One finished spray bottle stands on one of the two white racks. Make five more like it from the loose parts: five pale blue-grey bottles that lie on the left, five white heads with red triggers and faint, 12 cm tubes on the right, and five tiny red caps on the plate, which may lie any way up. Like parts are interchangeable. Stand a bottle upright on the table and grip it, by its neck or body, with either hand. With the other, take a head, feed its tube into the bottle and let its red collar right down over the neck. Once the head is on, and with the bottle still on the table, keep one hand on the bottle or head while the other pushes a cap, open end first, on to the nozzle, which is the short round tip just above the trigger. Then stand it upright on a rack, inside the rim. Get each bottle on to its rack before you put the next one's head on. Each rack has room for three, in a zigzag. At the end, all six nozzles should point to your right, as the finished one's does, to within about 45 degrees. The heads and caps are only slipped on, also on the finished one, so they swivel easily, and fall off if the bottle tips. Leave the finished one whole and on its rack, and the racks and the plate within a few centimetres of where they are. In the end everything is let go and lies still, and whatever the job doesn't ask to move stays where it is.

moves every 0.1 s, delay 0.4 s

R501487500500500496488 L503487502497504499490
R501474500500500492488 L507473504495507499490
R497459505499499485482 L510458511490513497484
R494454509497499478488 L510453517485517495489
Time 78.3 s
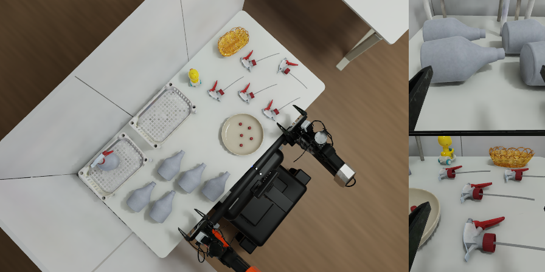C584 R594863310427497568568501573108 L478864191425500566566499575108

R484458515495497473482 L509455526480521494484
R479463521494497471488 L508461533478522493489
R474477525493496469482 L508473539475522493485
R470485526493494469488 L509480542474522494490
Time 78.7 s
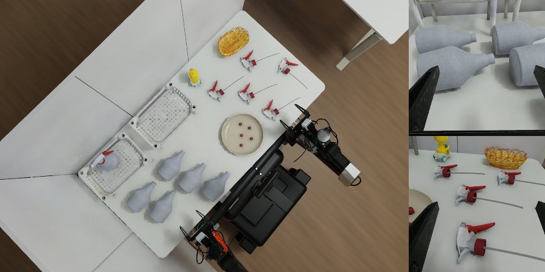C584 R594852311428508569568490573089 L481855194433509573574504567092

R465498523493490468482 L511492544473521495485
R466505524493491468488 L515498546473523497489
R466515521492491468487 L519508544472522498489
R466519520492490468493 L522513542472521498494
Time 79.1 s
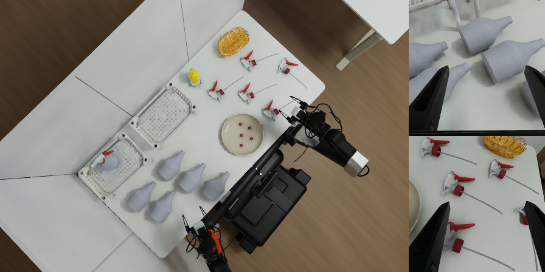C584 R587840319436541564557469576067 L485842205458537583591514540074

R468526517492488468500 L527520539471522500500
R470530515491488469500 L529523537472521501500
R473534512491488469500 L532528532472521502500
R475536510491487469500 L534531528472521503500
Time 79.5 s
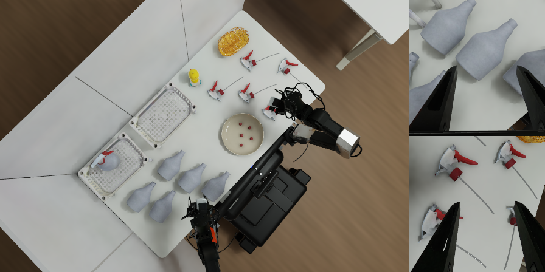C584 R576843328454572552530457585048 L492842220483567572598519506058

R478539507490486469500 L536534521472521504500
R480541505490486470500 L538535518472521505500
R483539503490487473500 L536534512475519505500
R486536501491488475500 L533533510477517505500
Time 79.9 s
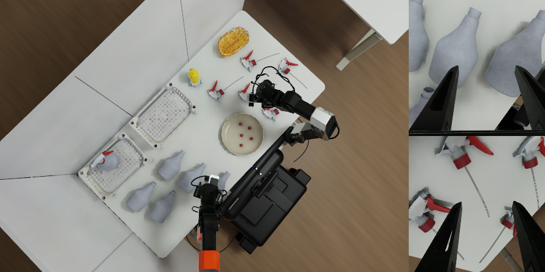C584 R566855334482591538496461592046 L503850231499589545594516471057

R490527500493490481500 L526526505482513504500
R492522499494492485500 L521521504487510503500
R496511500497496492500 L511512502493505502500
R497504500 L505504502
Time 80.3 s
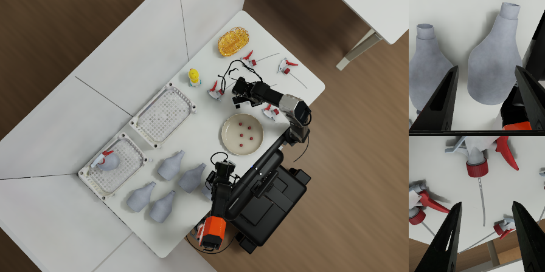C584 R559869336513596524467481593046 L517862235500599512582507443057

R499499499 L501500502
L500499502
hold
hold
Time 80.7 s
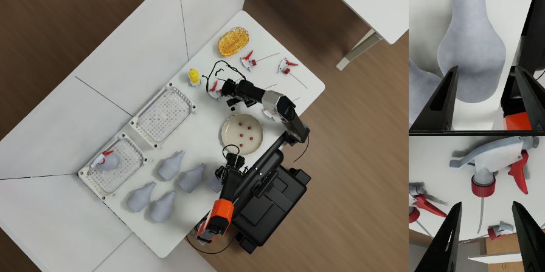C584 R557877337528594520457494590046 L523869236496600496574500433057

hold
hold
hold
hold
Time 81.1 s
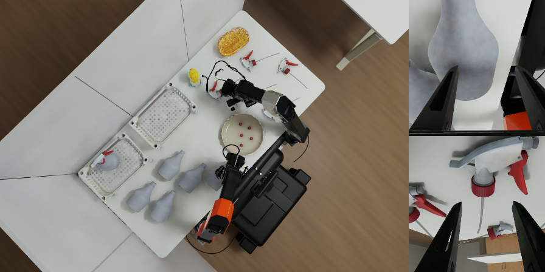C584 R557877337528594520457494590046 L523869236496600496574500433057

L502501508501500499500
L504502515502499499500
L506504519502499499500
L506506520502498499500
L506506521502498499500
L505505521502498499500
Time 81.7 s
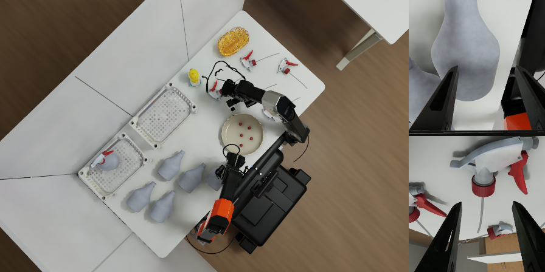C584 R557877336528594520457494590046 L524869238497600497574501433057

R503510502499500499500 L504511517
R506520504498500497500 L503518514499498500500
R509526504497499496500 L501523507497499501500
R510527505497500497500 L499526502495499501500
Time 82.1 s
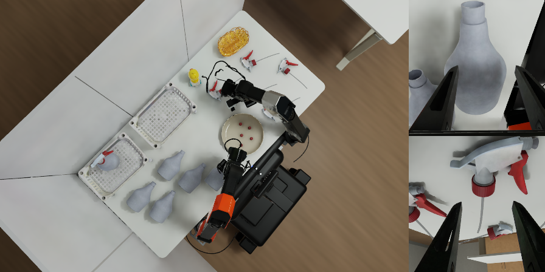C584 R557877336528594520457494590046 L526870245498600501575502434057

R509523504498501497500 L498524498495499501500
R508519503498501498500 L498520498496499501500
R505513502 L499514498
R504509502 L499509498
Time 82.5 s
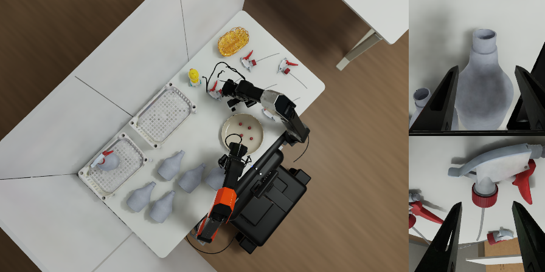C584 R558882337529594519455496589046 L528875250498600501576502435057

R502505501499500499460 L499505498499500501460
R501503501500500499460 L499503498499500501460
R501503501500500499468 L500502499499500500460
R501503501499500499471 L499502499499499500469
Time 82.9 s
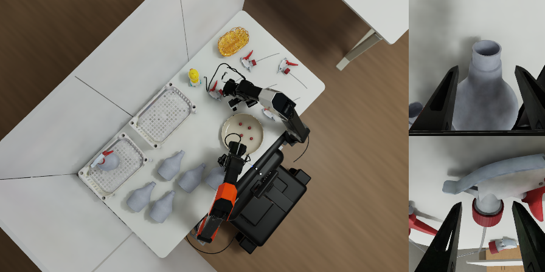C584 R560888338531593517456498590046 L527881250497600498576501435057

R501503501499500499471 L499502499499499500469
R501502500499500499471 L499502499499500500469
R500488500500501500490 L500487500
R498474499500501501490 L500473501500500499490
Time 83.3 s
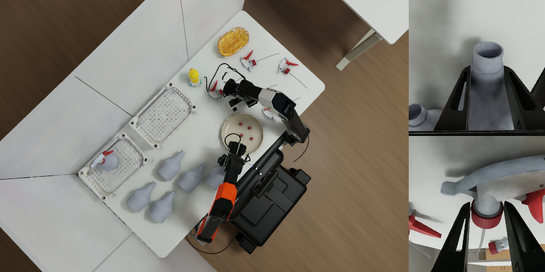C584 R561888338531593518456498590030 L527882250497600498576501435032

R485460490502505512490 L508459518510498488490
R471452482504509523490 L513452532517496478490
R463450475506509529490 L509453541523496474490
R461452472506510531490 L504457544526497473490
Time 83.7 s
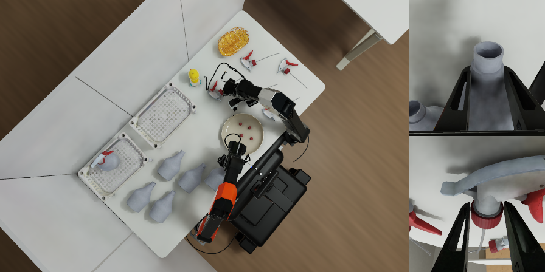C584 R561887338533593516455500590030 L527880249497600495576500435032

R460455471505510531490 L492466541527500475490
R460455471505510531490 L481473537527502477490
R460454470504510531490 L470483532526503479490
R461452469504510531490 L465489529526503480490
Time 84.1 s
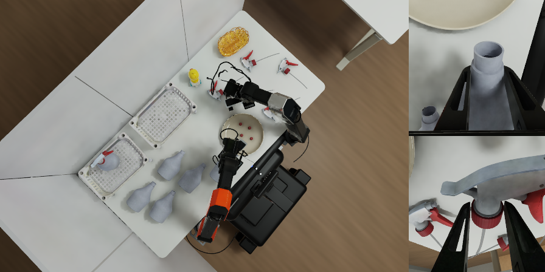C584 R551871332509598518471485594030 L532865261526595516577490437032

R462451469504510531490 L463496525524503481490
R462451468504509530490 L464499523524503481490
R464450468503509530490 L467502522522504482490
R464450467503509531490 L470506520519504483490
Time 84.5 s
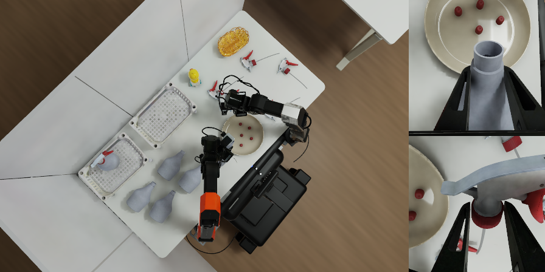C584 R535856321474593526496472596030 L527856277557569544570488429032

R467449467503509532490 L475509518515503486490
R468449466502509532490 L479511515513503489490
R471452467502508530490 L485513510510502492490
R472454468501508529490 L489517507507501495490
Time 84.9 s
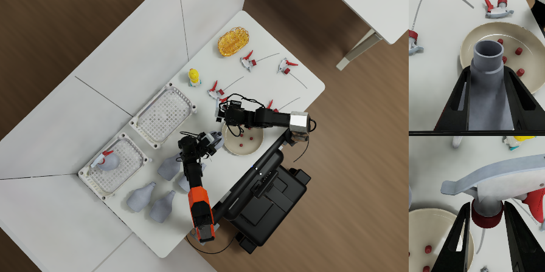C584 R520839311445574538524471593030 L515853286575533557562495422032

R477469473501506523490 L494520503503501497490
R481480477500505519490 L497521502
R491497486500503511490 L499514501
R496510492500500505490 L499506500
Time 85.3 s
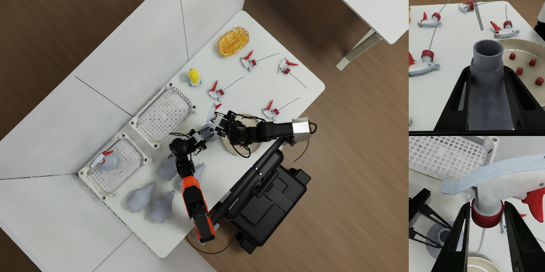C584 R508820300426544551548482586030 L508856291580512559559499419032

R501509497 L499505500
R503500499 L499505500
R504492499 L499505500
R504493499 L499505500
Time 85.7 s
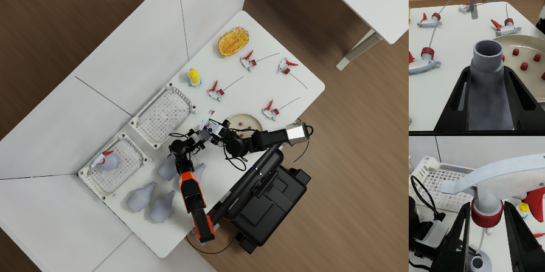C584 R501815294422527556556493582030 L507861292581509558558501418032

R503494499 L499504500
R503495499 L499504500
R502496499 L499504500
R501497499 L500504500
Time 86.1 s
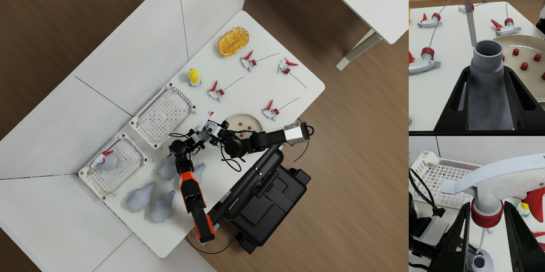C584 R500818293422527556556492582030 L507861292581509558558501418032

L500504500
L500503500
L500503500
L500503500
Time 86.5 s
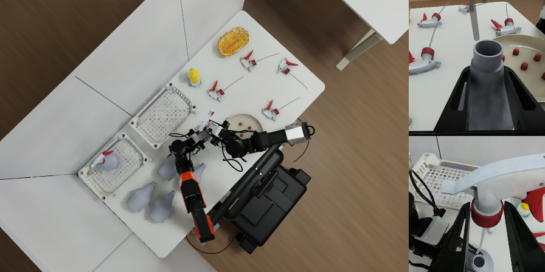C584 R501817293421527556556493582030 L507861292581509558558501418032

L500503500
L500503500
L500503500
L500503500
L500503500
R508500498 L500503500
R515500496 L500503500
R512504497 L500503500
R505507499 L500503500
R501517499501500500490 L500503500
R501523499 L500503500
R501528498501500500490 L500503500
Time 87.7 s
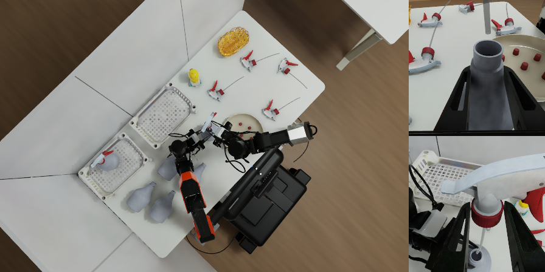C584 R504817292421527556556492582030 L507861292581509558558501418032

R502528498502500501490 L500503500
R502533498 L500503500
R501537499 L500503500
R501539501497500498490 L500503500
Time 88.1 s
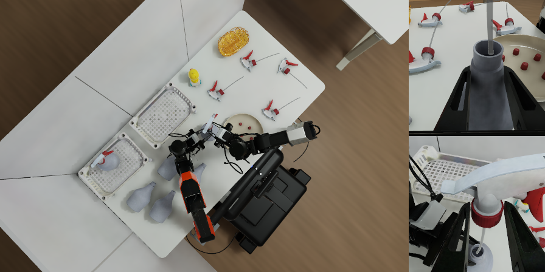C584 R504823292421525556556492582030 L507861292581509558558501418032

R500539502494500497490 L500503500
R500534502494500497490 L500503501
R500532501495500497490 L501503500
R500524501496501498490 L500503500
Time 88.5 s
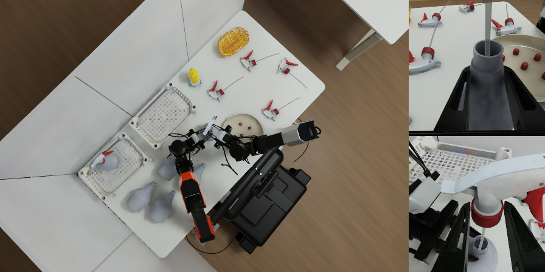C584 R505834291421524556556493582030 L507861292581509558558501419032

R500517500 L501503500
R499509500 L501503501
R499505500 L501503501
R499502500 L501503500
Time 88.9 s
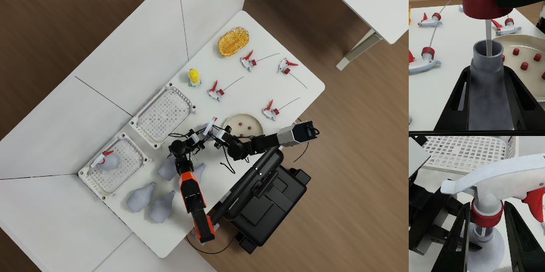C584 R505845291422529555556497582030 L507861292581509558558501419032

R499502500 L501503500
R499503500 L501503501
R500502500 L501503501
L501502500
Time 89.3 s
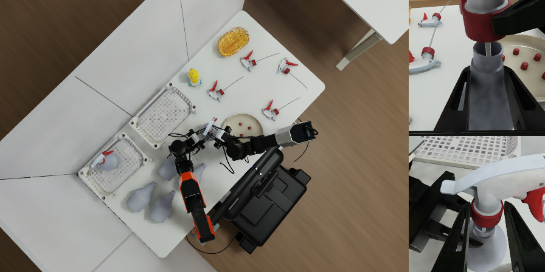C584 R505848291422530555557497582030 L507861292581509558558501419032

L501503500
L501503500
L501503500
L501503501
L501503500
L501503500
R499504501499500499490 L501503500
R499508502 L501503500
R499509501499500498490 L501502501
R500509501 L501503501
R500506501 L501503500
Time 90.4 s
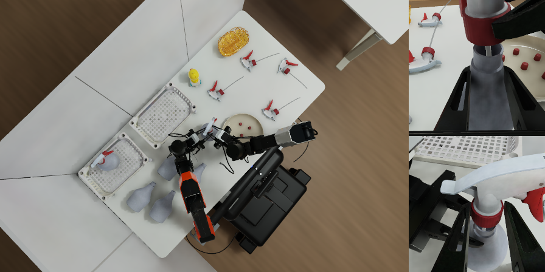C584 R505848291422531554557498582030 L507861292581509558558501419032

R500504501 L501503500
R502503499500500501490 L501503501
R504501498501500502490 L501502501
R505501497 L501503500
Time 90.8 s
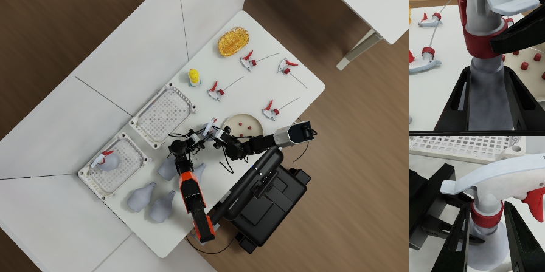C584 R505851291422533554556498583030 L507861292581509558558501419032

R505502496502499501490 L501503500
R503503497502499502490 L501503501
R503505498 L501503501
R502508498504500503490 L501503501
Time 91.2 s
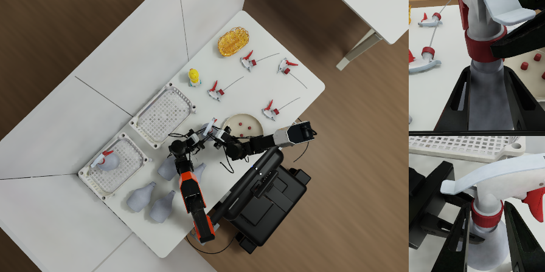C584 R505852291422532554557499582030 L507861292581509558558501419032

R501510499506500504490 L501502501
R501511499505500504490 L500503501
R500512500504499504490 L500503501
R500508500503500502490 L500503501
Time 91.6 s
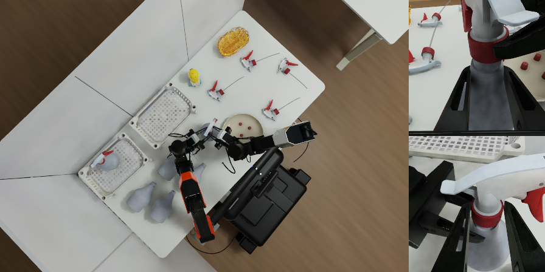C584 R506853291421527554557501582030 L507861292581509558558501418032

R500505500 L500503501
R500503500 L500503501
R500502500 L500503501
R500502500 L500502501
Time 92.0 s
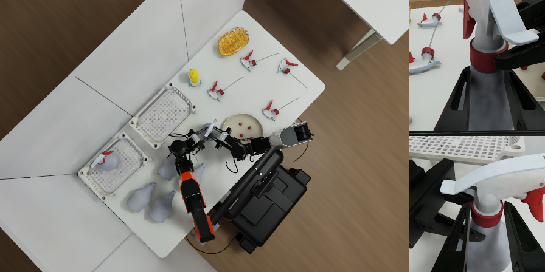C584 R506855291419518555556500583030 L507861292581509558558501418032

R500502500 L500503501
R500502500 L500503501
R500502500 L501502501
R500502500 L500502501
L500503501
L501503501
L500503501
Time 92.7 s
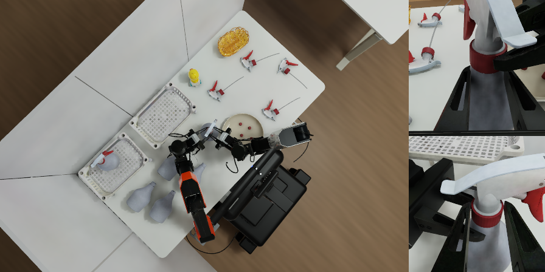C584 R506855291419518556557500582030 L507861292581509558558501418032

L500502501
R500502500500500499517 L501502501
R500501500500500499517 L501503501
R500501500500500500514 L501502501
R500495499 L500502501
R513492492 L501502501499500500521
R526491485498501501500 L501502501499500500521
R533492488489504502485 L501502500499500500518
R533494497481508504485 L501491500504501501500
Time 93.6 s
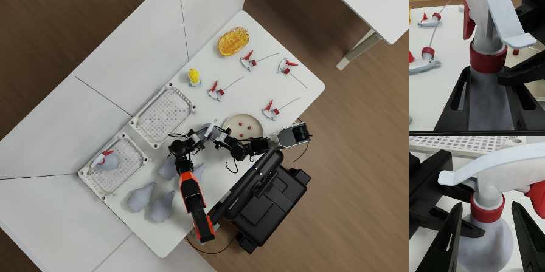C584 R506857291419519556557498582045 L507861292581509558558501418032

R529498508477511503491 L503487502504501501500
R524499512476512502500 L505488504503501501500
R522499514475514501500 L503490504503495501500
R522499516473515501500 L502491502502490501500
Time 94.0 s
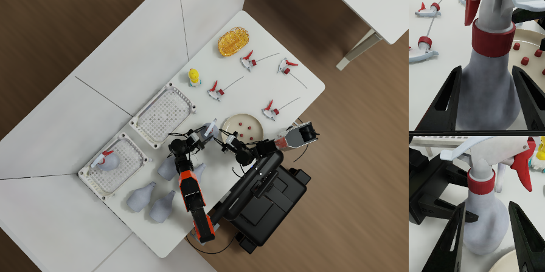C584 R515857287422524558561507579035 L507865292581511558559496419051

R522499516472516501500 L502493499502484501500
R523498517472518501500 L502493499501479501500
R522499515472520501500 L503494497501474501500
R522499513472521501500 L503494497501472501500
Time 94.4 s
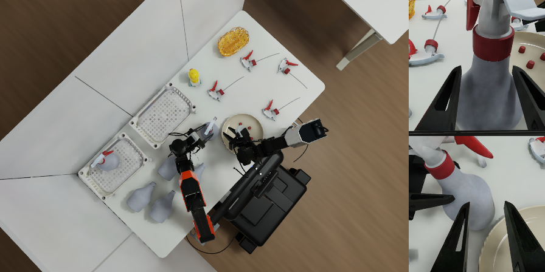C584 R526859291432544559573533559031 L506864294577511563563498423051

R520501510472522500500 L504494496501469500500
R519502507473523499500 L504493496501467500500
R516504503473523498500 L506494496501467500500
R514506500474524497500 L507494496501467500500
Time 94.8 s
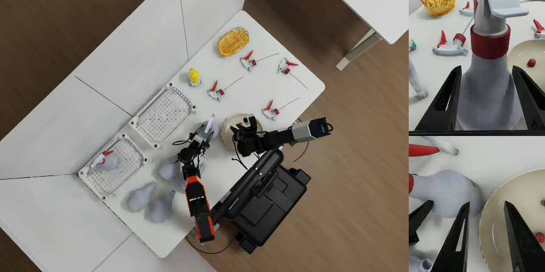C584 R535861296447567552584550522030 L505863295551512585586499449051

R511507497474525496500 L507495497500467500500
R510509495474525495500 L507495498500467500500
R508510493475525494500 L507494500501469500500
R507510492475525493500 L507495502501472499500
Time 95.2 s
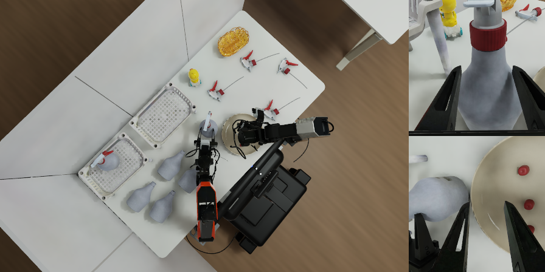C584 R542863297462585536584548474030 L503863295502512599600500498051

R505512491478523494500 L507496503501475499500
R504513492480522494500 L505496503501477500500
R501518494487514496500 L505497504501483499500
R499524498494508498500 L505497504501487499500
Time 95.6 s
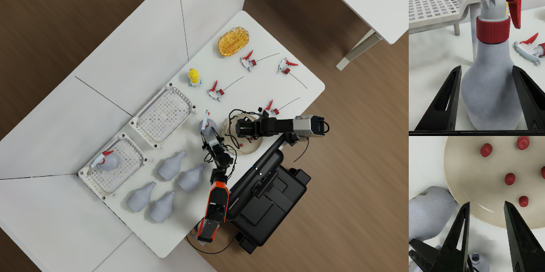C584 R547867293478597511570524433030 L502863293454513588589501546051

R498516499498504499500 L503497503501493500500
R500506500 L503497503
L502497502
L501496501
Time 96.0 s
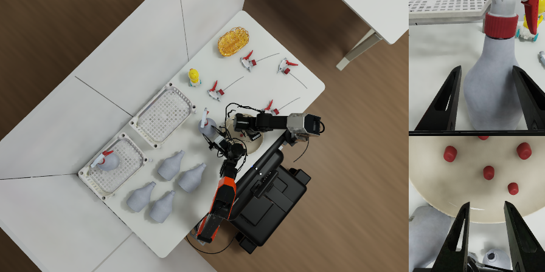C584 R548873290485599493553502415030 L503862293430513570571501571051

L501496501
L501496501
L501496501
L501497501
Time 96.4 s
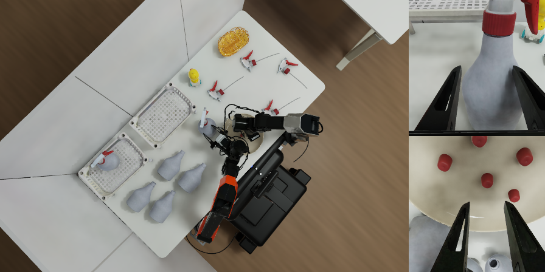C584 R548876290486599492551501414030 L503863293427513567568501573051

L501498500
hold
hold
hold
hold
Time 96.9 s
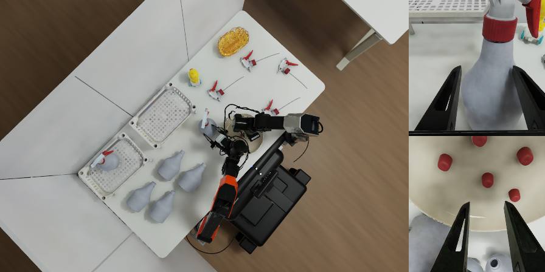C584 R548876290486599492551501414030 L503862293427513567568501573051

hold
L501500500
L503499501
L505499501
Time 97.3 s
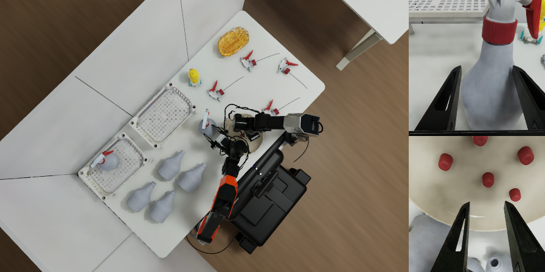C584 R548876290486599492551501414030 L503862293427513567568501573051

L505499502
L505500503
L504501503
L503502504
L503501504
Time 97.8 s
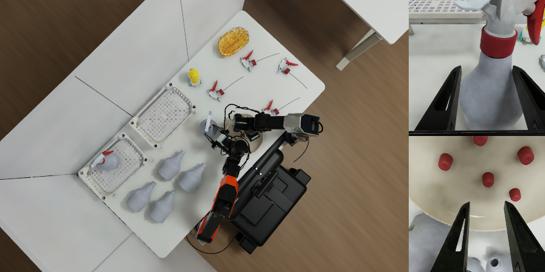C584 R548876290486599492551501414030 L505861294427513567568500573051

L502501505
L501501505
L500502503
L500502502
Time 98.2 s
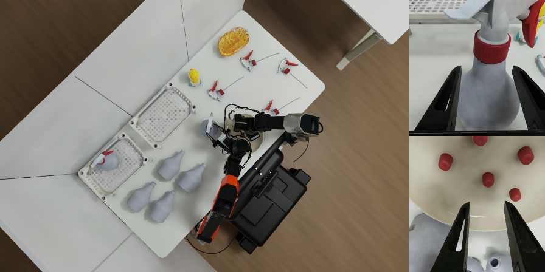C584 R548876290486599492551501414030 L506861295427513567568500573051

hold
hold
hold
hold
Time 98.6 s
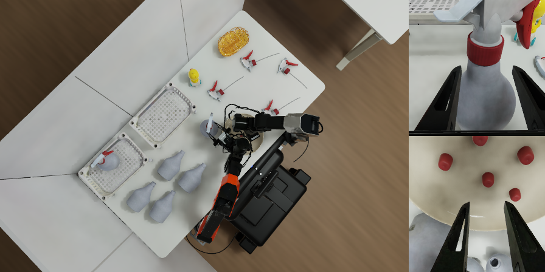C584 R547876290486599492551501414030 L506861296427513567568500573051

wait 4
R500511499
R500521497
R502527496
R502527496500499499500
R501523496
R501519497
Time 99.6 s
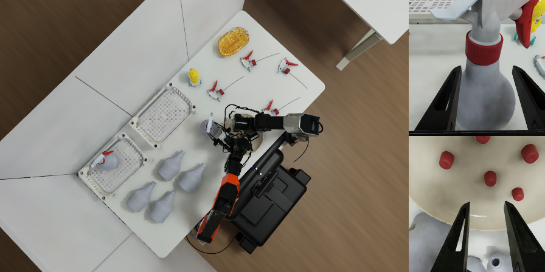C584 R547878290484598492550502413030 L507862296427513567568500573051

R501512498
R502508498
R501504498500499499469
R501503499500499499469
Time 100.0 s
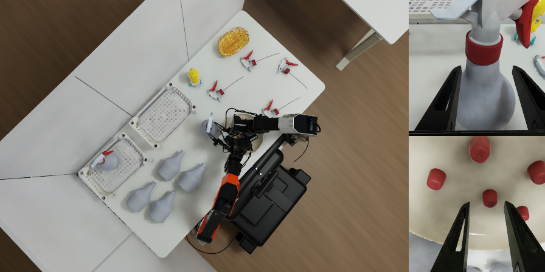C584 R546886289483598492550502414030 L507862296427513567568500573051

R501502499500499499483
R501502499500499499486
R501502499500499499486
R502502499500500499486
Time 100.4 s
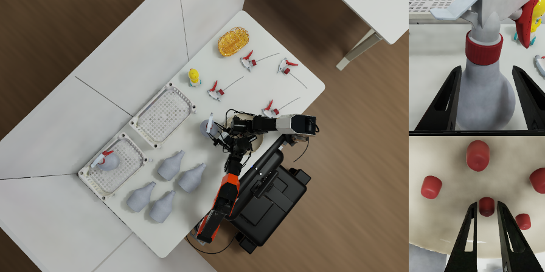C584 R546888289484598492550501414016 L507862296427513567568500573051

R500488500500497500490
R499473501501494501490
R492467507505484507490 L497500501
R488469511507474512490 L494499503
R488474514509471513490 L493500504
R488477515510471513490 L491500505
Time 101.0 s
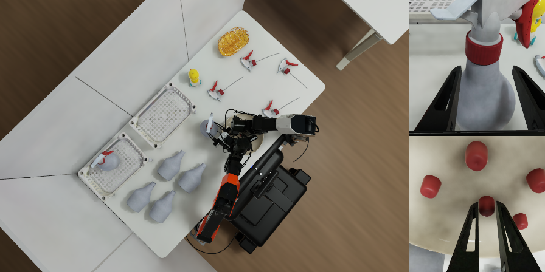C584 R547887288486599492553500415015 L507862296427513567568500573051

R488479515510471513490 L495500503
R487479515510471514490 L497500501
R488479514510472514490 L499499501500500500460
R488479514511472514490 L499499500500500500460
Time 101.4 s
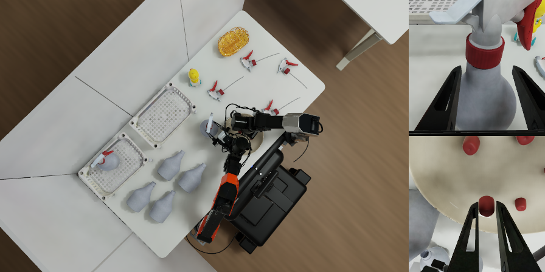C584 R543877292476597494580516442015 L505862297428513568568500573051

R488479514511472514490 L500499500500500500461
R488479514511472514490 L499500500500500500466
R489479515511472514490 L500500501500506500466
R489479514510472514490 L500500501500511500467
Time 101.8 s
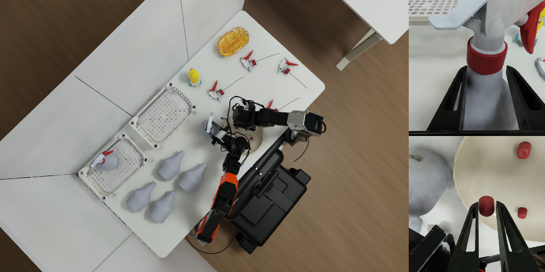C584 R539870297463593494592536485015 L504861298427513568568500573036

R489479514510472515490 L499501498499517500490
R489479514511473515490 L499500498499522500490
R490481514511473515490 L498500496500524500490
R490482513511473515490 L497501496500523500490
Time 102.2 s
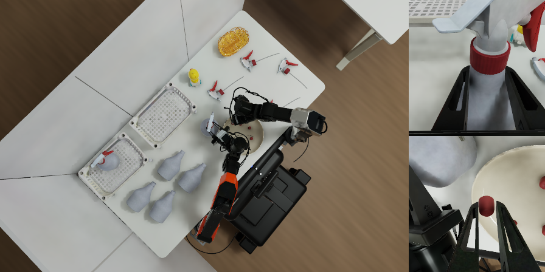C584 R534864301450586488581551530015 L505861299432513572572500569034

R492483513511474514490 L497501496500518501490
R492483512511474514490 L497500496499514501490
R493484511512474515490 L498502497499507500490
R493485511512474515490 L497503497
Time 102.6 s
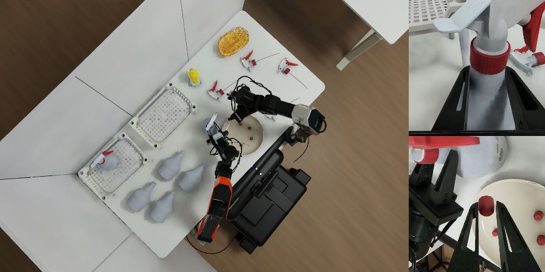C584 R530856305440577477547557567015 L506861300458513590591499542034

R494485510512475515490 L499504498
R494486511512475515490 L499503498
R495486509512475516490 L499502498
R494487509512476516490 L499502499
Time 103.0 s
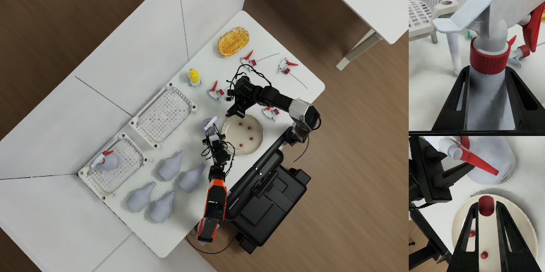C584 R527850308437569464503549587015 L506861299474513596596499527034

R494488508512478516490 L499502499
R494489507511479515490
R493490503509482513490
R491492501507485511490
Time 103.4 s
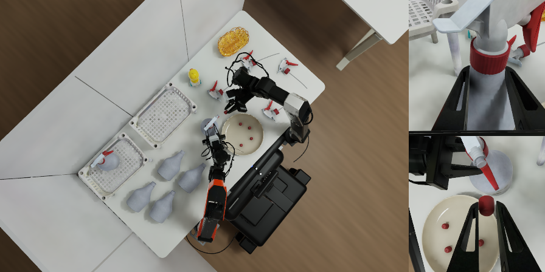C584 R525845311438562452460528587015 L506862299474513596596499527034

R489495494504491507490
R486498490502497504490
R491499490
R498498495
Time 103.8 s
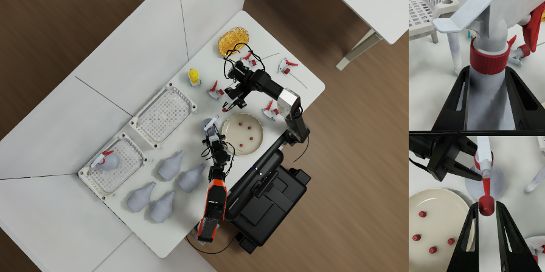C584 R523841312442558443433505574015 L506862299474513596596499527034

R502496499
R502497500
R502497500
R502497499
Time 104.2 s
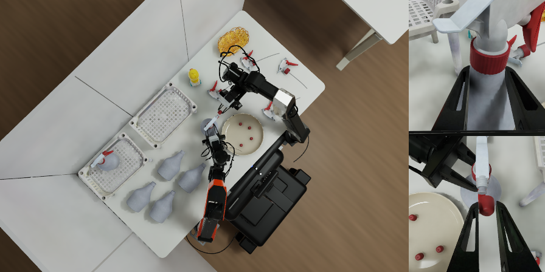C584 R518842310443556441428501570015 L506862299474513596596499527034

R501497500
hold
hold
hold
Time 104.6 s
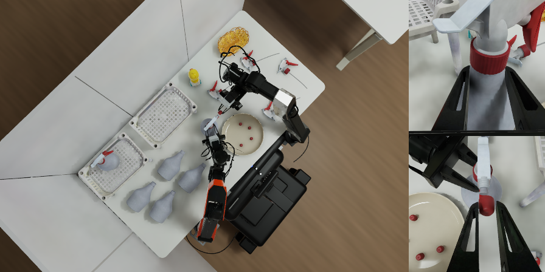C584 R518841310442556441428500570015 L506862299474513596596499527034

hold
R500501499501500499490
R501500498503500499490
R498499496
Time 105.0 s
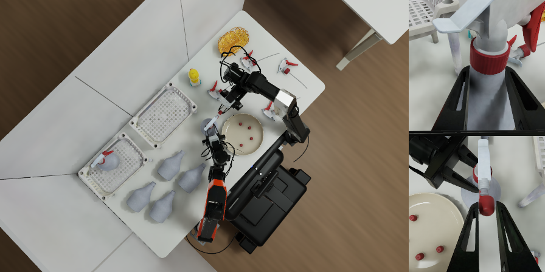C584 R519841310442556441428499570015 L506862299474513596596499527034

R495499493
R494499493
R495500494
R498502496
R499504497
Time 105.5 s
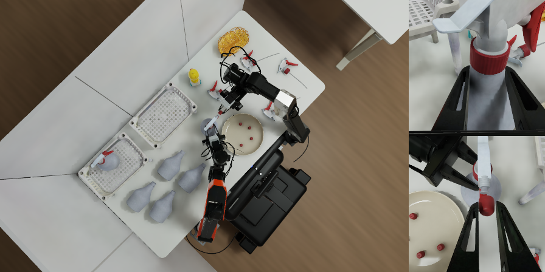C584 R518841309443558443429499571015 L506862299474513596596499527034

R499505498499500501490
R499505498
R499504497491500509490
R498505496482500517490
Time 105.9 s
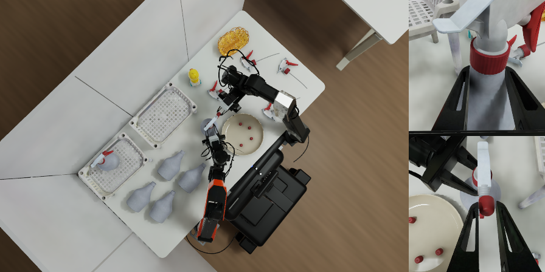C584 R517842308442558443429499570015 L506862299474513596596499527034

R501508497480500518490
R501508496480499518490
R501507496485499514490
R501506496489500511490
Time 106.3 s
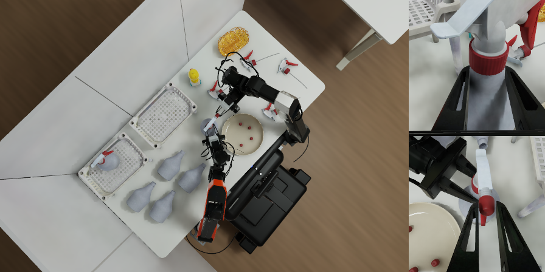C584 R515842307437547438429497570015 L505862299473513596596499527034

R502505497495500506490
R502504497499500503490
R501503498
hold
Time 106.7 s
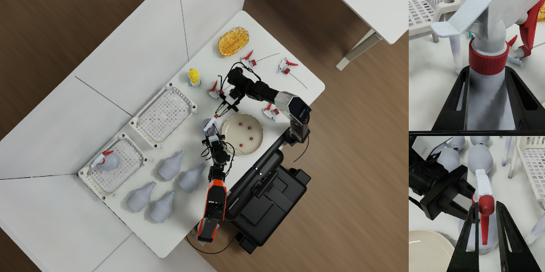C584 R514843306431518430429499570015 L505862299473513596596499527034

hold
hold
R500501499500500499516
R500501500500500499516
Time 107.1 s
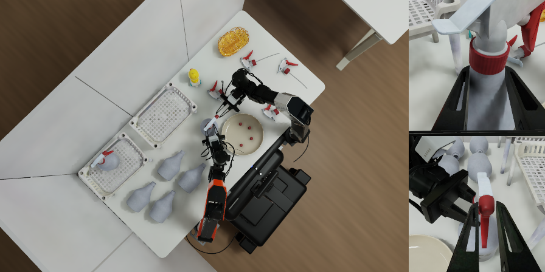C584 R515843305430513430429497571015 L505862299473513596596499527034

R500500500500499500513
hold
R505500505500500500500
R511501510501501499500
R516504510504502495500
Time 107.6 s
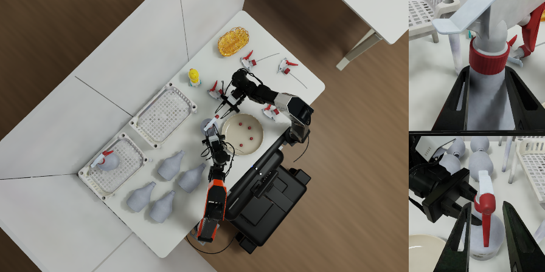C584 R515844305430513430429499571028 L505862299474513596596499527034

R519505508507504491500
R526511504511506484516 L500492500502500498490
R533514502515507481516 L500484500504500496490
R540516501518506477510 L498473498509500493490
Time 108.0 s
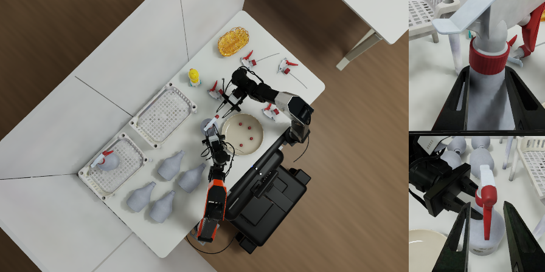C584 R518845307430516430429498571029 L505862299474513596596499527034

R543517501520505475500 L496463497513501490490
R545516502520504474500 L490446492511501493490
R546515502521502474500 L484434487507502497490
R547514502521500474500 L478423484507502498490
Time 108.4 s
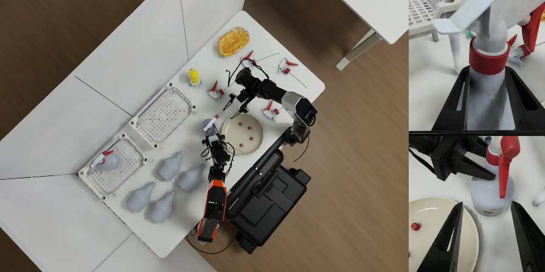C584 R528853308432544441435502576044 L505861298474513596596497527034

R547514502520500474500 L473416483509501498490
R548513503520500473500 L465421486508501499490
R548513502520501473500 L459425488508501499490
R549512502519500472500 L446438496507499499490
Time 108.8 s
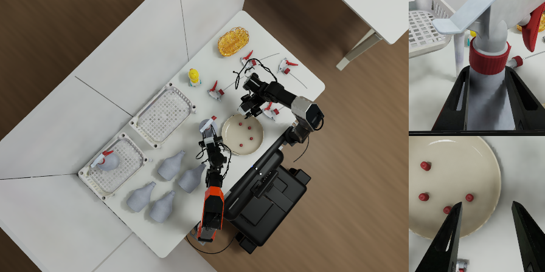C584 R547861310455581464441503581046 L502849296477513597597490524034

R551511502519500472500 L438449502507499500490
R548512503518500474500 L431466509506497501490
R544513503516500477500 L428480514504497501490
R532517502510499485500 L430492518502497501490
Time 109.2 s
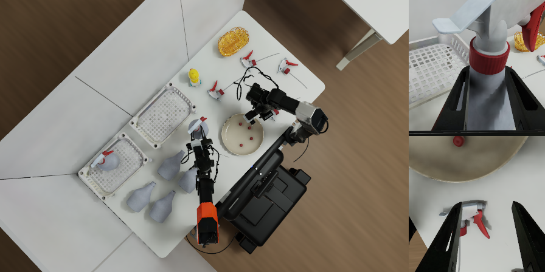C584 R566867313490599492444501583046 L489827292481511598597487520034

R521521502504499492500 L430496518501497502490
R510514502 L442497516499498505490
R504505500 L451497513496498508490
L464496510497499508490
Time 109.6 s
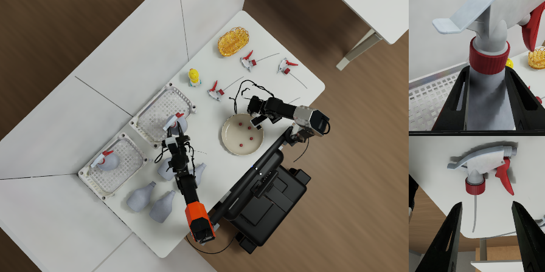C584 R583872315524596516445500583046 L465818296481508598597486520034

L471492508499499506490
L477492505500499504490
L482490504502500503490
L490490502503500502490
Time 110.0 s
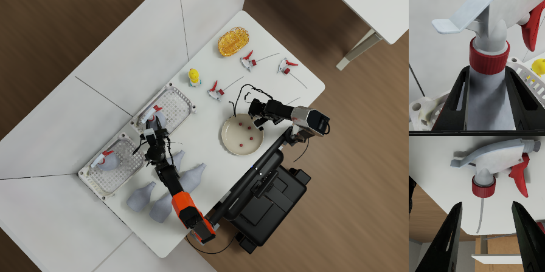C584 R587877315529594518445501583046 L444821302478514597597494523034

L495489501503499502490
L500488500503500502490
L501487499504500502490
L501486499504500502490
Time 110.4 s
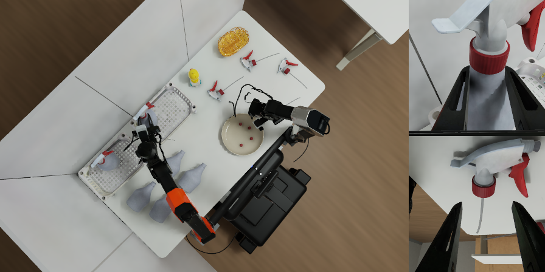C584 R587877315529594518445501583046 L436822304477517596597498523034

L501486499504500502490
L501490498
L501491499
L501494499
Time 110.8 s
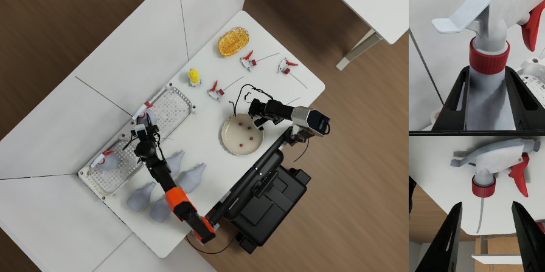C584 R587877315528594518445501583046 L435823305477517596597499523034

hold
hold
hold
hold
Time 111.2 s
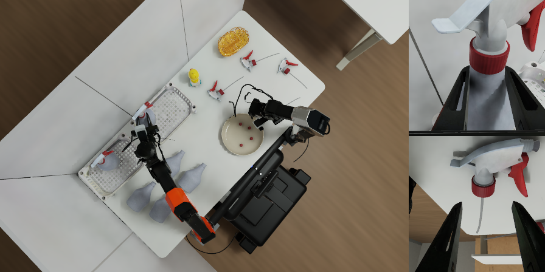C584 R587877315528594518445500583046 L436820305477514596597499523034

L498506498
L496511496
L496521496
L497527498
L499526499
L500523499
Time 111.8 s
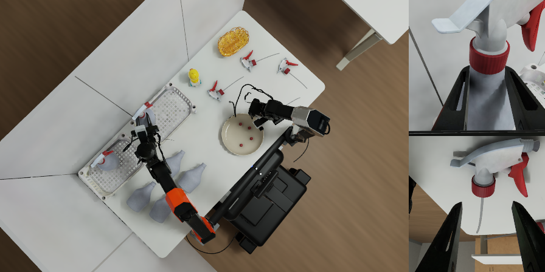C584 R587877315528594518445500583046 L436820305477512597597500523034

L500518499
L500516500
L500513500
L500511500
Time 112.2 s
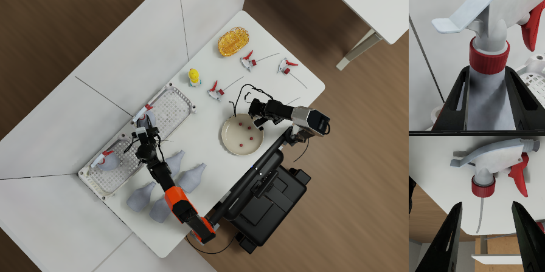C584 R587877315528594518445500583046 L435828304477513596597500524034

L500508500
L500506500
L500505500
L500505500
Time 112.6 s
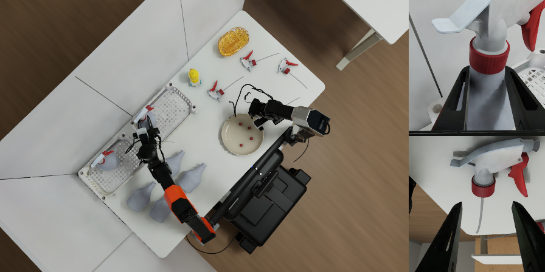C584 R587877315528594518445500583046 L435832304477512596597500524034

L500504500
L500504500
L500504500
L500503500
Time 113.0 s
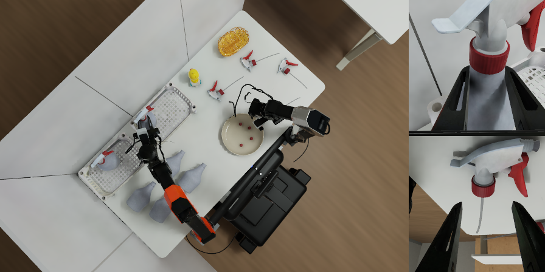C584 R587877315528594518445500583046 L435833304477513596597500524034

L500503500
L500502501
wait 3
L500501500500500500523
L500502500500500500523
L500501500500500500519
hold
L503499487
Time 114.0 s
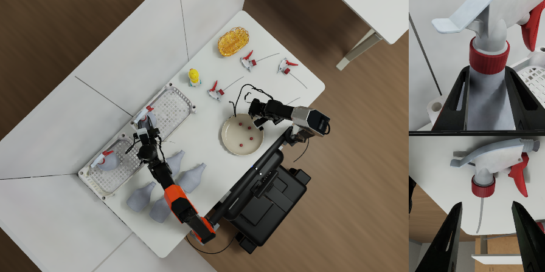C584 R587877315528594518445500583046 L435833304477513596597500524035

L507497473
L518499458493503502500
L528499449488506505500
L536506455482509507500
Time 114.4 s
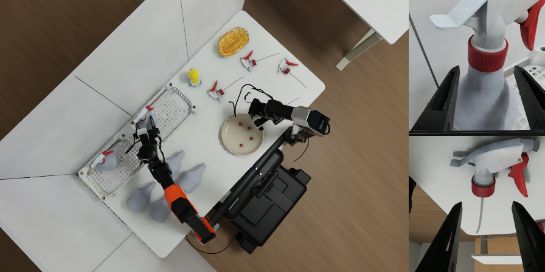C584 R587877315528594518445500583046 L435834303477513596597500523055

L539513464478510507500
L541517472476511507500
L543519476475512507500
L542517476475513508500
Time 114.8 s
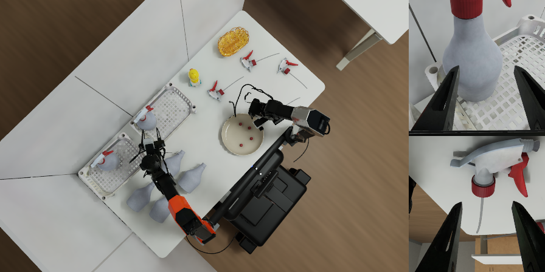C584 R587877315528594518445500583046 L442837289482526595598506517055

L542516476475514508500
L542518475474514507500
L542519474474515507500
L541520474474515507500
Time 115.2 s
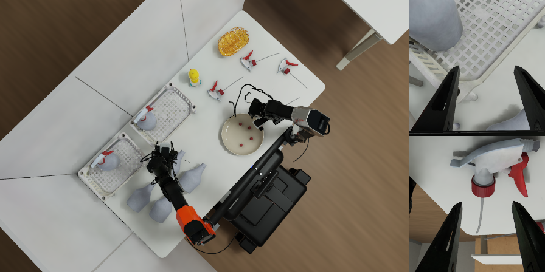C584 R587877315528594518445500583046 L457848276492557582598518496055

L541520474473515507500
L540519474471515507500
L539518474471516506500
L534516478473515505500
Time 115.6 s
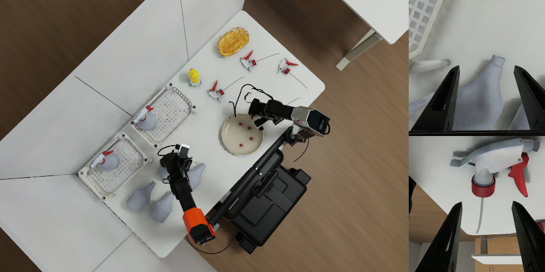C584 R587877315528594518445500583046 L473855265498583556593522470055

L530515480475513505500
L521516487482509503500
L514518492489507502500
L505512497495503501500
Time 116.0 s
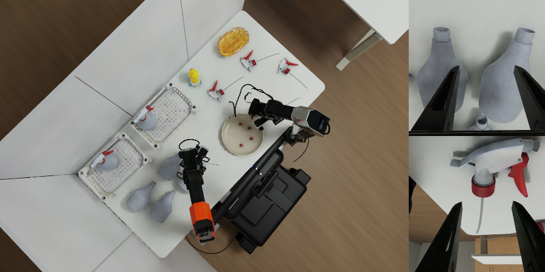C584 R587877315528594518445500583046 L488862252498598520583513445055

L502505498
hold
hold
hold
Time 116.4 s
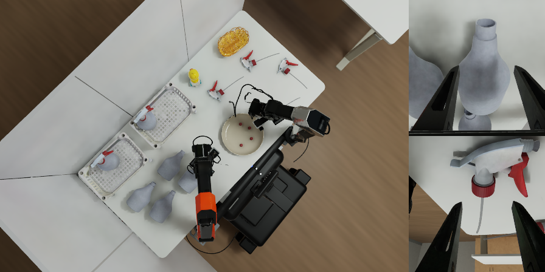C584 R587877315528594518445500583046 L495868247495600499576503435055

R504510502 L499511501499501501500
R507520503 L499522501
R510525504 L499528499497501500500
R510525504500500500500 L499527497497500500500
R508520503 L498522498
R507516502 L498518498498500500500
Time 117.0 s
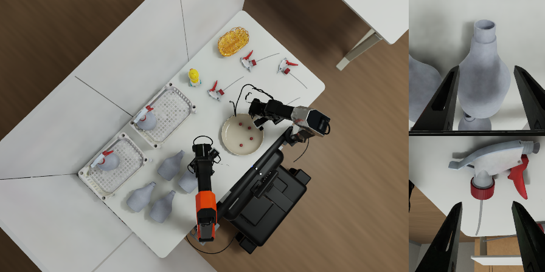C584 R587879316528594518444500583046 L495871247495600498575503434055

R504510502 L499512499
R503507501 L499508499
R502504501501500500460 L499503499499500500460
R501502501501500500460 L499501500499500500460
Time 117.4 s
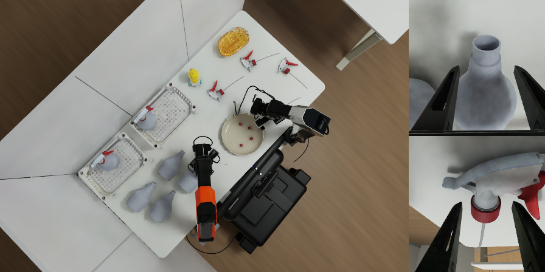C584 R590887317527594518444500583046 L495880247495600495575501434055

R500501500500500500468 L499501501500500500460
R500501500500500499471 L499501501500500500467
R500501500500500500471 L499501500500500500467
R500501500500500500471 L500500500500500500467
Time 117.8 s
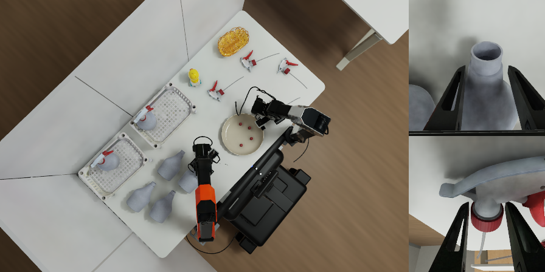C584 R591889318527594519444499583031 L495882246495600494575500434038

R498486500 L501485501
R497471499500501502490 L501471502501500499490
R477459495501505513490 L508461515511499489490
R459455490503510522490 L516459525519498479490
R446456487504511528490 L515461532525497475490
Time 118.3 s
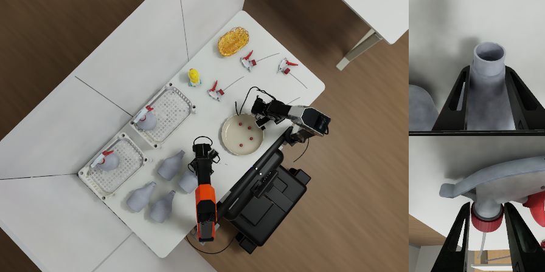C584 R591889318528594519444500583030 L495882246495600493575499434034

R444458485503511529490 L513464534526498475490
R443459484502511530490 L509468538527500476490
R443459483502511530490 L506471540527501476490
R443458483502511530490 L503477540527502477490
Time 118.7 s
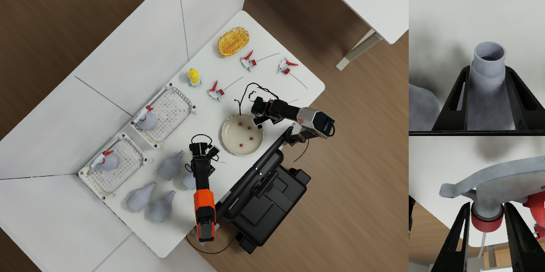C584 R581875315512598519455489589030 L500870252515599507575493434034

R443457482502510529490 L502485538525502478490
R443456482502511529490 L501492534523503479490
R443456481501511529490 L501498531521504481490
R444457481501510529490 L499504527518504483490
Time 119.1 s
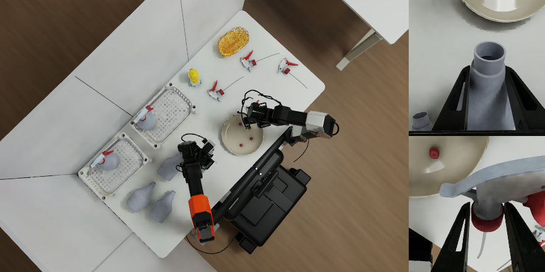C584 R560859310477594523481472594030 L506858268549577540571491430034

R445456481501510529490 L499508525516504484490
R446456480500511530490 L498510520513504487490
R447455480500511530490 L498512517511504489490
R450457480500510529490 L498515512508503492490
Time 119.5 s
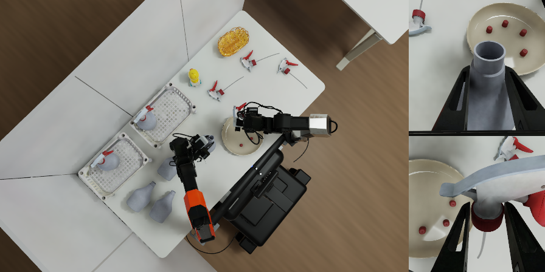C584 R538842304446577533511467594030 L508853282570543557564496424034

R452459480499510528490 L498519508505502495490
R459469482499509524490 L498521504502501497490
R464478484499507521490 L498522501
R479498490499504512490 L499514500
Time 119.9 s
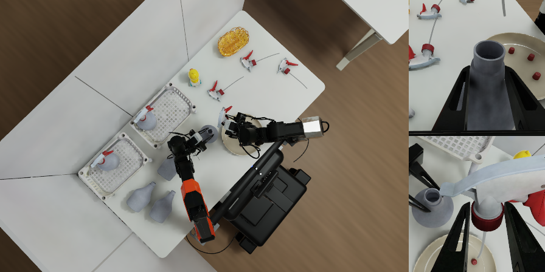C584 R518824299426550546539476589030 L508855291579519558559499419034

R490512494499501505490 L499506499
R498513497 L499503499
R500505498 L500503499
R501498499 L499503500
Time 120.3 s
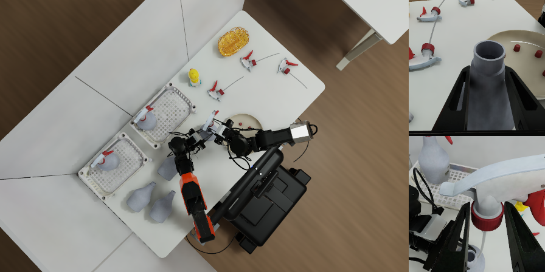C584 R503813293421525555555491583030 L507861292581513557558501418034

R501497499 L499503500
R501498499 L499503500
R501498499 L500502500
R501498499 L500502500
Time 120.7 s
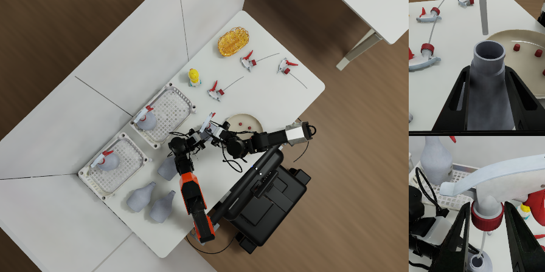C584 R501817293421525556556492583030 L507861292581513557558502418034

L500502500
L500502499
L500502499
L500502500
hold
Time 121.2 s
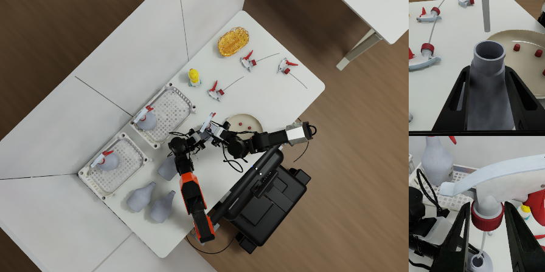C584 R501816293421524556556493583030 L507861292581513557558502418034

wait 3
R502505499
R505510498
R504518498500500501490
R502523499
R502528499501500501490
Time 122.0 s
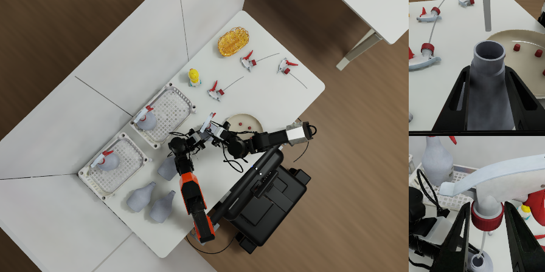C584 R502816292420524556556493583030 L507862292581513558558501418034

R502530498
R502534498
R501537499500500499490
R501539501497501499490
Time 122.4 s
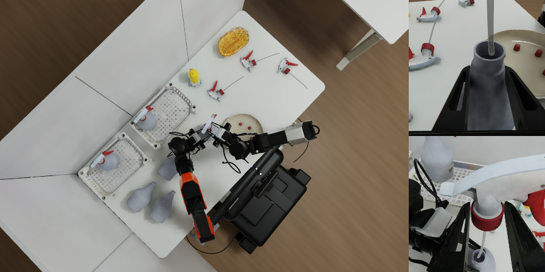C584 R503822292420522556556495583030 L507862292581513558558501418034

R499540502495501498490
R499536502495500497490
R499535500495499496490
R499524499497500497490
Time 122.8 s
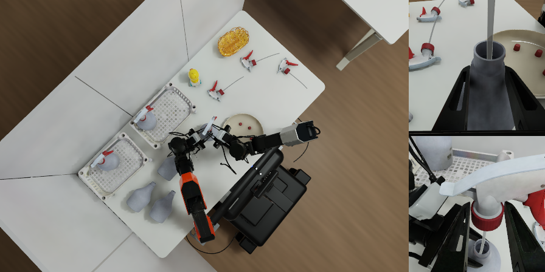C584 R504834291420521556556496582030 L507862292581513558558501418034

R499516499
R498509499
R499506499
R499504499
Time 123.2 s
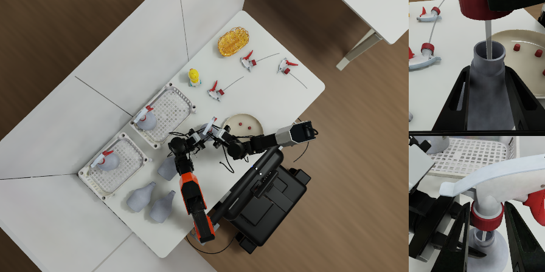C584 R504845292421526555557501582030 L507862292581513558558501418034

R499503499
R499503499
R499503499
R499502500
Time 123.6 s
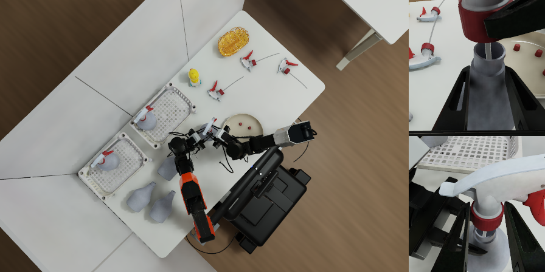C584 R504848292421527555558501582030 L507862292581513558558501418034

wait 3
R500505501499500499490
R500510501498500499490
R500511501498499498490
R500509500
R500505501
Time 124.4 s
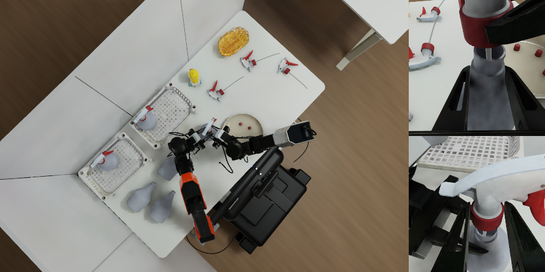C584 R504849292421528555557501582030 L507862292581513558558501418034

R500504501
R502503499501501500490
R504502498501501501490
R505502497502500502490
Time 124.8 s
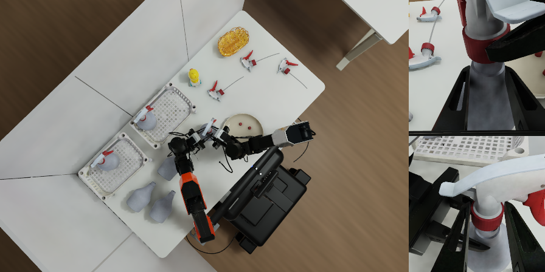C584 R503852291421530553556502583030 L507862292581513558558501418034

R505501496
R504503497502499501490
R503505497502499501490
R501508498503499503490
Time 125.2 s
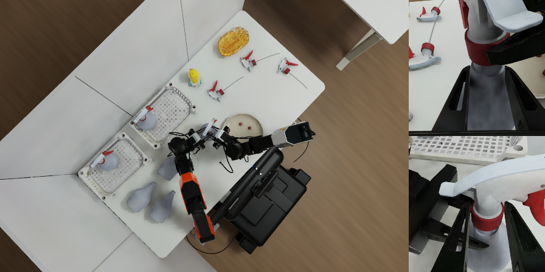C584 R504853291421528554557502582030 L507862292581513558558501418034

R501510499505500504490
R500511499505500504490
R499512499505500504490
R500507500503500502490
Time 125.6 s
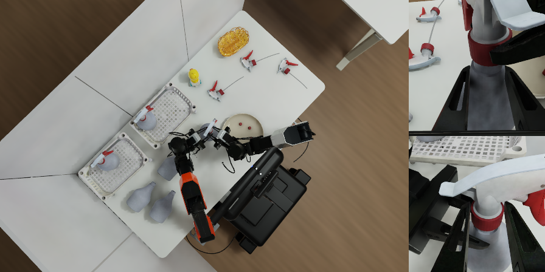C584 R505853291420524555557504582030 L507862292581513557558501418034

R500505500
R500503500
R501503500
R501503500
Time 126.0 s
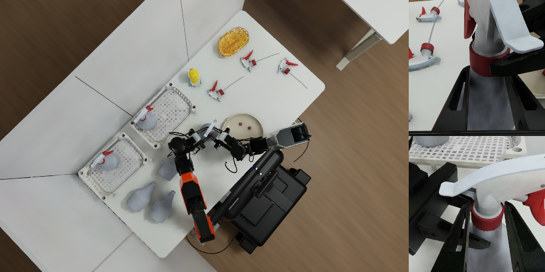C584 R504855291419515556557503582030 L507862292581513557558501418034

R500503500
R500503500
R501502500
R501502500
R500502500
R500502500
R500502500
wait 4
R500501500500500500517
R500501500500500500517
R500501500500500500514
R499493499499500503500
R512489492499500503500 L500500500500500500519
R525490484499500501500 L500500500500500500519
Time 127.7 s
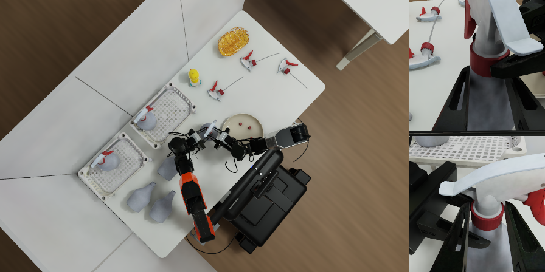C584 R505857291419516556557502582038 L507862292581513557558501418033

R532494487494499496484 L500500500500500500516
R532499494491499492484 L501490499504501500500
R530502504489500488491 L501487499504501500500
R527503507487499486500 L500488499503501501500
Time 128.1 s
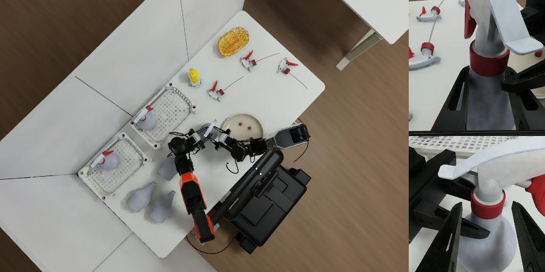C584 R507858289419517556557500582045 L507863292580514558559499419042

R528504512485500483500 L499490500502495501500
R529504516483502482500 L500490500503490500500
R530504516482503481500 L501491499504484500500
R531504515482503480500 L501493498503480500500
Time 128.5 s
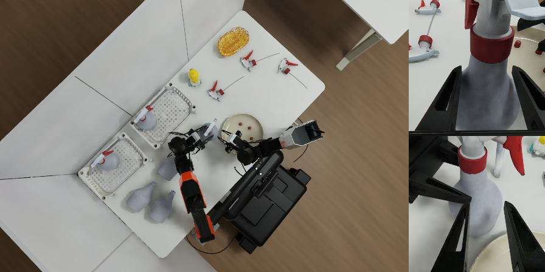C584 R519861287422536552556502583030 L507865292580514558559497419050

R531504512482504478500 L503494498503475500500
R531503510482505478500 L503493497503472500500
R528503504481505477500 L504493496503469500500
R527505500481505475500 L504493496503468500500
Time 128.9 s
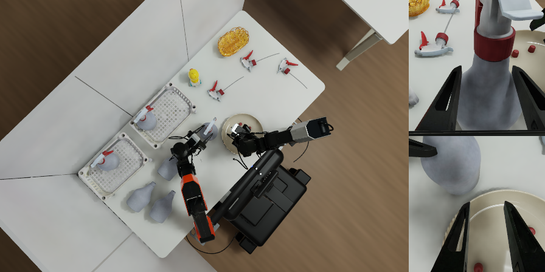C584 R532865291438568539557505582030 L505864293568514572573498432050

R524505495482506474500 L505493496503467500500
R523504492482506473500 L506493497503467500500
R520505490483505475500 L507494498503468500500
R517507490485505477500 L507494498504468500500
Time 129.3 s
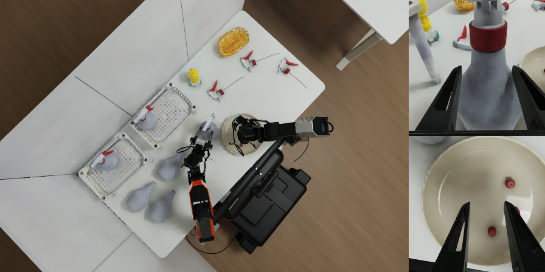C584 R545868292466592518562507578030 L503863294529512595596500471050

R511515492491503486500 L507495500503470500500
R506521496496502494500 L508496502503472500500
R504515498 L506495503503475500500
R502505500 L506496504503478499500
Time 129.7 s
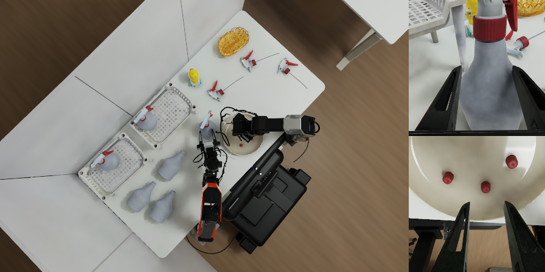C584 R555870287502600494568503573030 L501863293478510597597501522050

L505495504503483499500
R498499501 L505495504503487500500
R498499501 L504495503503494499500
R498499501 L504495503503499499500
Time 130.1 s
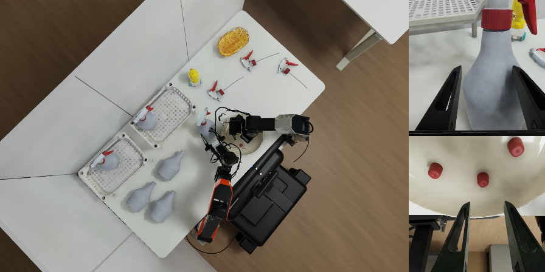C584 R558876286512598488570500572030 L501863292440508580580502560050

L502494502
L502494502
L502494502
L502493502
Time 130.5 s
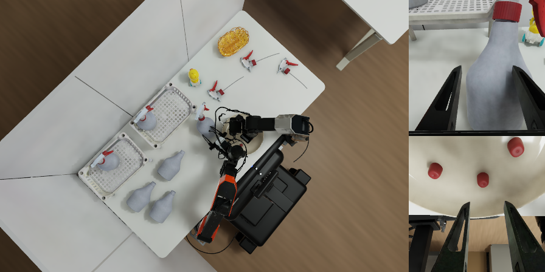C584 R558876286512598488570500572030 L502863292428507569569502572050

L502495501
L501496500
L500498500
hold
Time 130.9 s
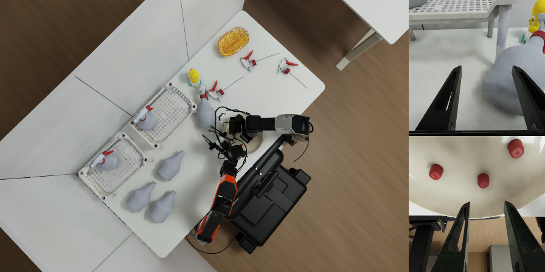C584 R557876286512599488570500571030 L502863292428507569570502572050

hold
hold
R491498510499503504517 L494495490498506499509
R482496521497506508517 L489490480497511498509
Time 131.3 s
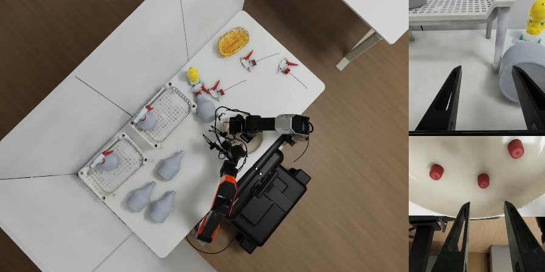C584 R557876286512599488570500571030 L502862292428507570570501572050

R469494537495511514510 L479481463496517497505
R462493546493514517500 L472475453496521497500
R458490555493516519500 L468473446496521497500
R459489558493517519500 L469472446497521497500
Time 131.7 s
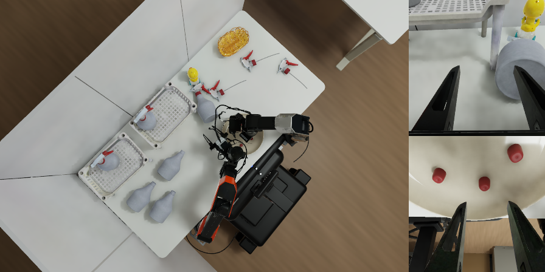C584 R555875288508599486572504569041 L503862291434509574575501567056

R457490559492517519500 L473476452498517497500
R456491559492516519500 L475479458500513498500
R451499555491515518500 L482485469500510499500
R448506551491515518500 L484490475499506499500
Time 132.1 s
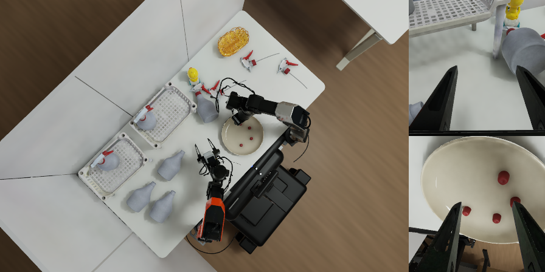C584 R540871305480596478580529553046 L495855276461518591592502539059

R449514541492512516500 L491495486
R453518533492510513500 L494497493
R464520516495506507500 L498501497
R474522505498503503500 L499502498
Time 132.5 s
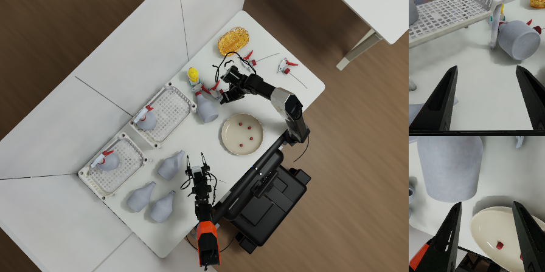C584 R522867326450583475577556531046 L488849263481520596598500519059

R487514498 L499502499
R495507496 L499502499
R500502497 L499502499
R500502498
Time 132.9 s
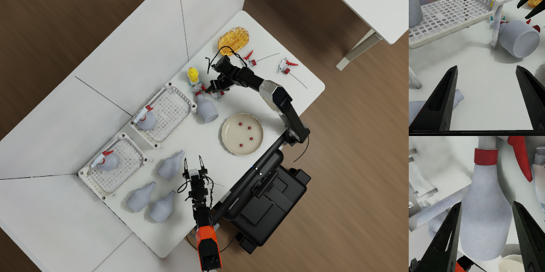C584 R505873338434571476570570516046 L486847261482520596598500518059

R500502498
R500501498
R500501498
hold
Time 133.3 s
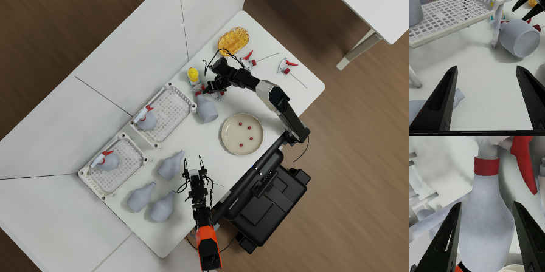C584 R503875337434571475569570515046 L486848261482521596598500518059

hold
hold
hold
R493508496
R487515491498499501500
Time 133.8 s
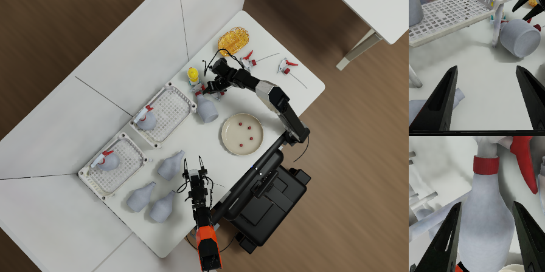C584 R503876337434571475570570515046 L486848261482521596598500519059

R483519488
R484524489
R486520492
R489515494
R493509498
R495506499
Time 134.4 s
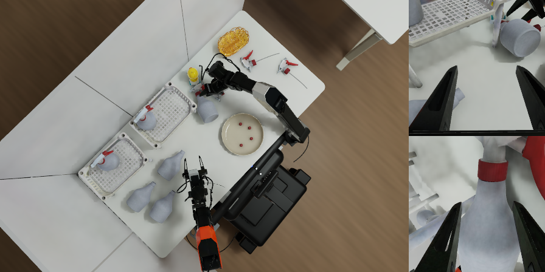C584 R498879334433569474568572515046 L486848261482521596598500519059

R497503500500500500460
R498501500500500500460
R499501500500500500465
R499501500500500500466
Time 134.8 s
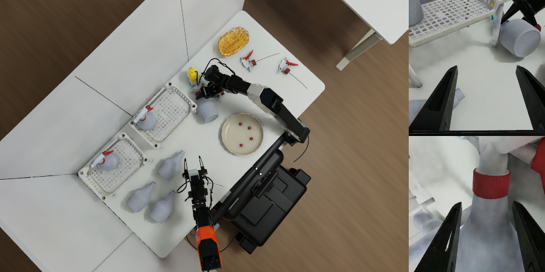C584 R495884332434570473569571515046 L486848261482521596598500519059

R499501500500500500466
hold
R506491497
R513480494
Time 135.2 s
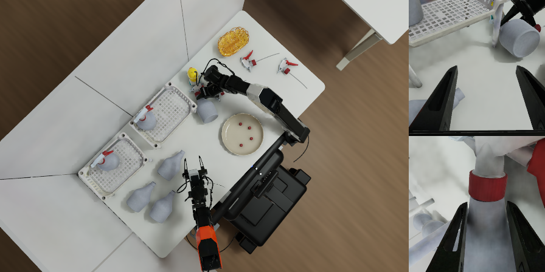C584 R494885332434570473569571515035 L486848261482521596598500518059

R520468490508502502490
R521457489515504506490
R519455484520504508490
R516460484523505508490
R513467482524505507490
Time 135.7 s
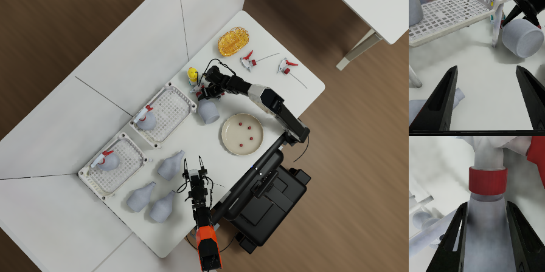C584 R497883331434571475570570515035 L486848261482521596598500518059

R510470480523504507490
R506472478523503507490
R504475477524503507490
R501479475524502507490
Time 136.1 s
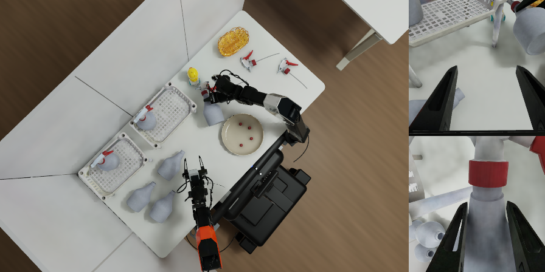C584 R503868327428569501566569530035 L486848261482521596598500518059

R498482474524501507490
R495486474524501506490
R493490473524501505490
R491494472524501504490
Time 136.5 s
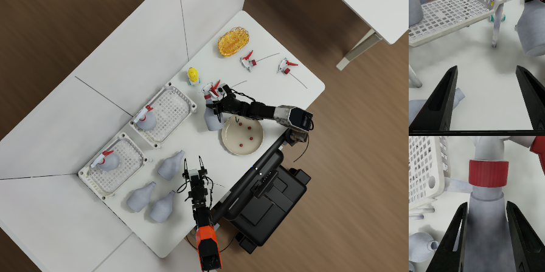C584 R505859320424558529564561547035 L486848261482521596598500518059

R488498472524501503490
R486504473524501501490
R485505474523501501490
R484504475522501501490
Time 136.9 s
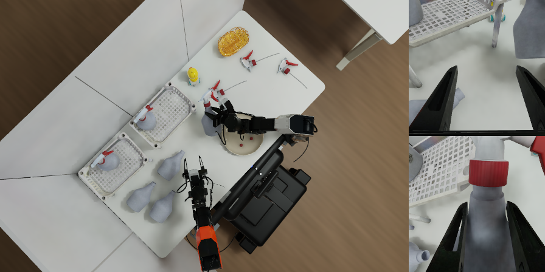C584 R503852312421537549562547563035 L486848261482521596598500518059

R483505475521501501490
R484506478519501501490
R486508480517501500490
R489511485513501500490
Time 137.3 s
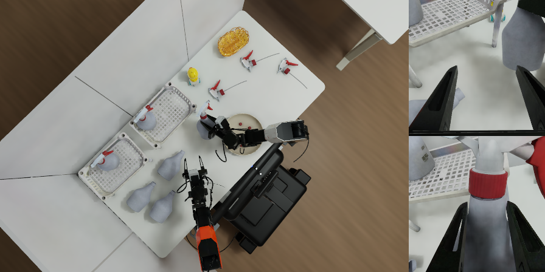C584 R498852303422516561563525574035 L486848261482521596598500518059

R491512488509501501490
R495514494505501501490
R498515498
R500510500
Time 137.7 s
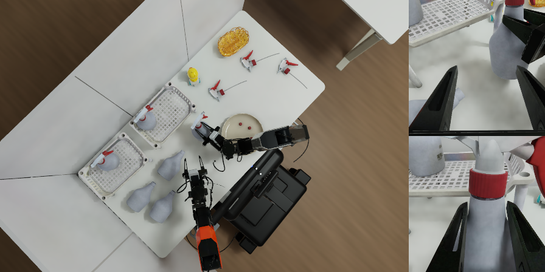C584 R492854295424500565565505576035 L486848261482521596598500518059

R500504501
hold
R501497501
R501498501
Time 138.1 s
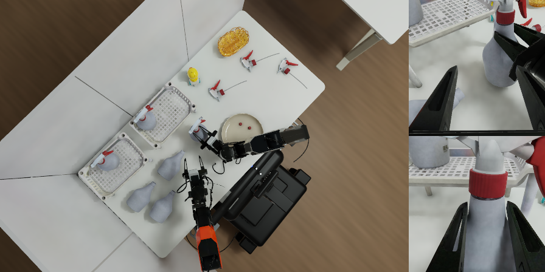C584 R490860292424495565565501576035 L486848261482521596598500518059

R500498501
R500498501
hold
hold
R500501500
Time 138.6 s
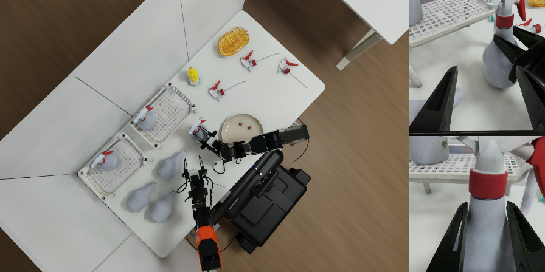C584 R490860292424495565565500576035 L486848261482521596598500518059

R500503500
R500504500500500499508
R500505500
R499504500
R499503500
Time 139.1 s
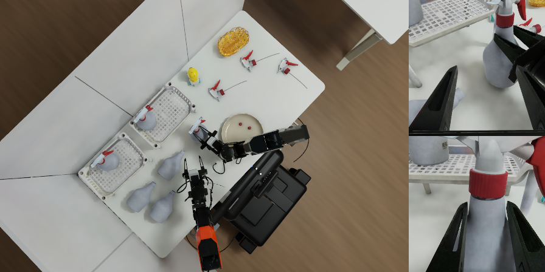C584 R490860292424495565565501576035 L486848261482521596598500518059

R499503500
R500503500
hold
R501501499
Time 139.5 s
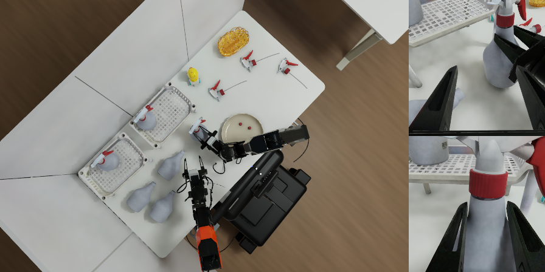C584 R490860292424495565565500576035 L486848261482521596598500518059

R503501498
R505502496
R506502494
R507502493500499501509
R507503493
R506503494500500500514
R505503495
R503500497501500500515
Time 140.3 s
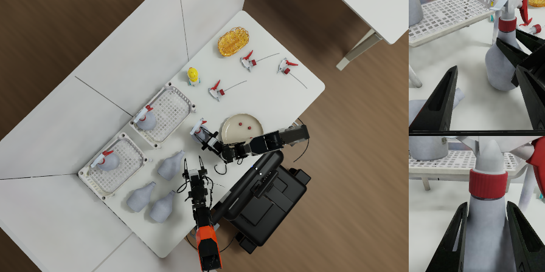C584 R492861291424496565565500576035 L486848261482521596598500518059

R501498499501500500508
hold
hold
hold
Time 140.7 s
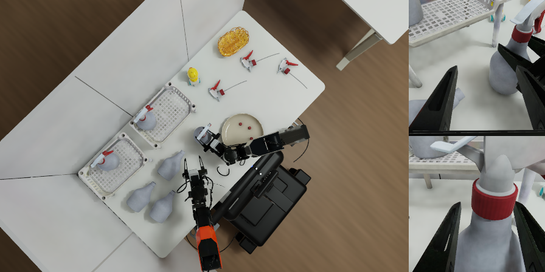C584 R494862289424495565565500576050 L486848261482521596598500518059

hold
R506499496499500499500
R511499493498500498500
R518497486497499497500
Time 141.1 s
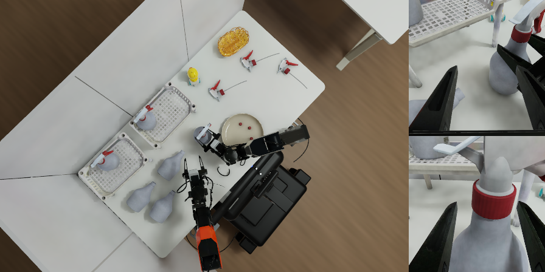C584 R494862289424495565565500576055 L486848261482521596598500518059

R522496482496499495500
R524491481496498495500 L504502503501498500500
R523486484497497497500 L507504507501496500500
R520489498495493493500 L514508512500494500500
R517495509493489487500 L518513515500492500500
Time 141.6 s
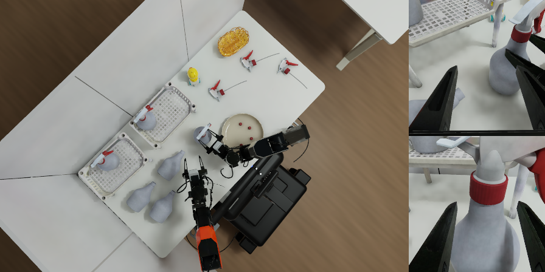C584 R499862286425500566566499575055 L486848261482521596598500518059

R517496522492487483500 L522514519500491500500
R517496529491486482500 L524516521500490500500
R518498531490487479474 L525517523501490501500
R519499530490488478474 L526516523501490501500
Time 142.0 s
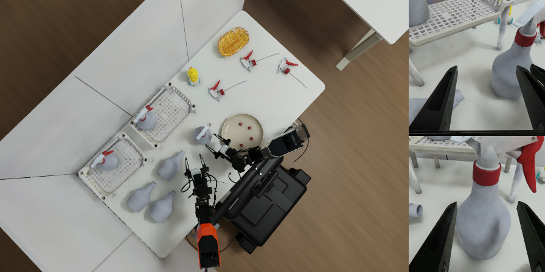C584 R506860281420512559559498581055 L487849263472519594596500528059

R521498524490490479485 L525518522501490500500
R524500519491492478500 L525516522501490501500
R528504507491496477500 L518516525501492501500
R531506499491500476500 L511515528501494501500
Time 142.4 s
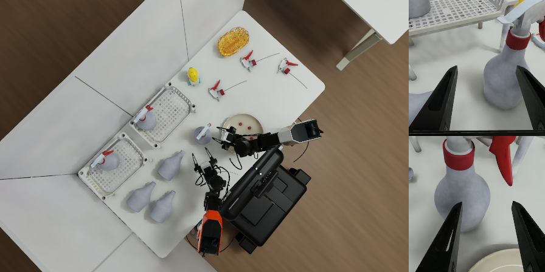C584 R513861289417542536538494592038 L494853269457517589590501544059

R534508492491501475500 L499512527501496500500
R535508489491501474500 L492509526
R534509490492501472500 L488505521
R534510492492500470500 L488504518
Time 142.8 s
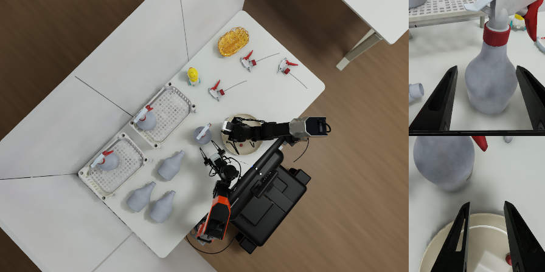C584 R524863294433571521527496596030 L501858277445514582583501556059

R533509492492499470500 L491503514
R533508492492500469500 L493502511
R530509492492500471500 L496501506
R528512492492500472500 L499500503
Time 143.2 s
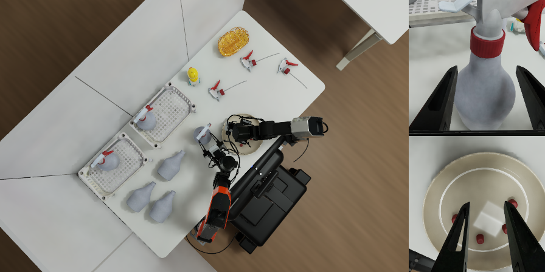C584 R539866290464593511525498597030 L499861285443514581582500557059

R519518495495501482500 L500500502
R511523498498501491500 L500500502
R506515499499501497500 L500499502
R503506500
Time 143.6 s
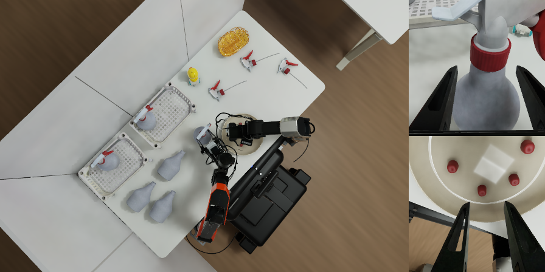C584 R552869286504600499524500597030 L497862288443514581582500558059

hold
hold
hold
hold
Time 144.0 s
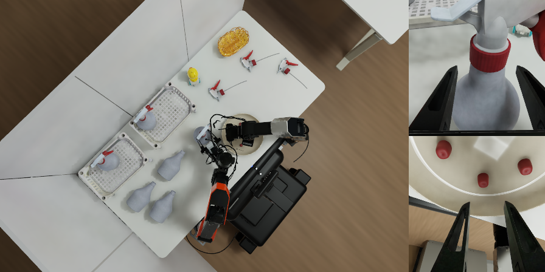C584 R556875285517598496524500597030 L497862289443514581582500558059

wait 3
R502511499 L499499501500499500493
R504521498 L499498502500499500493
R507527497 L499499502500500500495
R507527497
R506522497 L499500500500499500460
R506517498 L500500500500500500460
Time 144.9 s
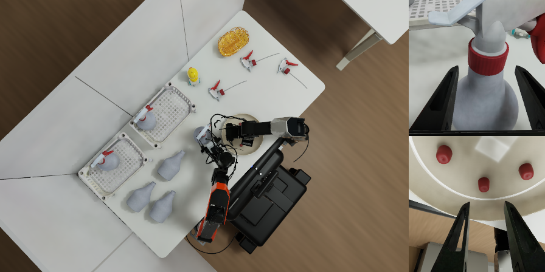C584 R556878285516599496525500597030 L497861289443513581582499558055

R504511499 L501500500500500500461
R502507499 L500501499500500500468
R501503499500500500470 L500502499500500500468
R501501499500500500470 L501504500500500500468
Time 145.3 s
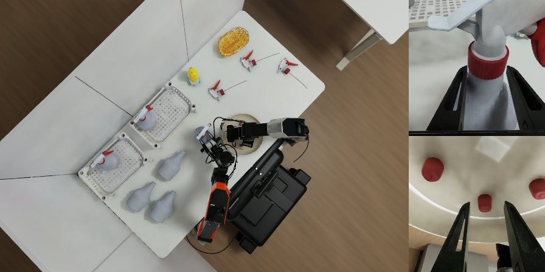C584 R558887284516599496525500597030 L496861290443513581582500558036

R500501499500500499483 L501503500
R500501499500500499486 L500503499
R500501499500500500486 L500503499
R500500499500500500486 L500503499
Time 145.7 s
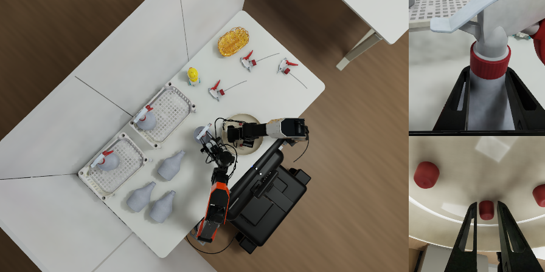C584 R559889284516599496525500597016 L496861290443513581581499558033

R499485500500499501490 L500502499
R497471501499498502490 L500502499
R482462508495491512490
R469460514492484520490
R462462519491482524490
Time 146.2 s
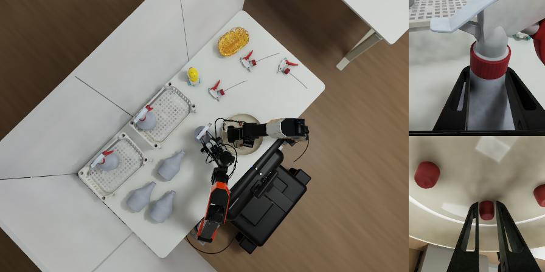C584 R559889284516599496525500597015 L496861290443513581581499558033

R460465520491481525490
R460466520491481525490
R459466520492481526490
R459466520492481526490
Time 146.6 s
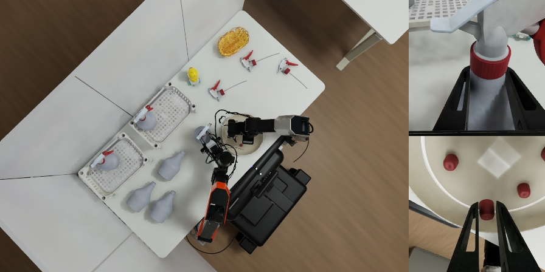C584 R551876287501599489507511599015 L496861290443513581581499558033

R459468520492481526490
R461469520493482526490
R462469520493482526490
R466470519494483524490
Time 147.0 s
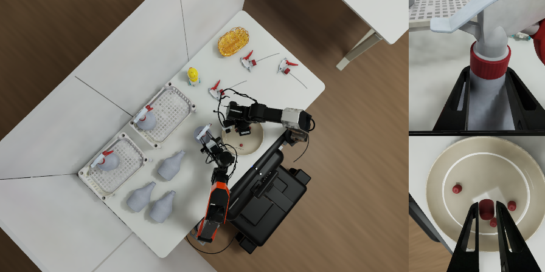C584 R536862293473592472471520593015 L496861290443513581581499558033

R469474518495484522490
R476481513496488517490
R481487510497492512490
R485493503499495507490
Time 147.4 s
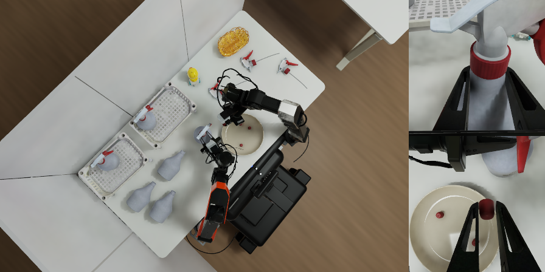C584 R522848298453573451439512578015 L496861290443513581581499558033

R486497499500497505490
R492500498500498503490
R497500499
hold
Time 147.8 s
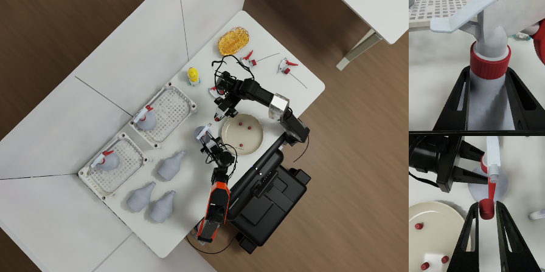C584 R513841302447560439425502567015 L496861290443513581581499558033

hold
hold
hold
hold
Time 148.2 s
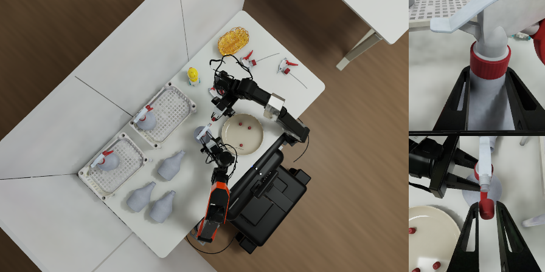C584 R510840302446557438424499565015 L496861290443513581581499558033

hold
hold
hold
hold
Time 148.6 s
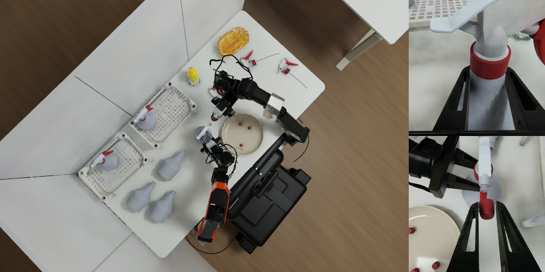C584 R510840302446558438424499565015 L496861290443513581581499558033

R498500495501502499490
R496501491503503499490
R496500489
R497496489
R496498493
R496500495
R497502497
R499504498
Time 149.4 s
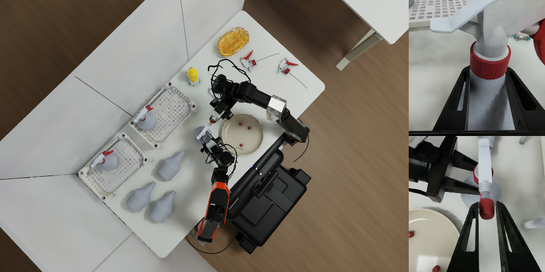C584 R509841299446559440425499567015 L496861290443513581581499558033

R500506498499501500490
R501504498499501501490
R500505497490500508490
R499503496482499515490
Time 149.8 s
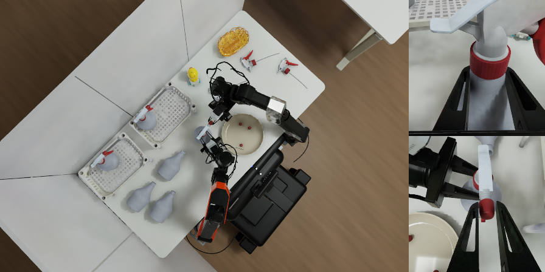C584 R507842298446559440425498566015 L496861290443513581581499558033

R502507498478500516490
R502506497477500518490
R502506496482500515490
R502505495486500512490
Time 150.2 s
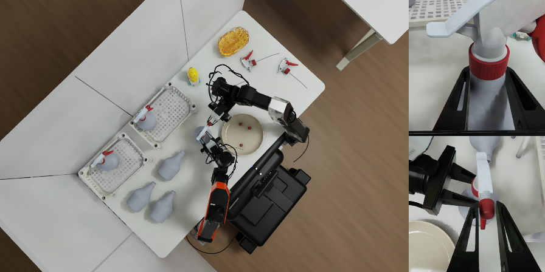C584 R506842296441549436425496566015 L496861290442513581581498558033

R504504496491500508490
R504504497496500503490
R503503499
R501502499
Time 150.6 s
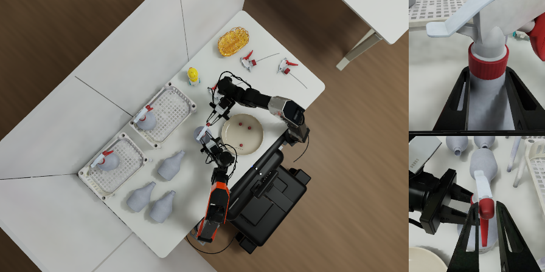C584 R504842296434522428426498567015 L496861290442513581581499558033

hold
hold
hold
hold
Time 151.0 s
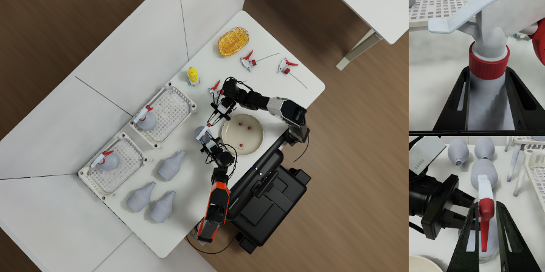C584 R505843295433514427426498567015 L496861290442513581581499558033

R501501499500500500516
R500501499500500500516
R500501500500500500513
R499498501
R508498511
R518498521500501499500
R527501531501506494516
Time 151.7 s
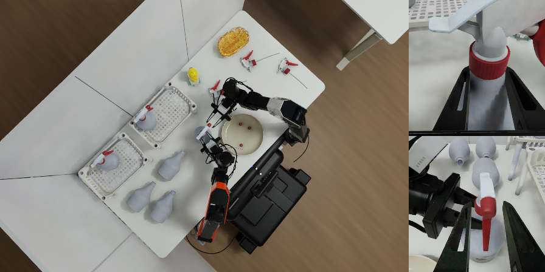C584 R506844295434514427426499567028 L496861290442513581581499558033

R531501534502510490516
R535505535502514484510 L500493500502500498490
R537510537503518480500 L500486500504500497490
R540513538503520477500 L500475500508500493490
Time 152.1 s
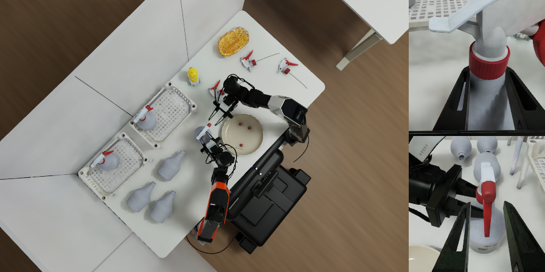C584 R510846299434517427426502567032 L496861290442513581581499558033

R542512538503521477500 L499464500513500490490
R544513538503521476500 L497448499512501492490
R546513538503520476500 L493433497510500496490
R548513539503519476500 L489422497509500498490
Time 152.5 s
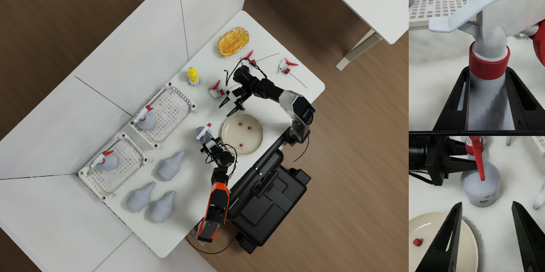C584 R524851312427537442443516581046 L496861289443514581581498558033

R549513541503519475500 L487419498509501498490
R549513541503519475500 L481421503509500498490
R548514541502519475500 L476424507508500499490
R549515540502520475500 L469434516508499499490
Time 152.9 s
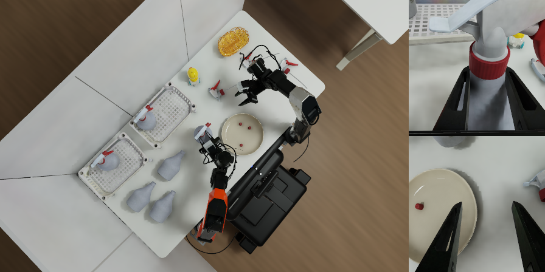C584 R541858327433564463476528593046 L495850289445516582582491556033

R549514539502520475500 L463444522508499499490
R550512538502520475500 L460460531507498499490
R549512538503520475500 L458475537504498500490
R549512537503521475500 L461487539502498502490
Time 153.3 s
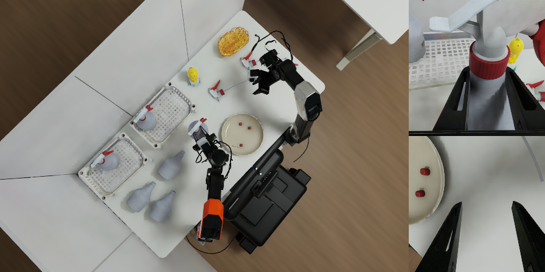C584 R561864342454587482511526596046 L489827292448515584583489554033

R549511536503521475500 L462493538500498504490
R546510533503518478500 L470497533498498506490
R542511530503517480500 L475498528498498507490
R531513521502512486500 L482498521500499505490
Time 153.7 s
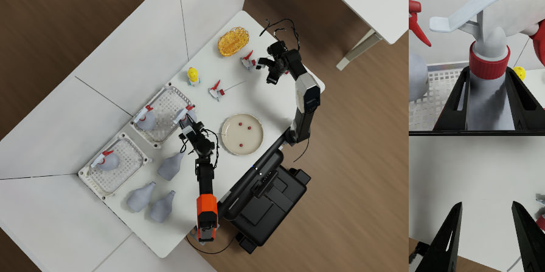C584 R582869356486599494545512589046 L475816304448513584583487554033

R520515513501508491500 L485496517501500503490
R510509506500504496500 L488495512502499502490
R504504502 L490491509504499502490
R501500502 L494489504505499501490
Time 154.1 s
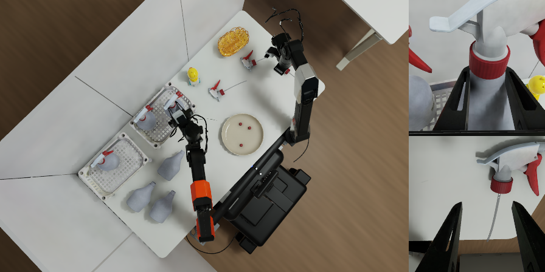C584 R599873367515599498565491575046 L465820316446517582583498555033

L496486500505499501490
L498484498505499501490
L499482497506499501490
L499483497506500501490
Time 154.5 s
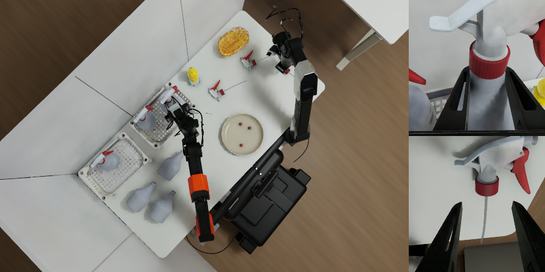C584 R602876369521598497568488572046 L461823321446518582584502555033

L499484497505500500490
L499487497504499500490
L500490498
L500495499
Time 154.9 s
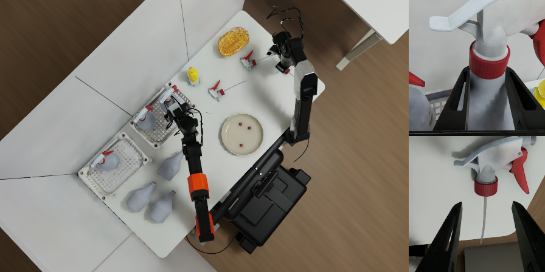C584 R603876370521598497569487572046 L461823322446517582584502555033

hold
hold
hold
hold
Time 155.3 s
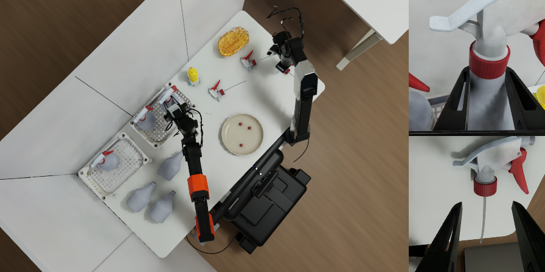C584 R603876370521598497569487572046 L461820321445514582583500555033

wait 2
L498506505
L496511509
L495520515
L493529520
L493528518
L494525515
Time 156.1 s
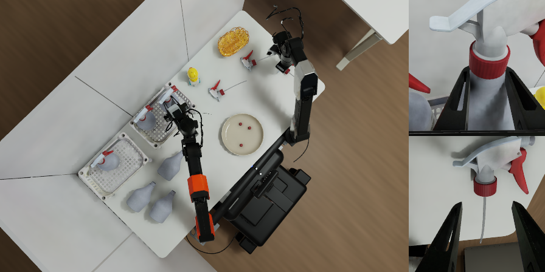C584 R603876370521598497569487572046 L461819321445513583583499555033

L497520508
L499514504
L499511500
L500507500
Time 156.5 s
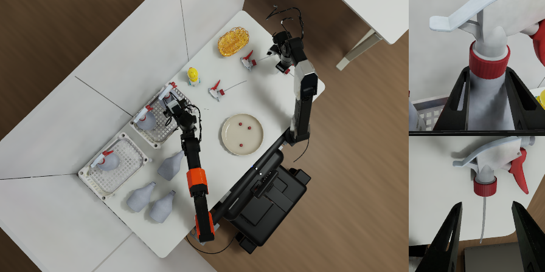C584 R603876370521598497569487572046 L459828327445514582583500556033

L500506500
L500505500
L500505500
L499505500
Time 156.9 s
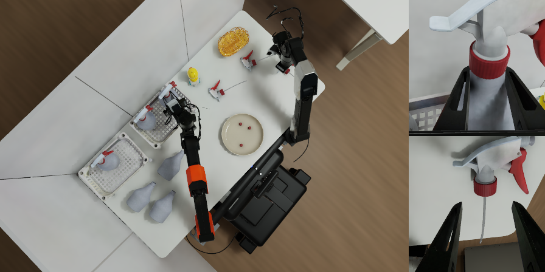C584 R603876370521598497569487572046 L458832329445513582583499556033

L500505500
L500504500
L500504501
L500504501
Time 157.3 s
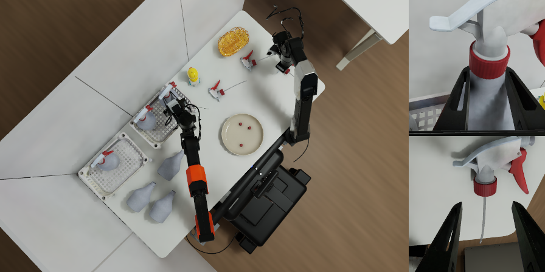C584 R603876370521598497569487572046 L458832329445512582583499556033

L500503500
L499503500
hold
L500502500499500500524
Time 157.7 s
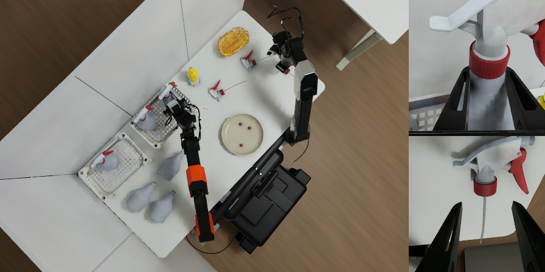C584 R603876370521598497569487572046 L458832329445512582583499556033

L500503500499500500524
L500502500499500500520
hold
L504497494
L509497487
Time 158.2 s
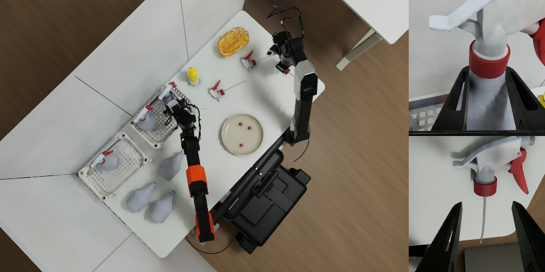C584 R603876370521598497569487572046 L458833329445513582583500556043

L518497471497502500500
L524492459495504501500
L525499453484510502500
L521506452476515503500
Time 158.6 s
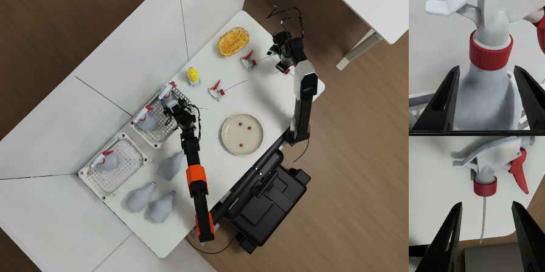C584 R603876370521598497569487572046 L458835328445515582583500556054

L514510454473516503500
L508513457474516503500
L505515459474516503500
L505516460473516503500
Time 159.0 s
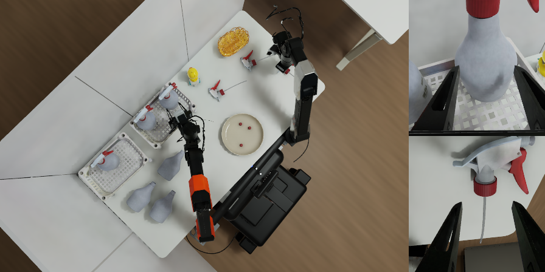C584 R603876370521598497569487572046 L466838314453528584588510546054

L505515460474516503500
L505513460475516503500
L504516460475517503500
L503518461475518503500
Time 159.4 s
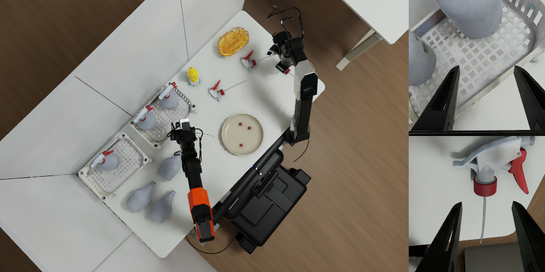C584 R603876370521598497569487572046 L471847298471559575595527515054

L499523463474517502500
L497528464473517502500
L495527469475516501500
L494526472476515501500
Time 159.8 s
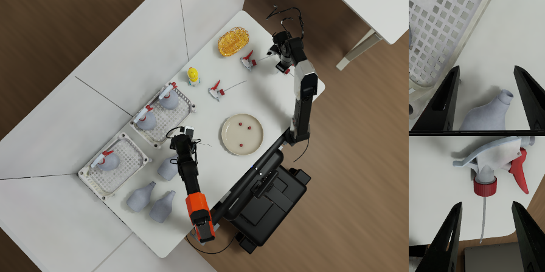C584 R603876370521598497569487572046 L473854281484582554593532479054

L494519480482511501500
L495515485486508500500
L497507493493505500500
L498502499
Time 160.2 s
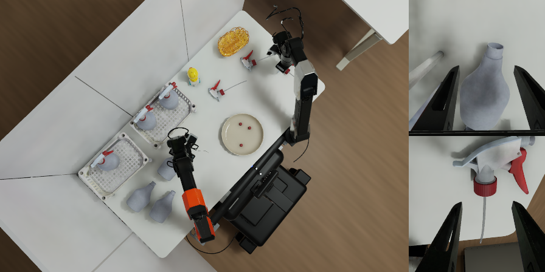C584 R603876370521598497569487572046 L473864266492597525583521447054

hold
hold
hold
hold
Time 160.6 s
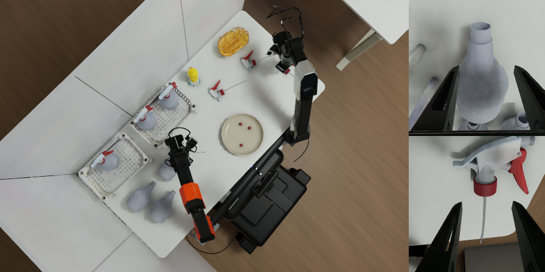C584 R603876370521598497569487572046 L471869261493599509577511437054

hold
hold
hold
R503511500496500499500 L498510501497500499500
R506522501491500498500 L495520502495499498500
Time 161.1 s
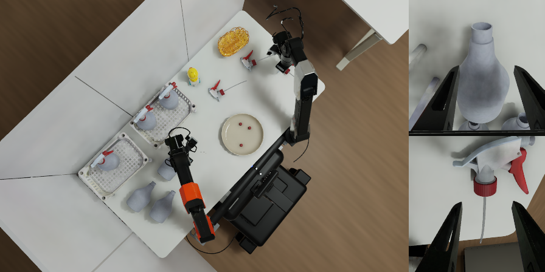C584 R603876370521598497569487572046 L471869261493599510577512437054

R507529500488500497500 L495528501493499498500
R507529498488500497500 L495529500492499498500
R506522497491500499500 L498524499493500498500
R505517497494500499500 L498519500494500498500
R503511498496500500500 L499512499496500498500
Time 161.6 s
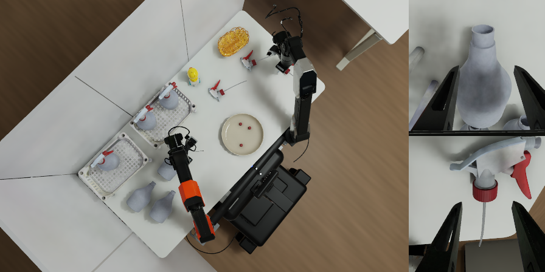C584 R604880370523597491569491572046 L470873262494600506577509436054

R501507499 L499508500
R501503499499500500460 L499503500500499500460
R501501500499499500460 L499501500500499500460
R500501500500499500468 L500500499500499500460
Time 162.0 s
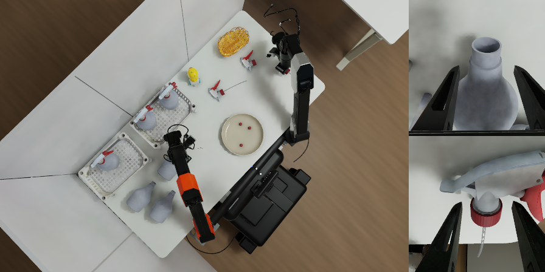C584 R606888369525595480569498573046 L469881262496600498577502436054

R500501500500500500471 L500500499500500500467
R500501500500500500471 L500500499500500500467
R500501500500500500471 L500501499500499499467
R494490496502499502490 L502490500503500499490
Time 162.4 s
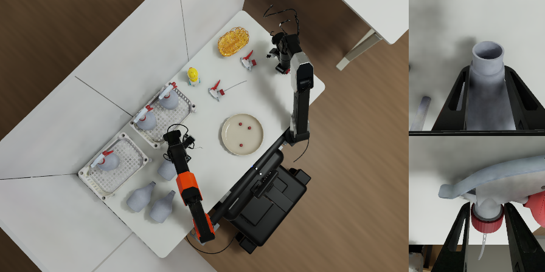C584 R606889369525594478568499573030 L469882262496600497577501436034

R487479491504499504490 L504480501506501499490
R472470480510497510490 L511472504516503498490
R459466473515496515490 L516468507524505496490
R451464465517495517490 L523463507529507493490
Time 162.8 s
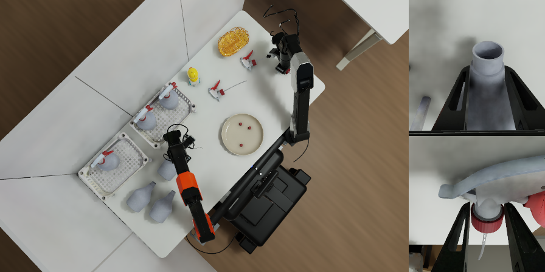C584 R606889369525595478568499573030 L469882262497600497577501436034

R449465463517495518490 L525461508531508490490
R448464462516494518490 L528461514529507485490
R448463462516495518490 L528462517526506482490
R447462463516495518490 L528469524523506478490
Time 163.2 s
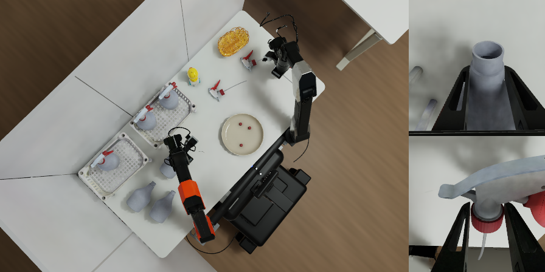C584 R595880361511599492566499575030 L474874265503598519574510434034

R447462462515495518490 L528476527520505476490
R447461462514495517490 L526485527517506476490
R448460462513495517490 L526492524517508476490
R448459462514495517490 L524500522514509477490
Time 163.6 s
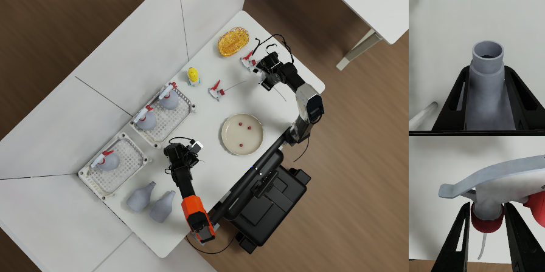C584 R574867348487598513564498577030 L486860272529580552572518433034

R448459461515495518490 L522506520512510478490
R448459459514494518490 L518508519510509480490
R449459458514494518490 L518510516508509482490
R450458457514495519490 L515511513507508486490
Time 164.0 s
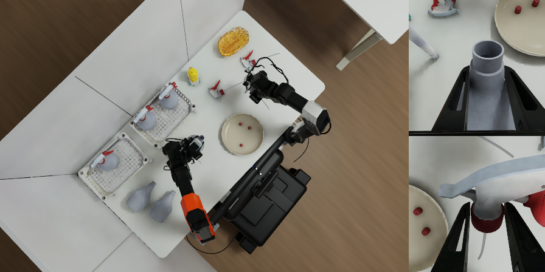C584 R554854335466589530562497579030 L496853282558549565571510430034

R450458455513495519490 L513512511506507490490
R451460455512495518490 L509516508504505493490
R451460455512495518490 L508518506503504495490
R454462456512496518490 L505521503501502497490
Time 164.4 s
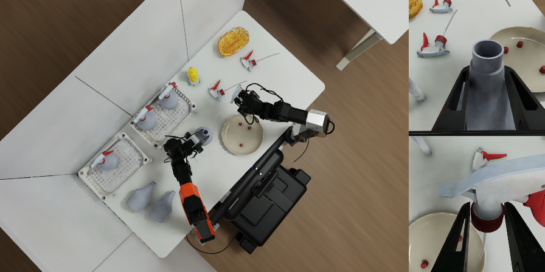C584 R535838321445571545559495580030 L503853289575521563564501423034

R456464457512496517490 L504522501
R463474463510497514490 L503514499
R469482469507498512490 L502506499
R482498481504498507490 L502503500
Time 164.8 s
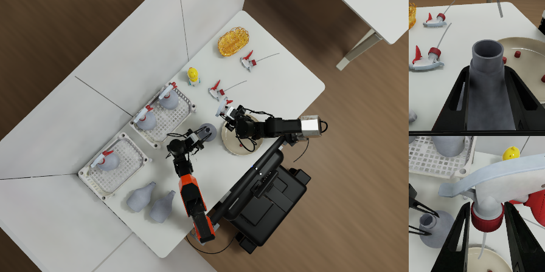C584 R517822306429546554558494582030 L506858292580510560560500420034

R492510490502499504490 L502503500
R500510497 L502503500
R502502499 L502503500
R502494499 L502502500
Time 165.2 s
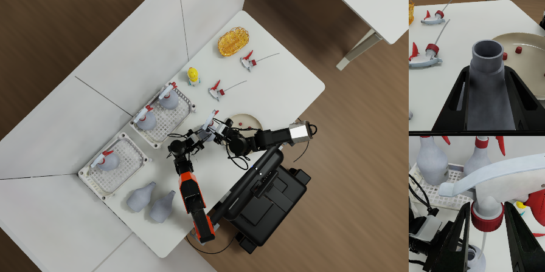C584 R503814294421526556556493582030 L506861292580509559559501420034

R502494499 L502502500
R502496499 L502502500
R502496499 L501502500
R502496500
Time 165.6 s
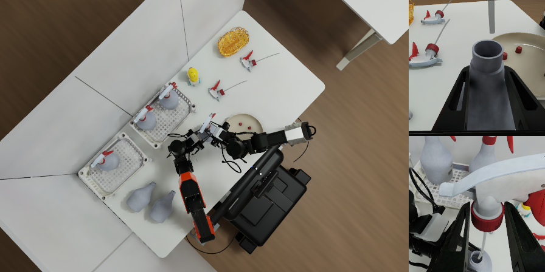C584 R501818292421524556556492582030 L506861292580509559559501420034

R501498500
hold
hold
hold
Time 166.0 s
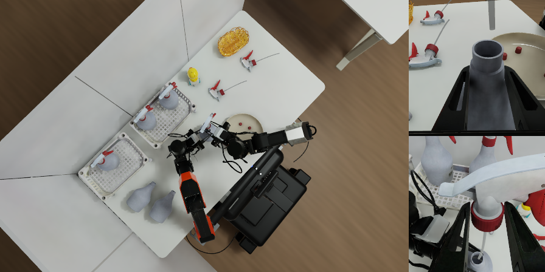C584 R501817292421524556556493582030 L506861292580509559559501419034

R500506500
R499512500
R499519500
R500523500
R501527500499500499490
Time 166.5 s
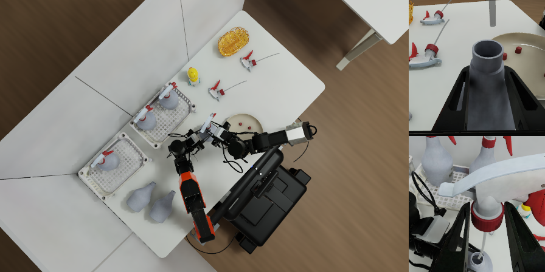C584 R502817292421523556556493582030 L506861292580509559559501419034

R502529499
R501533499
R501537499
R501539500496500498490
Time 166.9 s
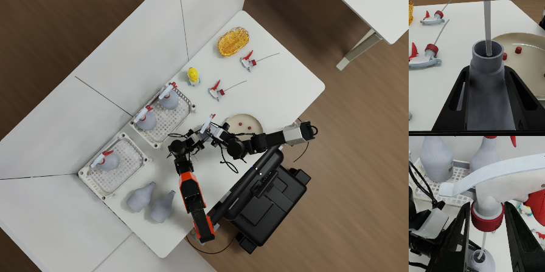C584 R501823292421523556556494582030 L506861292580509559559501419034

R501540501493500498490
R500534501494501498490
R500534501495501497490
R500526500497500497490
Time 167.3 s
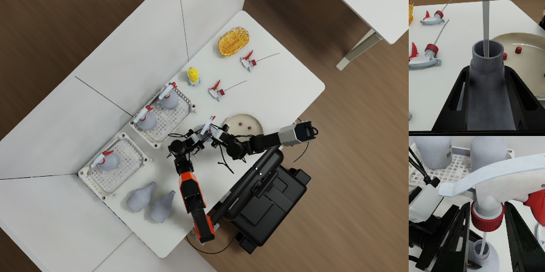C584 R502835292421524556556495582030 L506861292580509559559501419034

R500517499498500498490
R499509499
R499505500
R499504500
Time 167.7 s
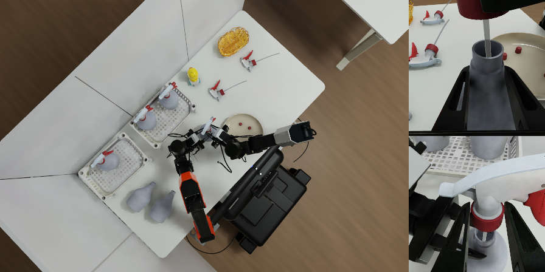C584 R502846292421529555557500582030 L506861292580509559559501419034

R499503500
R499503500
R499503500
R499502500
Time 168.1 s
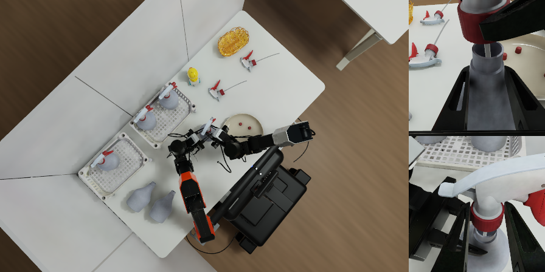C584 R502849292422530555557500582030 L506861292580509559559501419034

hold
hold
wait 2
R501506501498500499490
R501512501497500497490
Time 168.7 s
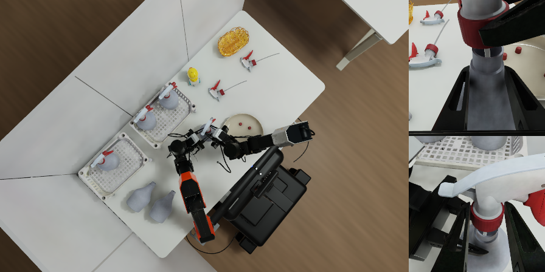C584 R502849292422530554557500582030 L506861292580509559559501419034

R501511501499499497490
R501508500
R503503499501500500490
R504501498502500502490
R505501497
R506502496502500501490
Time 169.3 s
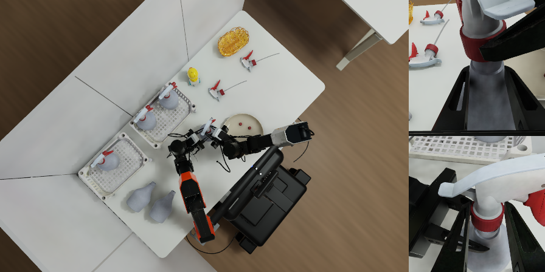C584 R502852292422533553557502582030 L506861292580509559559501419034

R504504497
R503505498502499501490
R501506499504499503490
R501508499505499505490
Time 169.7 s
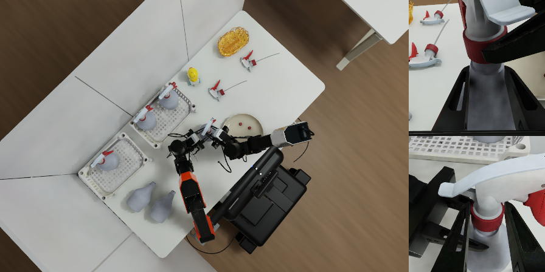C584 R503853292422530554558502582030 L506861292580509559559501419034

R500509499505500506490
R500511500505500505490
R500508500503500502490
R501504500
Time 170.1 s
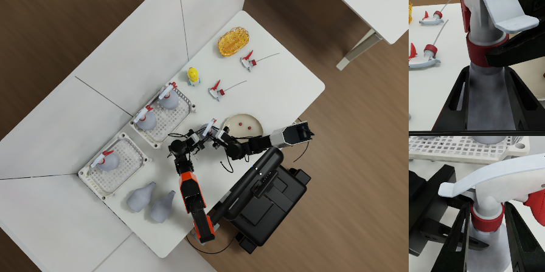C584 R503854291420525555557503582030 L507861292580509559559501419034

R501502500
R501502500
R501502500
R501503500
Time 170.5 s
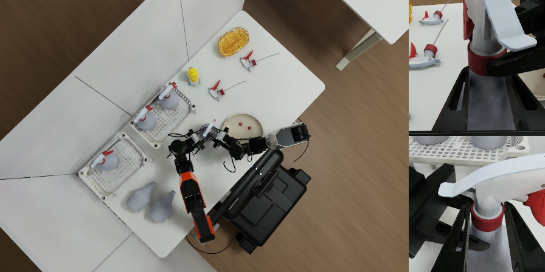C584 R503856292419517556557503582030 L507861292580509559559501419034

R500502500
R500502500
R500502500
R500502500
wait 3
R500501500500500499517
R500501500500500499517
R500501500500500500514
R499495499
R512492492
R525492485499499500500
R532496487496498494484 L499500500500500500537
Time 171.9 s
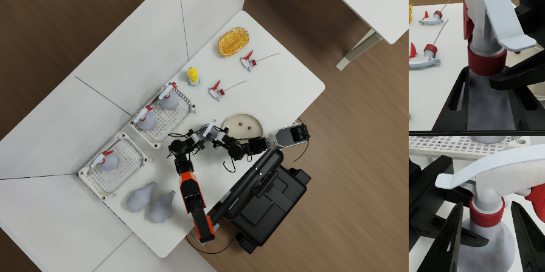C584 R504858292419519556557500582045 L507861292580509559559501419034

R533499494493497489484 L499500500500500500537
R531505503492496483491 L499499500501500500531
R529507509490496481500 L499488501505500502511
R529509514489497479500 L502484500506500502500
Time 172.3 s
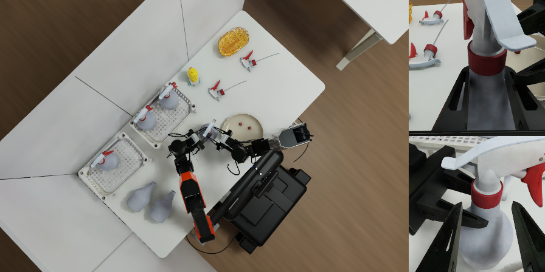C584 R509858288419522555556499583042 L507862292580510559559500419036

R529510517489497478500 L504486500504500501500
R530509517488497476500 L504490500503497501521
R532508518487498475500 L502494500501494501521
R533507517488498475500 L501496499501489501512
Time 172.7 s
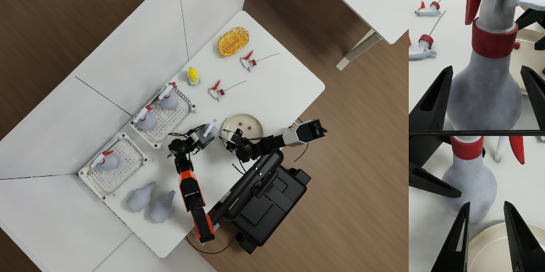C584 R522863288426549546550495587030 L507865292580511558559496419068

R534507515488498475500 L500495499501485501500
R532506512488497473500 L501495498501482501500
R529505511488497473500 L501494498502480500500
R522502509488496473500 L502494498502480500500
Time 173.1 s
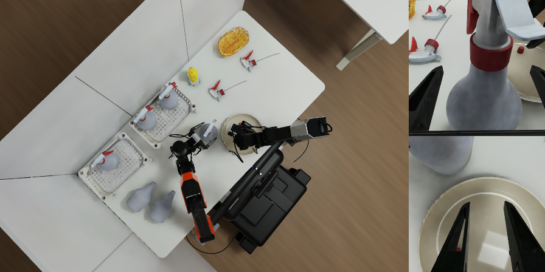C584 R535869293447579530542494590030 L507863293576511564565498424088

R517499508488495473500 L503496497501481501500
R509498506489495475500 L503495497501481501500
R505500505490496478500 L503494497501481500500
R503510503494498486500 L503494498501482500500
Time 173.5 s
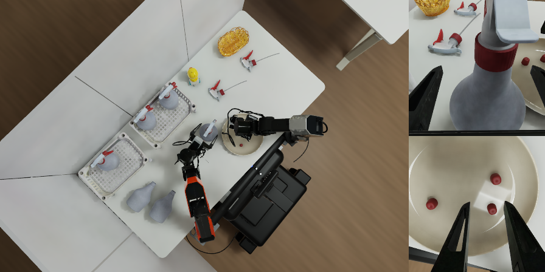C584 R548872296480597512534495594030 L506863294555512583583498445089

R502518503498500494500 L503494498501482501500
R502513501 L503494498501482501500
R501505501 L504494498501483500500
L503495499502482500500
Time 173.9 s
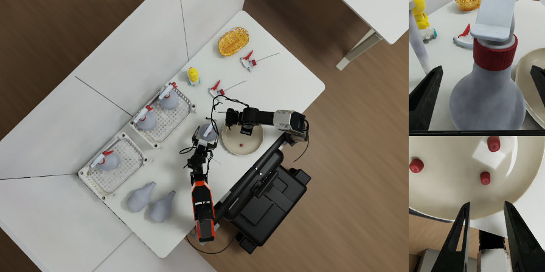C584 R553872298513599497525500597030 L505864294529513595596499471089

L502495499501482500500
L504496499501482500500
L503496500501482500500
L504494502502482499500
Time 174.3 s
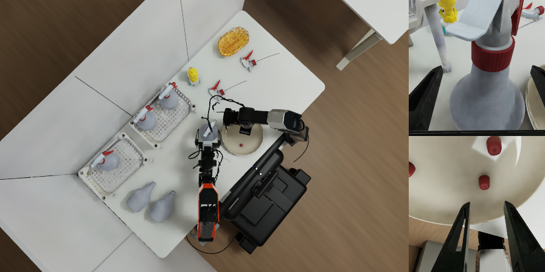C584 R554876298517598496525500597030 L504863293501513599600500499089

L503495502501482499500
L503497502500481500500
L503497502501481500500
L504497503501482500500
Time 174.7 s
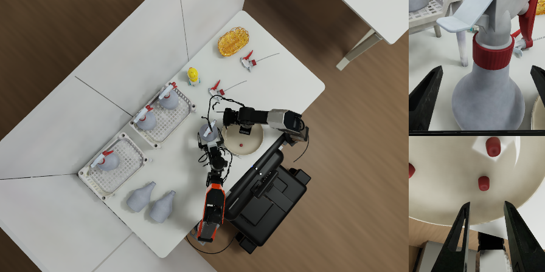C584 R554876298517598496525500597030 L504863292473513595596501527089

L503498503501484500500
L503497503501486499485
L502497502501488499485
L502497503501491500479
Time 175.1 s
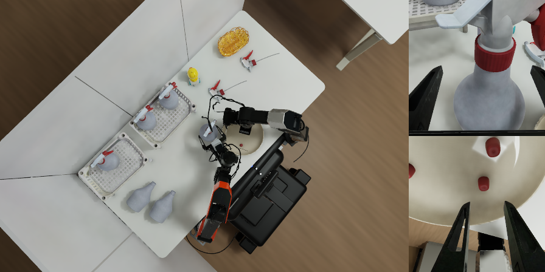C584 R554876298517599496525500597030 L503862292447513584584501554089

L502497503501493500486
L502498502501496500492
L502498502
L501498502
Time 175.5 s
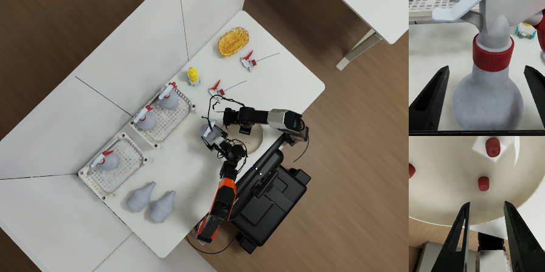C584 R554876298516599496525500597030 L503862292431514571572501569073

L500497502
L500497501
L500497501
L500497501
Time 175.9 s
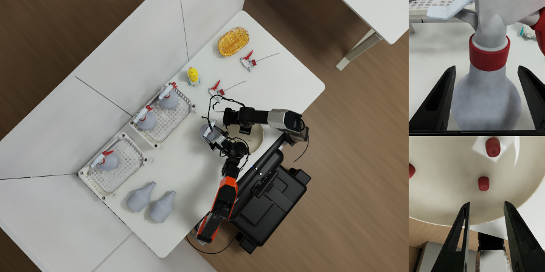C584 R554876298516599496525500597030 L504863292428513568569501573062

L500498501
hold
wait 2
R503510499 L498498501500500500489
R506520498 L497497501500500500489
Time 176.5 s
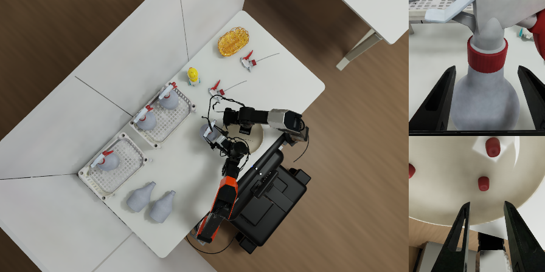C584 R554876298516599496525500597030 L504862292428513568569501573062

R508526497 L498497501500500499494
R508526497
R506521498 L500499500500501500460
R505516498 L499499500500501500460
R503510498 L499499500500500500461
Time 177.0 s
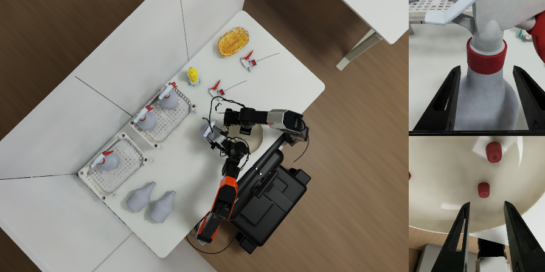C584 R555881298516599496525500597030 L504862293428513568569500573052

R502507498 L499500499499500500466
R501503498500499500470 L500500500500505500467
R500501499500499499470 L500500500500510500467
R500501499500500499483 L499500499500512500490
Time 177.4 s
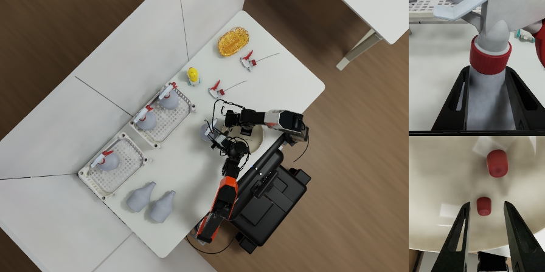C584 R557888298516599496525500597030 L504862293429513569569500572034

R500501499500500500486 L499500498500512500490
R500500499500500500486 L499502498500507500490
R500500499500500500486 L498503498
R499487500499499500490 L500503500
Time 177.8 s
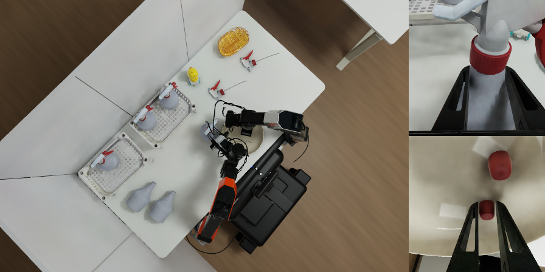C584 R557889298516599496525500597015 L505862294435514575576500565034

R499472501499499501490 L500503500
R490461506496492511490 L500502500
R483457510493486520490 L500502500
R479457514492484525490 L500502500
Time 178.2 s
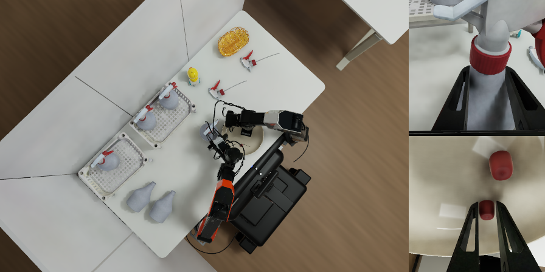C584 R557889297517599496525500597015 L504862293442513580581499559034

R477459514492482525490
R474461514493482525490
R472462513493482525490
R470462513493482525490
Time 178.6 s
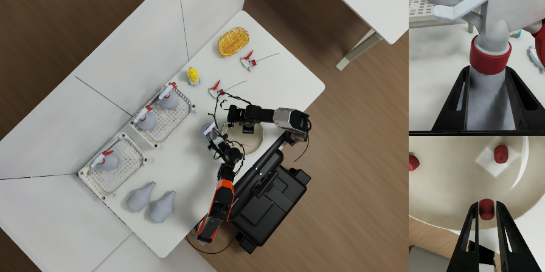C584 R553876299502599489508511599015 L504862293442513580581500559034

R469463513493482525490
R468465512494482525490
R469466512494482525490
R471468510495483524490
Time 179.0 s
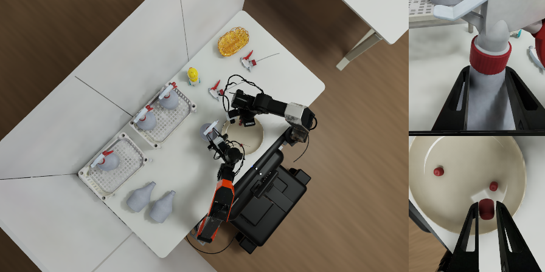C584 R543860302473593474473519595015 L504862293442513580581500559034

R472472509496485522490
R474482502497489517490
R475490498497492513490
R481499493499495507490
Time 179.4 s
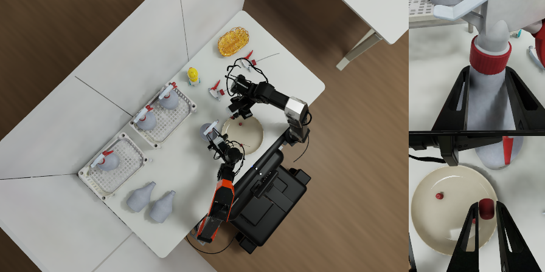C584 R531845305452575455442511581015 L504862293442513580581500559034

R485505491
R493505493
R499503498
R500500501
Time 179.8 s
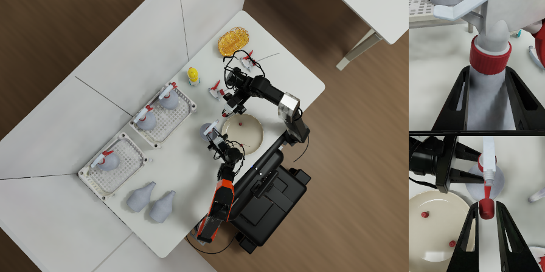C584 R521839305444561444429500571015 L504862293442513580581500559034

hold
hold
hold
hold
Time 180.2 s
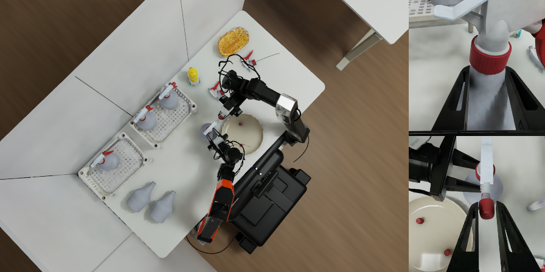C584 R518840303445561443428500569015 L504862293442513580581500559034

R500502499497501503490
R500505499495501507490
R501504497497501505490
R500502496
R497500495
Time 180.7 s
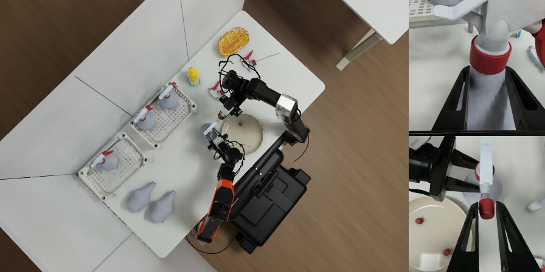C584 R518840303444560443428499570015 L504862293442513580581500559034

R496500494
R497502496
R498504498
R499505499499500501490
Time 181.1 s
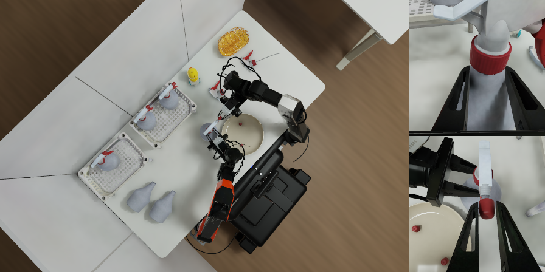C584 R517842303440555442430498571015 L504862293442513580581500559034

R499505498
R499504497491499509490
R499503496483499517490
R500506498480500518490
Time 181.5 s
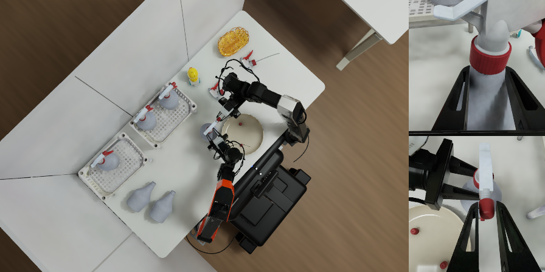C584 R516843302440555442430498571015 L504862293442513580581500559034

R501506497481500519490
R500505496485499515490
R501504495488499513490
R503504496493499509490
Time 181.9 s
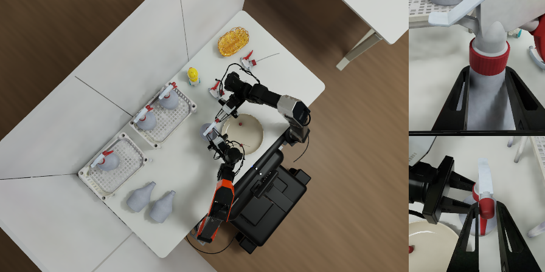C584 R514843300433535434429498571015 L504862293442513580581500559034

R503504497497499505490
R502503499
R501502500
hold
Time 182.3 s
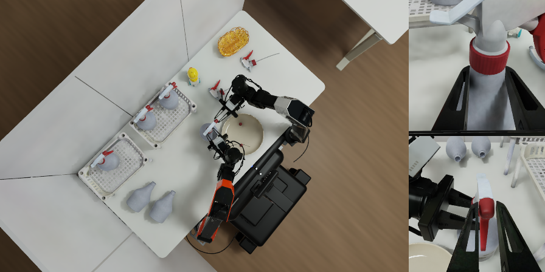C584 R513843299429512430430498571015 L504862293442513580581500559034

hold
hold
R501501500500500499516
R500500500500500499516
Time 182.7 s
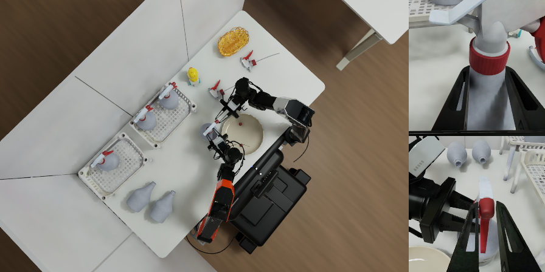C584 R514843299429509430429496571015 L504862293442513580581500559034

R500500500500500500513
hold
R505501507501501500500
R512503513501501498500
R513505519504504494500
R511504520506506492500
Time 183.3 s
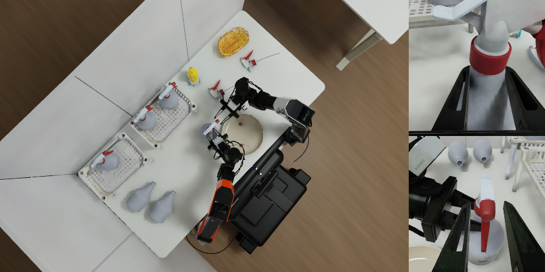C584 R514844299429509430429497571029 L504862293442513580581500559034

R511506523509509489516 L500493500502500498490
R512510527511511486516 L499485499504500496490
R515514533513512482509 L495478494508500493490
R517516537515513479500 L490469490512499490490
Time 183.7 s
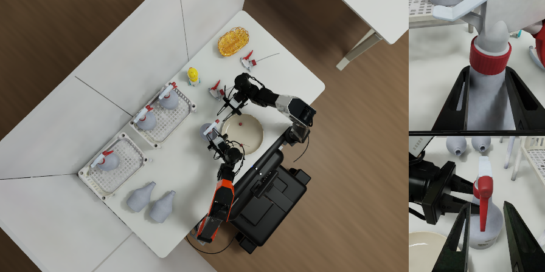C584 R518847304428516432431498572029 L504862293442513580581500559034

R520517542516512477500 L476462477509498493490
R522519545517510476500 L467459466504498497490
R524518549517509475500 L459456458503497499490
R525517550517507474500 L457455455504498499490
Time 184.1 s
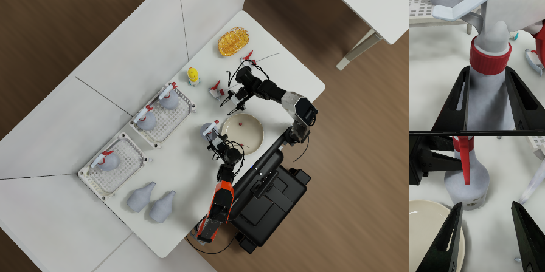C584 R524853315426543448442499582045 L504858292443513581581492558034

R526516550517507474500 L454457453503497499490
R526516550517507474500 L453458452503497500490
R527514550517507474500 L453458453503497500490
R527513550517507474500 L451460452504496500490
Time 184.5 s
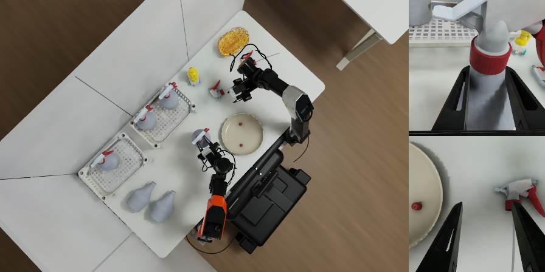C584 R534860332442577473453496588045 L492846281443513581580487559034

R527514549517507475500 L451463454504496500490
R527514549518506475500 L451464455504496500490
R526513544517505477500 L450466458503496501490
R523513540515505479500 L450467460503495501490
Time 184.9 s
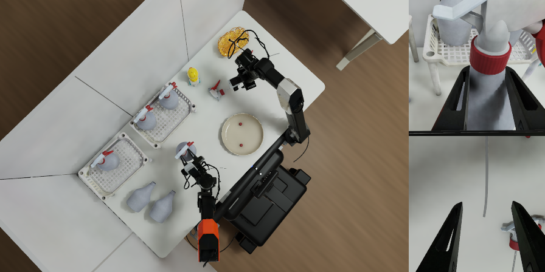C584 R545866352475597499460490591045 L474834265442514580579486560034

R517514529510504486500 L449471463503495501490
R512516520506503492500 L448474465503496501490
R507510509503501496500 L445478466502495501490
R504504503 L441482468501495501490
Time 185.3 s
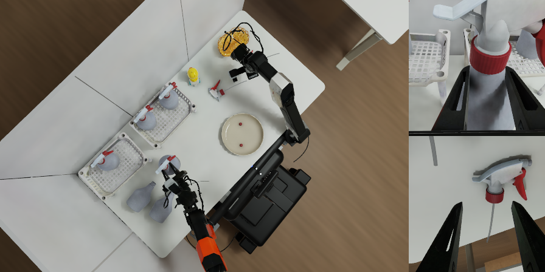C584 R556871370510596525463480591045 L456824251441514580578485561034

L436488472500496501490
R500498501 L432492474500496501490
R500498501 L429498479500496500490
R501498501 L428502484500497499490
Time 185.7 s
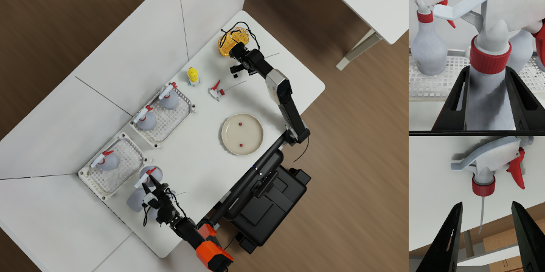C584 R560876377522592531463478590045 L438816239440512579577484561034

L435507494496499502490
L442511501493500506490
L456513508493502506490
L464513511494502505490
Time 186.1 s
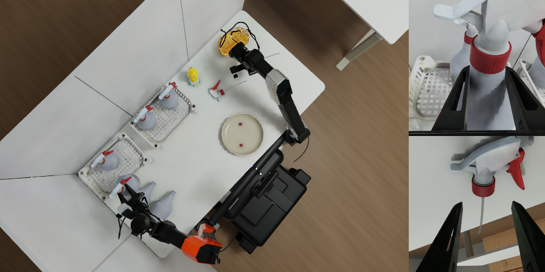C584 R560876377522592531463478590045 L414813231438511578576484563034

L474511512496502503490
L481508512498502502490
L491503508
L497499504
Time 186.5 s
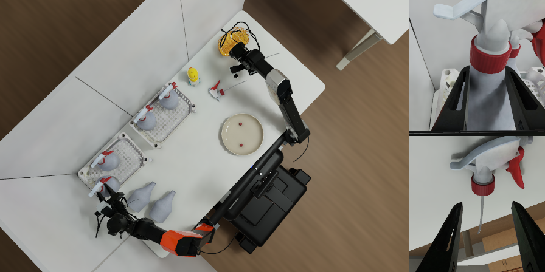C584 R561876377522592532463478590045 L394817232438513577578495563034

L500496502
L501495501
L501495501
L501497501
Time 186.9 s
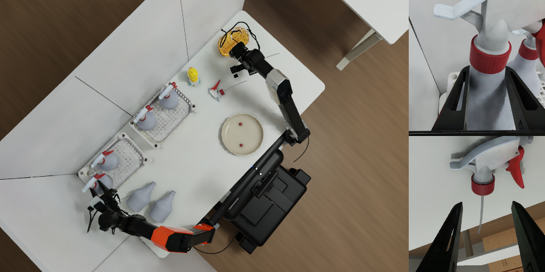C584 R561876377522592532463478590045 L388821234439515578578498562034

L500497500
hold
hold
hold
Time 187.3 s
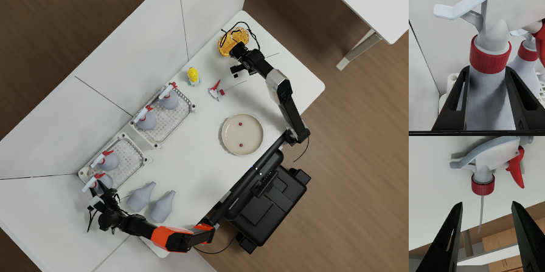C584 R561876377522592532463478590045 L388820235439515578579498562034

hold
L503505499
L506511499
L506520499
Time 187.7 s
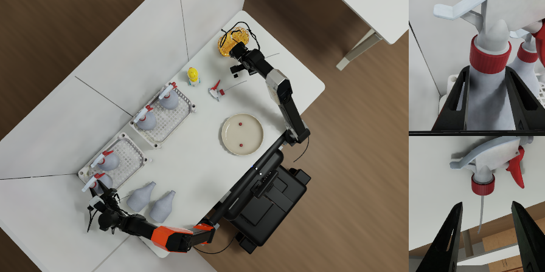C584 R561876377522592532463478590045 L388820235439514578579499562034

L503525500
L502524500
L501522500
L500519501
L500517501
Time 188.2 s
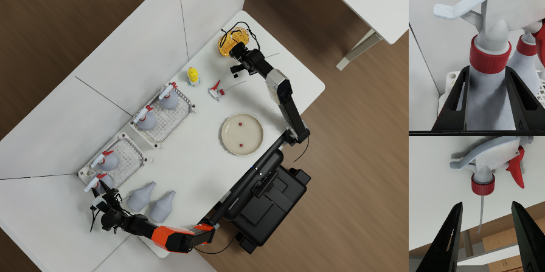C584 R561876377522592532463478590045 L389823234439513578579500562034

L500515501
L500513500
L500509500
L500506500
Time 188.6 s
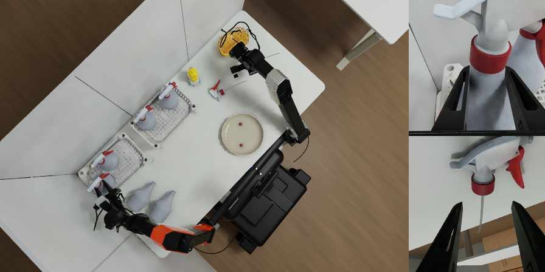C584 R561876377522592532463478590045 L389829234439513578579500562034

L500504500
L500504500
L499504500
L499503500
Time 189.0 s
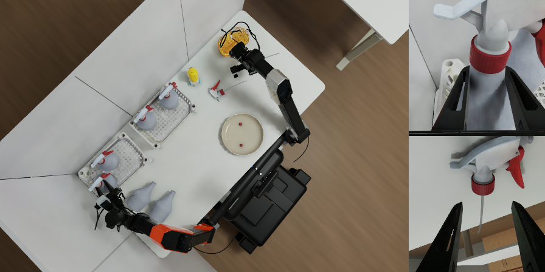C584 R561876377522592532463478590045 L389832234439513578579500562034

L500502500
hold
hold
hold
hold
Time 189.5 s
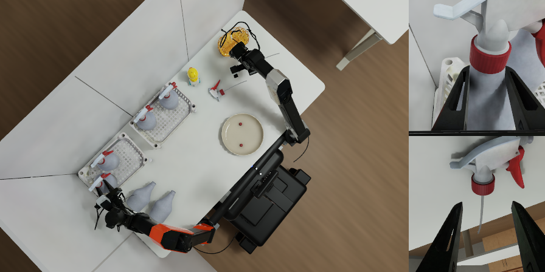C584 R561876377522592532463478590045 L389833234439513578579499562034

L500500500500500500523
L500501500500500500523
L500501500500500500519
L500502500
L510500487
L521498475499501500500
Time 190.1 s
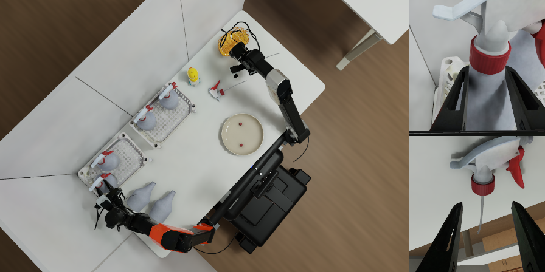C584 R561876377522592532463478590045 L389833234439513578579499562044

L536500469491504501500
L544503469484507502500
L546509481479511500500
L542513490476512500500
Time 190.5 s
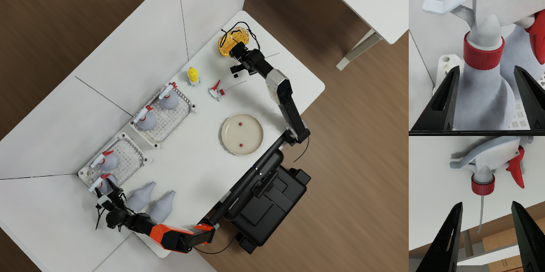C584 R561876377522592532463478590045 L392834233441514579580499560055

L539514497475513500500
L538516499474514499500
L540515500473516499500
L541516499472517499500
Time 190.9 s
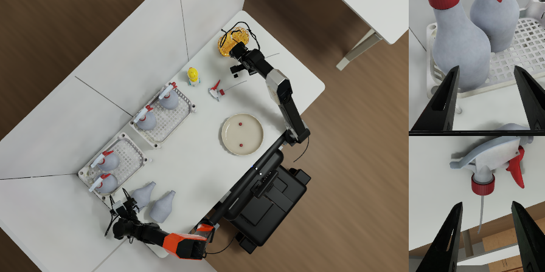C584 R561876377522592532463478590045 L408839223450534580587514548055

L542516498471518499500
L543516498471519499500
L542516497470519498500
L542516496470520497500
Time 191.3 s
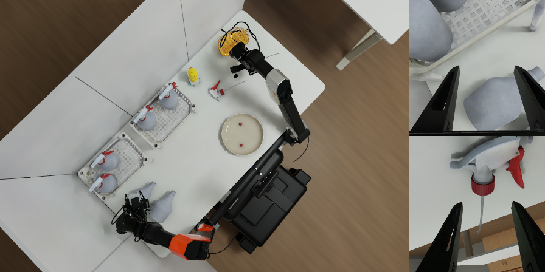C584 R561876377522592532463478590045 L423848222467564569594527521055

L541516496469521496500
L540517495469521495500
L537518495471520495500
L533518494473519496500
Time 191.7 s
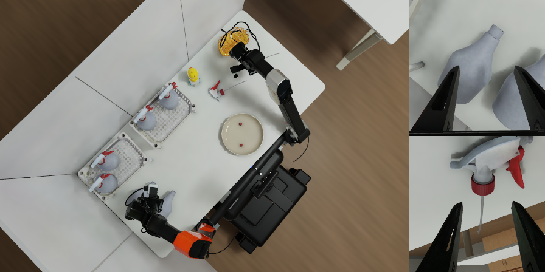C584 R561876377522592532463478590045 L440855219482589542595526484055

L521522497483513497500
L511526498491507498500
L504518497496502499500
L502508498
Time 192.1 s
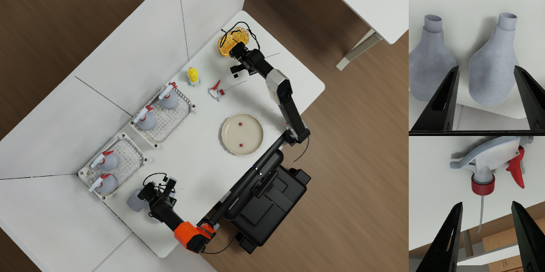C584 R561876377522592532463478590045 L455861215493600505587508452055

hold
hold
hold
L499510499
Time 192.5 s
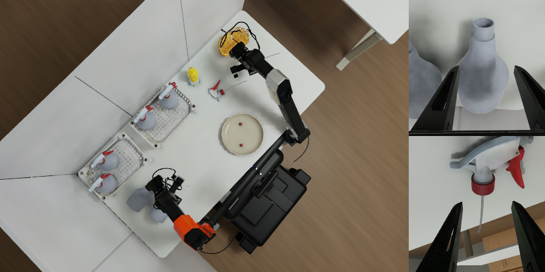C584 R561876377522592532463478590045 L459868214496600494583500444055

L499521499
R502510503497500499500 L500526497
R505520507495500497500 L500526496
R507526509495500497500 L499522496
R506530508494500497500 L500518497
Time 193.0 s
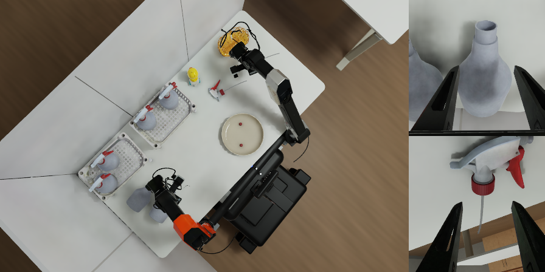C584 R561876377522592532463478590045 L459871215495600494583501444055

R505524505496500498500 L499512497
R504519504497500498500 L499507498
R503512502 L499503499500499500460
R502508502 L499502499500499500460
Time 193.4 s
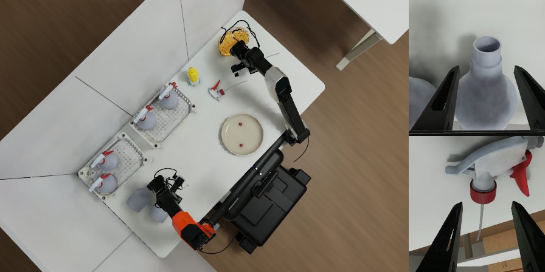C584 R563882380524593528462483591045 L459880214495600494582501443055

R501505501499501500460 L500501499500499499460
R500503500499500500460 L500501499499500499468
R500503500499500500469 L499501499499499500468
R500503500499500500470 L499501499500499500468
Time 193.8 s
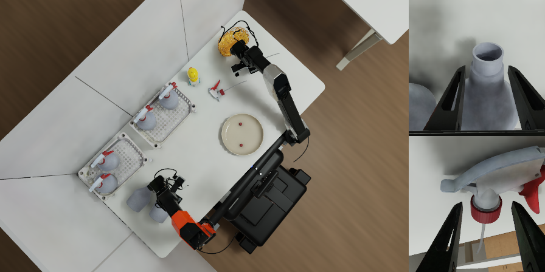C584 R564887381526593525462486591045 L458882214495600494582501443038

R500503500499500500470 L500487501
R500503500499500500470 L501474501500500499490
R498490497500501501490 L510464520509501494490
R496477494500501503490 L521462536516502489490
R485464479502504512490 L528466546520502487490
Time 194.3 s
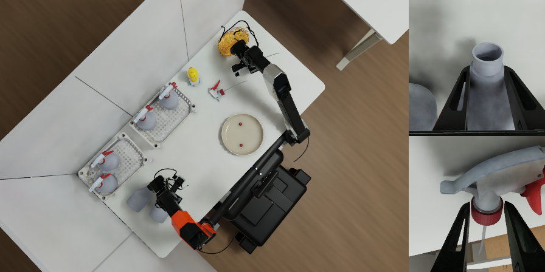C584 R564888381526593525462486591030 L459882213496600493582500443033

R474458465504507520490 L531471551522503486490
R468454452505506524490 L532476553522504484490
R467455449505506525490 L532478553521505484490
R467457448504507525490 L532480554521505483490
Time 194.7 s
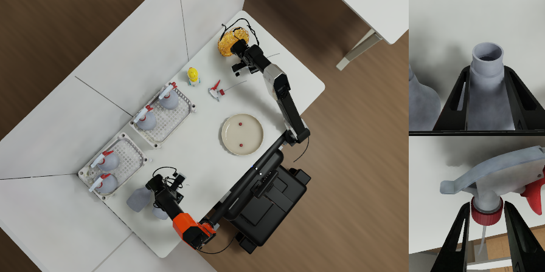C584 R564885379524595522464488593030 L465870221509599507582497443033

R466458449504507525490 L532482555522505483490
R465458450504507525490 L531485554522506483490
R465457450503507525490 L532487552521506483490
R464457451503506526490 L531492549519507483490
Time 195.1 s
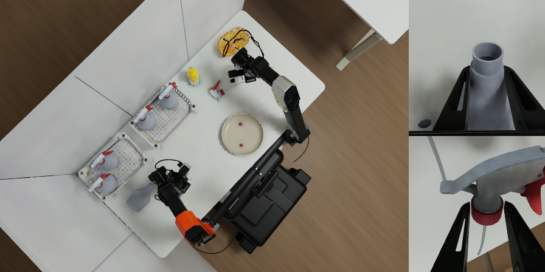C584 R551870362496597525482474595030 L478861242533588534579495439033

R464457451504506526490 L530495547519508484490
R465456450504506525490 L527500543517507485490
R465456449503506525490 L526504539515508486490
R466456448503506526490 L523507534513508488490
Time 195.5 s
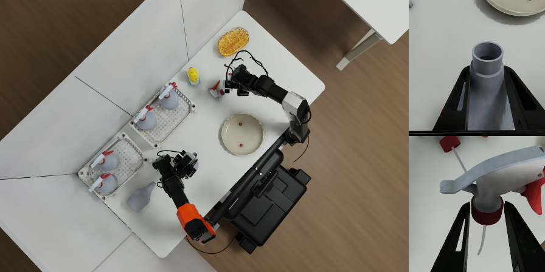C584 R537855344467589531504468595030 L489854263555563555574495432033

R467455447503506527490 L521509531512508489490
R469455446502505527490 L518511525509507490490
R470455446502505527490 L516512522508506492490
R471457449502505527490 L512515516506504494490
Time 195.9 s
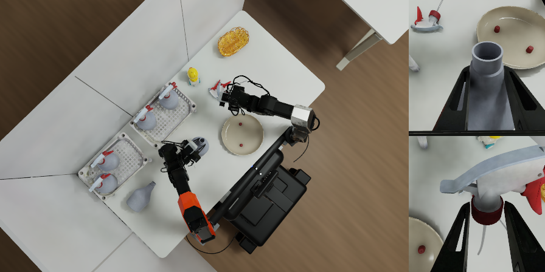C584 R523840327444572541527469591030 L499852280571535562566497425033

R472459450501505526490 L510518511504503496490
R476473457500504521490 L507520505501502498490
R480480462500503518490 L505520502
R489496477500502511490 L504511500
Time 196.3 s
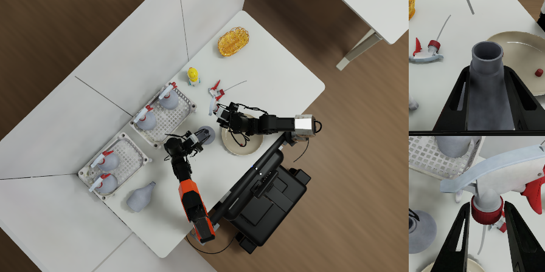C584 R511823308427546550546479586030 L504855290578517560561499421033

R496510488500500505490 L504505500
R501510497 L504504500
R502503499 L504504500
R503493499 L504504500
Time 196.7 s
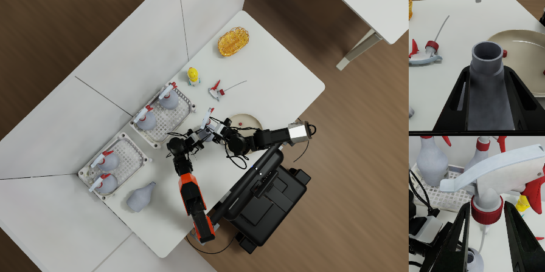C584 R502813294421525556556492583030 L506861292580513559559501419033

R503493500 L503504500
R503494499 L503503500
R503494499 L502503499
R502495499 L502503499
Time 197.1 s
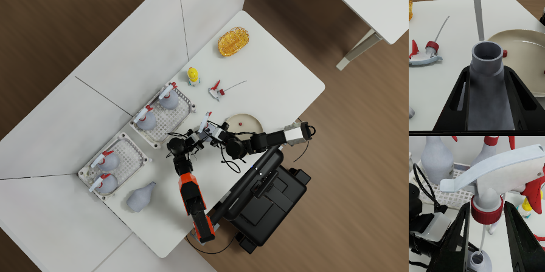C584 R500818292421524556556491583030 L506861292580513559559501419033

R501498500 L502503499
L502503499
L501503500
L501503499
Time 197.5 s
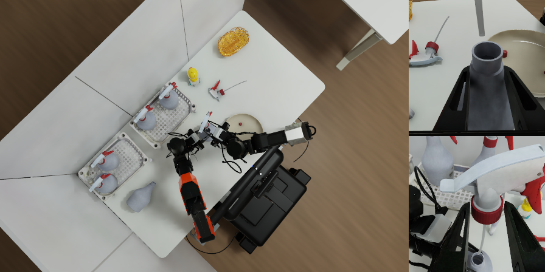C584 R501817292421523556556492583030 L506861292580513559559502419033

L501503499
L501503499
L501503499
L501502499
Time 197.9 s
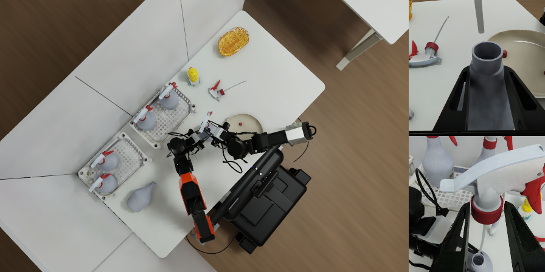C584 R501816292420523556556493583030 L506861292580513559559502419033

L501502500
L501502500
L501502499
L501502499
R504501498 L501502500
R508502497 L501502500
R507506497 L501502499
R503509499 L500503499
R501517500 L500502500
R501523500500500500490 L501502500
R502528499500500501490 L501502500
R502530498 L500503499
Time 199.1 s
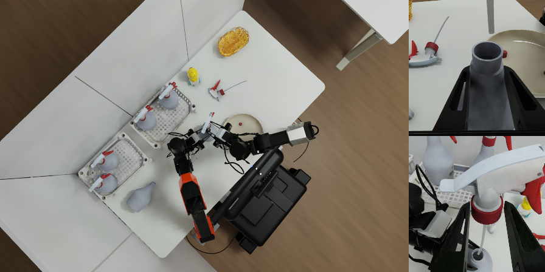C584 R503817291420523556556493583030 L506861292580513558559502419033

R502534498 L500502499
R501536499 L500502500
R500538501497500498490 L501502500
R499540502495500497490 L501502500
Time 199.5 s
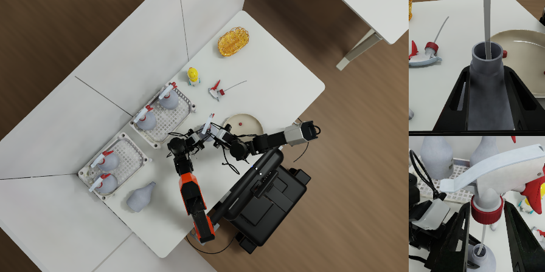C584 R503826291420521556556495582030 L506861292580513558559502419033

R499536502495500497490 L500502499
R499534501495500496490 L501502499
R499524500497500497490 L501502500
R499516499 L500502500
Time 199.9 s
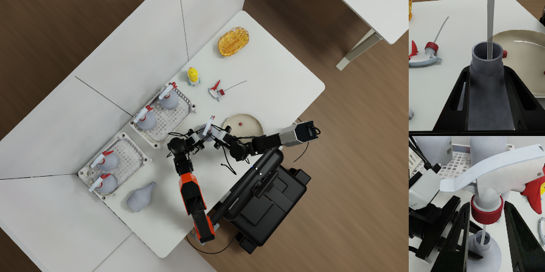C584 R504837291420522556557498582030 L506861292580513558559502419033

R499509499 L500502500
R499506500 L500502500
R499503500 L500502500
R499503500 L500502500
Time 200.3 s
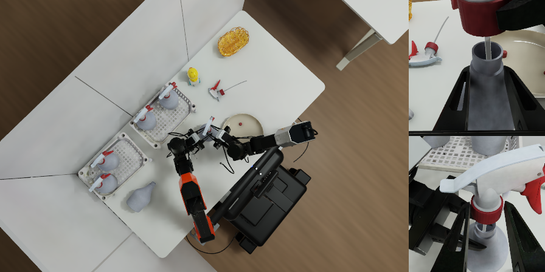C584 R504847291421527555557501582030 L506861292580513558559502419033

R499503500 L500502499
R499503500 L500502500
R499503500 L500502500
L500502500
L500502500
L500502500
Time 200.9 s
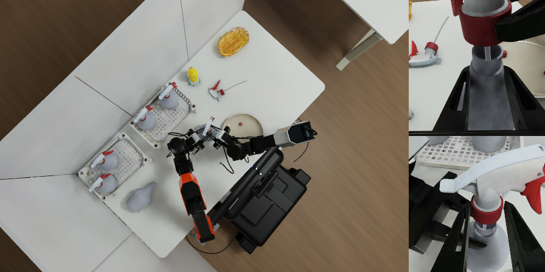C584 R504848291421527554557501582030 L506861292580513558559502419033

L500502500
L500502500
L500502500
R500504501499500499490 L500502500
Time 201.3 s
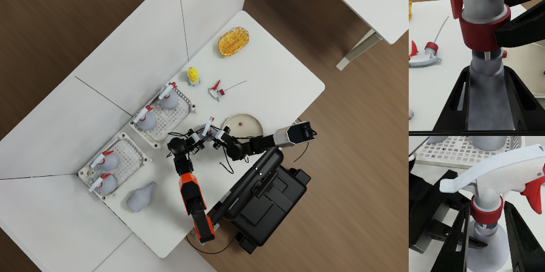C584 R504849291421528554557500582030 L506861292580513558559502419033

R500508503498501498490 L500502500
R500509502 L500502500
R500508502499500498490 L501502500
R501505501 L500502500
R501503501 L500502500
R503502500501500501490 L500502500
R504501498502500502490 L500502500
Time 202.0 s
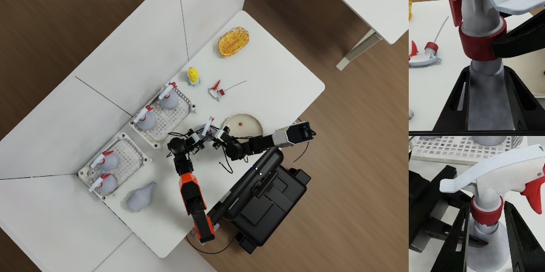C584 R504851291421530554557501582030 L506861292580513558559502419033

R506502497 L500502500
R506502496502500500490 L500502500
R504504497502500501490 L500502500
R502505498 L500502500
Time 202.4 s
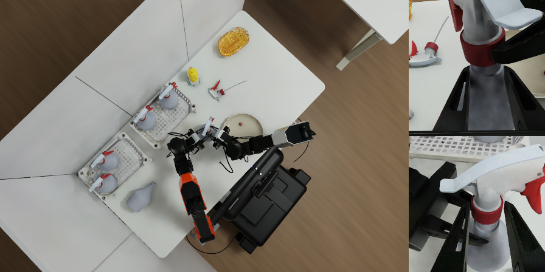C584 R504852291421529554557503582030 L506861292580513558559502419033

R501508499504499503490 L499502500
R500508500506499505490 L499502500
R500511500505500505490 L499502500
R499511501504500504490 L499502500
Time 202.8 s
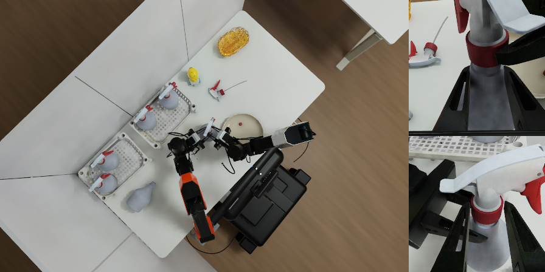C584 R505853291421526555557503582030 L507861292580513558558502419033

R500507500503500502490 L499502500
R500505500 L499502500
R500503500 L499502500
R500503500 L499502500
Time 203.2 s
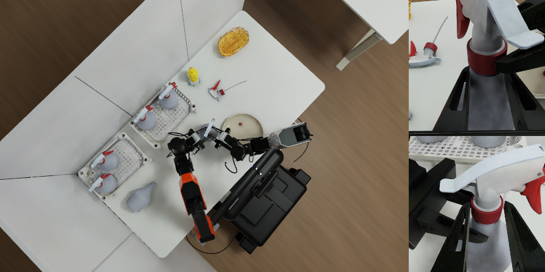C584 R505855291419517556557503582030 L507861292580513558559501419033

R500503500 L499502500
R500503500 L499502500
R500503500 L499502500
R500502500 L499502500
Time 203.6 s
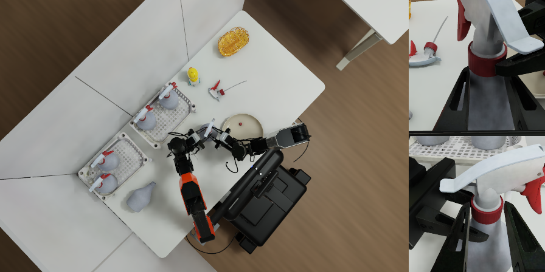C584 R505856291418515556557503582030 L507861292580513558559501419033

R500502500 L499502500
R500502500 L499502500
L499502500
L499502500
L499502500
R500502500500500499516 L499502500
R500501500500500499516 L499502500
R500501500500500500514 L500502500
R500494500499500503500 L499502500
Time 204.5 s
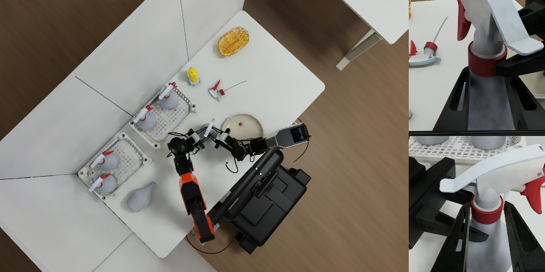C584 R505856291418515556557502582030 L506861292580513558559501419033

R514491492498501503500 L499502500
R527492485497501501500 L499502500
R534495487489502500485 L499502500500500500538
R534500495482505499485 L499502500500500500538
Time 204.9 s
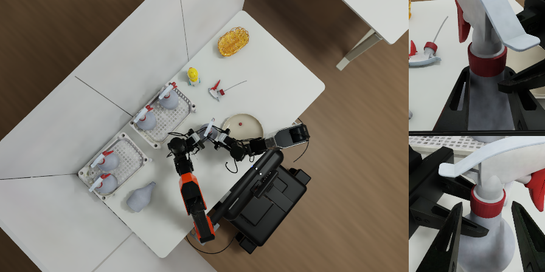C584 R505858291419517556557500582045 L506861292580513558559501419033

R531503505479508497491 L499501500501500500532
R527504508477509497500 L497489502505500501512
R525505511474511496500 L498485502505500502500
R526506514472512495500 L499487503504500501500
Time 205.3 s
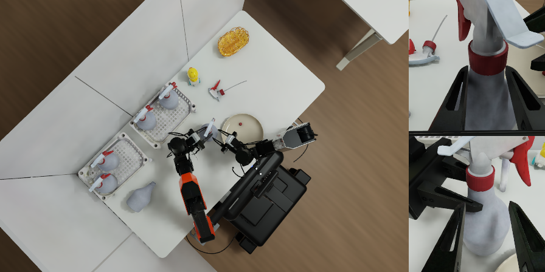C584 R514859287421524557560508580035 L507863292580514558558498419047

R526505514471514495500 L499489503503497501521
R527505514470516495500 L499493502503493501521
R525505510469517493500 L499495500502488501512
R524504507469517493500 L501496499502486500500
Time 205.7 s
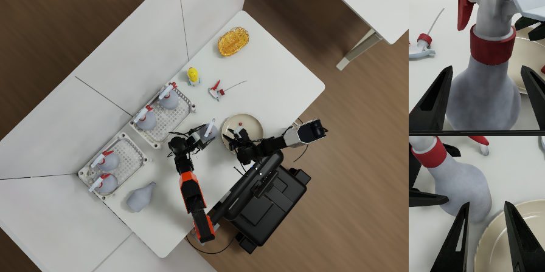C584 R526864290431548554571529564031 L507864292581515557558496419069

R521502502470518492500 L502495499502482500500
R519501498470519492500 L501495499502479501500
R514501493470518491500 L503494497502479501500
R512501490470518490500 L503493497502480501500
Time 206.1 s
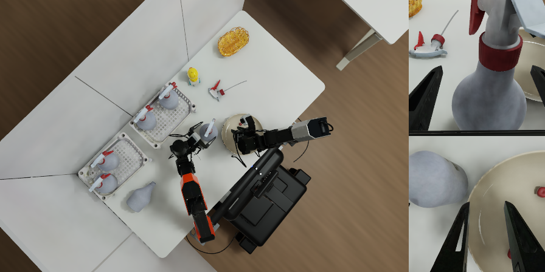C584 R536868293448576540585542531031 L506863294572514568568498427089

R510502488471519489500 L503493497502480500500
R509502487471519488500 L502494498502480500500
R507503487474517489500 L503494498502481500500
R505505487476516490500 L503494498502481500500
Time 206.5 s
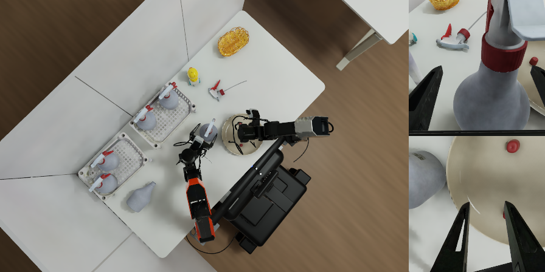C584 R544869290466593512593536490031 L505864294548515586587499452089

R501512489485511493500 L503494498502481500500
R498520492493506496500 L504494498502481500500
R498515495497502499500 L504494499502481500500
R500506497 L504494499502481500500
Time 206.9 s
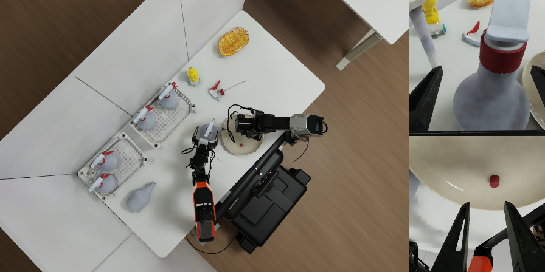C584 R548870283480596480590510458031 L504864294520516597598499480089

L504493500502481500500
L504493501502481500500
L504493502502481500500
L503495502502480500500
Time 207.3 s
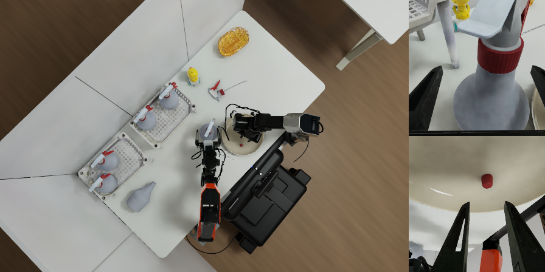C584 R548876281483594471587500451031 L503864294490515598599500510089

L503496502502481500500
L504497503502483499500
L503497503501485499485
L503497503501487500485
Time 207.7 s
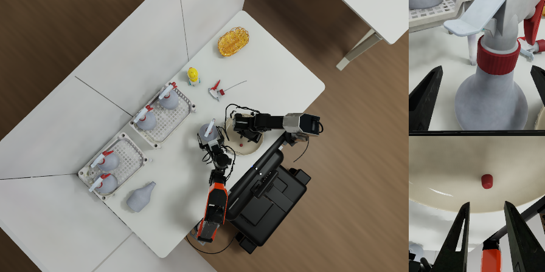C584 R548876281483594471587500451031 L502862293461515591592501540089

L502496503502490500478
L503497503502492499486
L502498503502496499492
L502497503
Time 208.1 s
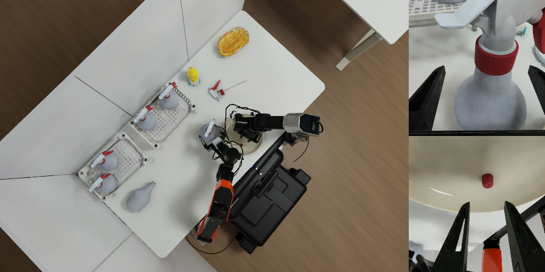C584 R548876280483594471587500451031 L502862292439514578579502561079

L500497502
L500497501
L500497501
L500497501
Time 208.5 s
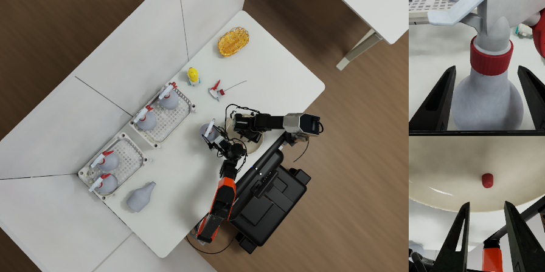C584 R548876280483594471587501451031 L503863293432514572573501568062

L500498501
L500498501
hold
R499510496 L501498500500500500490
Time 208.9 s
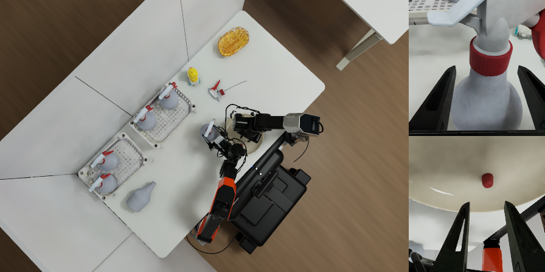C584 R548876280483594471587501451031 L503862293432514572573501568062

R498520492 L501497500500500500490
R499527491 L501497500500500500494
R499527491 L501498500
R499524493 L501499500500500500460
R500519495 L501499500500500500460
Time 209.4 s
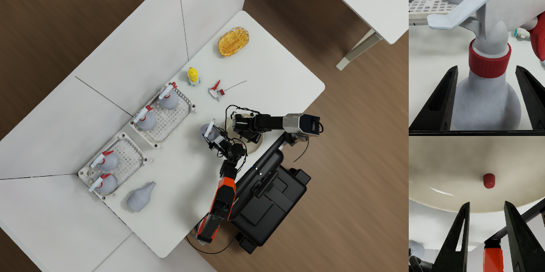C584 R547878280481594471587502450031 L503862293432513572573500568056

R500513498 L501499500500500500460
R500509499 L501499500500500500466
R500505500501500499469 L501499500500505500466
R500503500501500499469 L501500500500510500466
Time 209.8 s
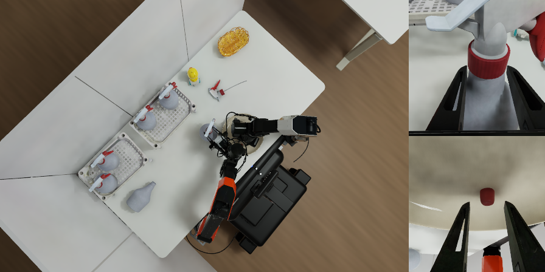C584 R546886276481594470587502451031 L503862293432514572573500568037

R500502500500500499483 L499500499500515500490
R500502500500500499485 L497500498500518500490
R500502501501500499485 L496500497500519500490
R500502501501500499485 L496500497500519500490
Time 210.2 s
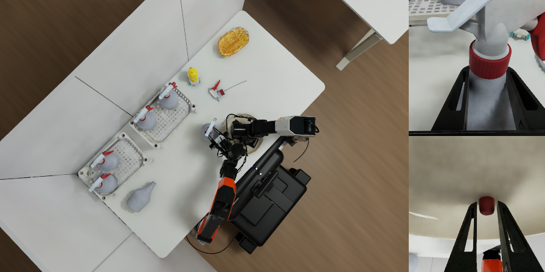C584 R546888276482594470587501451016 L505862294436514576577500564034

R500488501501498500490 L495500497500516500490
R499474502501497501490 L494500497500512500490
R494467507505486507490 L495501497500506500490
R490466512508477513490 L495503498
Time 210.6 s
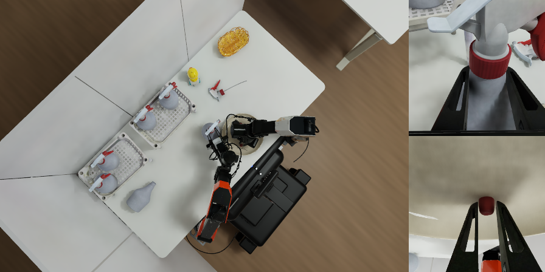C584 R546888276482594471587501451015 L506862294460514590591500541034

R489470516510474515490 L497503499
R489474517510473516490 L497502499
R489476516510473516490 L498502499
R490477516511473515490 L498502499
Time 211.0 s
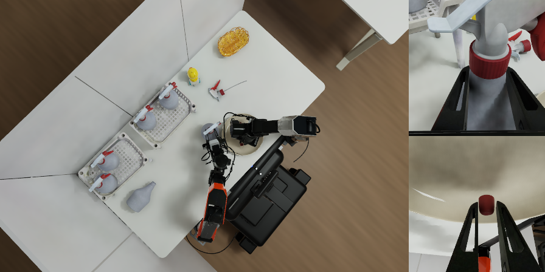C584 R545881277483595473593506464015 L506862294474514595596499527034

R490477516511473515490 L498502499
R490476516510473515490 L498501499
R490476516510474515490
R490476516510474515490
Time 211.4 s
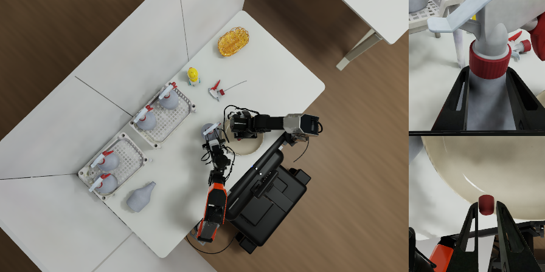C584 R541872282474594477596528506015 L506862294474513596596499527034

R490476516511473515490
R490476516511474515490
R490477515511474515490
R491478515511474515490
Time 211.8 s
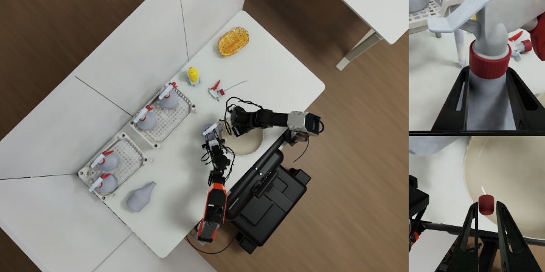C584 R538865288464591479577541548015 L505862294473513595596499527034

R491478515511474515490
R491479515511474514490
R491480515511474514490
R492480514511474515490
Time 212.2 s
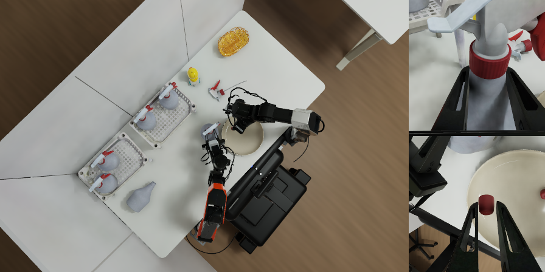C584 R534856294455586477542543580015 L505862294473513595596499527034

R492481514511475516490
R492481513511475516490
R492483512511477514490
R492485511510478513490
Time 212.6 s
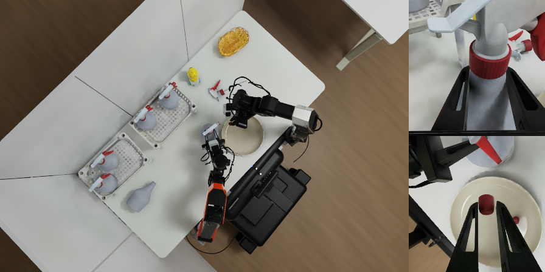C584 R531848298448580471498533594015 L505862294473513595596499527034

R490488507509481512490
R488492504507485510490
R487498497504491506490
R486504493502497502490
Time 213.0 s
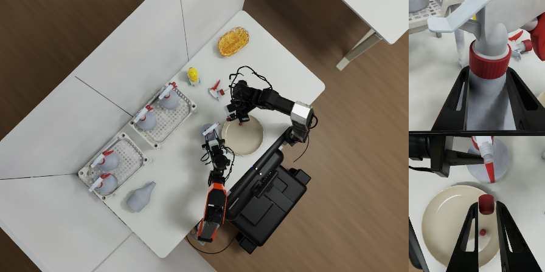C584 R528842302444574464459513590015 L505862294473513595596499527034

R491503494
R497501496
hold
hold
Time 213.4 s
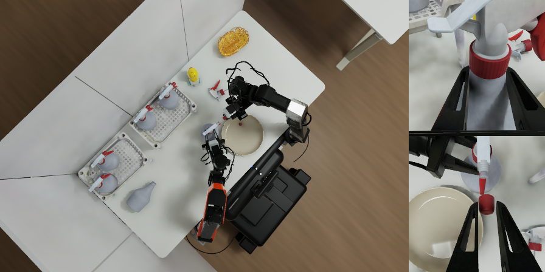C584 R523840303443571460443500582015 L505862294473513595596499527034

hold
R499499498
R497499496502500499490
R495499494
R493499493
R494501495
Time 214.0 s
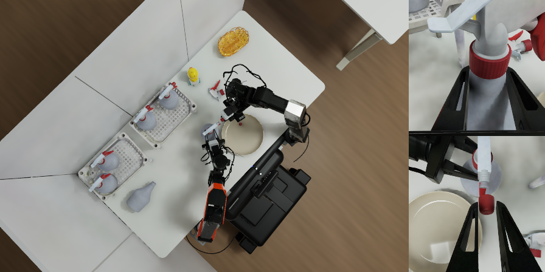C584 R521841302443572460442500582015 L505862294473513595596499527034

R495501497
R497502498
R498504499
R499506500499500501490
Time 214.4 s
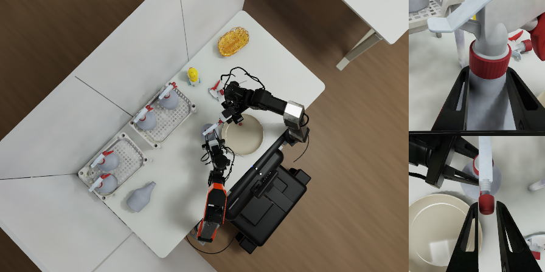C584 R519840300444573461442499582015 L505862294473513595596499527034

R500505500
R500505499492500510490
R499504498485500519490
R501508499483500521490
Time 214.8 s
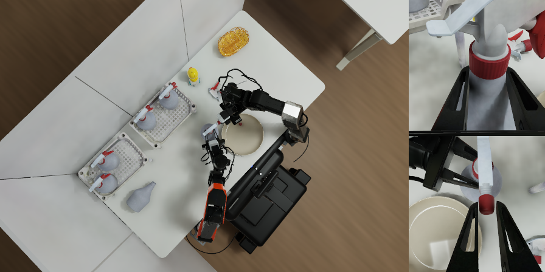C584 R518842299444573461442499582015 L505862294473513595596499527034

R501507498484500522490
R502507498489500516490
R502506499493501510490
R501504499496501504490
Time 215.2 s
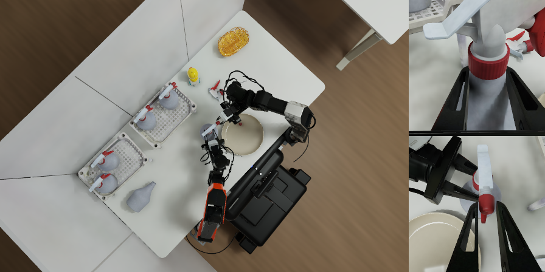C584 R516842298432555452442499581015 L504862294473513595596499528034

R501503499
R501502500
R502502501
R502502500
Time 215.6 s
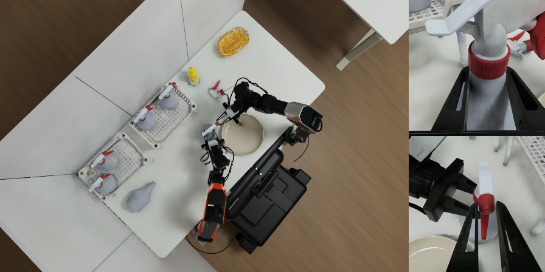C584 R515843297422532446442498582015 L504862294473513595596499528034

R501502500
hold
hold
hold
R500501500500500499516
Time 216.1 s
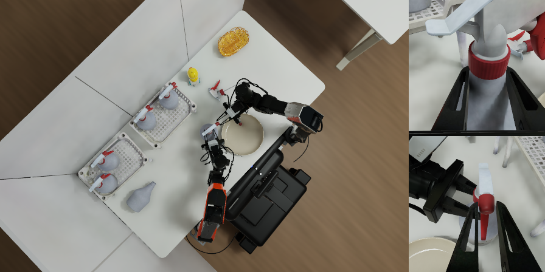C584 R515843297422531446442498582015 L504862294473513595596499528034

R500501500500500500516
R500500500500500500512
R499498501
R511495510
R523494519501500500500
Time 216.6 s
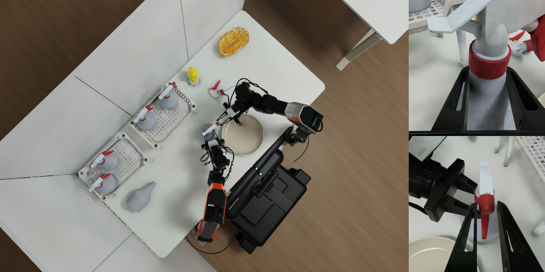C584 R516844297423532445442499582023 L505862294473513595596499527034

R523503528508504493516
R516508530514506488516
R506518530519507481510 L499493500501499498490
R499525531522508476500 L499485500503499496490
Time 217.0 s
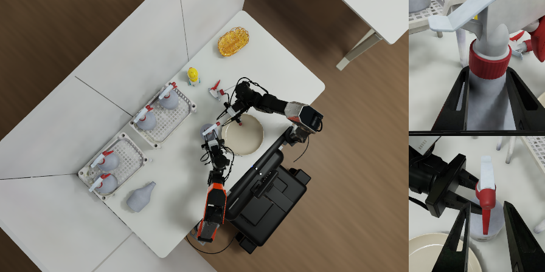C584 R518845299424533444441500581029 L505862294473513595596499527034

R496528530522507474500 L496475497507500492490
R495525527522506475500 L492467495510500489490
R495524527523506475500 L479456486508499492490
R495524527523505475500 L468450478504498497490
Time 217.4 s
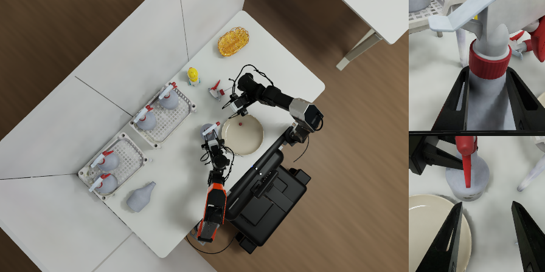C584 R524851311429559462449493585045 L505862293473514595596499528034

R494523526523505475500 L459442472504497499490
R494523526523506475500 L456438471505497500490
R493522522521505478500 L453440470505497500490
R492521520520505480500 L452443469504496500490
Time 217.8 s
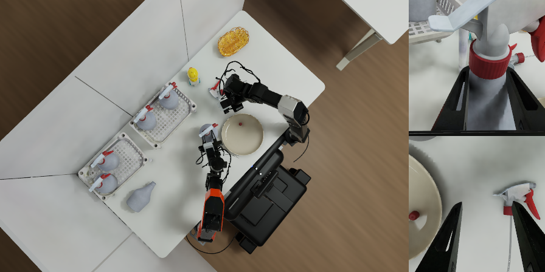C584 R524861324455589494455483588045 L501853291475513596596487527034

R493519515514504486500 L449446469504496500490
R493520511508502492500 L448448470504496501490
R498512506503501497500 L444453471504495501490
R499502502 L442458472504495501490
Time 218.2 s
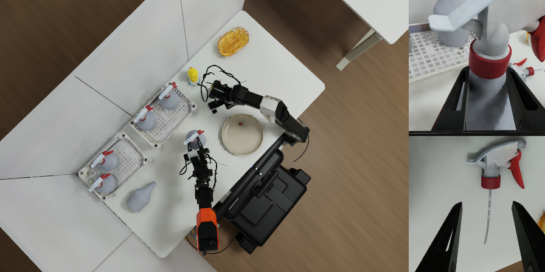C584 R524870335489596527454471584045 L485835281474513596595486528034

R500497500 L438466473503494502490
R499497500 L435473475502493502490
R500497500 L432482478501493501490
R500498500 L430492481500494500490
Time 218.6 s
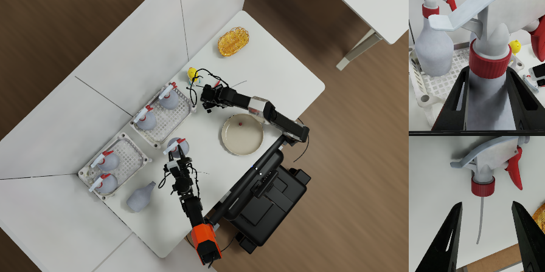C584 R522877339501593536453469582045 L465819271471511595594484530034

R500498500 L435503485497494503490
L441511489494494507490
L454516495493495507490
L463519497494496506490
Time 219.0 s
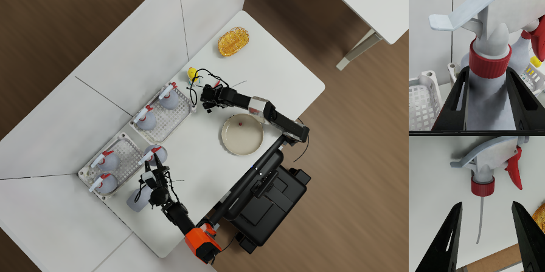C584 R522876339501593536453468582045 L442810262466509594592484535034

L474517500496498504490
L480514500498498503490
L489507501
L495502500
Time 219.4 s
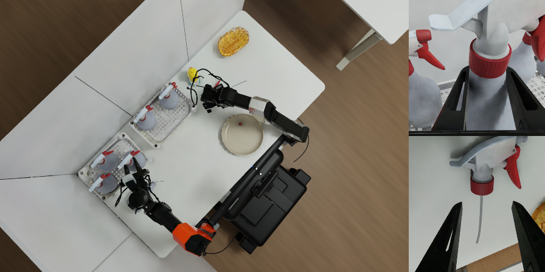C584 R522876339500593536453468582045 L423814258459513590591495542034

hold
L499499499
L499499499
hold
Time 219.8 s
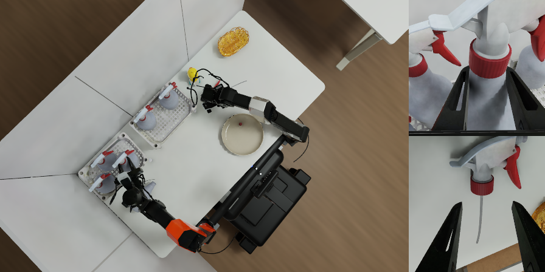C584 R522876339500593537453468582045 L417819259458515589590499543034

L499498499
hold
hold
hold
hold
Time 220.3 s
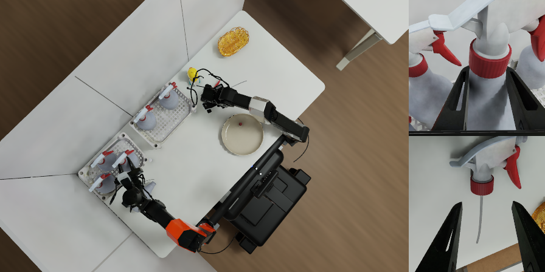C584 R522876339500593537453468582045 L416819259457514589590499543034

L497505501499500499490
L494511502
L495519501
L497526501
L500528501
L500524501
L500518501
L500516501
L500513501
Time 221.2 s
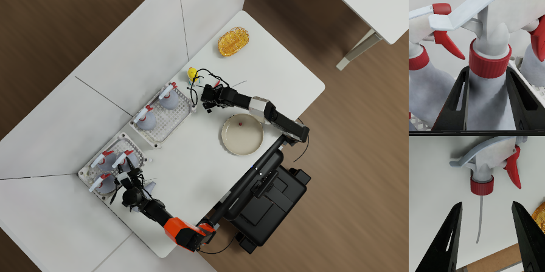C584 R522876339500593537453468582045 L415825259457514589590500544034

L501511501
L500507501
L500504501
L500502501
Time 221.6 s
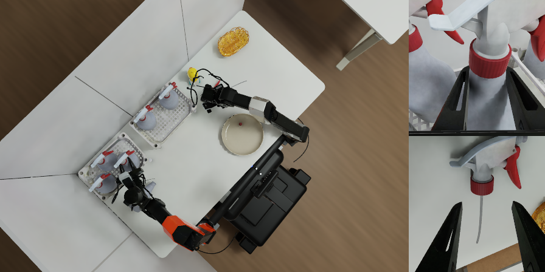C584 R522876339500593537453468582045 L415831259457514589590500544034

L501502501
L500502501
L500502501
hold
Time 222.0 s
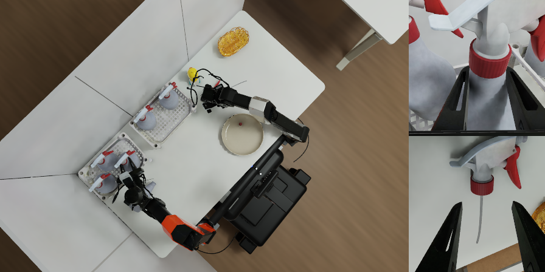C584 R522876339500593537453468582045 L415833259457515589590499544034

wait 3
L501501500500500499522
L501501500500500499522
L500501500500500500519
hold
L507500486
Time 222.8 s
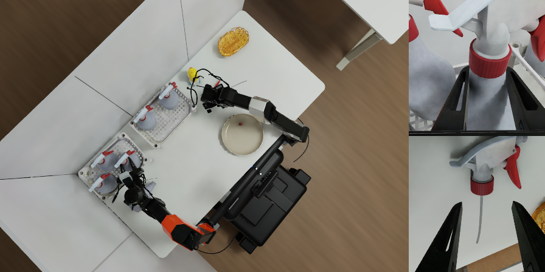C584 R522876339500593537453468582045 L415833259457515589590499544035

L514498473
L520501461492503502500
L523504457485506505500
L519512466479508506500
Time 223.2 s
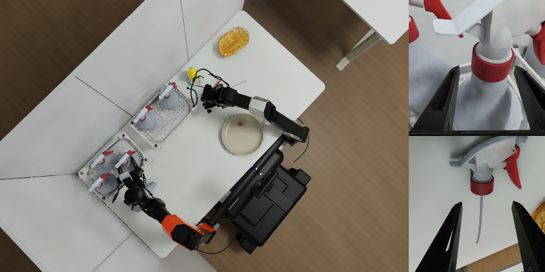C584 R522876339500593537453468582045 L415833258457515589590499543055

L514517477476509507500
L511518486475511506500
L509520487474512506500
L508522488473513506500
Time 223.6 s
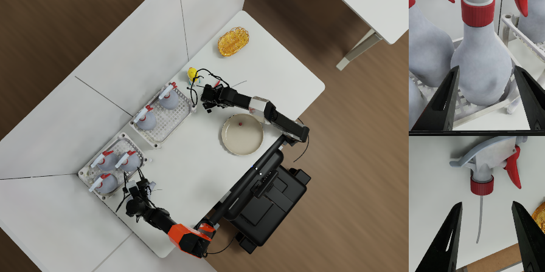C584 R522876339500593537453468582045 L422837245463528589593509536055

L508525489472514504500
L508526489471515504500
L509526490471516504500
L509524490470517503500
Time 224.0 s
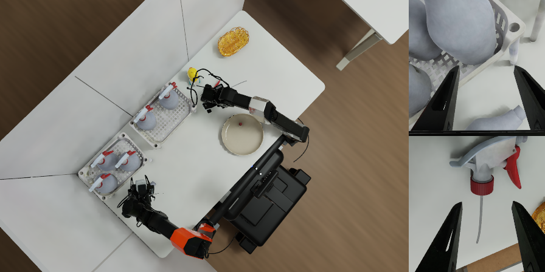C584 R522876339500593537453468582045 L428846238473555579595529512055

L508523491469517502500
L506519492469517502500
L506518492469518501500
L505515493472516499500
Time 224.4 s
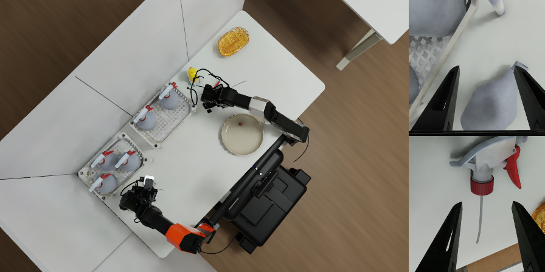C584 R522876339500593537453468582045 L431856232482582555592534479055

L504513494475514497500
L501515497482510497500
L499517499488507498500
L499512499494503499500
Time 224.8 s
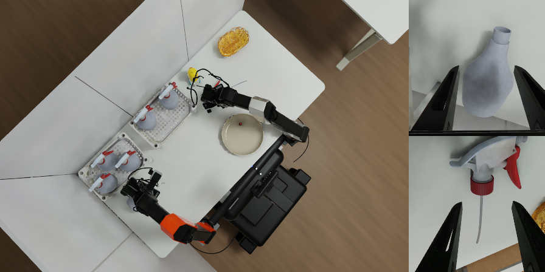C584 R522876339500593537453468582045 L434863227488598519582520446055

L501505500
hold
hold
hold
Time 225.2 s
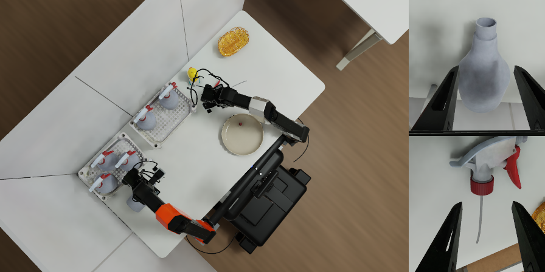C584 R522876339500593537453468582045 L435868225492600498574505433055

hold
L499510499
L498520499499500499500
L498526497
L498526497498500498500
L499522497
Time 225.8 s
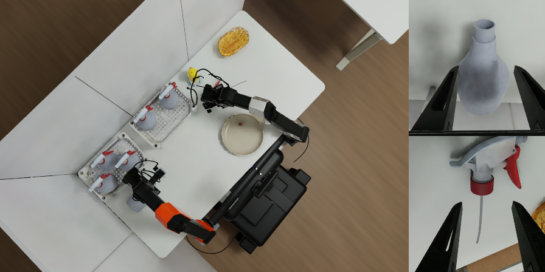C584 R522876339500593537453468582045 L435869225492600497574504433055

L499518498
R500510503499501498500 L499512498
R500520506498501496500 L499508498
R500526509498501495500 L498504498499500499460
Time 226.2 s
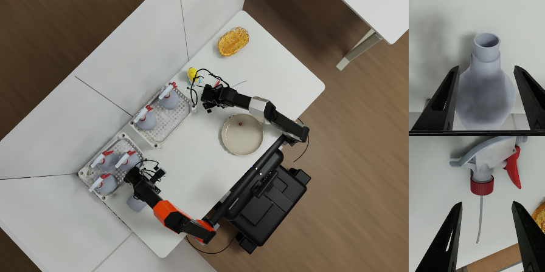C584 R522876339500593537453468582045 L435878225493600496574502432055

R502530510497501493500 L498501499499500499460
R503525508497501494500 L498501499499500499460
R502520506498500496500 L498501499500500500468
R501512504 L498501500500500500468
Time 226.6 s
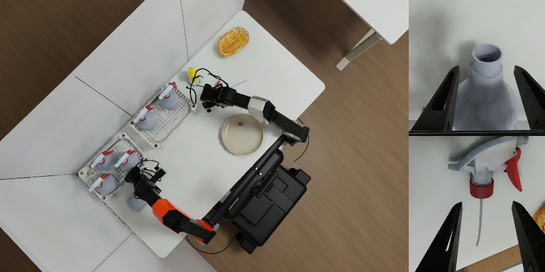C584 R522879340502593536454469583045 L435882225494600495574501432048

R501508502499500498500 L499500500500499500468
R501504501499500499460 L501486501
R501503501499500499460 L502473502501500499490
R501502501499500499468 L517464518510501495490
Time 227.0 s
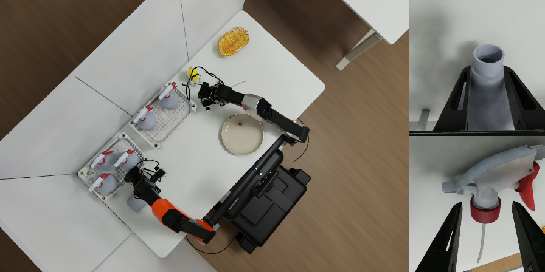C584 R523887342508594533453474584045 L434882225495600494573500432032

R501503501499500499470 L534463533517502490490
R501503501500500499470 L545466541521502487490
R501502500500500499470 L550470545522503485490
R502492499500501502490 L551473545521504483490
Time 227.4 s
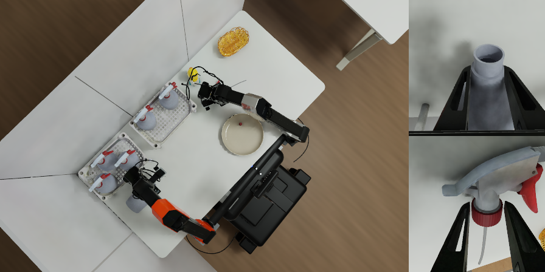C584 R523888343508594533453474584030 L436877226498600495574498432032

R503482498499502504490 L551475545521504482490
R506474495499505512490 L551477546520503481490
R507468494501509520490 L551479546520503481490
R508460488501511526490 L551483544520504480490
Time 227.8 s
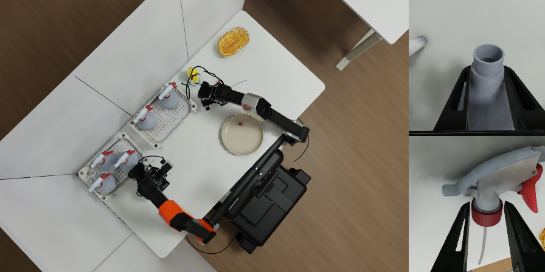C584 R523888343508594533453475585030 L453866241520595523573501431032

R507458483500511529490 L550486543519504480490
R498455475501511530490 L547491539518505482490
R491451469501510530490 L545494537517506483490
R481450462501508530490 L541498532515506484490
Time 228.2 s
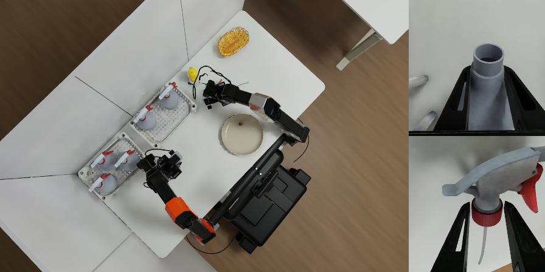C584 R524880341494595531465468588030 L472857260545576547571501430032

R478449461500507529490 L538500529513507485490
R477448460501507529490 L533503525511507487490
R478447460501507529490 L530505523510507488490
R480447459501506529490 L525510519508506489490
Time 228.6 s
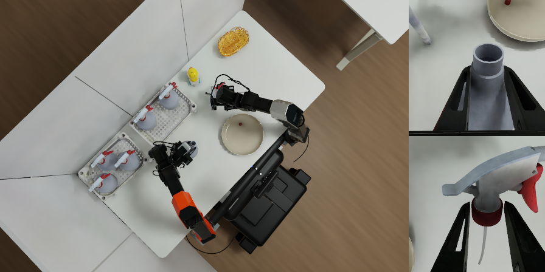C584 R522864332463586536496460592030 L489854277564548560568500427032

R481446460500506530490 L523512516506505491490
R483446459500507530490 L517515512504504493490
R484446458499506530490 L514517508504504495490
R485450459499505529490 L508520504502502497490
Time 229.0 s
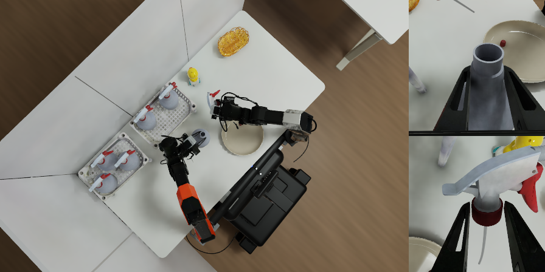C584 R513845318438565543523462590030 L500853287575525561563500422032

R486451462499505528490 L506522501
R488463467498504523490 L504514499
R490473471498503519490 L503506499
R493495481499502511490 L503505499
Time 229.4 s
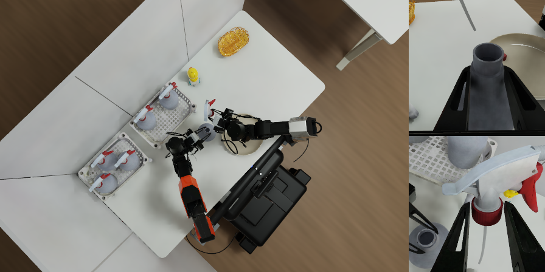C584 R506826304423537552545475586030 L505858292580514559560501420032

R497510489499500505490 L503505499
R500511496 L503505499
R501504498 L503505499
R501497498 L503505499
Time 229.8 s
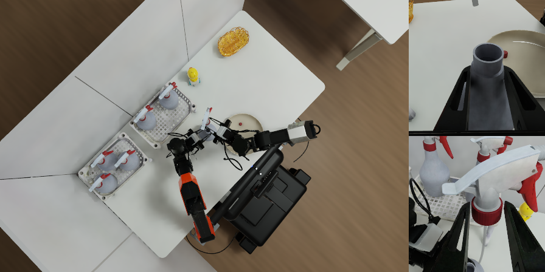C584 R502812294419513557556491582030 L506861292580512559559502419032

R501496498 L502505499
R501496499 L502505499
R501497499 L502504499
R501498499 L502504499
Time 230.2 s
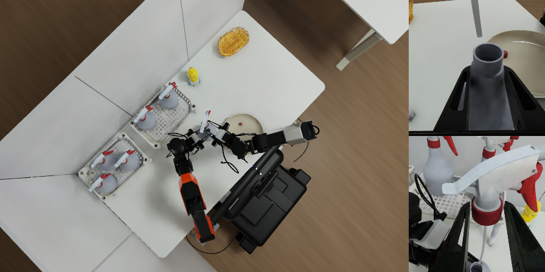C584 R501816292419513557556492582030 L506861292580512559559502419032

L501504500
L501504500
L501504500
L501504499
L501504500
L501504500
L501504500
L501504500
L501503500
R503500498 L501503500
R507500495 L501504500
R506505496 L501504500
R503510498 L501504500
R501519500500500500490 L501504500
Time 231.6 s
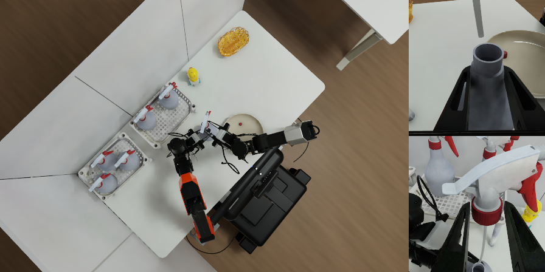C584 R501816292418512557556493582030 L506861292580512559559503419032

R501524500 L501503499
R502529500 L501504500
R502531499500500500490 L500504500
R502535499 L500504500
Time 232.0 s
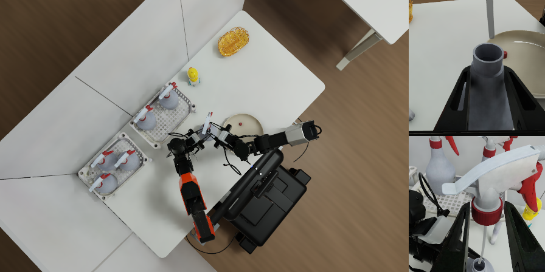C584 R503817291418511556556494582030 L506861292580512559559503419032

R501539499 L500503500
R500541501497501497490 L500503500
R499544502494501496490 L500503500
R499538502495500496490 L500503500
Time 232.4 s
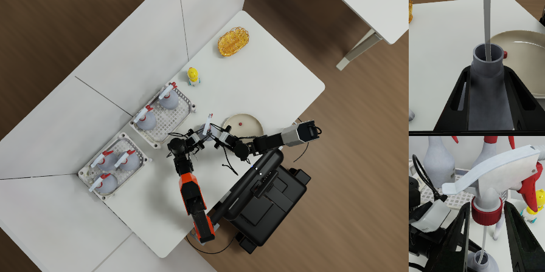C584 R503826290418510556556496583030 L506861292580512559559503419032

R499535501496499495490 L500503500
R499525499497500496490 L500503500
R499517499498500497490 L500503500
R500510499 L500503500
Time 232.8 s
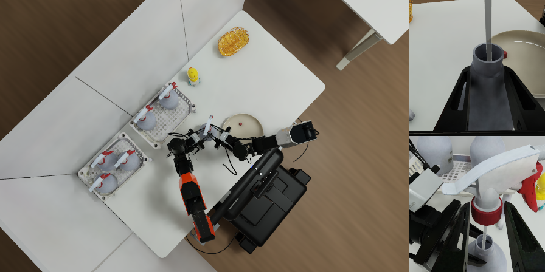C584 R504839291419513557558501582030 L506861292580512559559503419032

R500507499 L500503500
R500506499 L500503500
R499505499 L500503500
R499505499 L500503500
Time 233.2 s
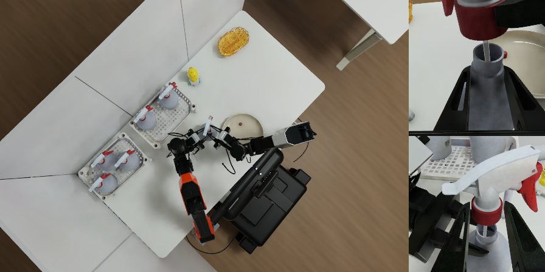C584 R504846291419517556558503582030 L506861292580512559559503419032

R499505499 L501503500
R500504500 L500503500
R500502500 L500503500
L500503500
L500504500
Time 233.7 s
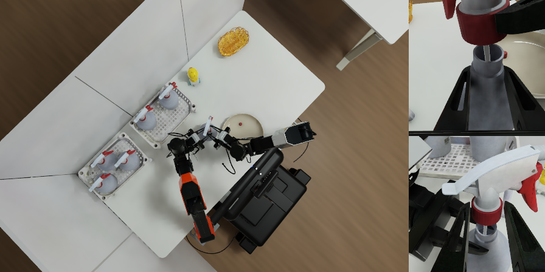C584 R504847291419518556558503582030 L506861292580512559559503419032

L500503500
L500503500
L500503500
R500505501 L500503500
R499511501499500498490 L500503500
R500511501 L500504500
R500508501 L500503500
R501504500 L500503500
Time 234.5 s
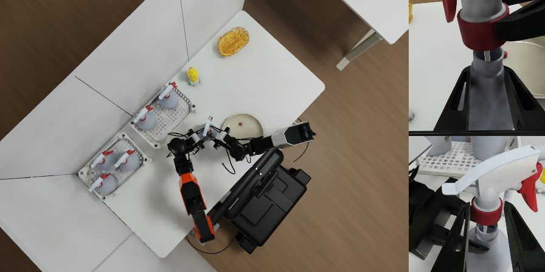C584 R504848291419518556557502582030 L506861292580512559559503419032

R500503500 L500503500
R502502499 L500503500
R504502499501501502490 L500503500
R505502497 L501503500
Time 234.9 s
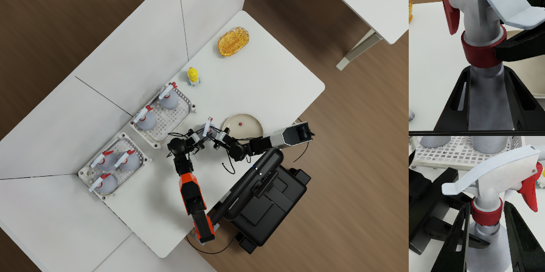C584 R504851291419521555557501582030 L506861292580512558559503419032

R506503496502500501490 L500503500
R503503497502499501490 L500503500
R501505498502499502490 L499503500
R500507499503499504490 L498503500
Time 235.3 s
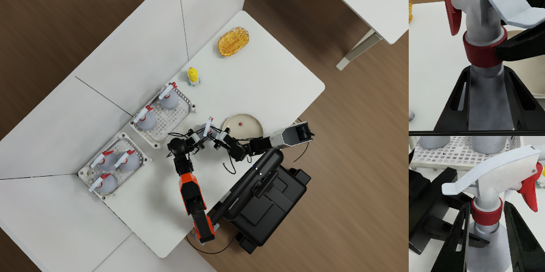C584 R505852290419519556558503582030 L506861292580512558559503419032

R499510499505500505490 L498503500
R499511500505500505490 L498503500
R499511500504500505490 L498503500
R499508500502499502490 L499503500
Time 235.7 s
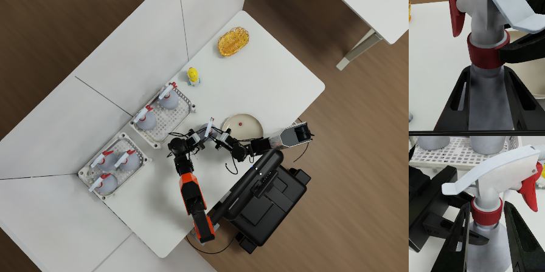C584 R505852290419515557557503582030 L507861292581512558558502419032

R499505500 L499503500
R500503500 L499503500
R500503499 L499503500
R500503499 L499503500
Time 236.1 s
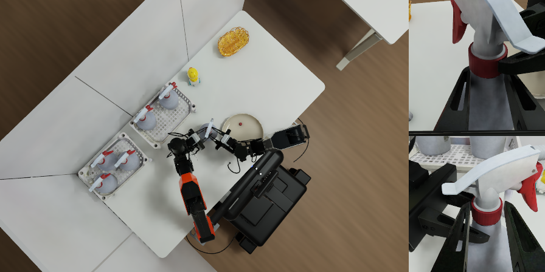C584 R505855290418505557557503582030 L507861292580512558558502419032

R500502500 L499503500
R500502500 L500503500
R500502500 L500503500
R500502500 L500503500
R500502500 L500503500
L500503500
L500503500
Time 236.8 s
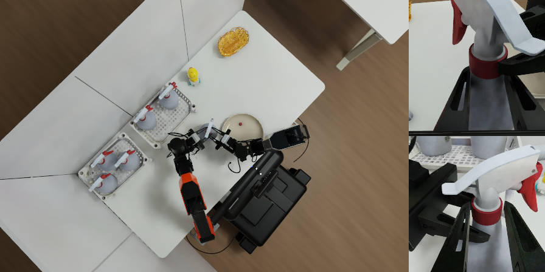C584 R505855290418505557557503582030 L506861292580512558558502419032

L500503500
L499503500
L500503500
R500501500500500500517 L500503500
R500501500500501500517 L500503500
R500501500500501500514 L499503500
R500493500499501503500 L500503500
R514491492498500503500 L500503500
R529492485498500501500 L500503500
R533497491494500496484 L500503500499500500539
R530502502490500491484 L500502500499500500539
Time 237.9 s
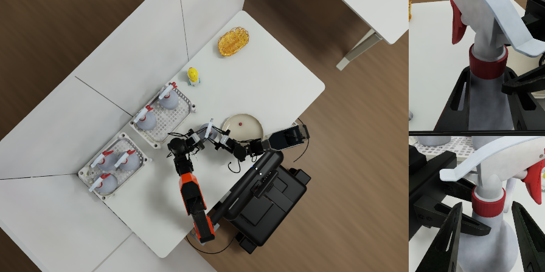C584 R505858290418508556557500582045 L506861292580512558558502419032

R527504515488500487491 L499501501500500500533
R524504520486500485500 L497489502505500501513
R524503525484502484500 L499485502505500502500
R524504527483502482500 L502487502503500501500
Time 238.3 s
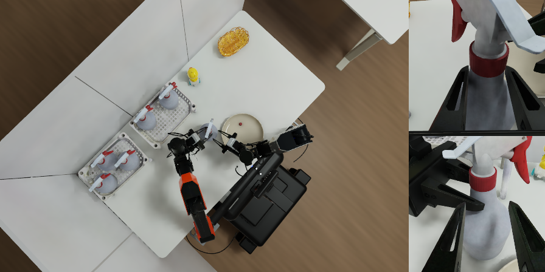C584 R514859286418515556556502583035 L507863292581514558558498419046

R526504528482503481500 L501489502503496501520
R527504528481504480500 L501491501503493501520
R525504524480504478500 L500493499502488501512
R522503521480505477500 L500494499502485501500
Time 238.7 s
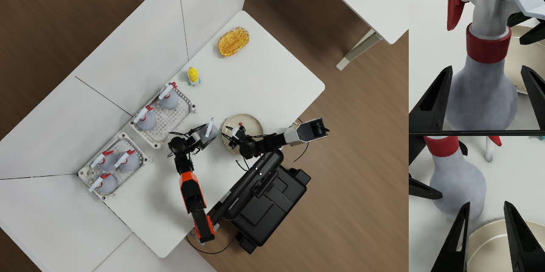C584 R524864292425546548556505583030 L507865292581515557558496419069

R516503516480506477500 L501493499502481501500
R513507512480506475500 L502493499501479501500
R509508510481505473500 L503492497501479501500
R505507509482503473500 L502491497502480501500
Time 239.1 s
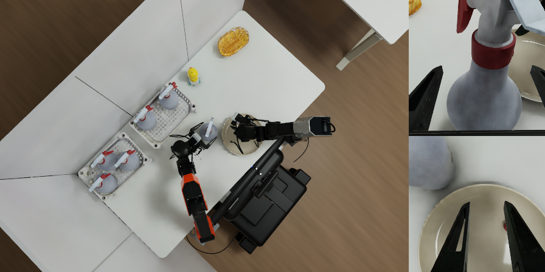C584 R535868300446578531559509580030 L507864293572515568569497428088

R501506507485503475500 L502491497502480501500
R500506506486503476500 L503492498502480501500
R499510504490501483500 L504492498501481501500
R499514504494501489500 L503492499501481500500
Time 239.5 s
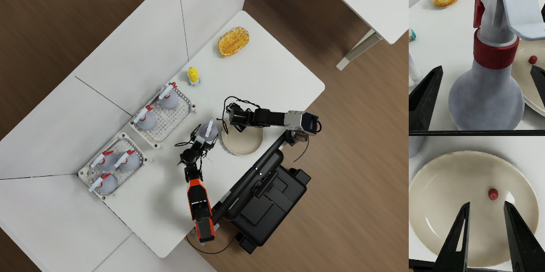C584 R542871303480598508567508574030 L506864294547517587588498453088

R500509502497501495500 L503492499502481500500
R499502502 L503493499502481500500
R499499502 L504493499501481500500
R499499502 L503492500501481500500
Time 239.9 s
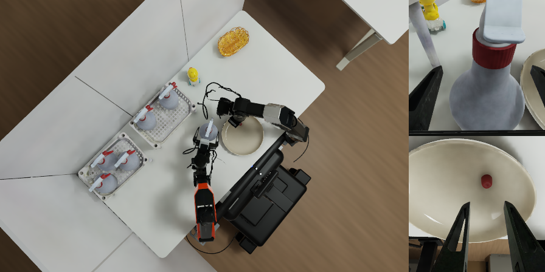C584 R543875304509599490570501572030 L505864294518519597598500482088

R499498502 L504491501501481500500
R500499501 L504490502502480500500
R500499501 L504491502502480499500
L504493502502480499500
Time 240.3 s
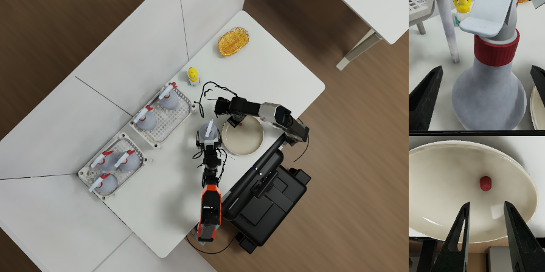C584 R543877304513598488570500571030 L504865293488520597599501512088

L503495503501479499500
L503495504501479499500
L504495504501481499500
L503495504501483500500
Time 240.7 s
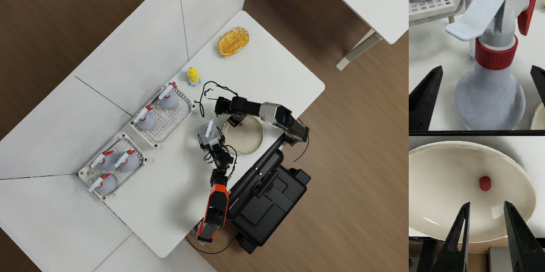C584 R543876304512599488570500571030 L503863292459520589591501542089

L503495504501487500485
L503496504501490499485
L502496503501493499479
L501496503501495499486
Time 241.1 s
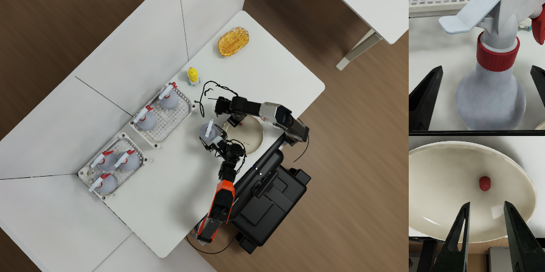C584 R543876304512599488570500571030 L503863291434521572574501567089

L501496503502498499492
L501495503
L501495502
L501496502
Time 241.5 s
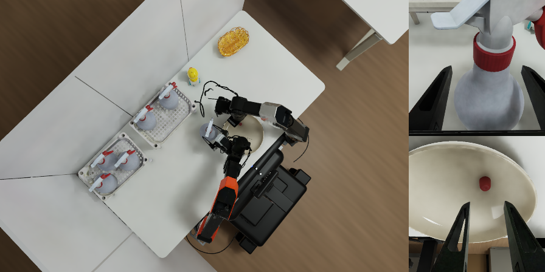C584 R543876304512599488570500571030 L503863292425521562564502577066

L501496502
L500496502
L500497501
hold
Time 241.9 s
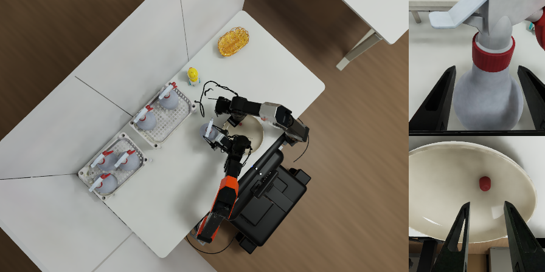C584 R543876304512599488570500571030 L503863292424521562563502577062

hold
hold
R502510498 L499498502500500500489
R504520496 L498497504500500500489
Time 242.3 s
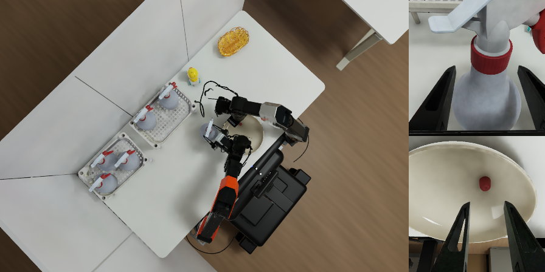C584 R543876304512599488570500571030 L503862292424521562563501577062

R506525495 L499498503500500500494
R506525495
R504520495 L499502500499500500460
R504516496 L499502500499500500460
R502510497 L500502500500500500461
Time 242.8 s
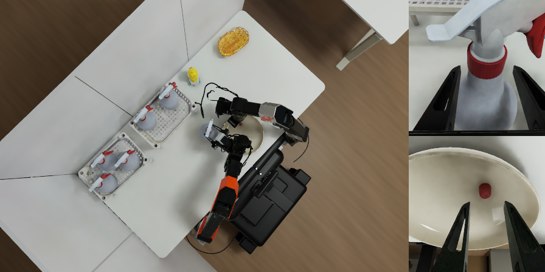C584 R544881304511599488570501571030 L504861293425520562564500577052

R502506497 L499502500500500500469
R500502498500500500470 L500502500499507500469
R500500498500500500470 L500501501500514500469
R499500498500500500483 L499502498500521500490
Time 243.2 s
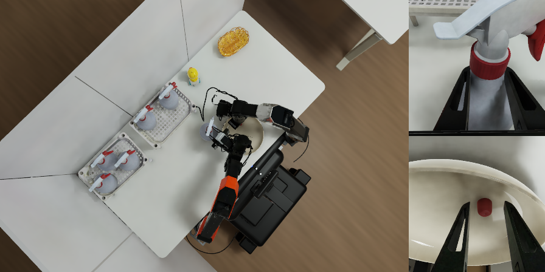C584 R545888303512599488570500572030 L504861293425520563564500577032

R499500498500500500487 L499502497500525500490
R500500498500500500487 L498502495500522500490
R500500499500500500487 L496501495500517500490
R499485500500499501490 L496503495499509501490
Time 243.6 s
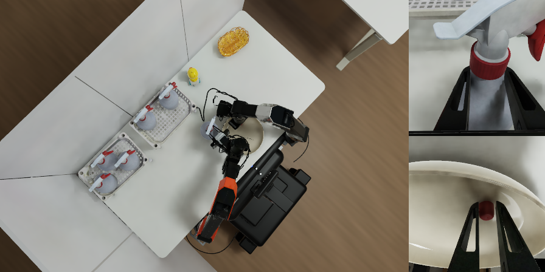C584 R545889303512599488570500572014 L505861295435520573574500567032

R499471501499498502490 L496504496
R495463508496490512490 L498504497
R493463514493482520490 L499504498
R492466518493480523490 L499504498
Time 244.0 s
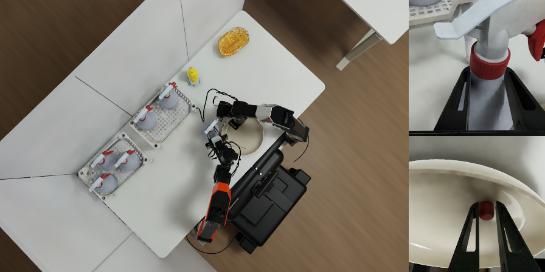C584 R545889303512599488570500572014 L505861295458519589590499543032

R491469517495479524490 L499504498
R488470513497477524490 L499503498
R485469510499477524490 L499503499
R481468506500476524490 L499503499
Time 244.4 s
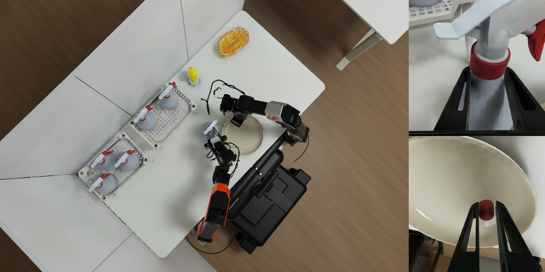C584 R543876305497598482553517583014 L505861295459519589591499542032

R480468504501476524490 L499503499
R480468503501476524490 L499503499
R481469504502476524490 L499503499
R482471504502476524490 L500503499
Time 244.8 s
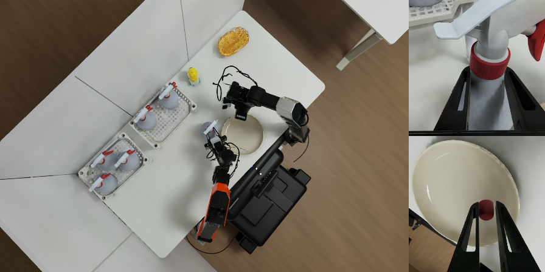C584 R538864309473592472513532594014 L505861294459519589591499542032

R483473503502477524490 L500503499
R484475502502479523490 L500503500
R484477500503480522490 L500502500
R483485497503484518490 L500502500
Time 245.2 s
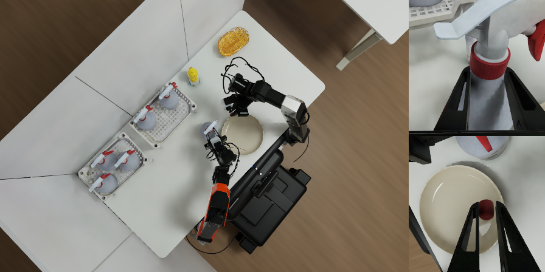C584 R530851309455580460467526591014 L505861294459519589591499542032

R481492493502488514490 L500502500
R484500491501493507490 L500502500
R487506489500497502490
R493506493
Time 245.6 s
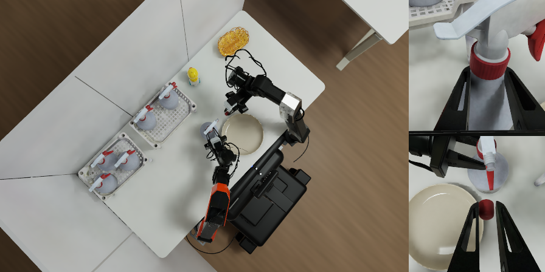C584 R524840308445565447435507576014 L505861294459519589591499542032

R498504497
hold
hold
R499501501498500504490
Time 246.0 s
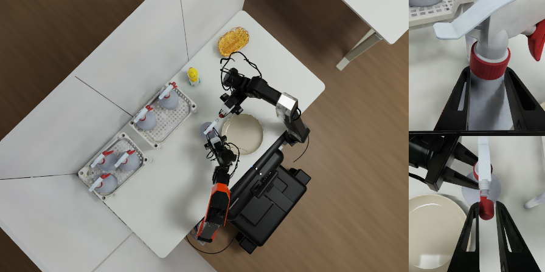C584 R518840305444560443429500570014 L505861294459519589591499542032

R499501500496499508490
R499501498497500505490
R498501497
R496501495
R497501494
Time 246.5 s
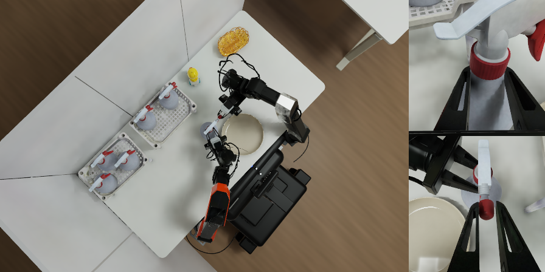C584 R517841304442557442428498569014 L505861294459519589591499542032

R498503497
R499505499
R499506499500500501490
R500506499
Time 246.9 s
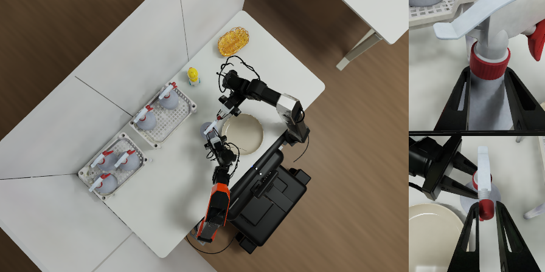C584 R516841303440554441428498570014 L505861294459519589591499542032

R500505498491499508490
R499505497482499516490
R500508499479500517490
R501508498480500517490
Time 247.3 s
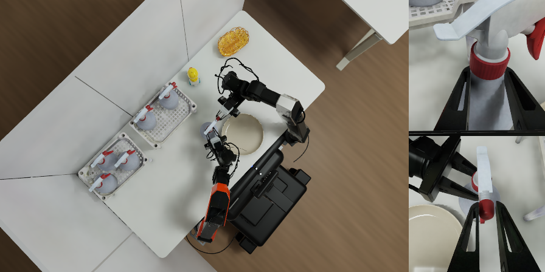C584 R515842303440554441428496570014 L505861294459519589591499542032

R501506497485500514490
R501505496488499512490
R503505497493499508490
R503505498497499504490
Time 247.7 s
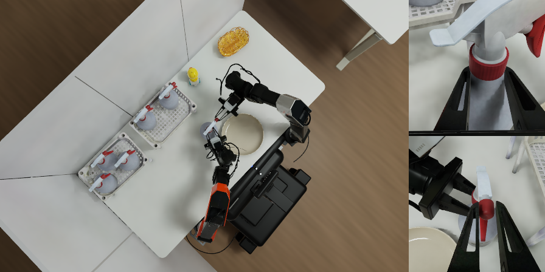C584 R514842301432526431428497569014 L505861294459519589591499542032

R502505499
R501503500
R501503501
R500503501
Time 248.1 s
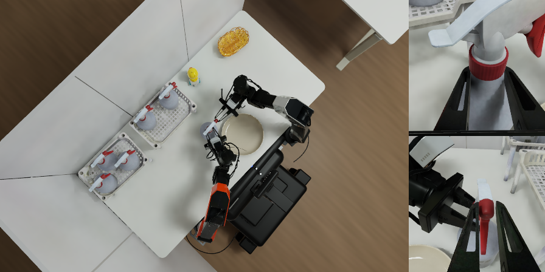C584 R514842300430509429428496569014 L505861294459519589591499542032

R500503500
R500503500
R500503501
R500502501
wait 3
R500501500500500500517
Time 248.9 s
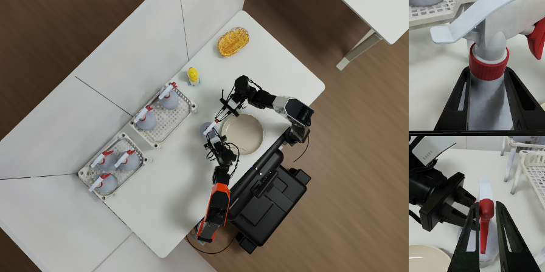C584 R514843300430508429428495569014 L505861294459519589591499542032

R500501500500500500517
R500501500500500500513
R500497500
R505496504501501500500
R510496508502502499500
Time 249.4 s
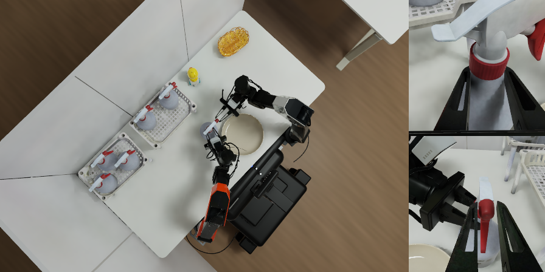C584 R514843300430509429428496569022 L505861294459519589591499542032

R514495509505503497500
R516492508507504496500
R519490507508504494500 L500492500502500497490
R521490507508504494500 L500484500504500495490
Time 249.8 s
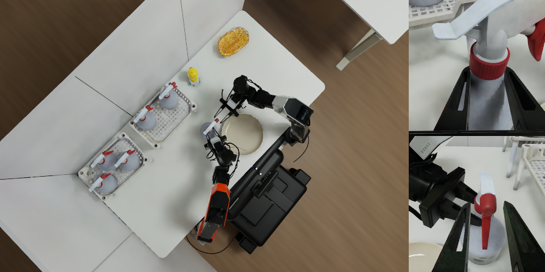C584 R515845301431510429428499570029 L505861294459519589591499542032

R523489508506501495500 L498472498509500492490
R524489509505499497500 L495460497513499490490
R522490510503499497500 L489439495513500491490
R520491509502498496500 L483421492512500495490
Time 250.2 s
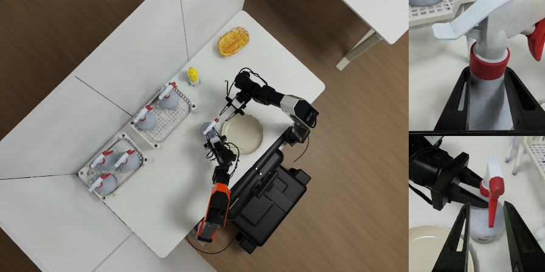C584 R522845303429522433431498572029 L504861294459520589591499542032

R517494508502499496500 L474404492514499496490
R514495508502499496500 L471398492515499497490
R511495506502499498500 L463403496515498498490
R508496506501500498500 L457408500514498498490
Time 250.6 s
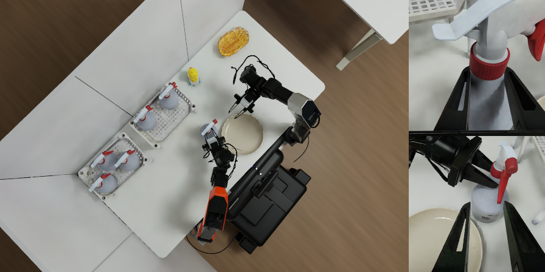C584 R531841305432530433429495570029 L503858292462526589591494541032

R504498504 L447423509513497498490
R501499503 L441434515513496499490
L443453519509496503490
L449469520504496507490
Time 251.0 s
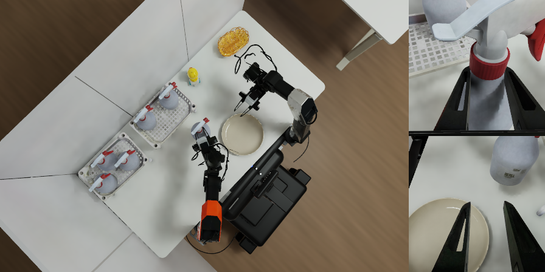C584 R537839307435535432427497569029 L492835292464525590591491539032

L459476518502497508490
L466477516503498508490
L474476512506498505490
L479476509508498504490
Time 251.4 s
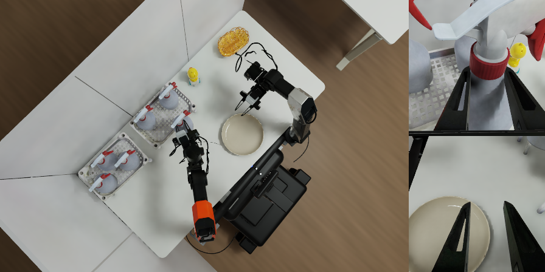C584 R537839308435535433427498569029 L472823298462524589591492541032

L488473504509498503490
L495470500510499502490
L499467498511499502490
L499465497511499502490
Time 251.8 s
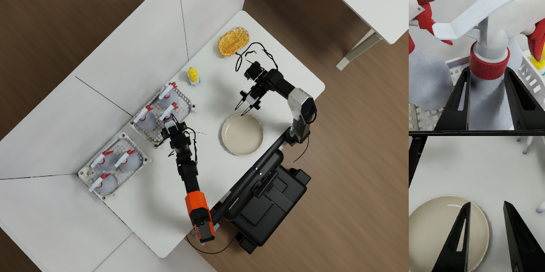C584 R537839308435536433428498569029 L460826304459529587591501542032

L499465497511499502490
L499466496510499502490
L500471496508499502490
L500481497505499501490
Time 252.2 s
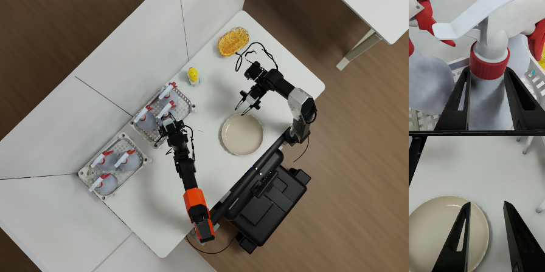C584 R537839308435536433428497569029 L459828306459530586591502542032

L500492499
hold
hold
hold
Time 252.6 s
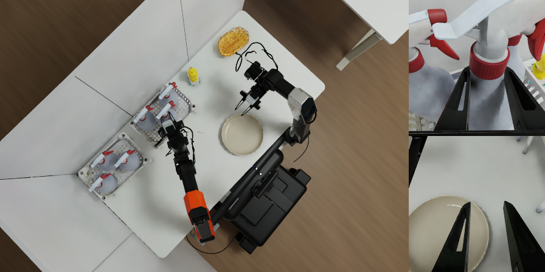C584 R537839308435536433428497569029 L458821305458523588590501543032

hold
L498505500
L496511500
L496521500
L498527499
L500526499
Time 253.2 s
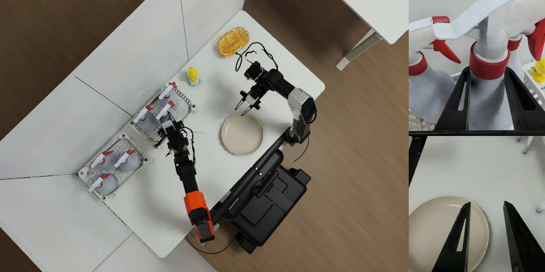C584 R537839308435536433428497569029 L458819305458521588590500543032

L501522499
L501516499
L501514499
L501511499
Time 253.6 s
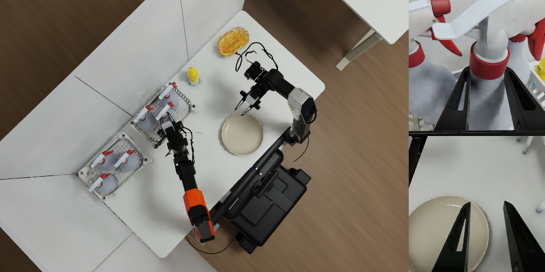C584 R537839308435536433428497569029 L457826305457521588590500544032

L501509499
L501507499
L501506500
L501506500
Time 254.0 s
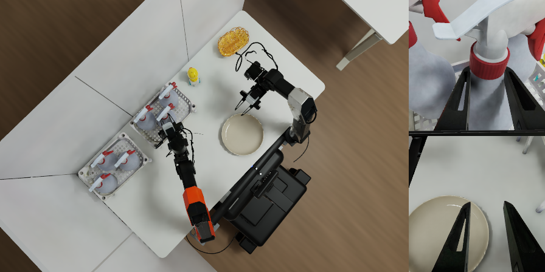C584 R537839308435536433428497569029 L457832305457521588590500544032

L501506500
L501505500
L501506500
L500505500
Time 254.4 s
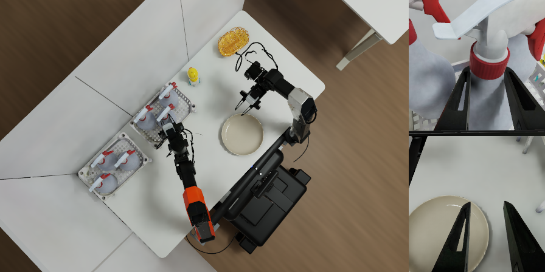C584 R537839308435536433428497569029 L457832305457520588590500544032

L500504500
L501503500
L501503500
L500502500
L500502500
L500502500
hold
L500502500
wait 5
L500502500500500500525
L500503500500500500525
L500502500500500500521
L499494501
L503488494504500501500
L506485487504500501500
L511483476503500501500
L515476469504500501500
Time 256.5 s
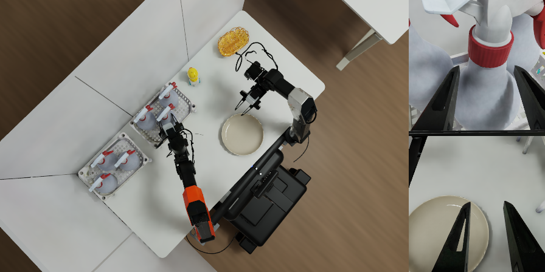C584 R537839308435536433428497569029 L457836304458523588590500543055

L518474463504500501500
L520473460504500501500
L519475461504499501500
L519476463504500501500
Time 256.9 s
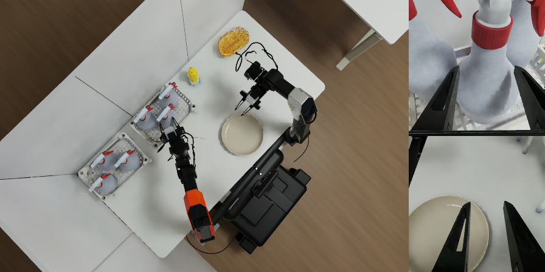C584 R537839308435536433428497569029 L459835299458524587590500543055

L516479470503500501500
L512482476503500501500
L506486487503500501500
L502490494503500501500
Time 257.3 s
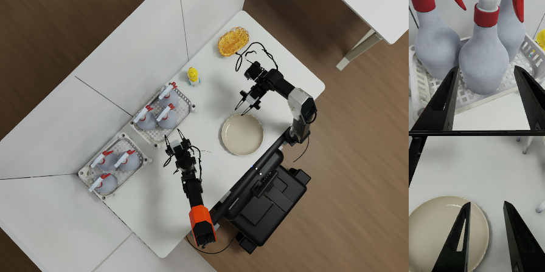C584 R537839308435536433428497569029 L466830285458523588590500543055

L501492498
L500494499
L500493499
L500492499
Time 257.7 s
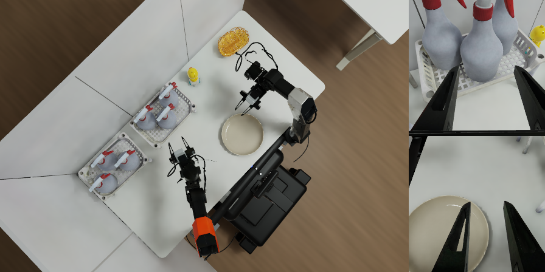C584 R537839308435536433428497569029 L469826278458522588590501543055

L500493499
L500496500
L500498500
L500499500
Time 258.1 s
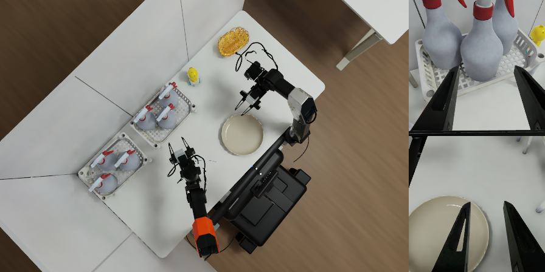C584 R537839308435536433428497569029 L469826278458522588590501543055

hold
hold
hold
hold
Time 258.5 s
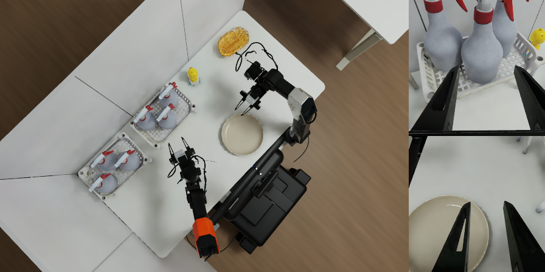C584 R537839308435536433428497569029 L469825277458521588590500543055

hold
hold
hold
hold
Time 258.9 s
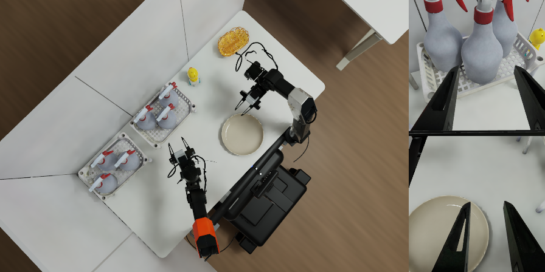C584 R537839308435536433428497569029 L469825277458521588590500543055

hold
hold
hold
hold
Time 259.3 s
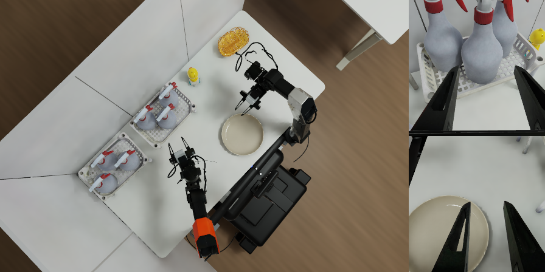C584 R537839308435536433428497569029 L469825277458521588590500543055

done
